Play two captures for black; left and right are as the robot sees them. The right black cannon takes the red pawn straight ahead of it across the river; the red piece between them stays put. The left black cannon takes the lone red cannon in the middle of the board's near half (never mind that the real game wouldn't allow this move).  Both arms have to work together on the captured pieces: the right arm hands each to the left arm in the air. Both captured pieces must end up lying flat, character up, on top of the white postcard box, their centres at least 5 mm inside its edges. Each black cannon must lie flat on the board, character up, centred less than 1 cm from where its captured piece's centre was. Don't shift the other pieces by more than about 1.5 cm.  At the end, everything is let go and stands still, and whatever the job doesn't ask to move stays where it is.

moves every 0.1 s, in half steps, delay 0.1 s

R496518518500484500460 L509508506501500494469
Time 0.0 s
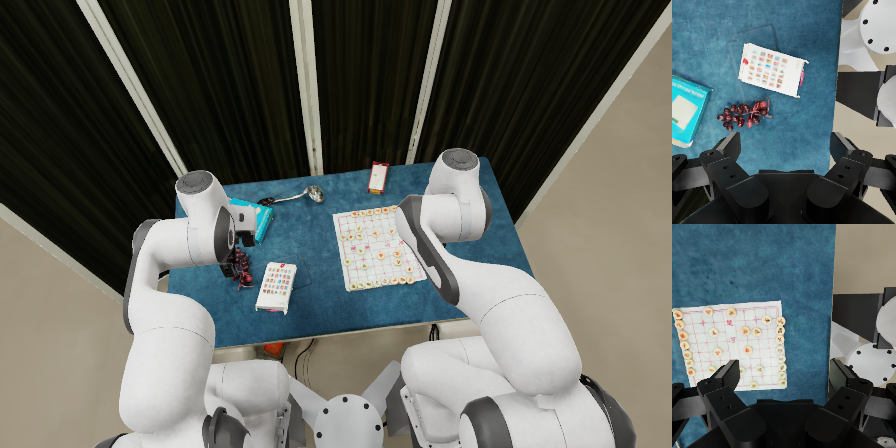C559 R561738380498600500508500400085e572654262 L435738367500600500511500401085e448654249

R491538537500470500460 L521516511501500492469
R486558554500456500460 L541530521501500482472
R486574564497450500468 L558546529502500473482
R488582567496446498478 L570560535503502468492
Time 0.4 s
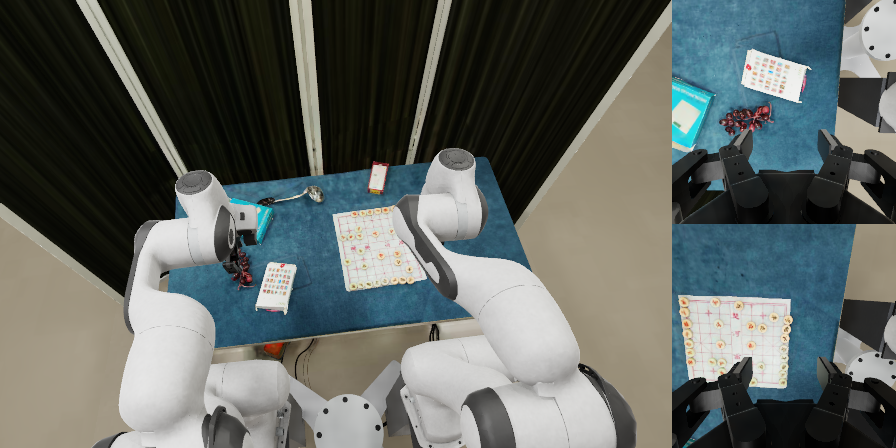C559 R559742385497600502524503403052e573652268 L439739370506600502513501401054e447653251

R491582570495444496488 L574570537500504464500
R494560555495458496500 L553558527499504473500
R494556558498460497500 L555558529499504473500
R495556562498456497500 L560558532502504470500
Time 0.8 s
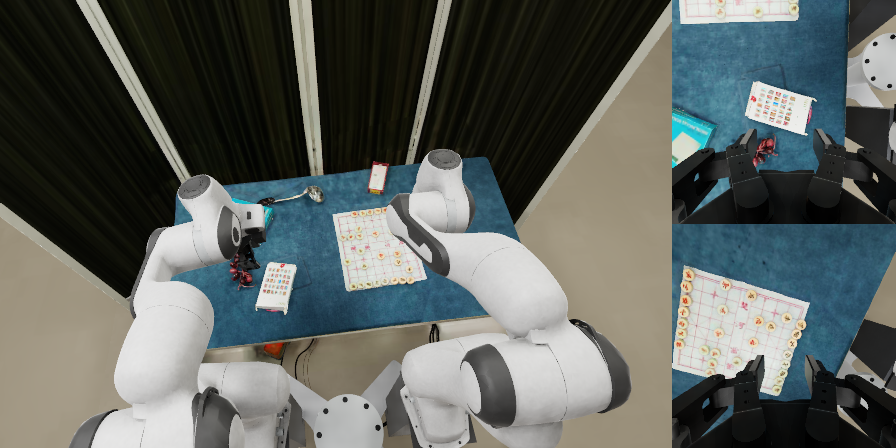C559 R557752391498600500544501410040e574648279 L447746374519598503513501401054e444651257

R496544551499464498500 L549546525502502476500
R496552554498460497500 L555552526501502474500
R493558560499456496500 L560556529502502470500
R496548551499464496500 L549548525502504476500
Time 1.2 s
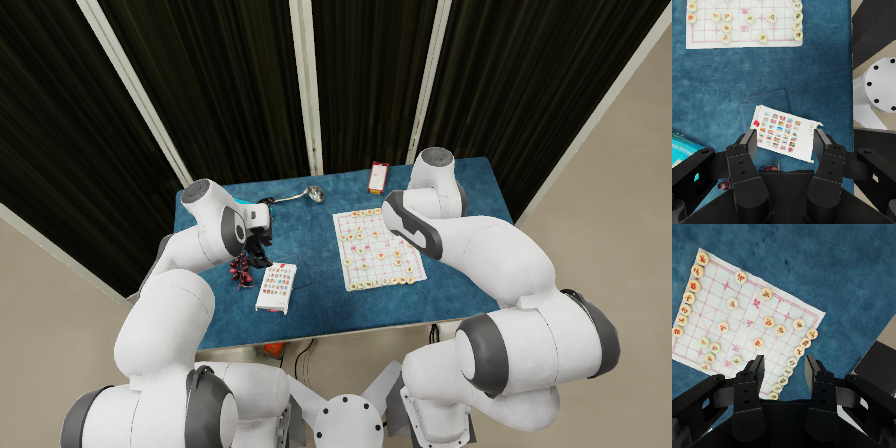C559 R555758398498600500560502420040e573646290 L455751378532595505513501401054e441648264

R494556555498462497500 L551556527502504476500
R493560560498456497500 L557560532502504473500
R496550551499464498500 L547550525503502478500
R495556556499462498500 L550556529502502476500
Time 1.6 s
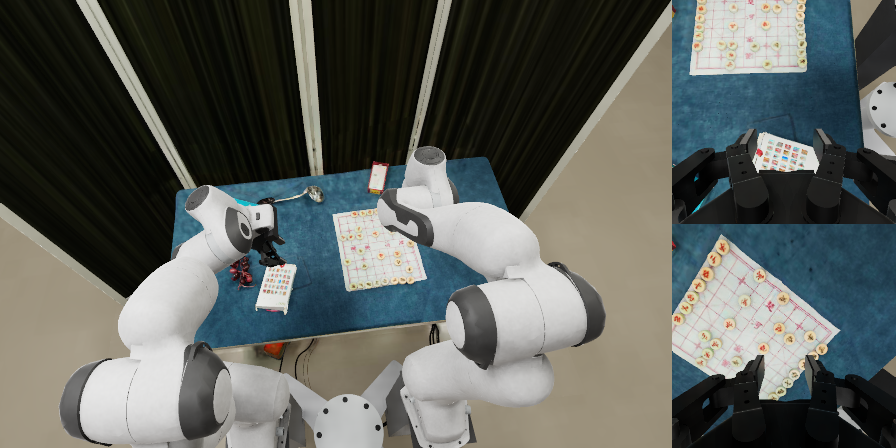C559 R554764404498600500574501433040e571645300 L464757382544589506512501401054e439647272

R493562560499456498500 L556558533502502473500
R493550550499464498500 L545546529501502479500
R489558554499462498500 L548552536501504479500
R487564558498458501500 L556554543503504475500
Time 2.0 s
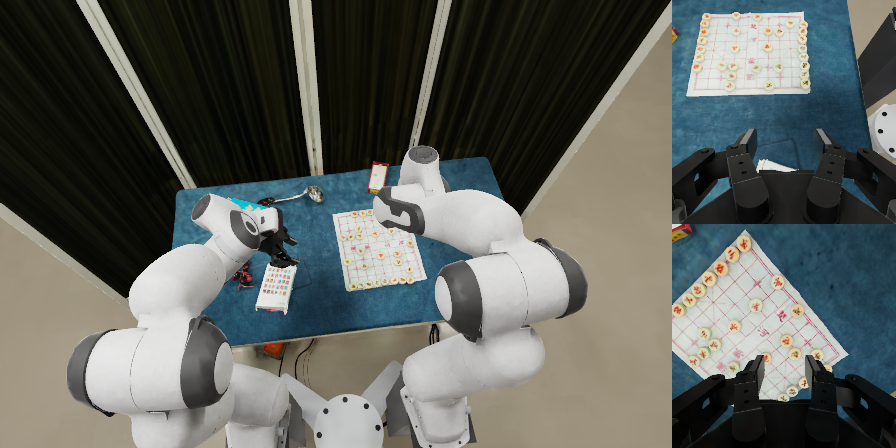C559 R553771411500600500585500448040e568646311 L471763384556583507512500401054e439646282

R489554549498466501500 L545546539503502480500
R490562553498464501500 L548556539501502479500
R489568559498458501500 L556560543502502476500
R489554549498466501500 L545548536503504480500
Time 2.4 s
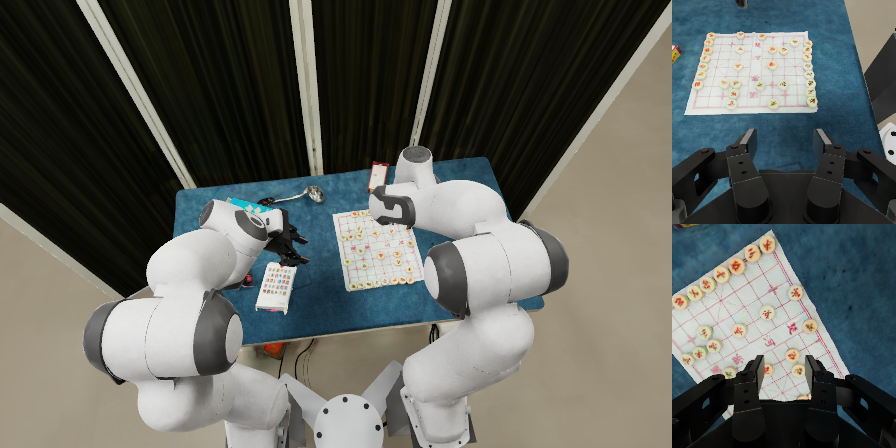C559 R552779418500600500595500468040e565649321 L480769389567574509513500401054e441646294

R488564550498464501500 L551554537503504478500
R486566551498460501500 L555554539502504473500
R486558544498466501500 L547546535502504476500
R488562540500466500500 L543546533503504480500
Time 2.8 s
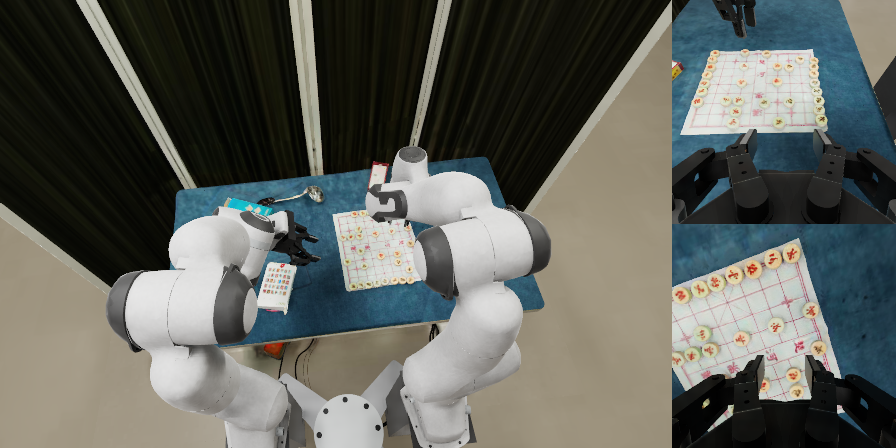C559 R551785422500600500599500483040e562652329 L487774393574567510513500401054e445647304

R490562533500468500500 L537542532502504483500
R493560528500470503500 L536536528502504483500
R495554524500474503500 L531532524502504486500
R497546520500478503500 L527528519501502489500
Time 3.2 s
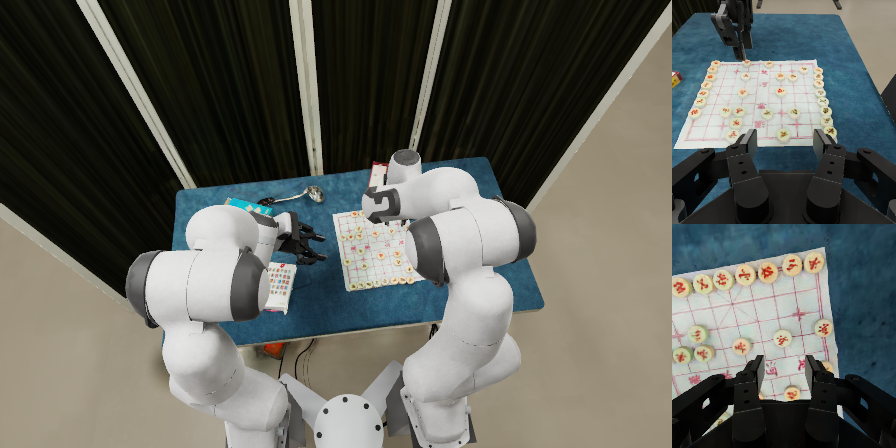C559 R549792426501600500600499499040e560655336 L491778396579560510512500401054e448650313

R499540516500482503500 L522524516501502492500
R498534514500484503500 L520520513501502492500
R499532511500486503500 L519516511501502492500
R497530510500486503500 L517516509502502493500
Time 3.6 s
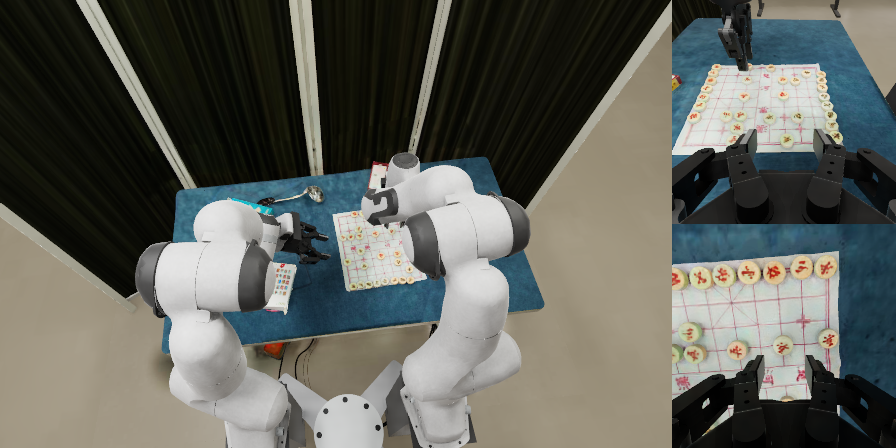C559 R549797427501600500600499507040e560657340 L494780398581557510512499401054e450652317

R497532510501488502500 L517516509502502493500
R499528508501490502500 L516516508501502494500
R499524508501492502500 L512514506
R500518507 L511512504
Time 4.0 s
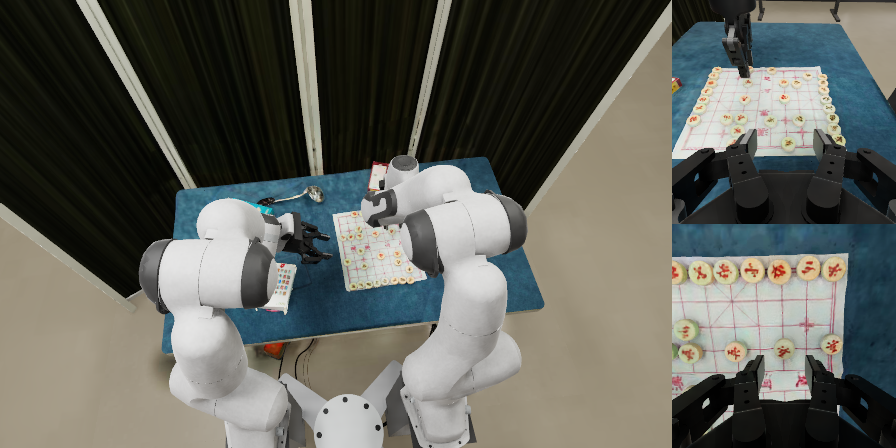C559 R549799427501600500599499512040e559658342 L495781398582556510512500401054e450653319

R500514507 L509510506
R502512509 L508510504
R500510507 L508510504
R500510507 L507510502
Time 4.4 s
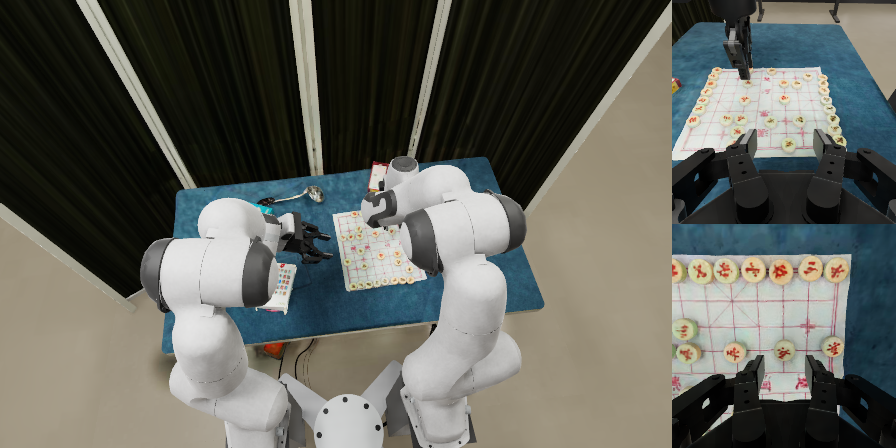C559 R549800427501600500599499514040e559659342 L495781399583555510512499401054e451653320

R499508506 L504508502
R498506504 L502504503
L501500502
hold
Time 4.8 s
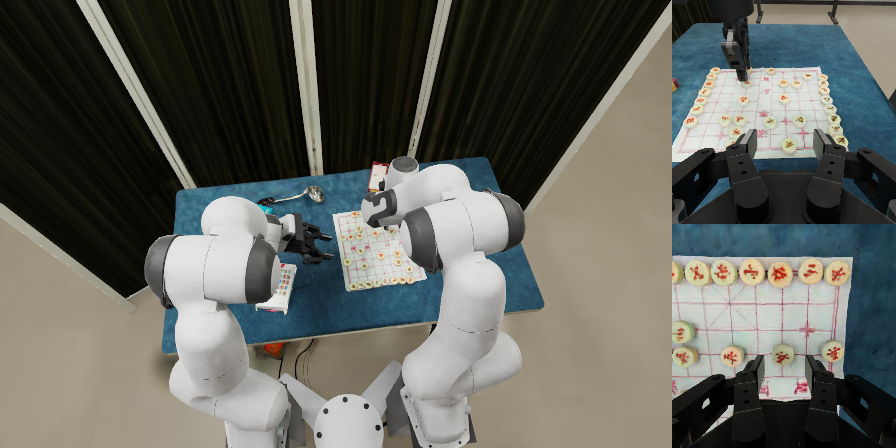C559 R549801428501600500599499515040e559660344 L496783399583555509511499401054e451654322

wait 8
R500512497
R500526500
R500538500
R500548500
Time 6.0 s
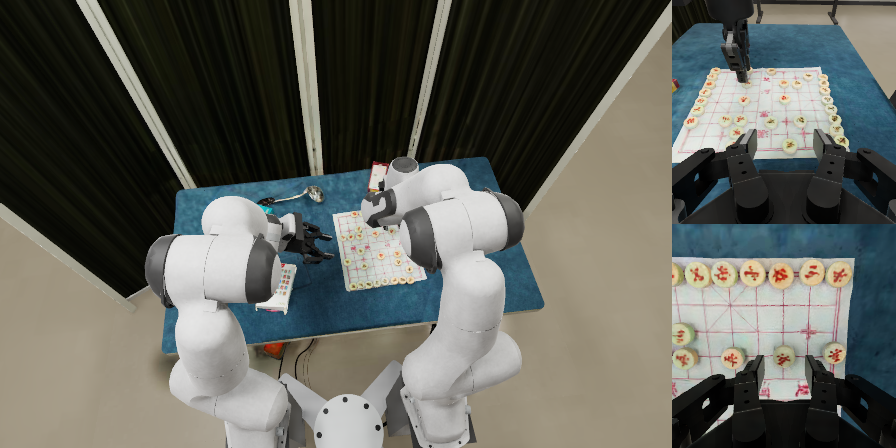C559 R549802428500600500599500515040e559660345 L496783399583555509511500401054e451654322

R500540500
R500526500
R500514503
R499504506
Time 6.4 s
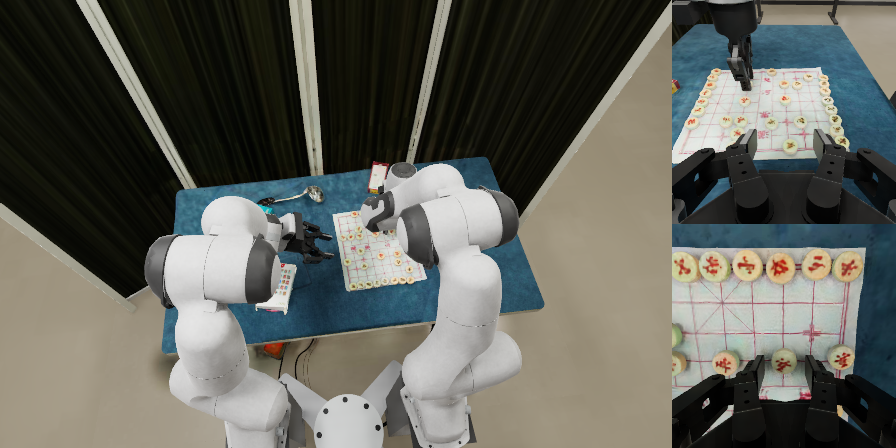C559 R549808427501600500599499515040e559662347 L496783399583555509511500401054e451654322

R499502506
R499502506 L499502496
R500504503
R500504503
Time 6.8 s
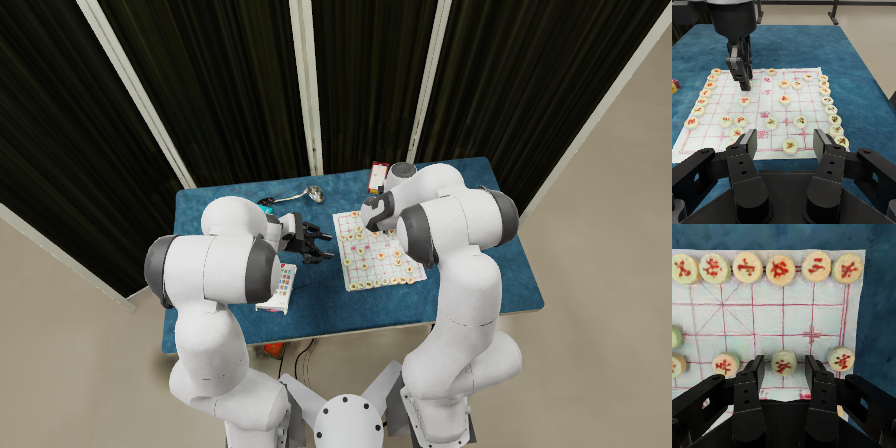C559 R549807428500600500599500515040e559662348 L496783399583555509511500401054e451654321

R498504501
hold
R500502500500500500460
R500500500500500500460
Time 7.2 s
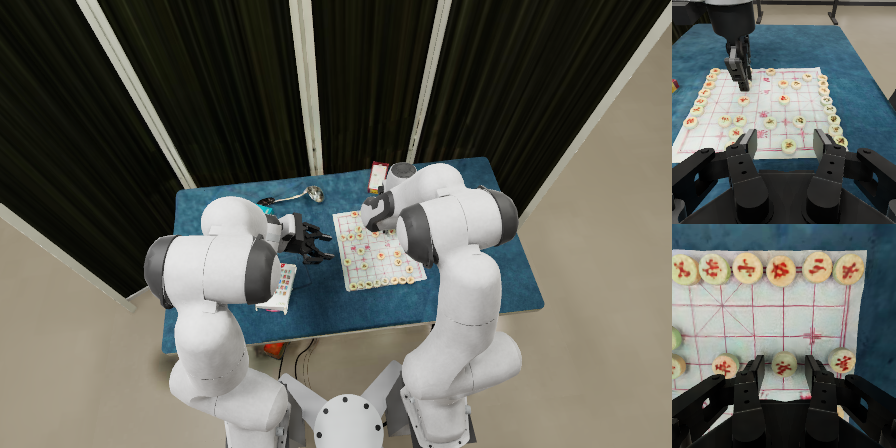C559 R549808428500600500599500515038e559663348 L496783399583555509511500401054e451654321

R500498500500500500464
R500496500500500500474
R502498499500500500478
R502498499498500501478
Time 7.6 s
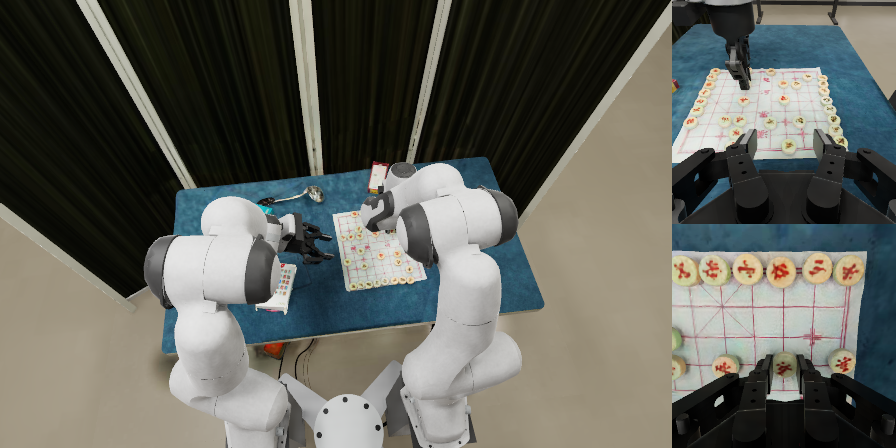C559 R549808428500600500599500515022e559663348 L496783399583555509511500401054e451654321

R501488494498500501478
R503476490
R500448493
R498418494500500503490
R475410477496502508490
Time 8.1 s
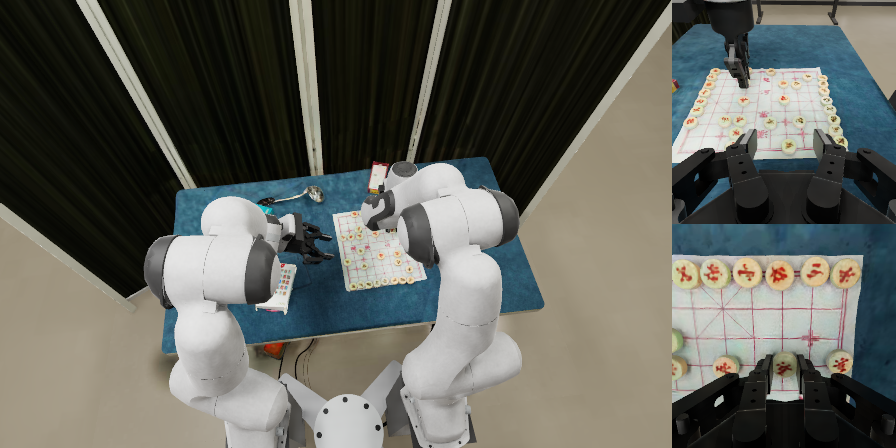C559 R549806429500600501599500515022e559662347 L496783399583555509511500401054e451654321

R453412458494502512490
R442426444494502515490
R434450430494500515490
R431468420494500515490
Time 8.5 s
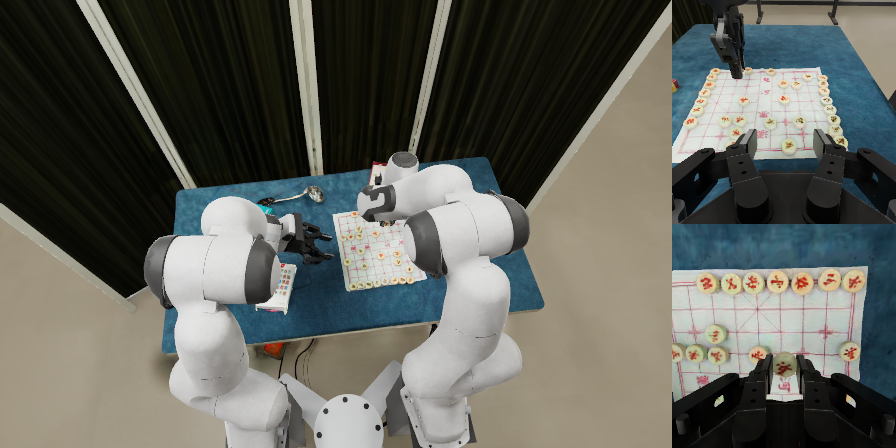C559 R542795428493600501599507513022e560657340 L496783399583555509511500401054e451654321

R431478417493500513490
R431482417495500514490
R429482421495502514490
R432482424498502514490
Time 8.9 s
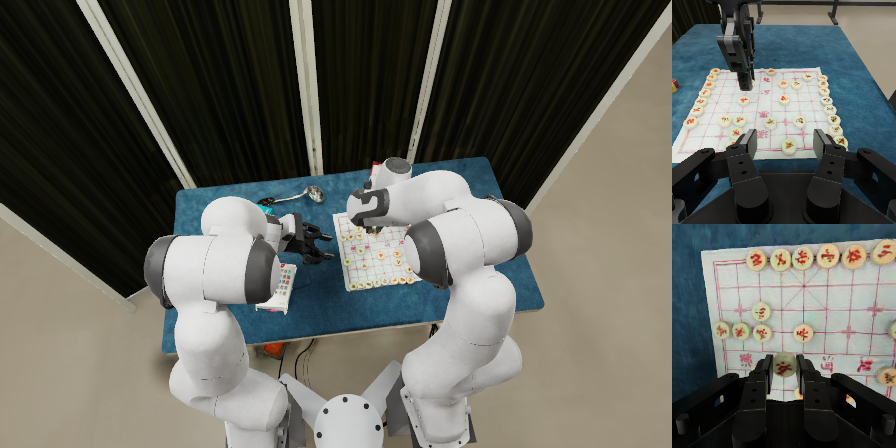C559 R529793419485599498598515513022e559655335 L496783399583555509511500401054e451654321

R430482428498502514490
R431482430500500513490
R432484431500500513490
R429478434501502512490
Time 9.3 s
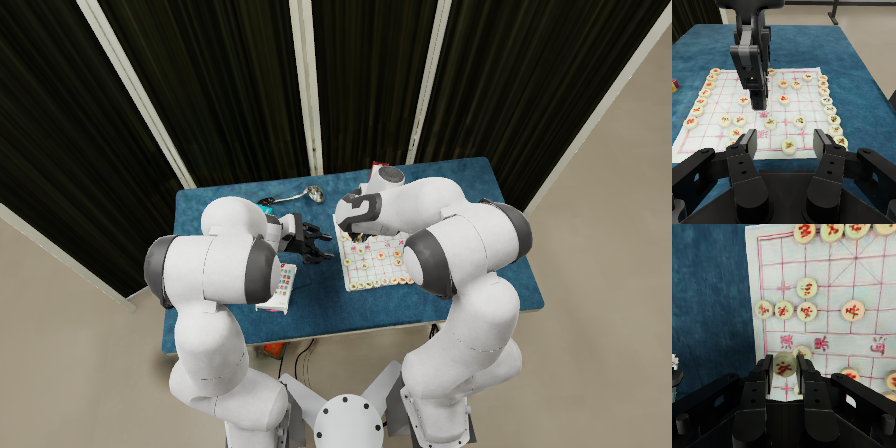C559 R517792410476597496596524511022e558653331 L496783399583555509511500401054e451654321

R431476440500502510490
R439474446500500507490
R453476455502500506490
R448464465
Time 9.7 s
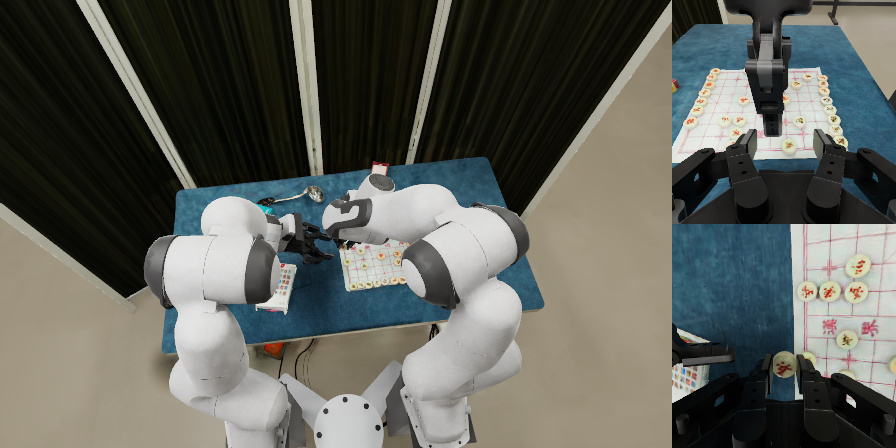C559 R505790403470595496595530511022e556652327 L496783399583555509511500401054e451654321

R438452469
R453458475
R470468480
R492482486
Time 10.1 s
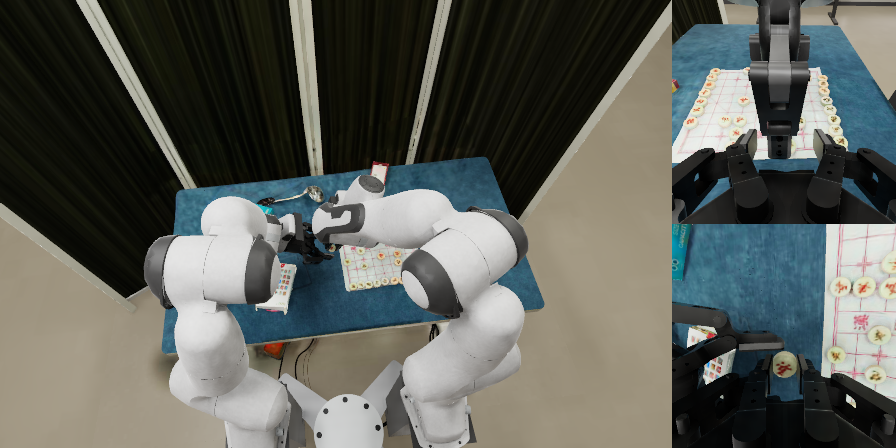C559 R496784400468595497594532513022e555651324 L496783399583555509511500401054e451654321

R504492489496506495490
R509496488496504495490
R509498488
R507498490
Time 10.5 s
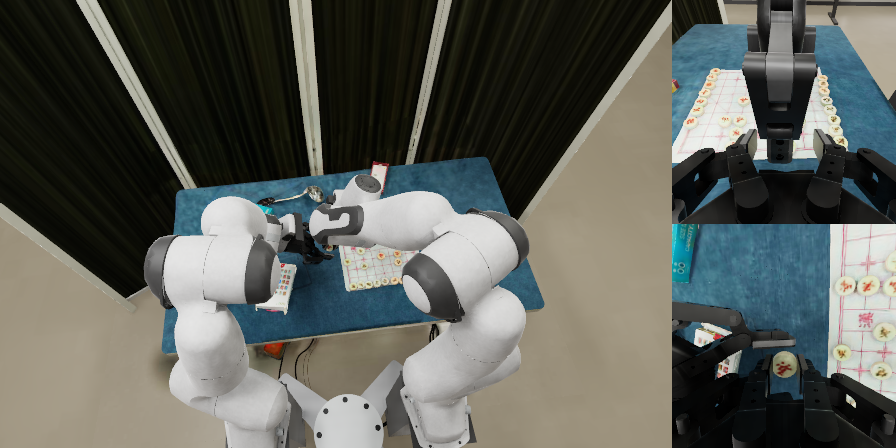C559 R495783400469595498594531510022e555650323 L496783399583555509511500401054e451654321

R506498491
R504498495
hold
hold
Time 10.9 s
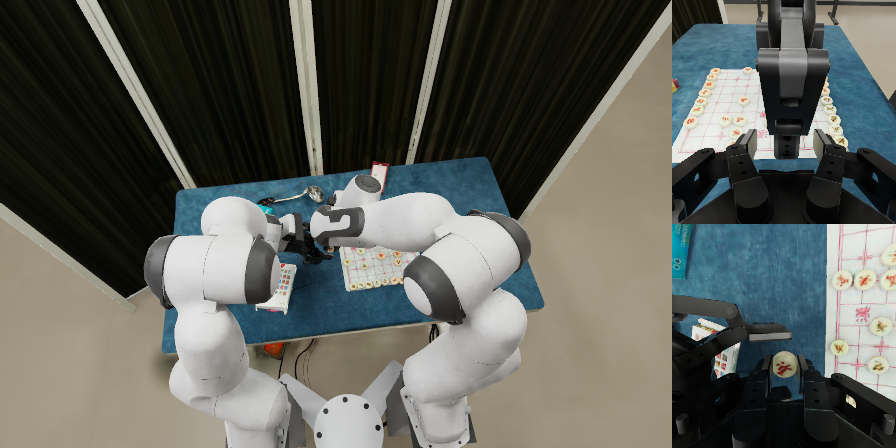C559 R496783399470595497595531510022e556650322 L496783399583555509511500401054e451654321

hold
hold
hold
L500500500500500500460
L500500500500500500460
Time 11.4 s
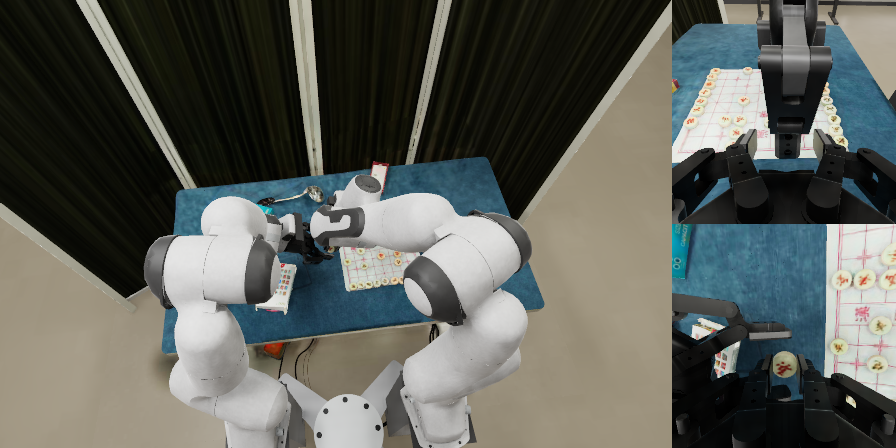C559 R496783399470595497595530510022e556650321 L496783399583555509511500401053e451654321

L500500500500500500460
L500500500500500500460
L500500500500500500468
L498500504500500500477
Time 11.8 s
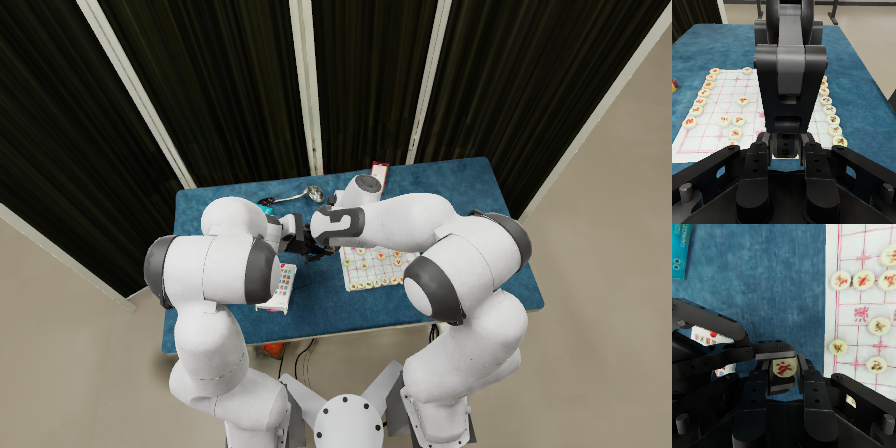C559 R497783399470595497595530510022e556650321 L496783399583555509511499401022e451654321

L498500504500500500478
L498500504500500500478
L498500504
L498500504
L498500504
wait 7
R497500500500500500518
R497500500500500500518
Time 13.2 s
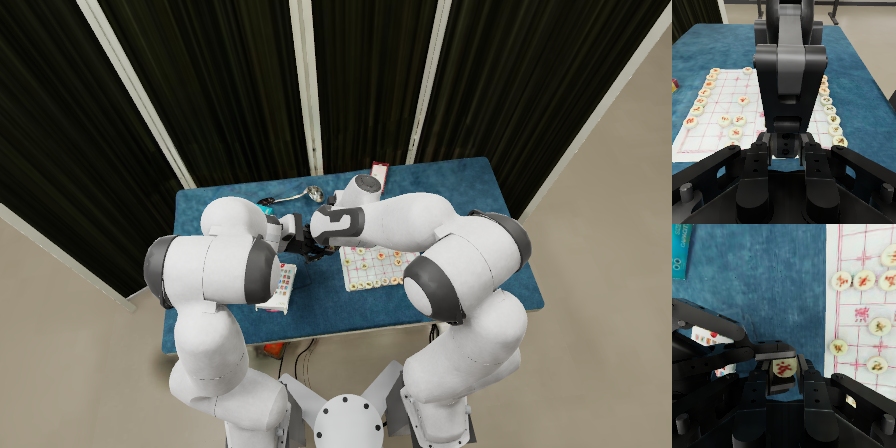C559 R496783399470595497595530510022e556650322 L496783399583555509512499401022e451654321

R499500498500500500518
R499500498500500500510
hold
R499498498 L504500499
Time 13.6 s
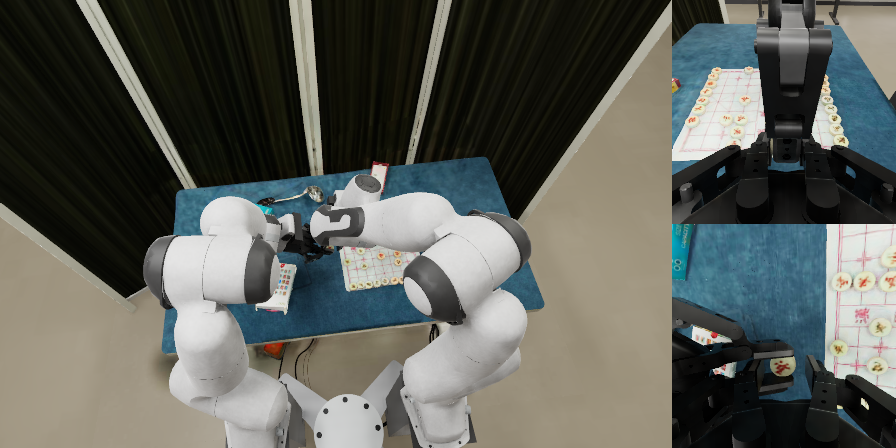C559 R496783399470595497595530510040e556650321 L495783399583555510512500401022e451654321

R509474498 L504500499
R517448499 L504500499
R547444499499498496500 L504500499
R577446499501500492500
R590456496501500489500 L500504497
R604484494502502486500 L480510490
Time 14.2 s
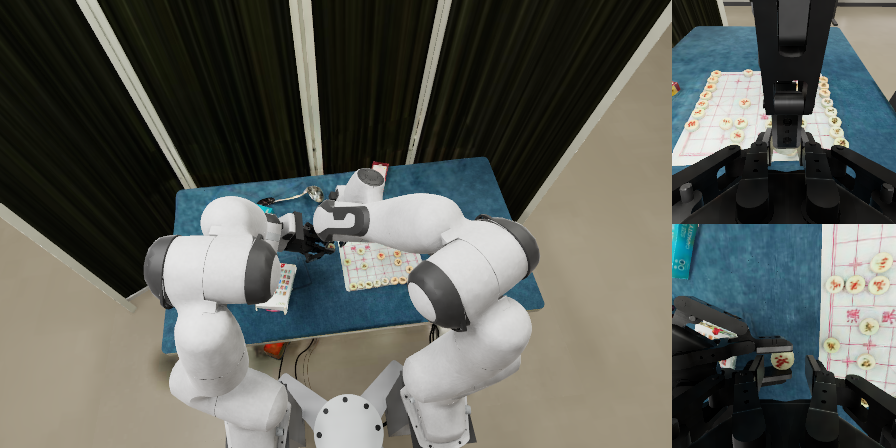C559 R500778400471596496595529512040e558648318 L496782400584554509511500401022e451654321

R610508492502502486500 L462514484
R611524493503502485500 L449514476
R609530494503502485500 L432516464
R608532500505500484500 L421516452
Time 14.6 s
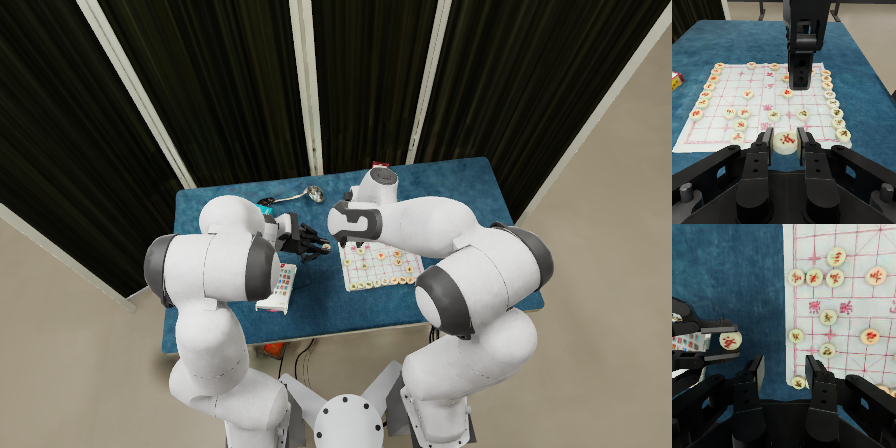C559 R513779399478597495597522512040e560647314 L491784400582556510513500401022e450654323

R606532504506500485500 L415514444
R579520508507500490500 L439506451501504494490
R579522508510500490500 L442506451501504494490
R583526510509500488500 L441508449501504494490
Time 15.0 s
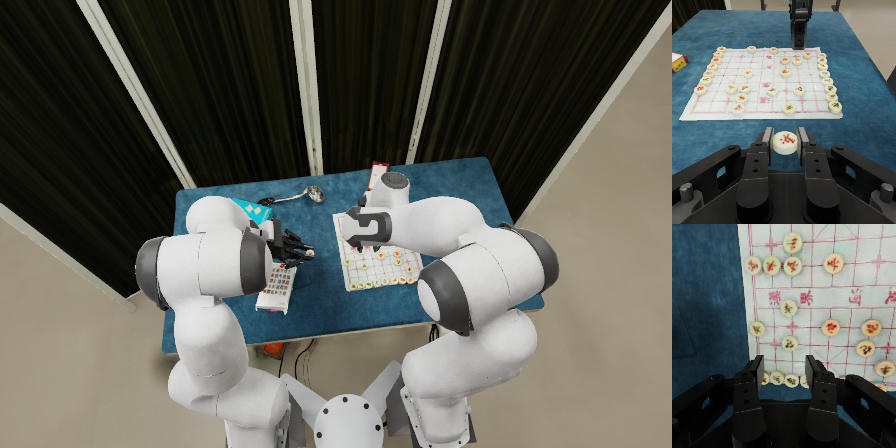C559 R526784398485599495598516512040e562647315 L479787396582556511513500401022e447655323

R594532508510498487500 L430512445501504494490
R577526509507500490500 L447508450501504494490
R579530510507500490500 L445514451501504494490
R577534512507500490500 L448518452501504494490
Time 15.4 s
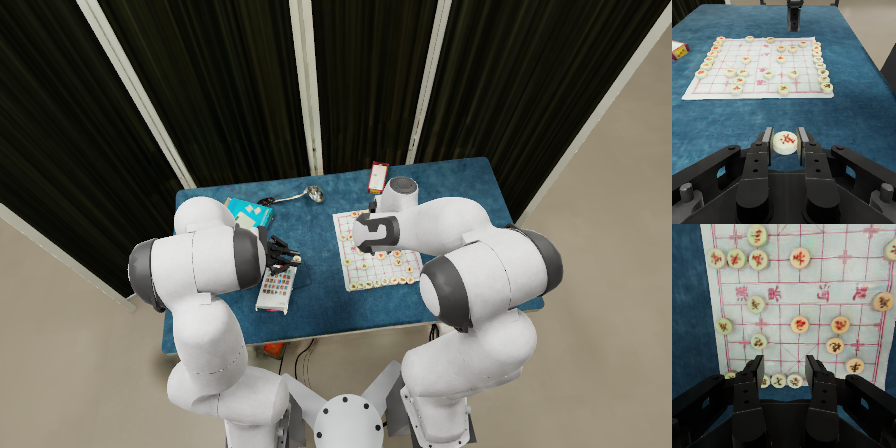C559 R536788397491599496599510514040e563647316 L468790392582557511513500401022e444655325

R577536512507500490500 L451520452501504494490
R573536510507500490500 L455520454500504493490
R559538511507502492500 L471524462500504493490
R541536511508502494500 L488524471500504493490
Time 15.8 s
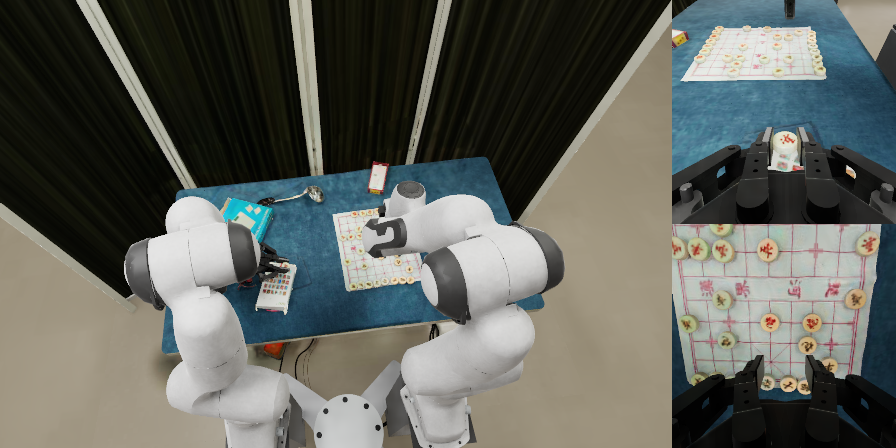C559 R546792397496600497599505515040e564648319 L459794388582557511513500401022e441657327

R530534510506502495500 L500524477501504494490
R523532510506504495500 L505522484501506494490
R521528511505504496500 L507518490501504494490
R523526513506504498500 L507514492502502493490
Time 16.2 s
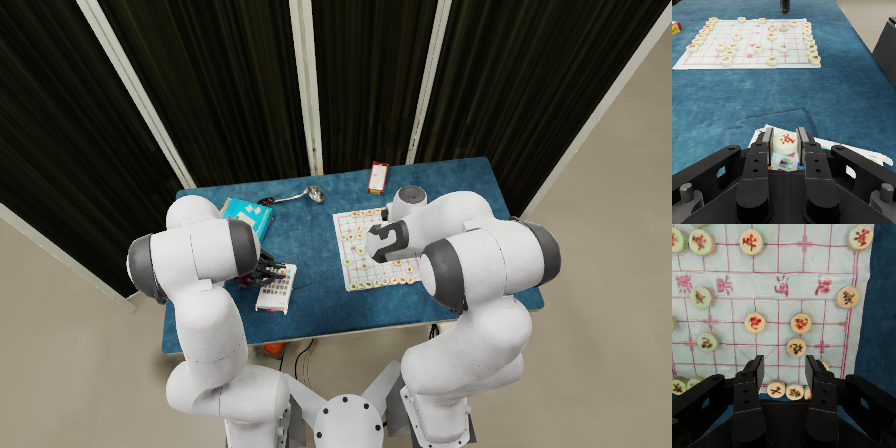C559 R548797397498600497599502516040e564649322 L457798386582557509512499401022e441659330

R523524513506504498500 L508512494502502493490
R523522513508504497500 L508512494502500493490
R523518513506504498500 L509508496502500493490
R519514511506504498500 L510504497504500492490
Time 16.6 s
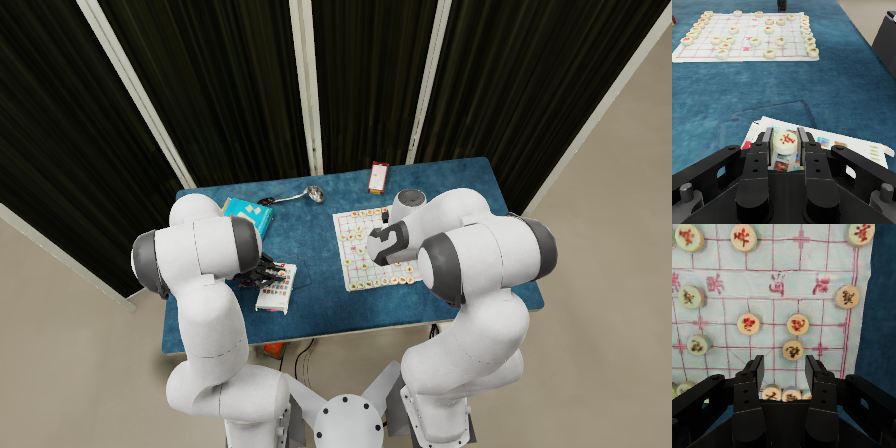C559 R550800397500600497599501516040e564650325 L456801385581558508511499401022e441661333

R517508512506504498500 L513498497503500490490
R515506513507504500500 L513494497503498490490
R515504513507504500500 L513494497502498493490
R514502512506504501500 L513494497502498493490
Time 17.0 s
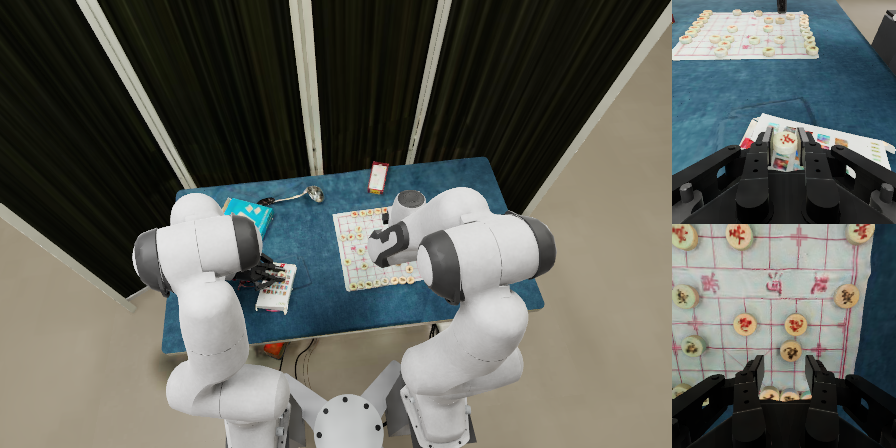C559 R550801397500600498599500516040e564650326 L456802385582557508511499401022e441662334

R513504507 L513494497502500493490
R508502504 L509496496
R504502502 L505498496
hold
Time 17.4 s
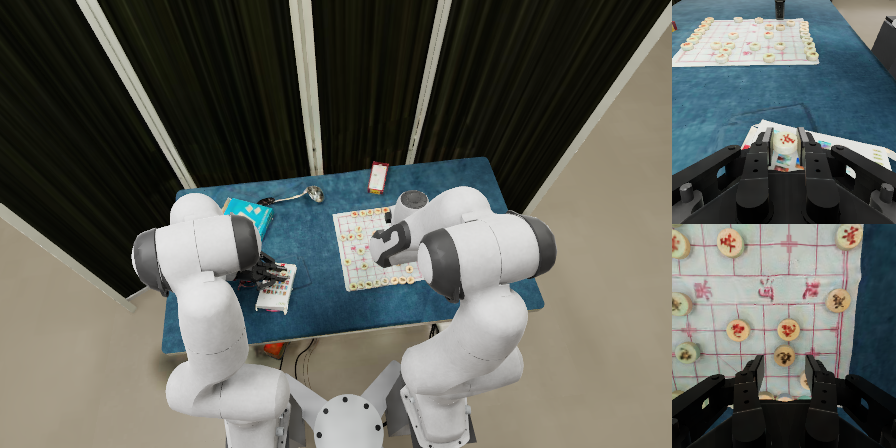C559 R552801398500600500599500514040e564651327 L458802385583555509511500401022e440662335

hold
hold
hold
R499514498 L500498497500500500520
R498528497 L500498497500500500520
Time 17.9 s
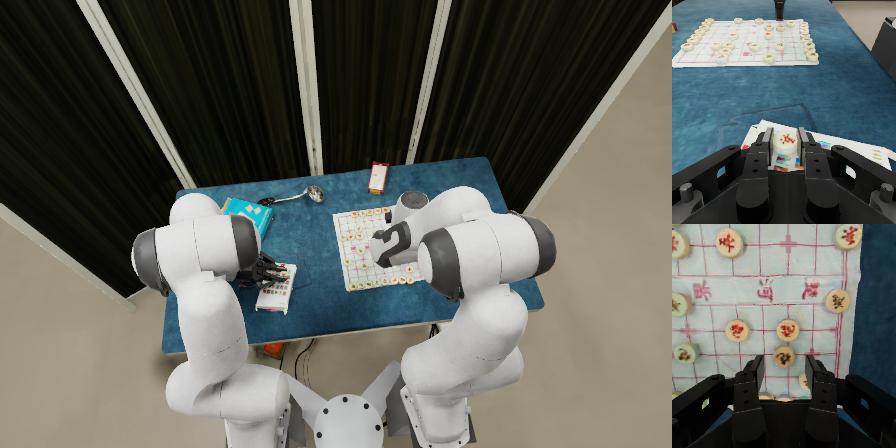C559 R552801398500600500599500514040e564651328 L458802385584554509511500401022e440662335

R498540497 L500496497500500500520
R498546497 L500496497500500500513
R499536498 L500496497
R498522501 L499494498
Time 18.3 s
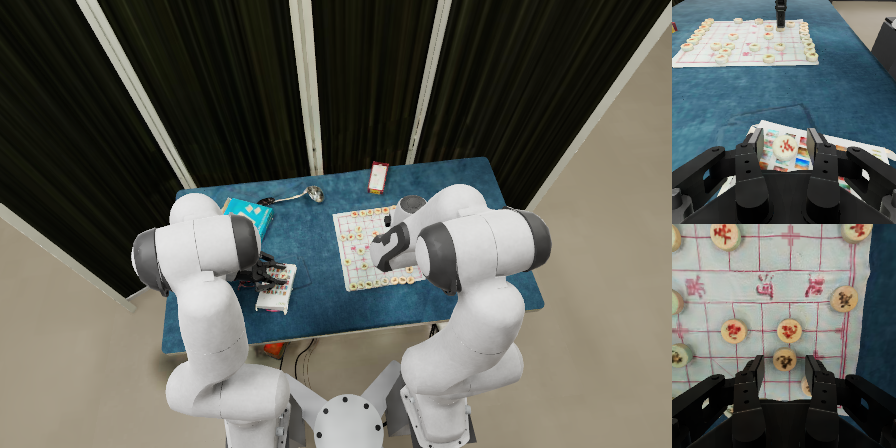C559 R552806398500600500599500514040e564652331 L458802385584554509511500401042e440662335

R499508506 L499472498
R499500508 L500450500
R500498510 L512426503
R499498508 L524406505
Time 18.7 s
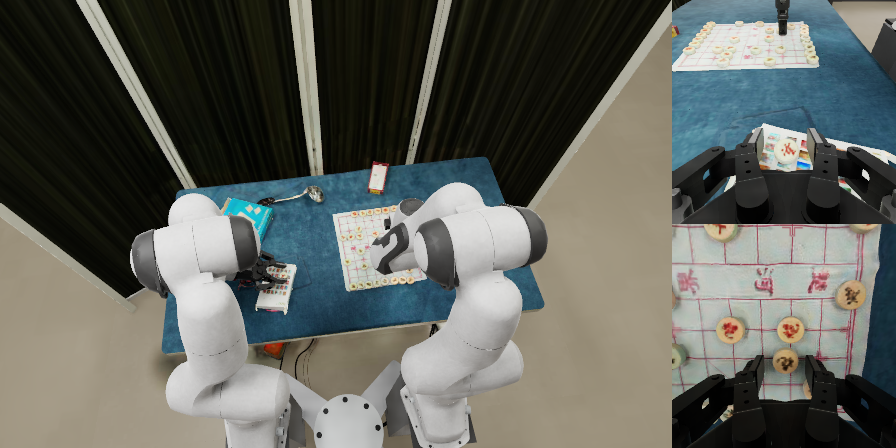C559 R552808397500600500599500514040e564653333 L458799385584554509511501401042e440660333

R500498507 L527408502
R499500506 L549424508495500504512
L565446513494500505512
L578466516493500508509
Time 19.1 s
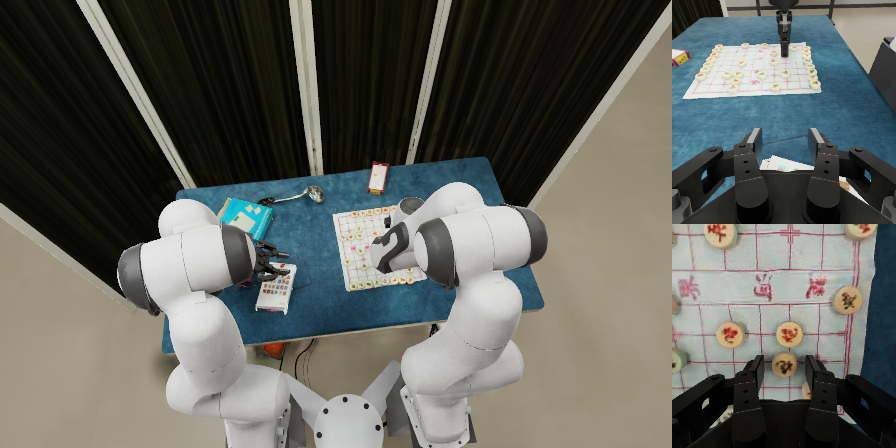C559 R552808398500600500599500514040e564653333 L463787388585552510511502401049e440655324

R499502498499500498460 L585482523493498508500
R500500497499500498460 L590490529495496506500
R499500498499500498463 L587494531495496506500
R498498497500498500473 L586494533495496506500
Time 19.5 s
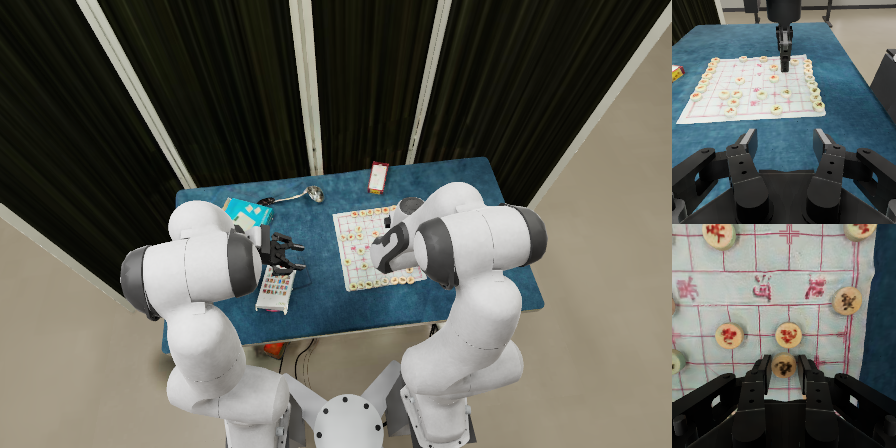C559 R552808398500600500599500514022e564653334 L478783391585552509509502400054e444653320

R498498497500498500478 L585494538495496506500
R500498497500500500478 L577492542495496506500
R500498497500500500478 L567494542495496506500
L560496539495494506500
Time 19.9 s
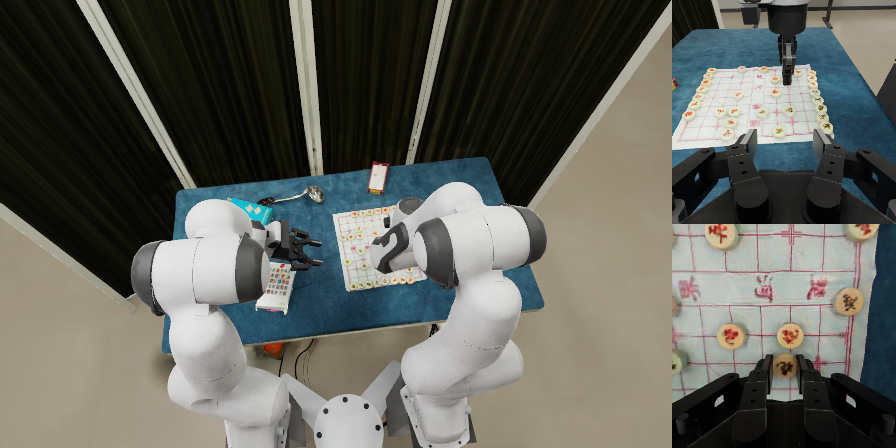C559 R551808398500600500599500514022e564653334 L489782394585552508509502400054e447653320

R502488493 L538502534495494506500
R501478489 L521506524495496506500
R501460489 L507510520495496506500
R503444488 L499510518495496506500
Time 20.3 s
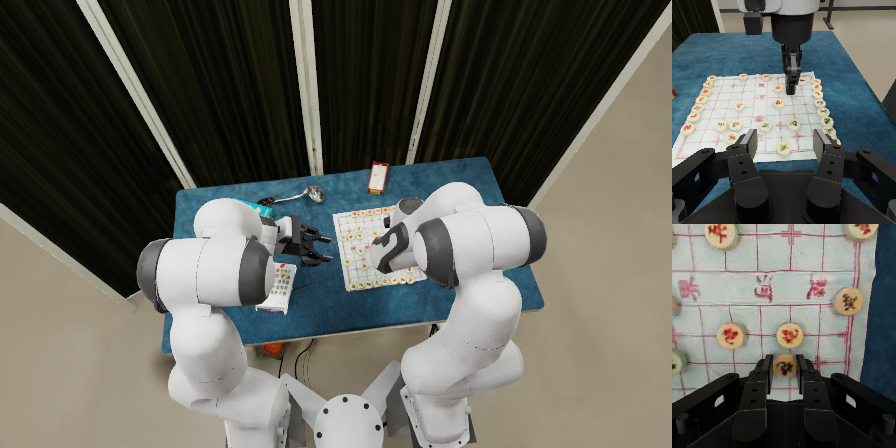C559 R552807398500600500599500514022e564653333 L495781396585552508509502400054e449653320

R498434514 L499510518495496506500
R495430539 L501510517495496506500
R493442540 L502510516496496505500
R491462560 L504508509
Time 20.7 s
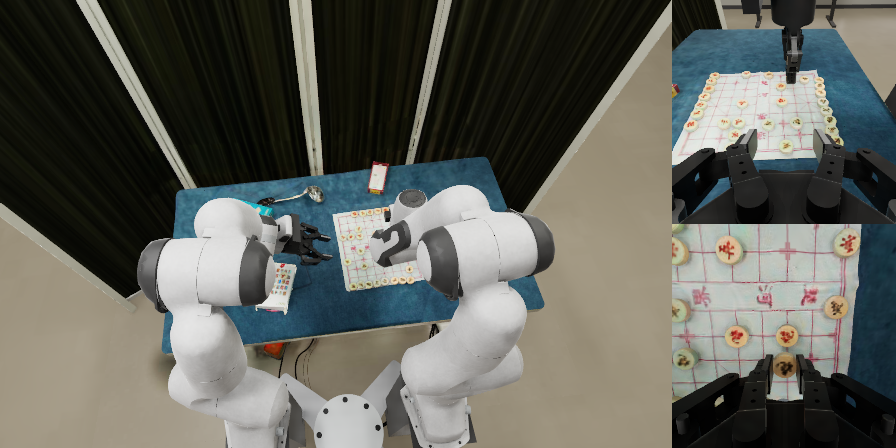C559 R552800401501600500599499514022e564651328 L495781398584553509511501401054e449653320

R490480573 L504506505
R490492586 L501504502
R492502574
R492514579
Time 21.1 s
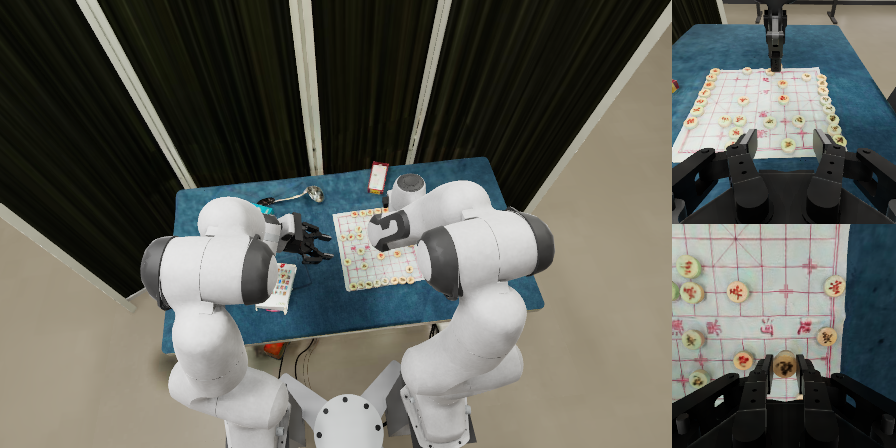C559 R550795411501600502599499514022e564652329 L495782399583555509511500401054e450654321

R494524580
R495526582
R495526579
R497534558
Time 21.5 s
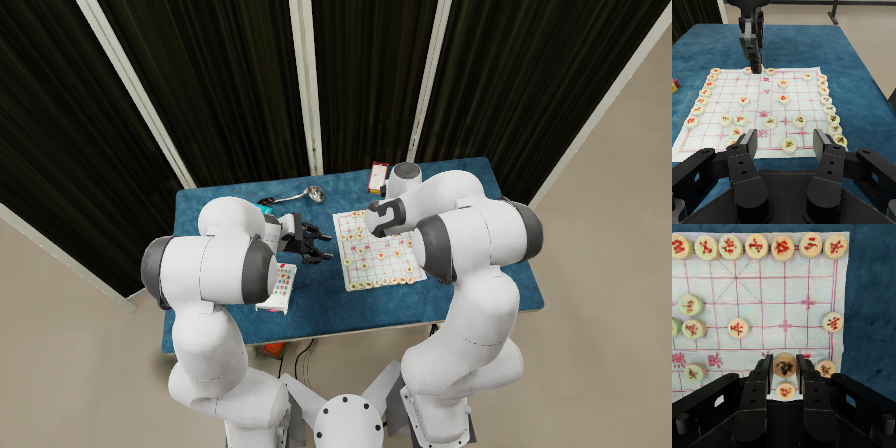C559 R549797421501600502599499513022e563655337 L495782399583555509511500401054e450654321

R499538538
R501538522
R501534514
R501526514
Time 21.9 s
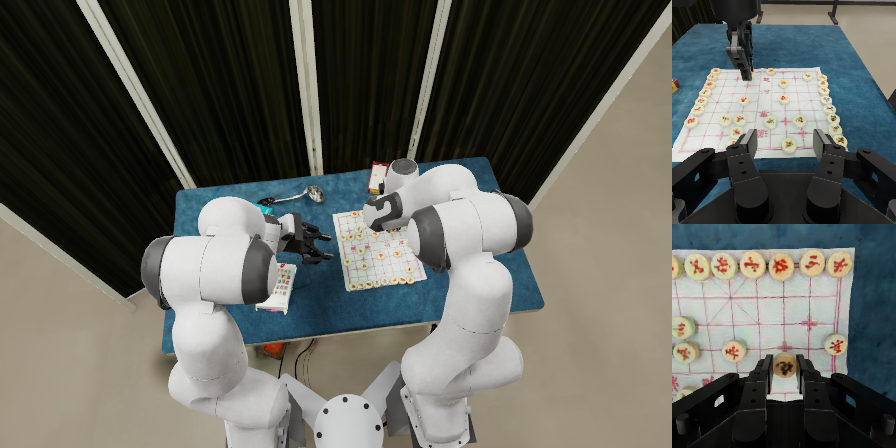C559 R549802426501600500599499513022e563659344 L495782399583555509511500401054e450654321

R501522517
R501520517
R502520519
R501518517
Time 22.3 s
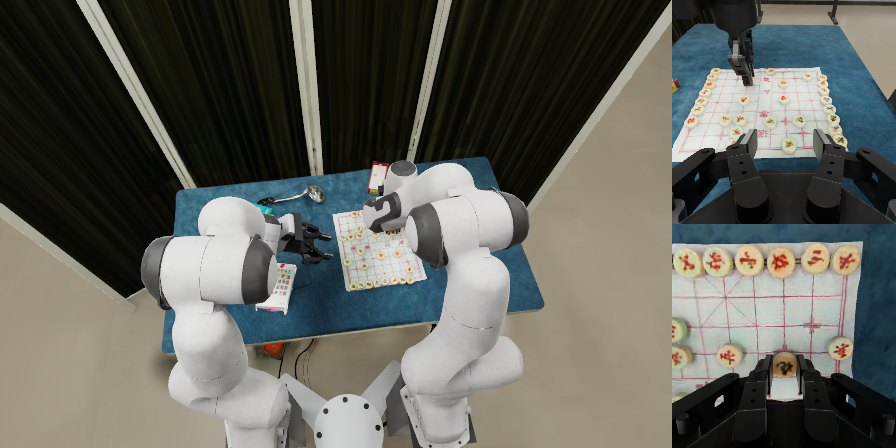C559 R549806426501600498599499513022e562661346 L495782399583555509511500401054e450654321

R501514517
R501508517
R499504516
R501502514
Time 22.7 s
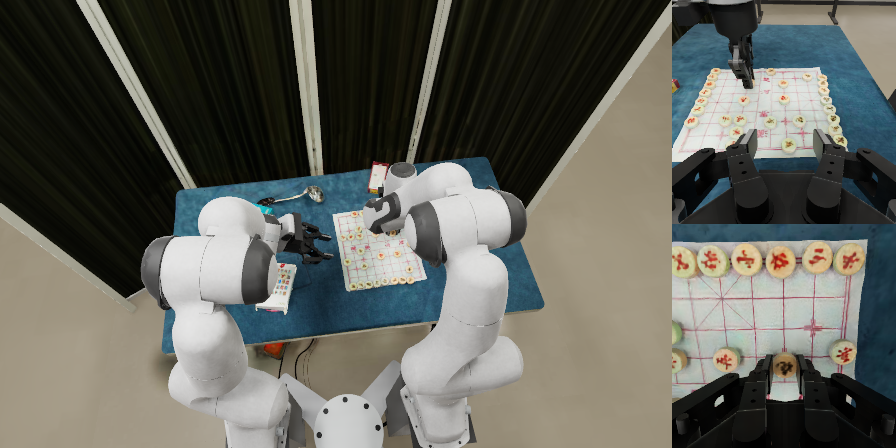C559 R549807426501600498599499513022e562662348 L495782399583555509511500401054e450654321

R501500514
R501500514
R501502512
R500502507
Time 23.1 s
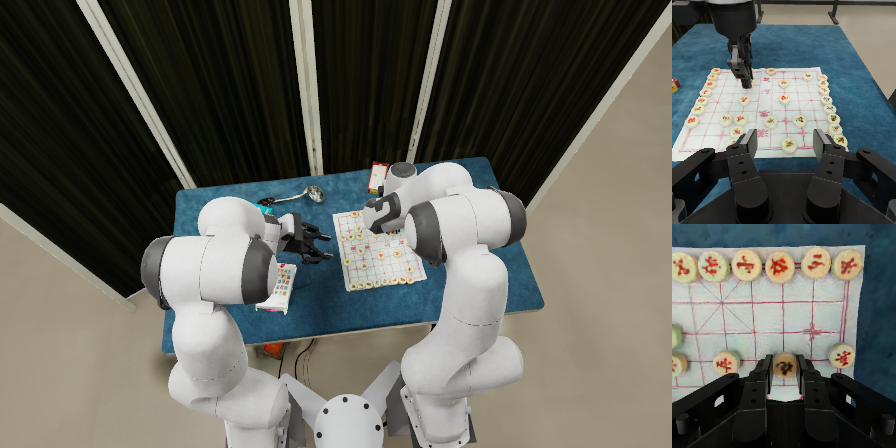C559 R549807427501600500599499513022e562662348 L495782399583555509511500401054e450654321

R500502503
hold
hold
hold
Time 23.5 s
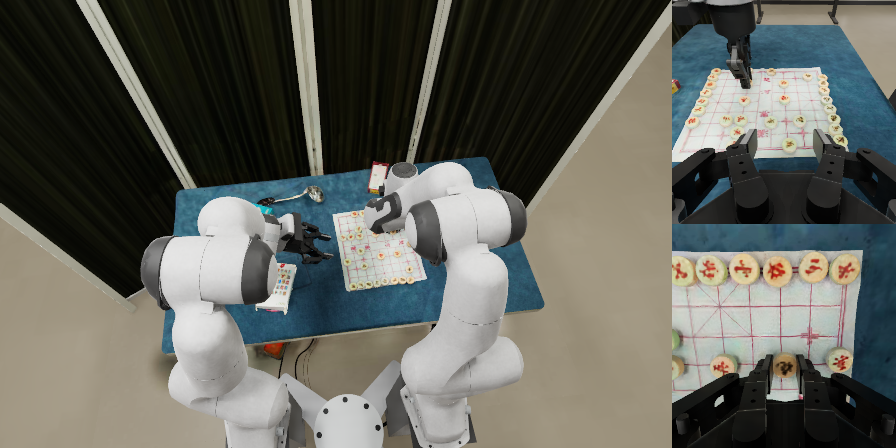C559 R549808428500600500599499514022e563663348 L495782399583555509511500401054e450654321

hold
hold
R500498500498500501518
R500498500498500501518
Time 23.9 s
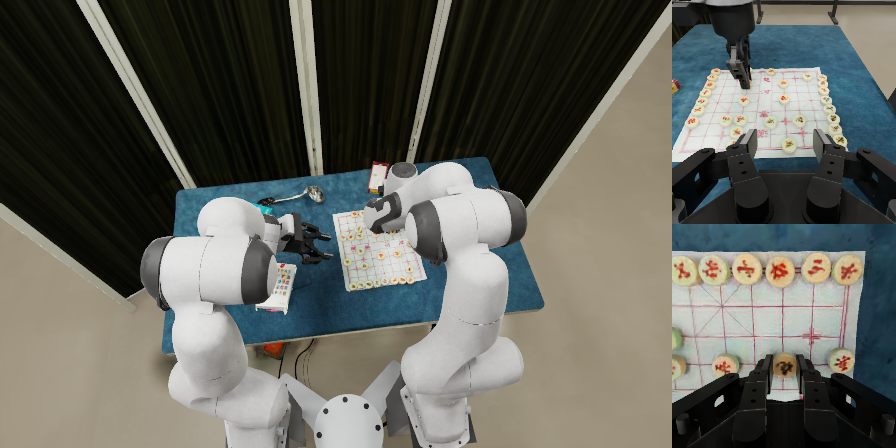C559 R549808428500600500599500514022e563663348 L495782399583555509511500401054e450653321

R500498500498500501518
R499498498498500501510
R500486493
R499476488
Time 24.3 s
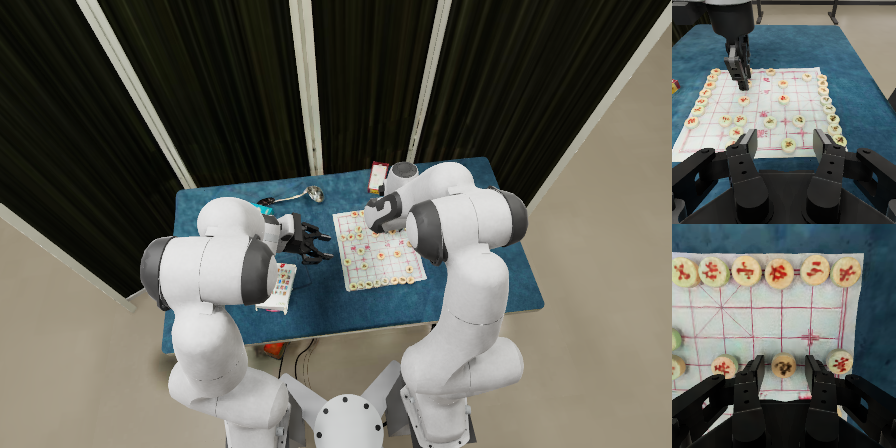C559 R549807429500600501599500515040e563663348 L495782399583555509511500401054e450653321

R500460487
R500444487
R489436463
R475434441
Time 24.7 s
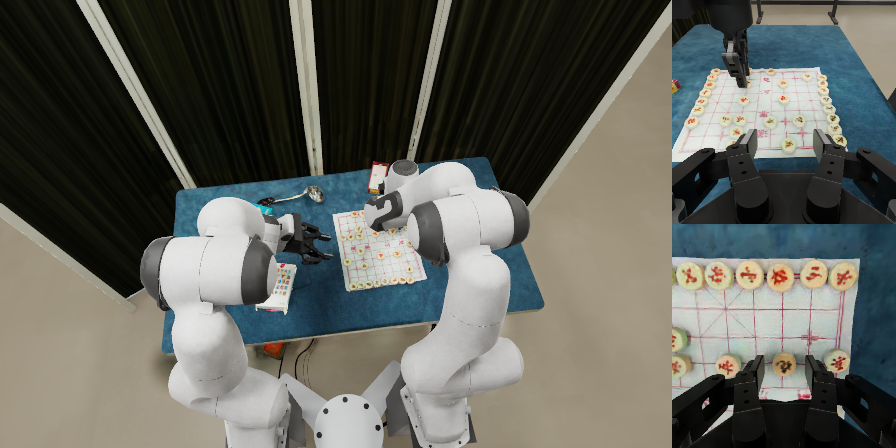C559 R549804429500600501599500515040e563661346 L495782399583555509511500401054e450653321

R466452413
R461470396
R463484392496506498500
R469490403499508498500
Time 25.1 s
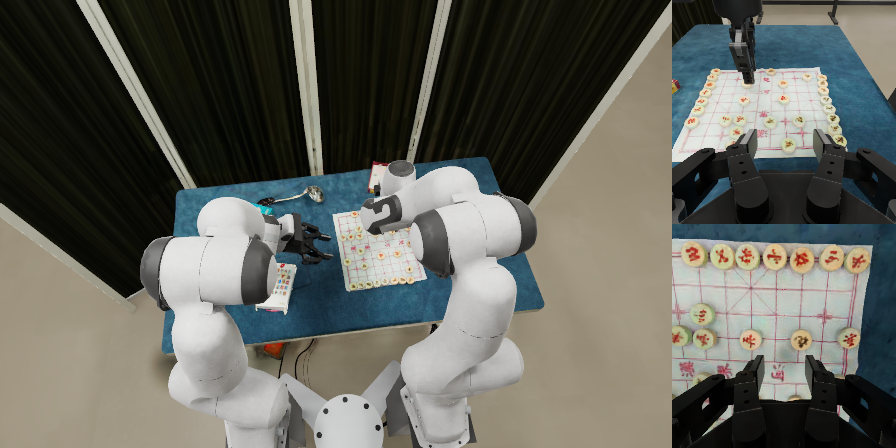C559 R544799419500600499598500518040e563656339 L495782399583555509511500401054e450653321

R480490432502508499500
R486494445503508500500
R490498454503508500500
R490502457503508500500
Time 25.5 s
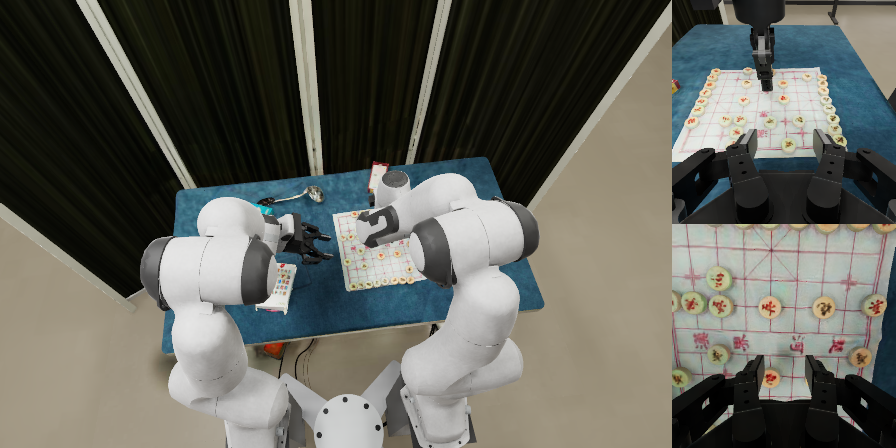C559 R541800412500600499598500518040e562654335 L495782399583555509511500401054e450653321

R488502459503508500500
R486500463503508500500
R488498464503508500500
R489496466503508500500
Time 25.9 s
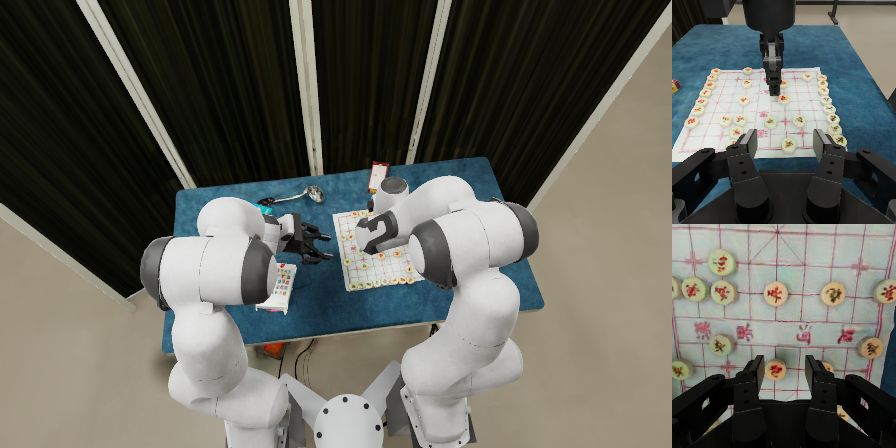C559 R539801409500600499598500518040e561654335 L495782399583555510511500401054e450653321

R490496467503508500500
R491496469503508500500
R493494475503508500500
R494492479504508499500
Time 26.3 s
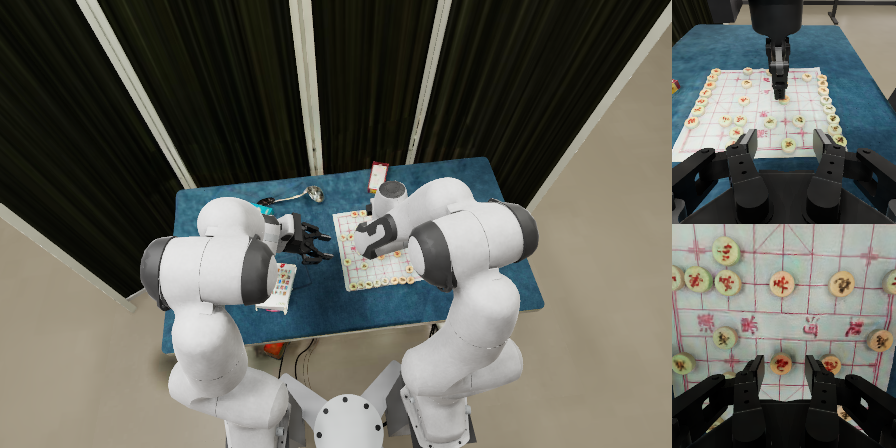C559 R538802406500600499598501518040e561654334 L495782399583555510511500401054e450653321

R497492482504508499500
R498490484502506499500
R499490486502506499500
R499490486502506499500
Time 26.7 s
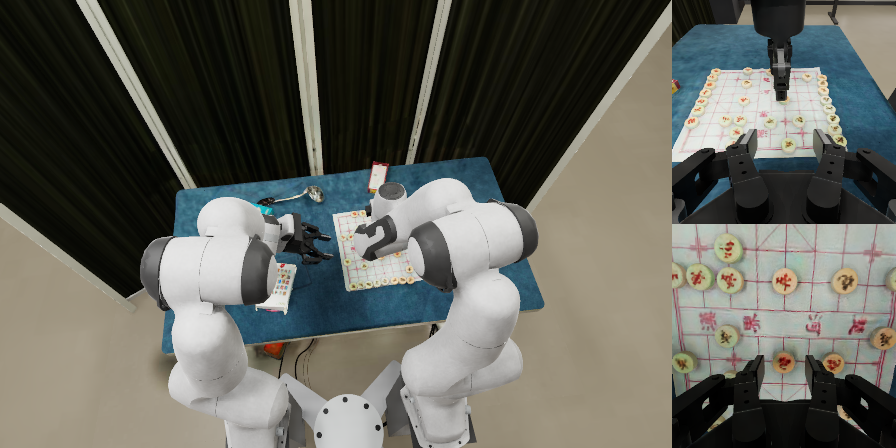C559 R538802406500600499599501517040e561654334 L495782399583555510511500401054e450653321

R500492487502506499500
R501494489
R504496495
R504498499
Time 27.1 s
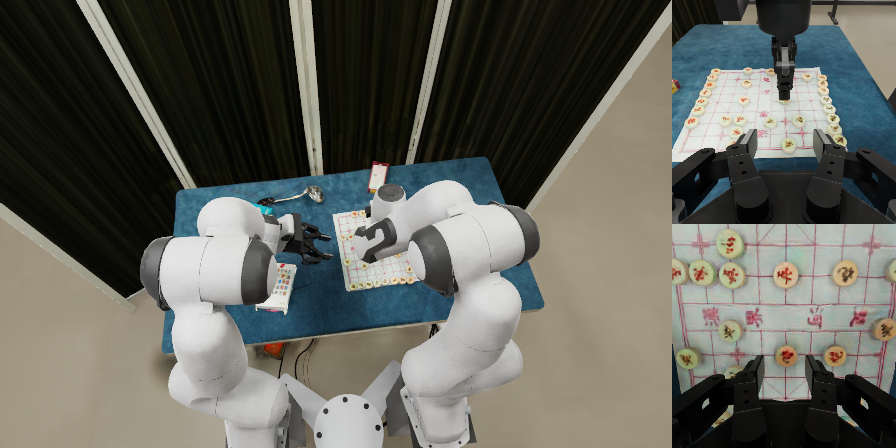C559 R537801404500600499599500515040e561653332 L495782399583555510511500401054e450653321

R502502503
R501502504
R500504503
R500504503
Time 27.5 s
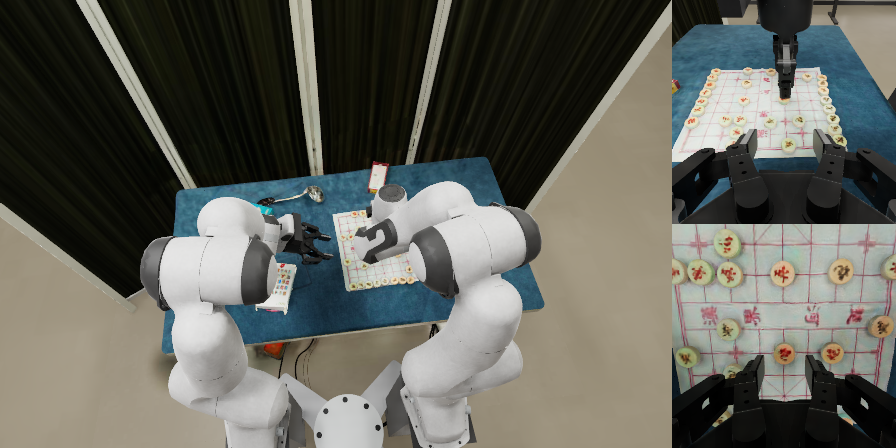C559 R538801403500600500599500514040e561653331 L495782399583555510511500401054e450653321

R500504503
R500504503
R500504503
R500504503
R500504503
R498518501
R498534501
R498544501
R500550500
R500536503
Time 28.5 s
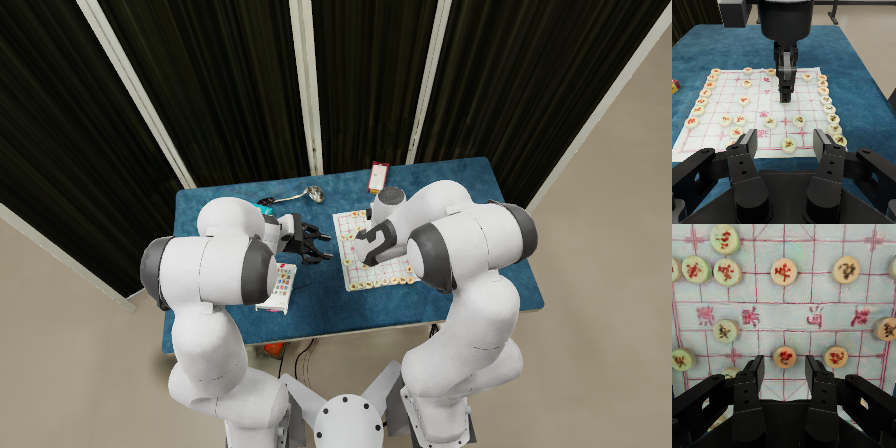C559 R538804403500600500599500515040e560654334 L495782399583555510511500401054e450653321

R498522504
R498508507
R497500510
R497498510
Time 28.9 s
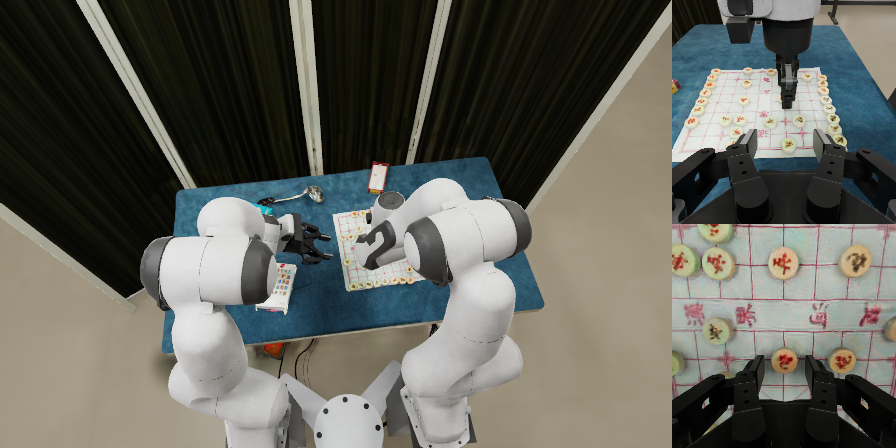C559 R538808403500600499599500515040e560656337 L495782399583555510511500401054e450653321

R499498508
R499500506
hold
hold
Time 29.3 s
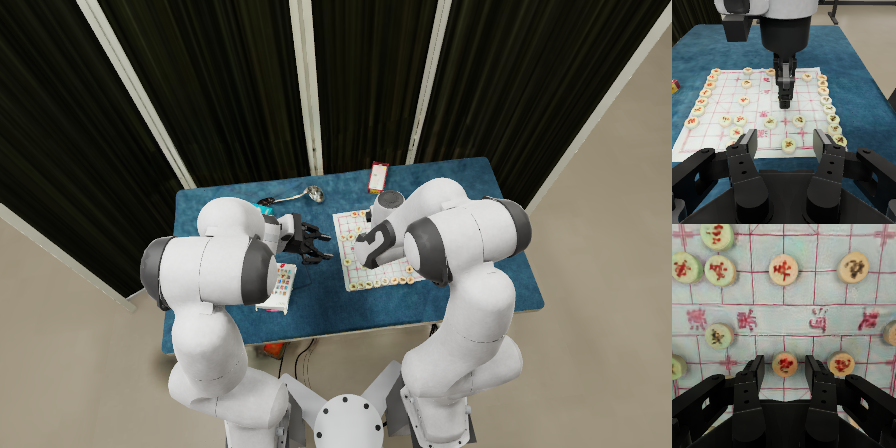C559 R538808404500600500599500514040e560656337 L495782399583555510511500401054e450653321

hold
R500500497500500500460
R502498499500500500460
R500498500500500500464
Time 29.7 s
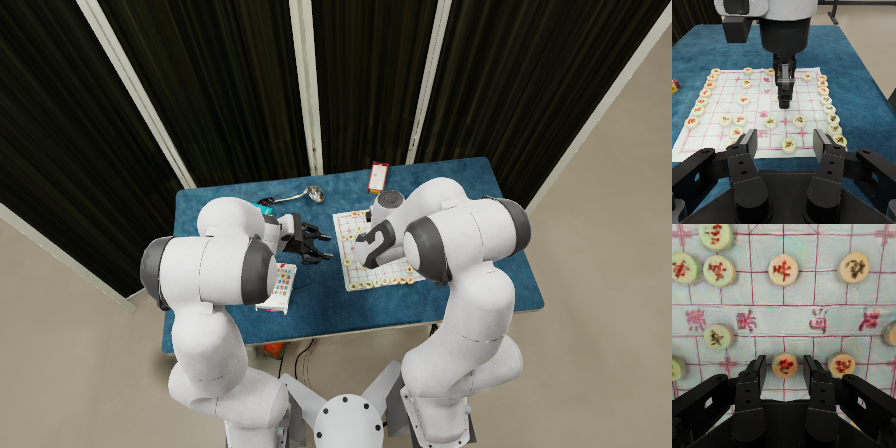C559 R538808404500600500599500514032e560656338 L495782399583555509511500401054e450653321

R500496500500500500474
R500498497500500500478
R500498497500500500478
R502488493500500500478
R503476490
R500444493500500503490
R498414494499500506490
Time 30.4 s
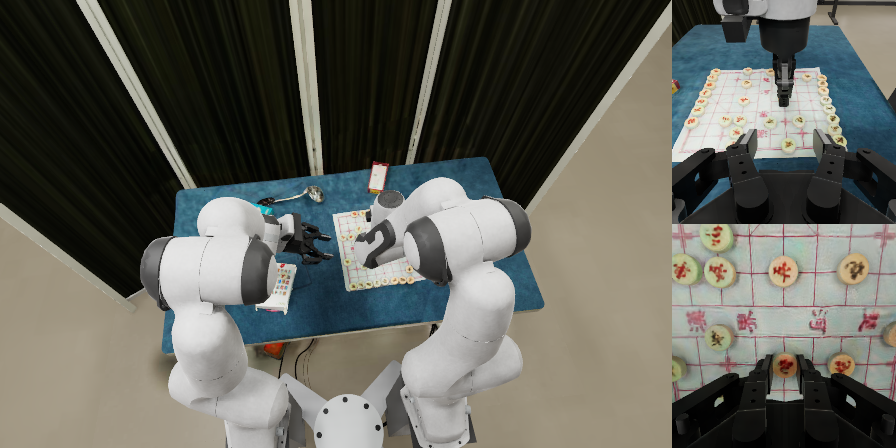C559 R538807404500600500599500514022e560655337 L495782399583555509511500401054e450653321

R470408490497502512490
R445412487496500521490
R425426482497498525490
R415448477495498526490
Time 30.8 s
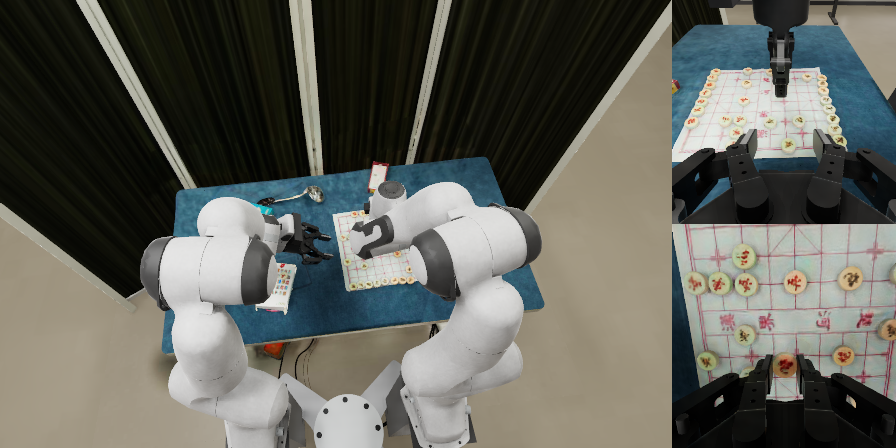C559 R532797405494600500599506511022e561652329 L495782399583555509511500401054e450653321

R409464477495498526490
R407476478493498528490
R432484484496496521490
R432482487496496521490
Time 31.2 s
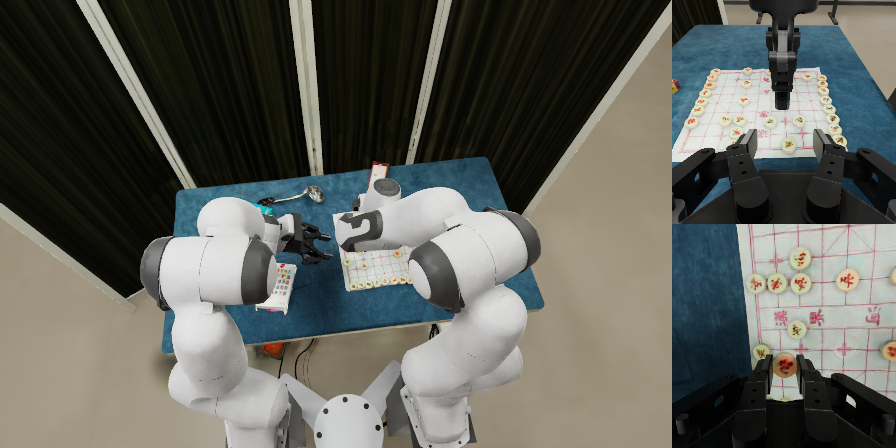C559 R519792402482598499598518510022e559650325 L495782399583555509511500401054e450653321

R427478488496496521490
R422476487496496521490
R427478488497496520490
R419466486498496514490
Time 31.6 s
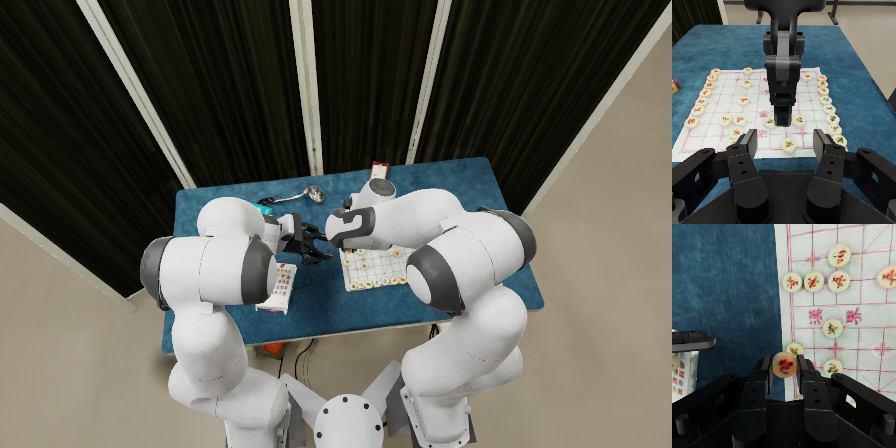C559 R509789401474597498596526509022e558650325 L495782399583555509511500401054e450653321

R411454485497496510490
R430460488498496507490
R454470490496498505490
R483482491
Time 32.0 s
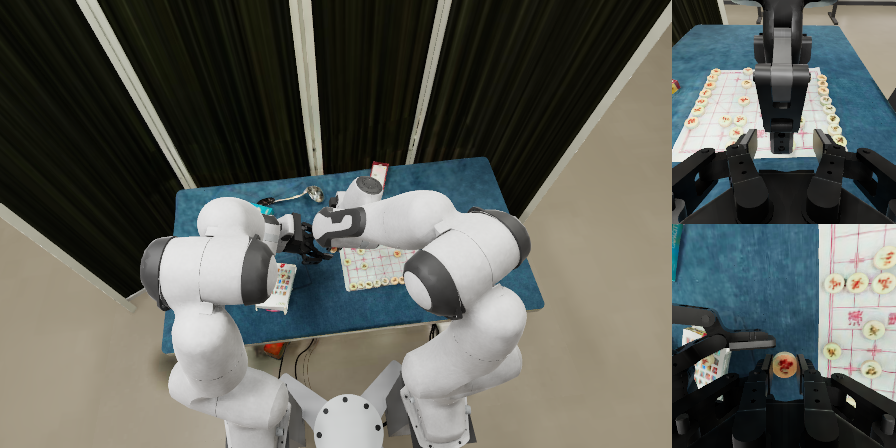C559 R497785400471596498595529511022e556650324 L495782399583555509511500401054e450653321

R500488493
R504490492
R502490493
R504490495
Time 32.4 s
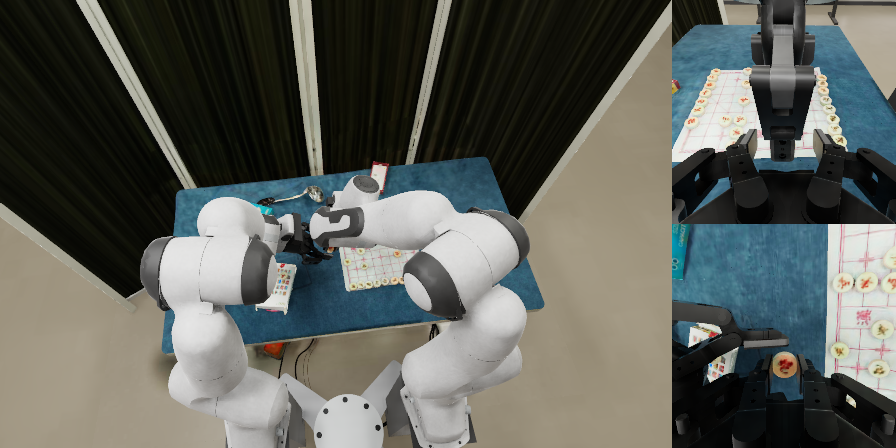C559 R496784399470595497595530511022e556650323 L495782399583555509511500401054e450653321

R502492496
R500494497
R498498497
R498500497
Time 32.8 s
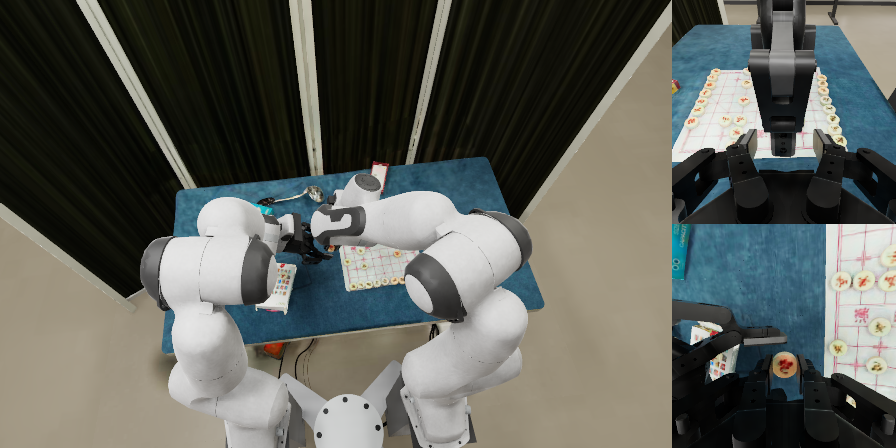C559 R496783399470595496595530510022e556650322 L495782399583555509511500401054e450653321

R499502496
hold
R503502498
R504502499
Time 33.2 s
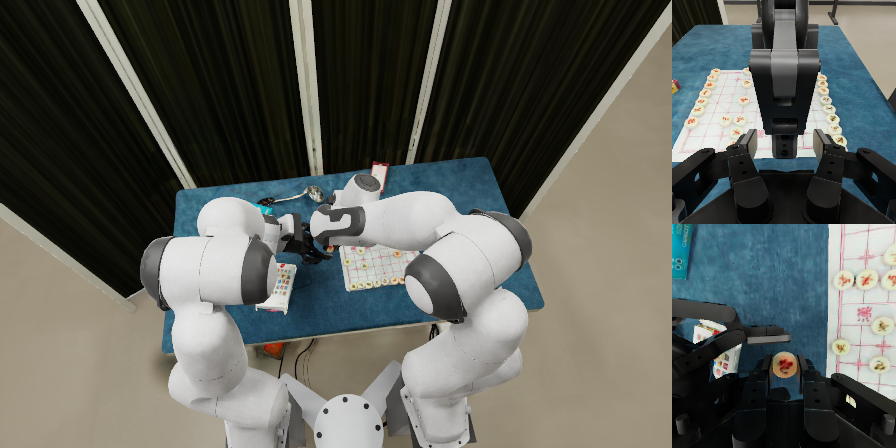C559 R496783399469595496595531509022e556650322 L495782399583555509511500401054e450653321

R503502500
hold
hold
hold
L500500500500500500460
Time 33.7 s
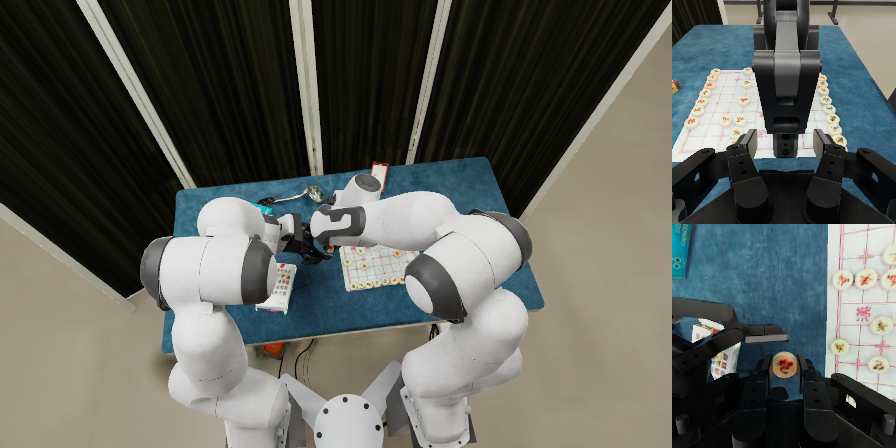C559 R496783399470595496595531510022e556650322 L495782399583555509511500401054e450653321

L500500500500500500460
L500500500500500500460
L500500500500500500460
L500500500500500500469
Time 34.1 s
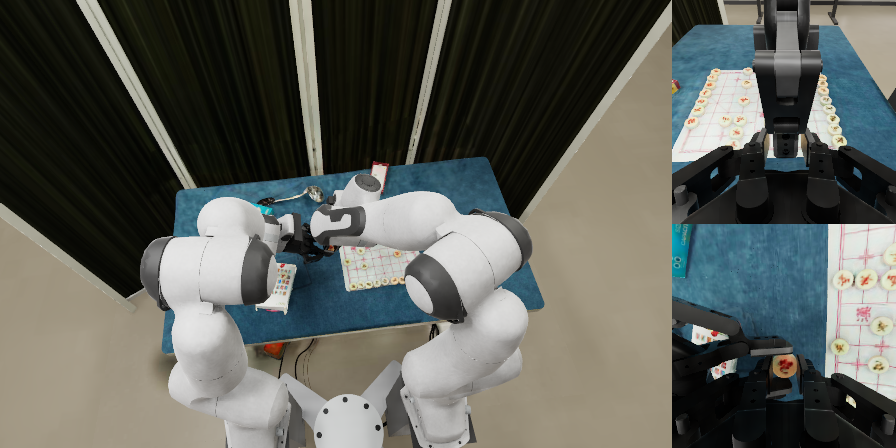C559 R496783399470595496595531510022e556650322 L495782399583555509511500401027e450653321

L500500500500500500478
L500500500500500500478
L500500500500500500478
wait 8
R500500500501500502518
R500500500501500502518
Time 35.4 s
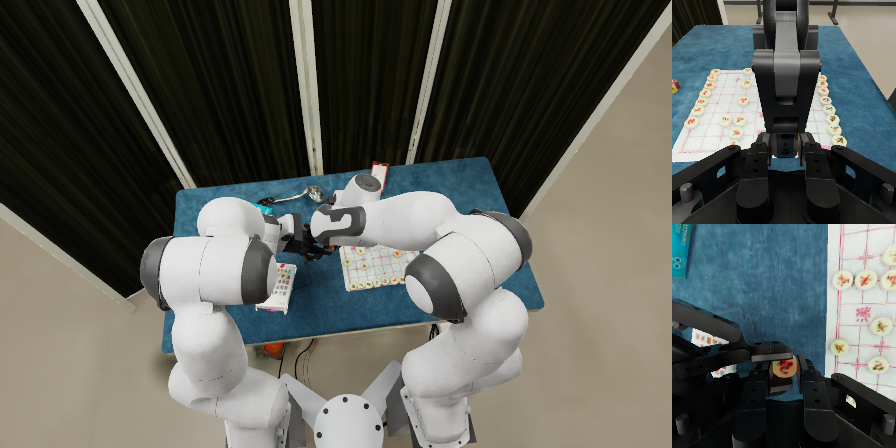C559 R496783399469595496595531510022e556650322 L495782399583554509511500401022e450653321

R500500500500500500518
R500498500502500499510
hold
hold
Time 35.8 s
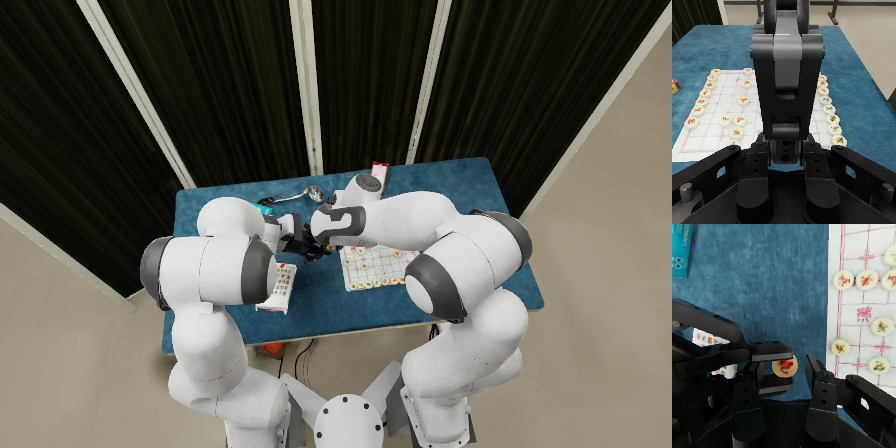C559 R496783399469595496594531510040e557650322 L495782399583554509511500401022e450653321

R508474501
R517452502
R548458496501500492500
R577470492501498482500
R580486489498500481500
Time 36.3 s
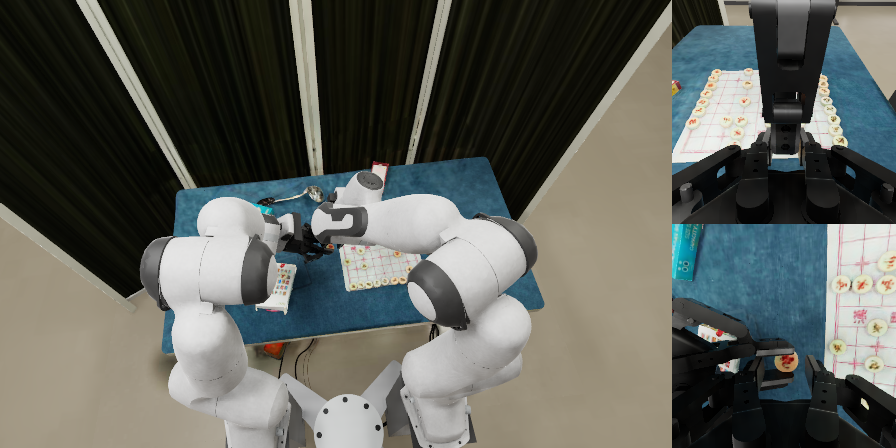C559 R498779400470595498595530512040e557649319 L495782399583554510511500401022e450653321

R581518484497502477500 L485506487
R577542479496502475500 L467508477
R574558478498502474500 L456512468
R573566484501502474500 L438514452
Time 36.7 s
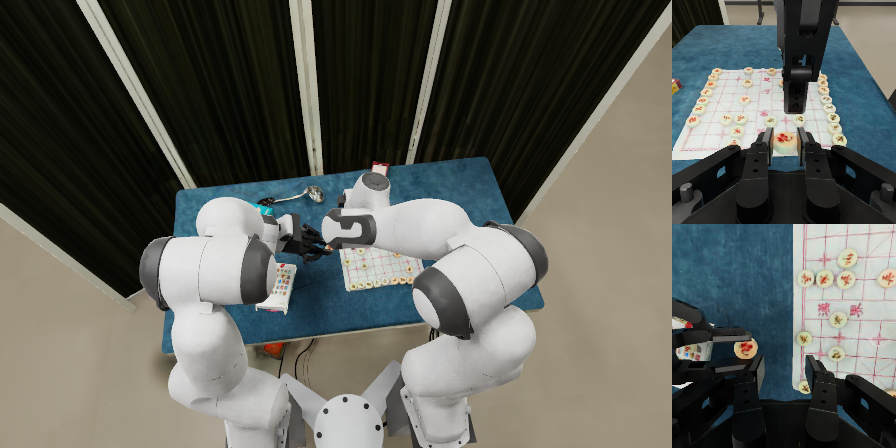C559 R509781398480598498597520514040e559648315 L494783398583554510512500401022e449653321

R571572491502502476500 L427514440
R568578493502502476500 L418512432
R552580498501502479500 L417508428
R537582502501504482500 L418506426
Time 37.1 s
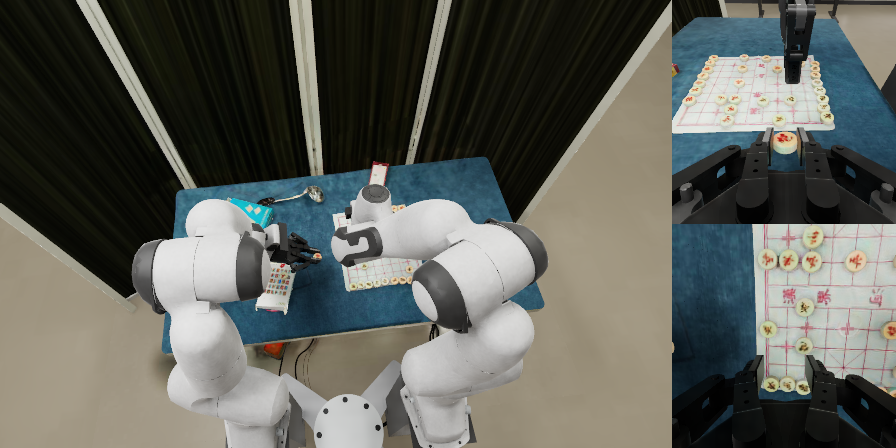C559 R519790395492600500598508516040e559648318 L484786392583555510512500401022e446653321

R525582506501504484500 L421504427
R512562509500504490500 L445498444
R504542509498504494500 L446498446
R499524511 L443500443
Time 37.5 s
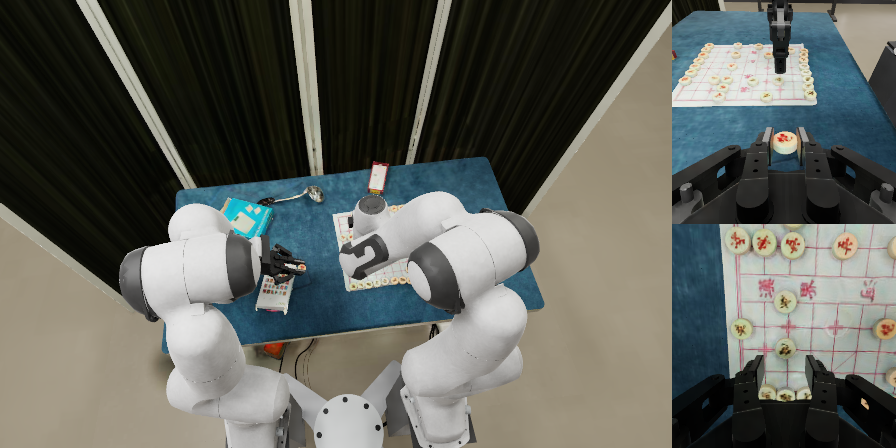C559 R524799393499600500599501517040e559650325 L472789384583554511513500401022e442653319

R497512515 L432504434
R498508517 L447500447
R498508514 L446508446
R499510511 L450514448
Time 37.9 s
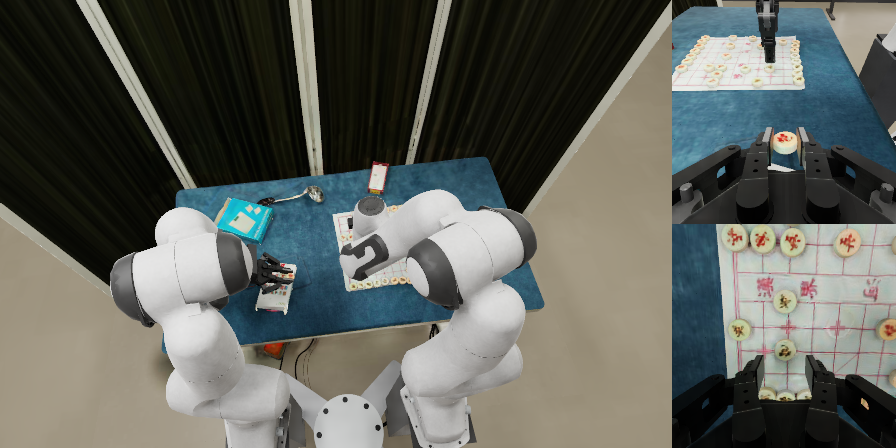C559 R524800394500600500599500516040e559651327 L463791378583555511513500401022e439652319

R498508507 L449518446
R498506504 L451520449
L466516463
L481524472
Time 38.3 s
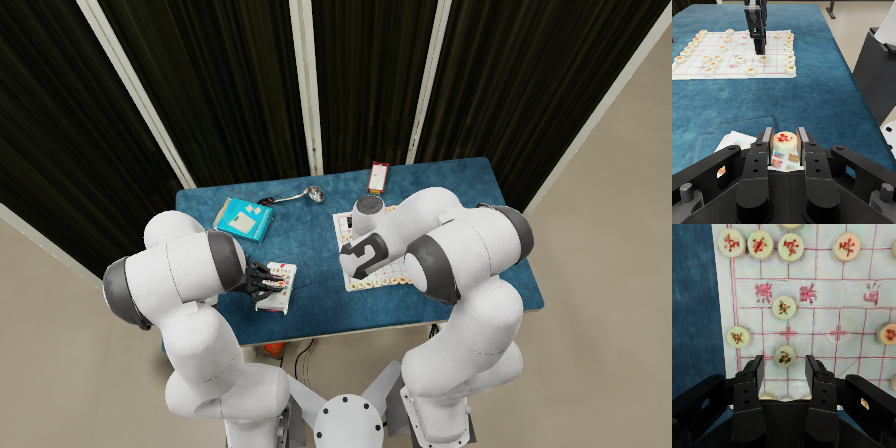C559 R523801395500600500599500515040e558652329 L456793372583554511513501401022e437653319

L491530479
R503496498 L494534482497506500490
R503496498 L495532486
R503496498 L492530493
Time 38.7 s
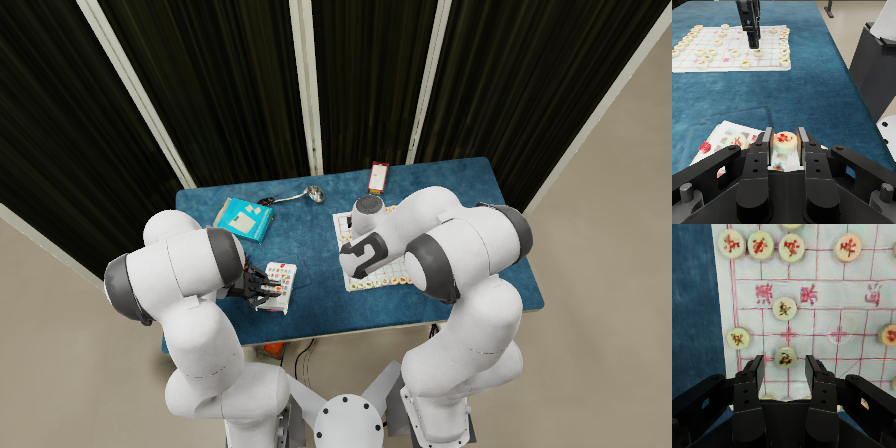C559 R523802395500600500599500515040e558652330 L455796369583555510512500401022e436654321

R503496498 L492528499
R503496498 L494526502
R503496498 L494526502
R503496498 L495522504
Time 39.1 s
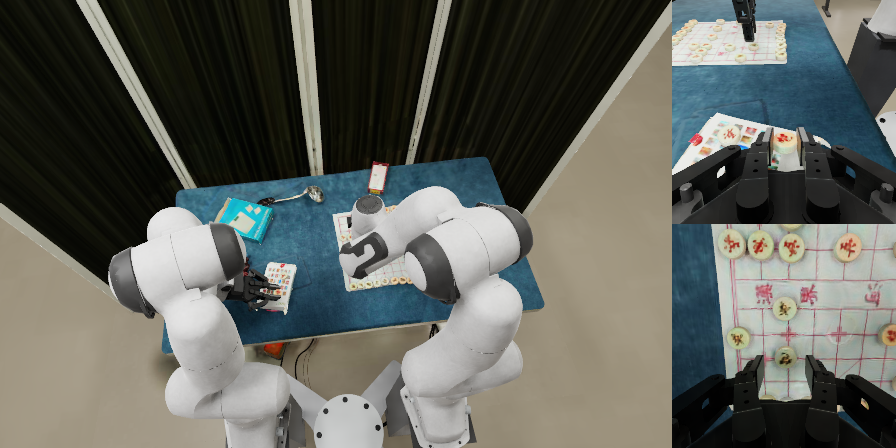C559 R523802395500600500599500515040e558652330 L454799368583555509511500401022e436656325

R503496498 L497518502
R503496498 L498512504
R503498498 L498508504
R502498496 L499506506
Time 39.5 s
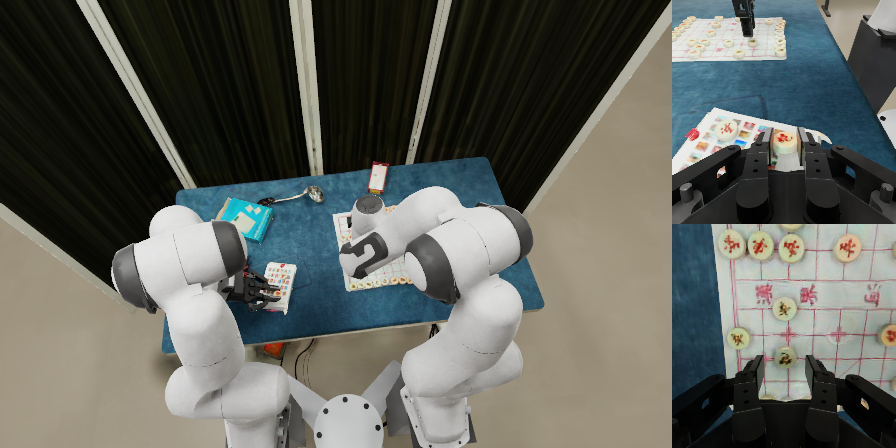C559 R523801395500600500599500515040e558652330 L454801368583555509511500401022e436657327

L499506506
L498506504
L498504501
hold
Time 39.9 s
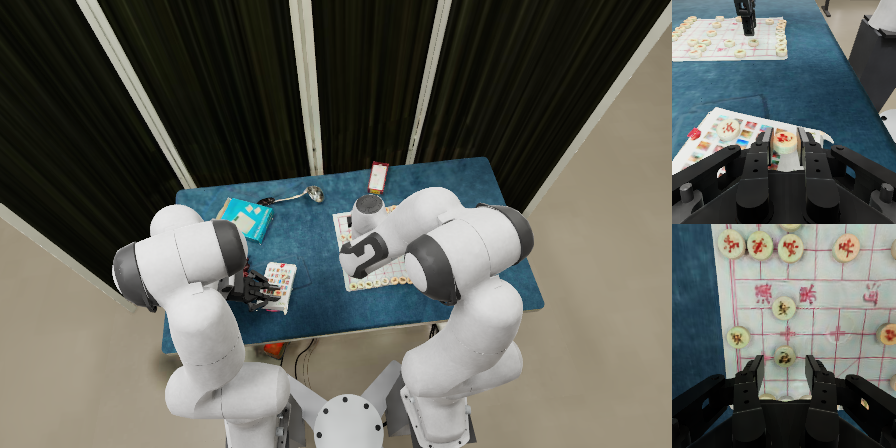C559 R523801395500600500599500515040e558652329 L453801368583554509511500401022e436658328

hold
hold
hold
hold
R498514501 L500498500500500500520
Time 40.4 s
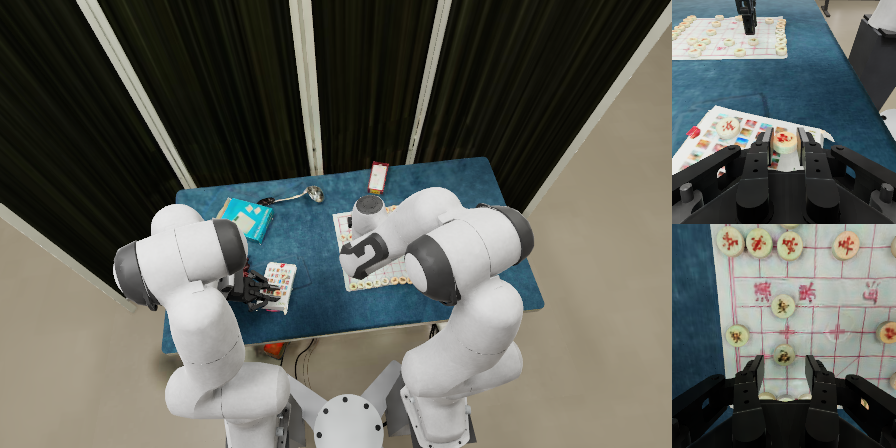C559 R523801395500600499599500515040e558652329 L453802368583554509511500401022e436658328

R498530501 L500498500500500500520
R498542501 L500496500500500500520
R497552502 L500496500500500500513
R492546506 L500496500
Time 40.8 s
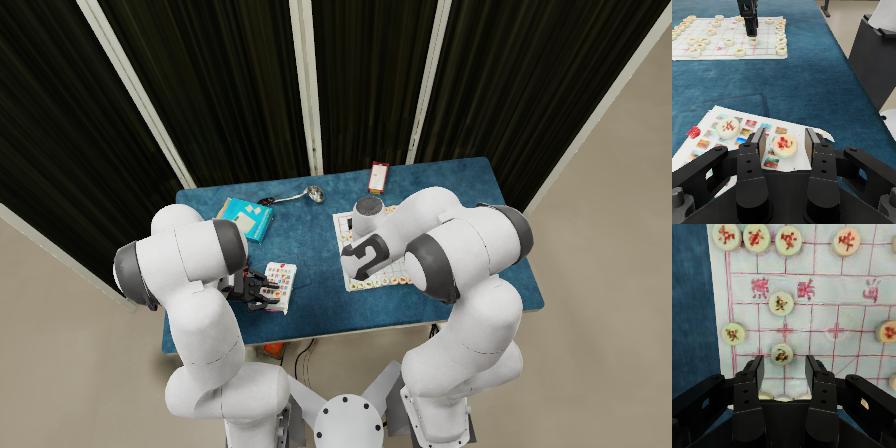C559 R524803394502600499599499516040e558652330 L453802368583554509511500401040e436658328

R490536507 L500496500
R490524510 L500478500
R490516513 L500460500
R488512514 L490434497
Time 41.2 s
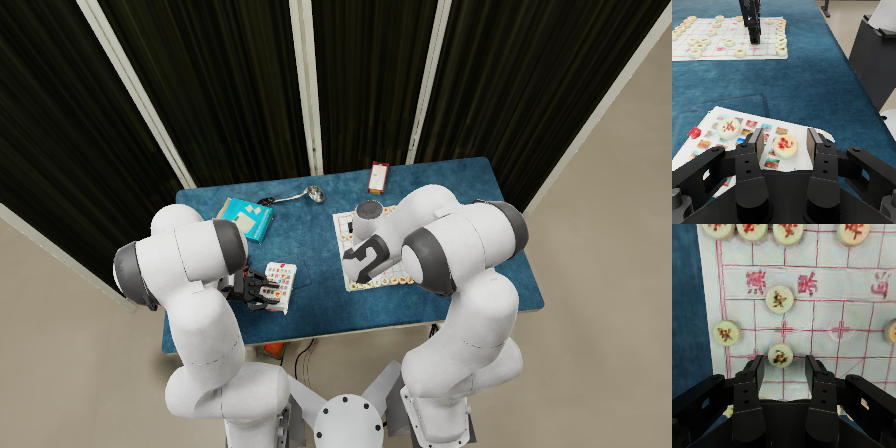C559 R525806393501600499599499516040e558654334 L453801369584554509511501401042e435657327

R491512512 L478412491
R492510509 L477418487
R495508506 L464416482
R498504504 L455418477
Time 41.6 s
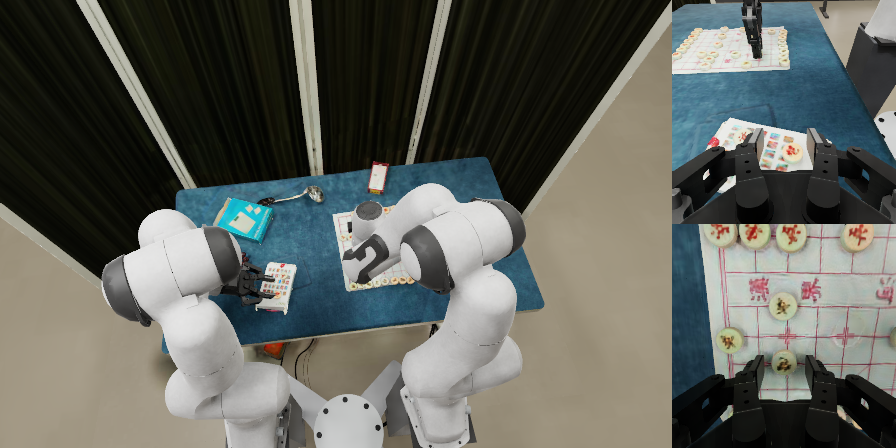C559 R523808395500600500599500515040e557655335 L450792370584554509510502400042e435654320

L462436476
R500496500500500500460 L466446478
R502496499500500500460 L471454479
R502494499500500500464 L484468479494498502500
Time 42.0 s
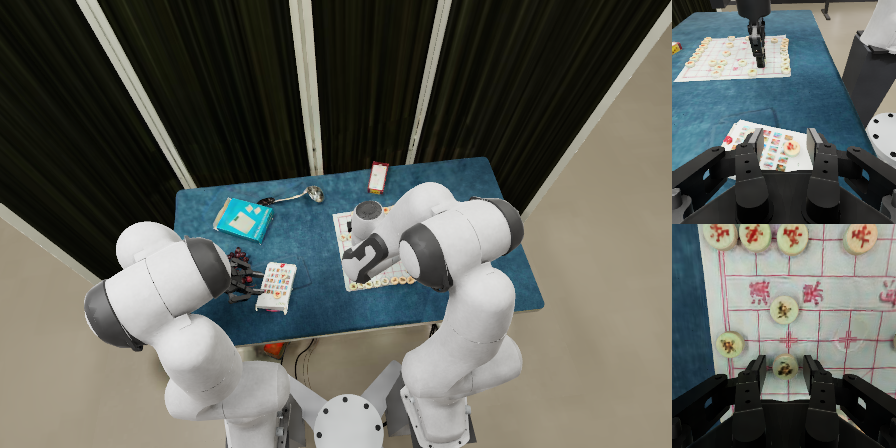C559 R523808395500600500599500515032e557655336 L443784369584554510511502401042e433650311

R500494497500500500473 L492478483494498502500
R502496496500500500478 L501486484
R502496496500500500478 L505492484494500499500
R502486493500500500478 L505494484494500499500
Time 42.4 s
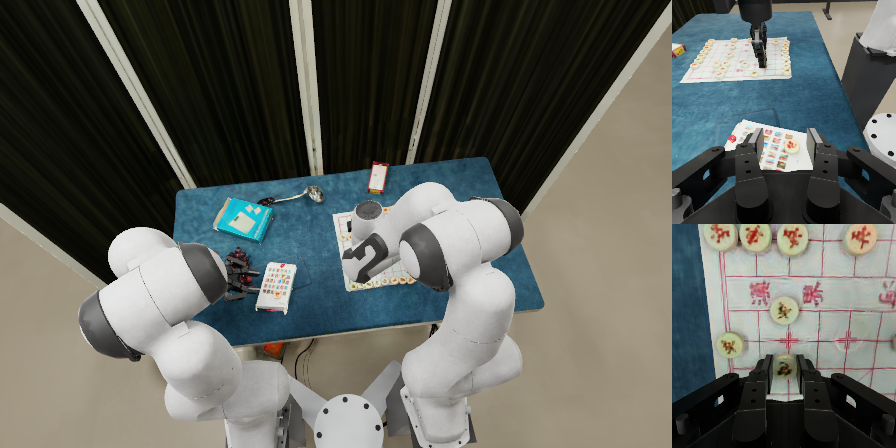C559 R523808395500600500599500515022e557655336 L441781369583554511511503401042e432649307

R504474489 L505496484493500500500
R506458488 L502494486
R506444485 L503494490
R526436501 L502494496
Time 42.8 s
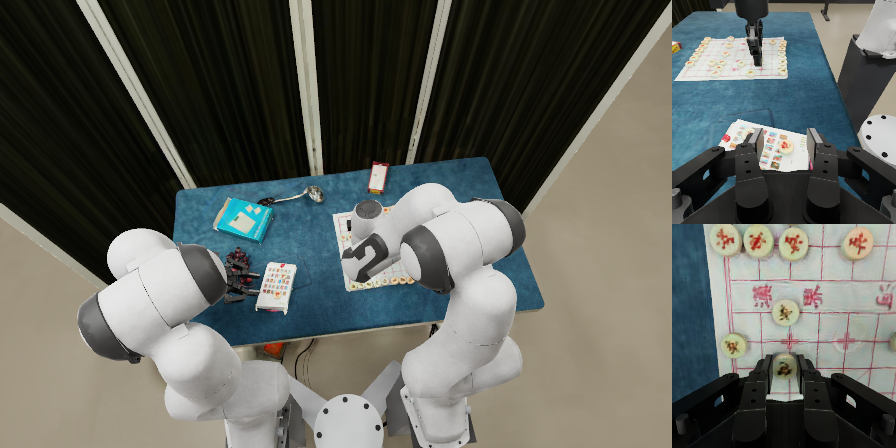C559 R523806396500600501599500514022e557654334 L442781367583554509511500401042e432649306

R545430516
R568456529
R578480533 L501504502
R574504531 L500506503
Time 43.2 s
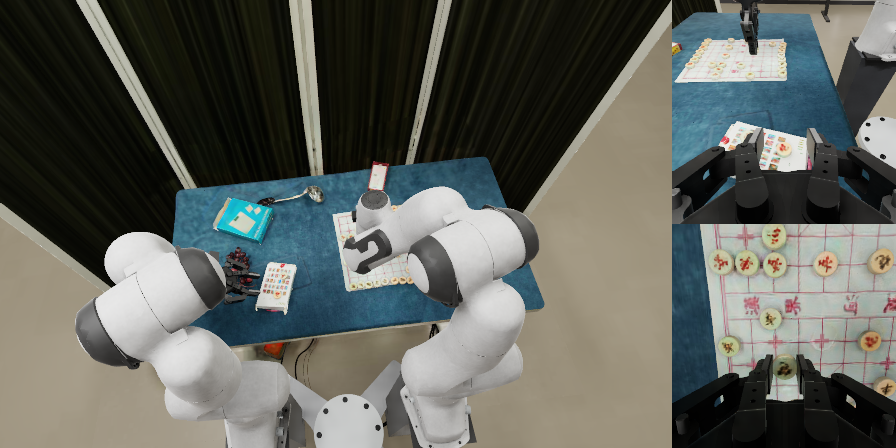C559 R528798400500600502599499513022e560651328 L442779367584554509511500401042e432648305

R561514524494496502490 L498506501
R537528515494496502490 L497506502
R516536508494496502490 L497506502
R504540505496496501490 L497506502
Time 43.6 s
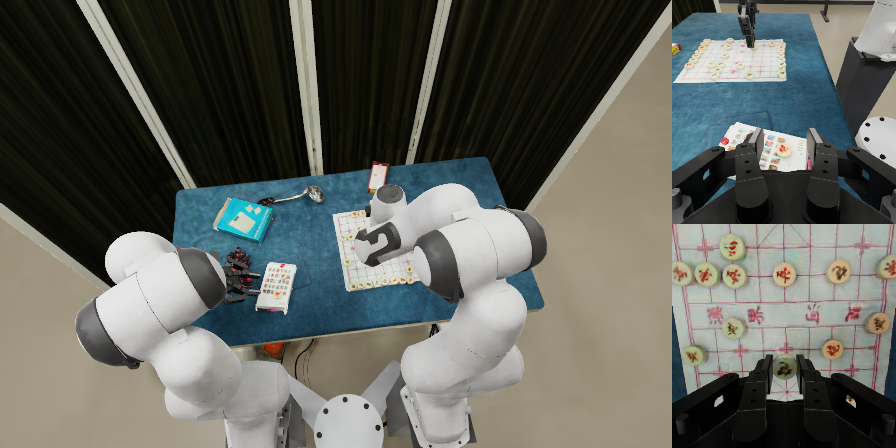C559 R537799403501600501599499512022e562652329 L442779367584554509511500401042e433648305

R499540506497494502490 L497506502
R500536507 L497506502
R502532509 L498506501
R502530509 L498504501
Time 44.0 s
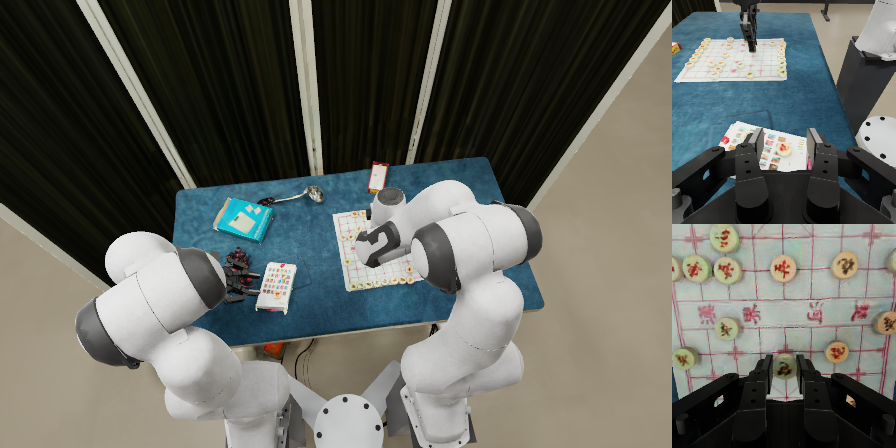C559 R537804402500600500599500512022e562653333 L442780367583555509511500401042e433648305

R502528509
R502526509
R499520508
R499514508
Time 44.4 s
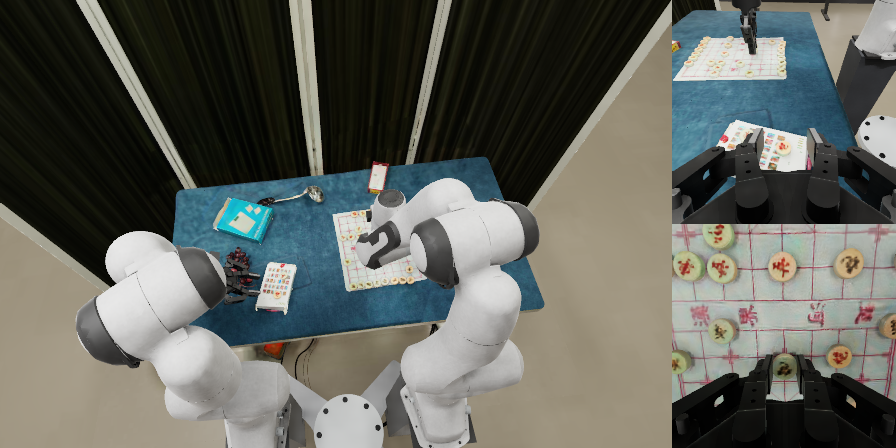C559 R538806403500600500599500513022e562655336 L442780367583555509511499401042e433648305

R499510508
R499508508
R500508507
R499508506
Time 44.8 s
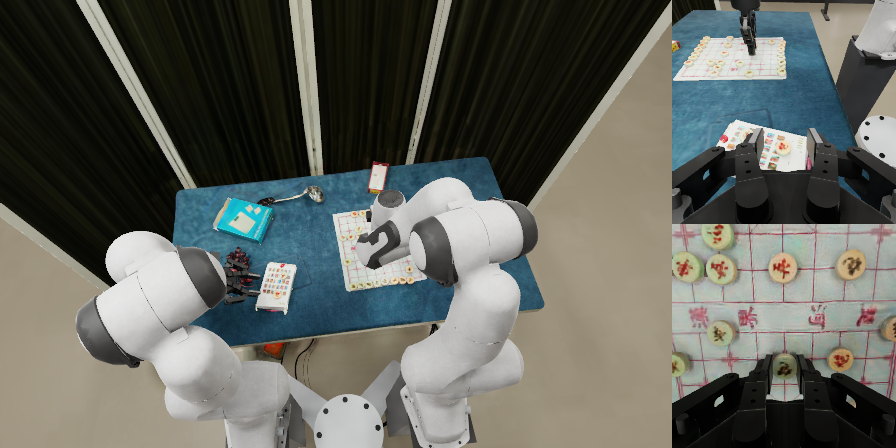C559 R538807403500600500599500513022e562655337 L442780367583555509511499401042e433649305

R500506503
R501504502
hold
hold
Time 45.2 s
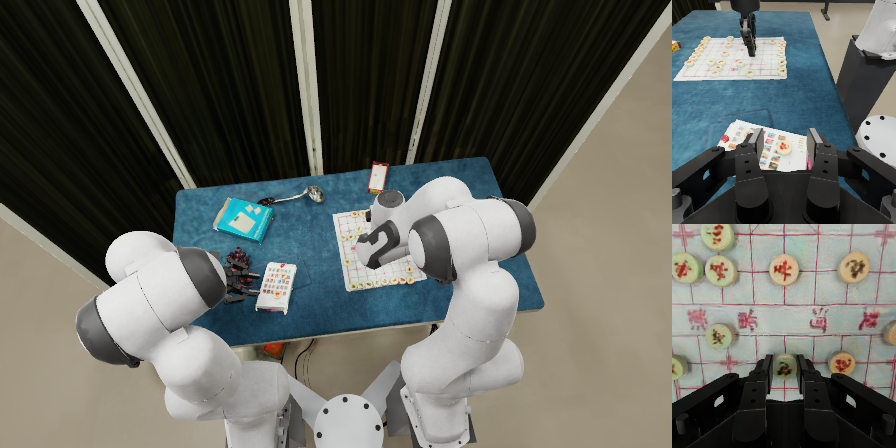C559 R538808404500600500599500514022e562656338 L442780367583555509511499401042e433649305

hold
hold
hold
R499498498500500500518
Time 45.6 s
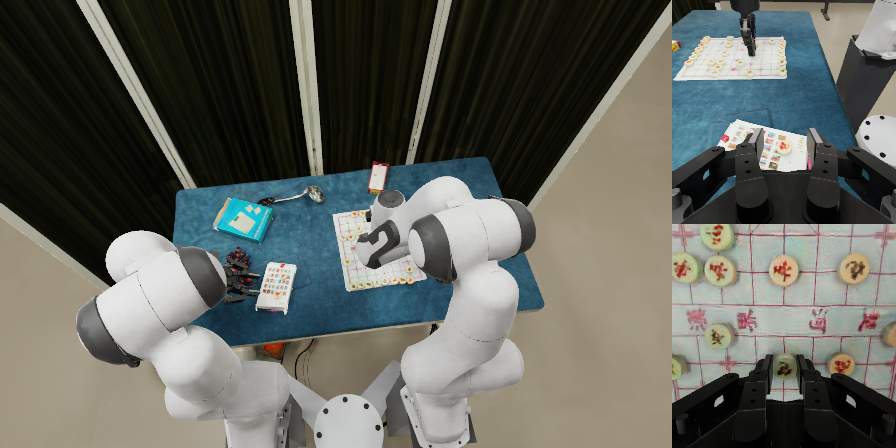C559 R538808404500600500599500515022e562656338 L442780367583555509511499401042e433649305

R499496498500500500518
R499496498500500500518
R499496498500500500510
R501484494
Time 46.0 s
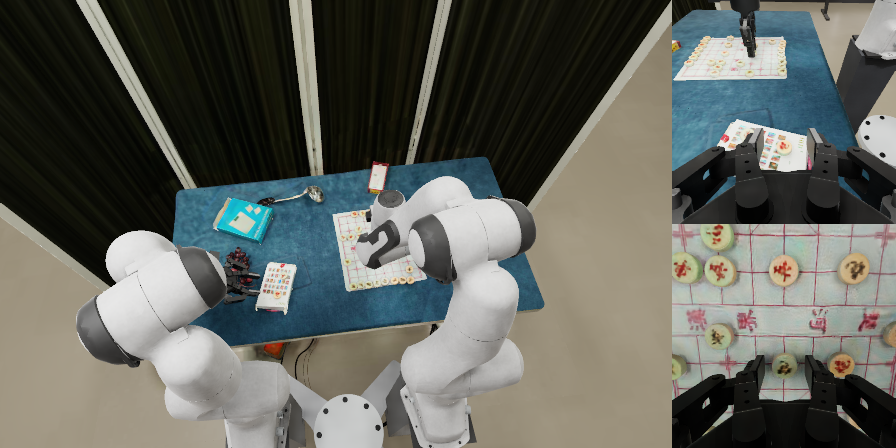C559 R538808404500600500599500515040e562656338 L442780367583555509511499401042e433649305

R501474492
R503458490
R502444486
R503414485
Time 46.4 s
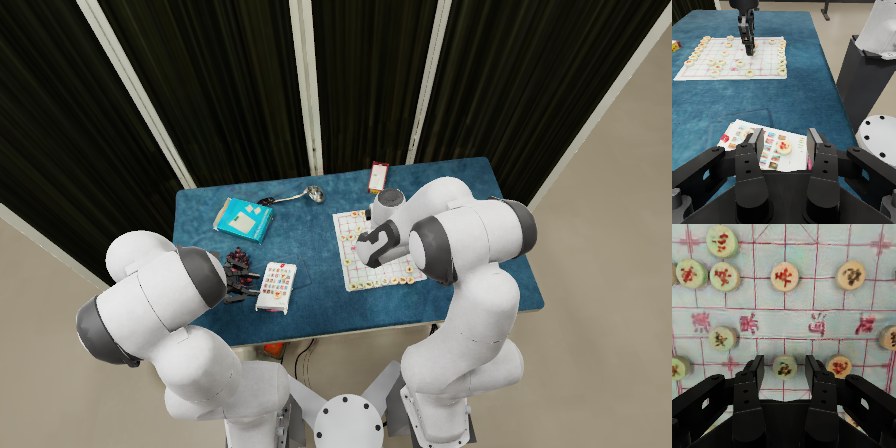C559 R537806405500600501599500516040e562655336 L442780367583555509511499401042e433649305

R505388484
R506372485
R506368485
R505404484
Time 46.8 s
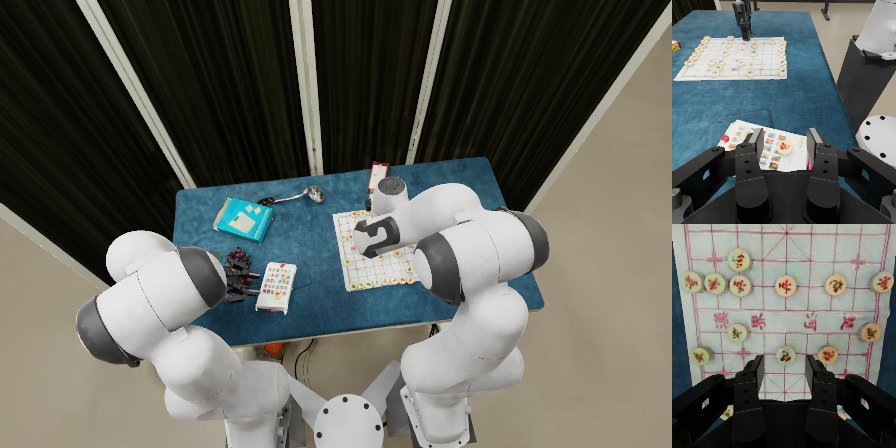C559 R537792406500600501599500516040e562650326 L442780367583555509511499401042e433649305

R504442482
R504478479
R503498478493504500500
R503504478493504500500
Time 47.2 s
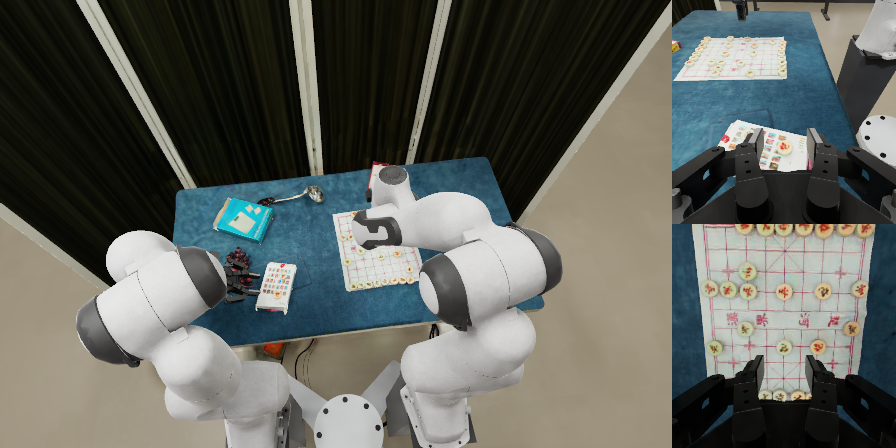C559 R537782406500600503599499516040e563647316 L442780367583555509511500401042e433649305

R503504480493504500500
R502502486
R501498492
R502496496
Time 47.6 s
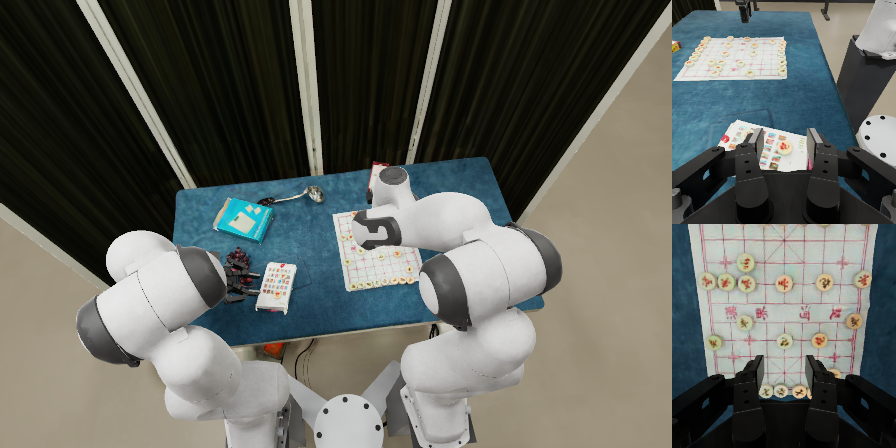C559 R537783404500600500599500515040e563647316 L442780367583555509511500401042e433649305

R500496497
R502496499
R500496500
hold
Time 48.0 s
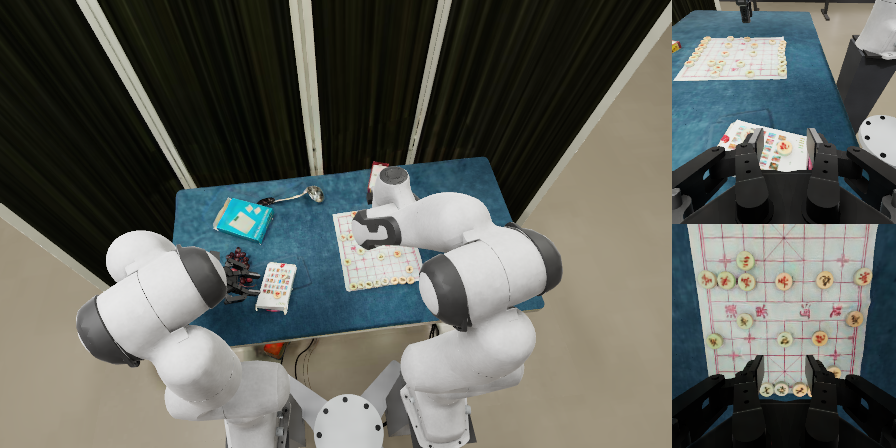C559 R538783404500600499599500514040e563647316 L442780367583555509511500401042e433649305

hold
hold
hold
hold
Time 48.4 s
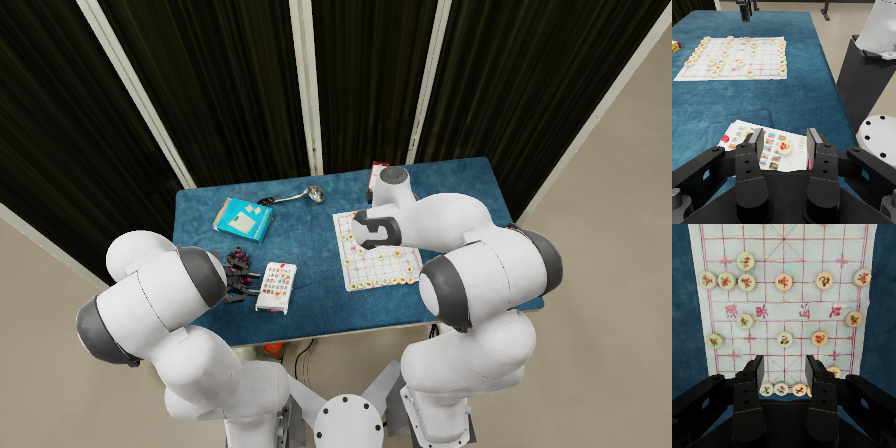C559 R538782404500600500599500514040e563647315 L442780367583555509511500401042e433649305

hold
hold
hold
hold
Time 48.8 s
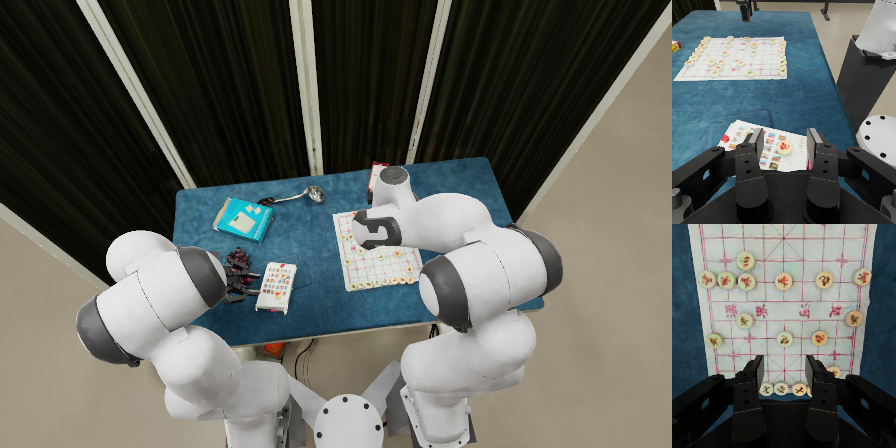C559 R538782404500600500599500514040e563647315 L442780367583555509511500401042e433649305

hold
hold
hold
hold
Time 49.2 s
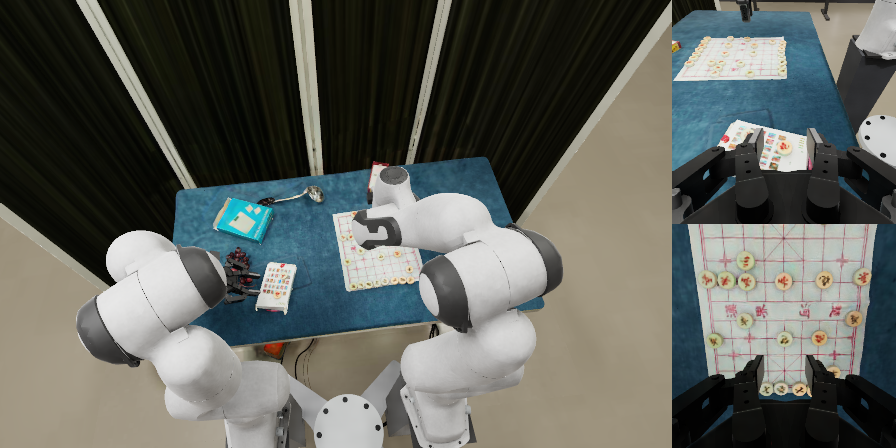C559 R538782404500600500599500514040e563647315 L442780367583555509511500401042e433649305

hold
hold
hold
hold
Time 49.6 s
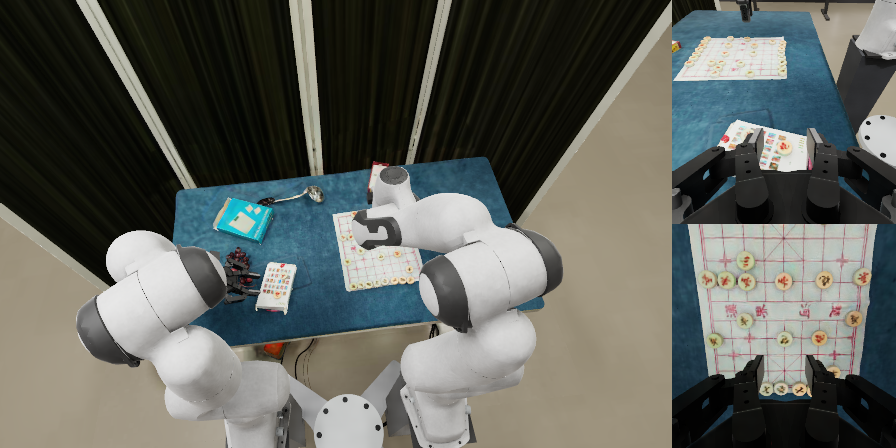C559 R538782404500600500599500514040e563647315 L442780367583555509511500401042e433649305

done
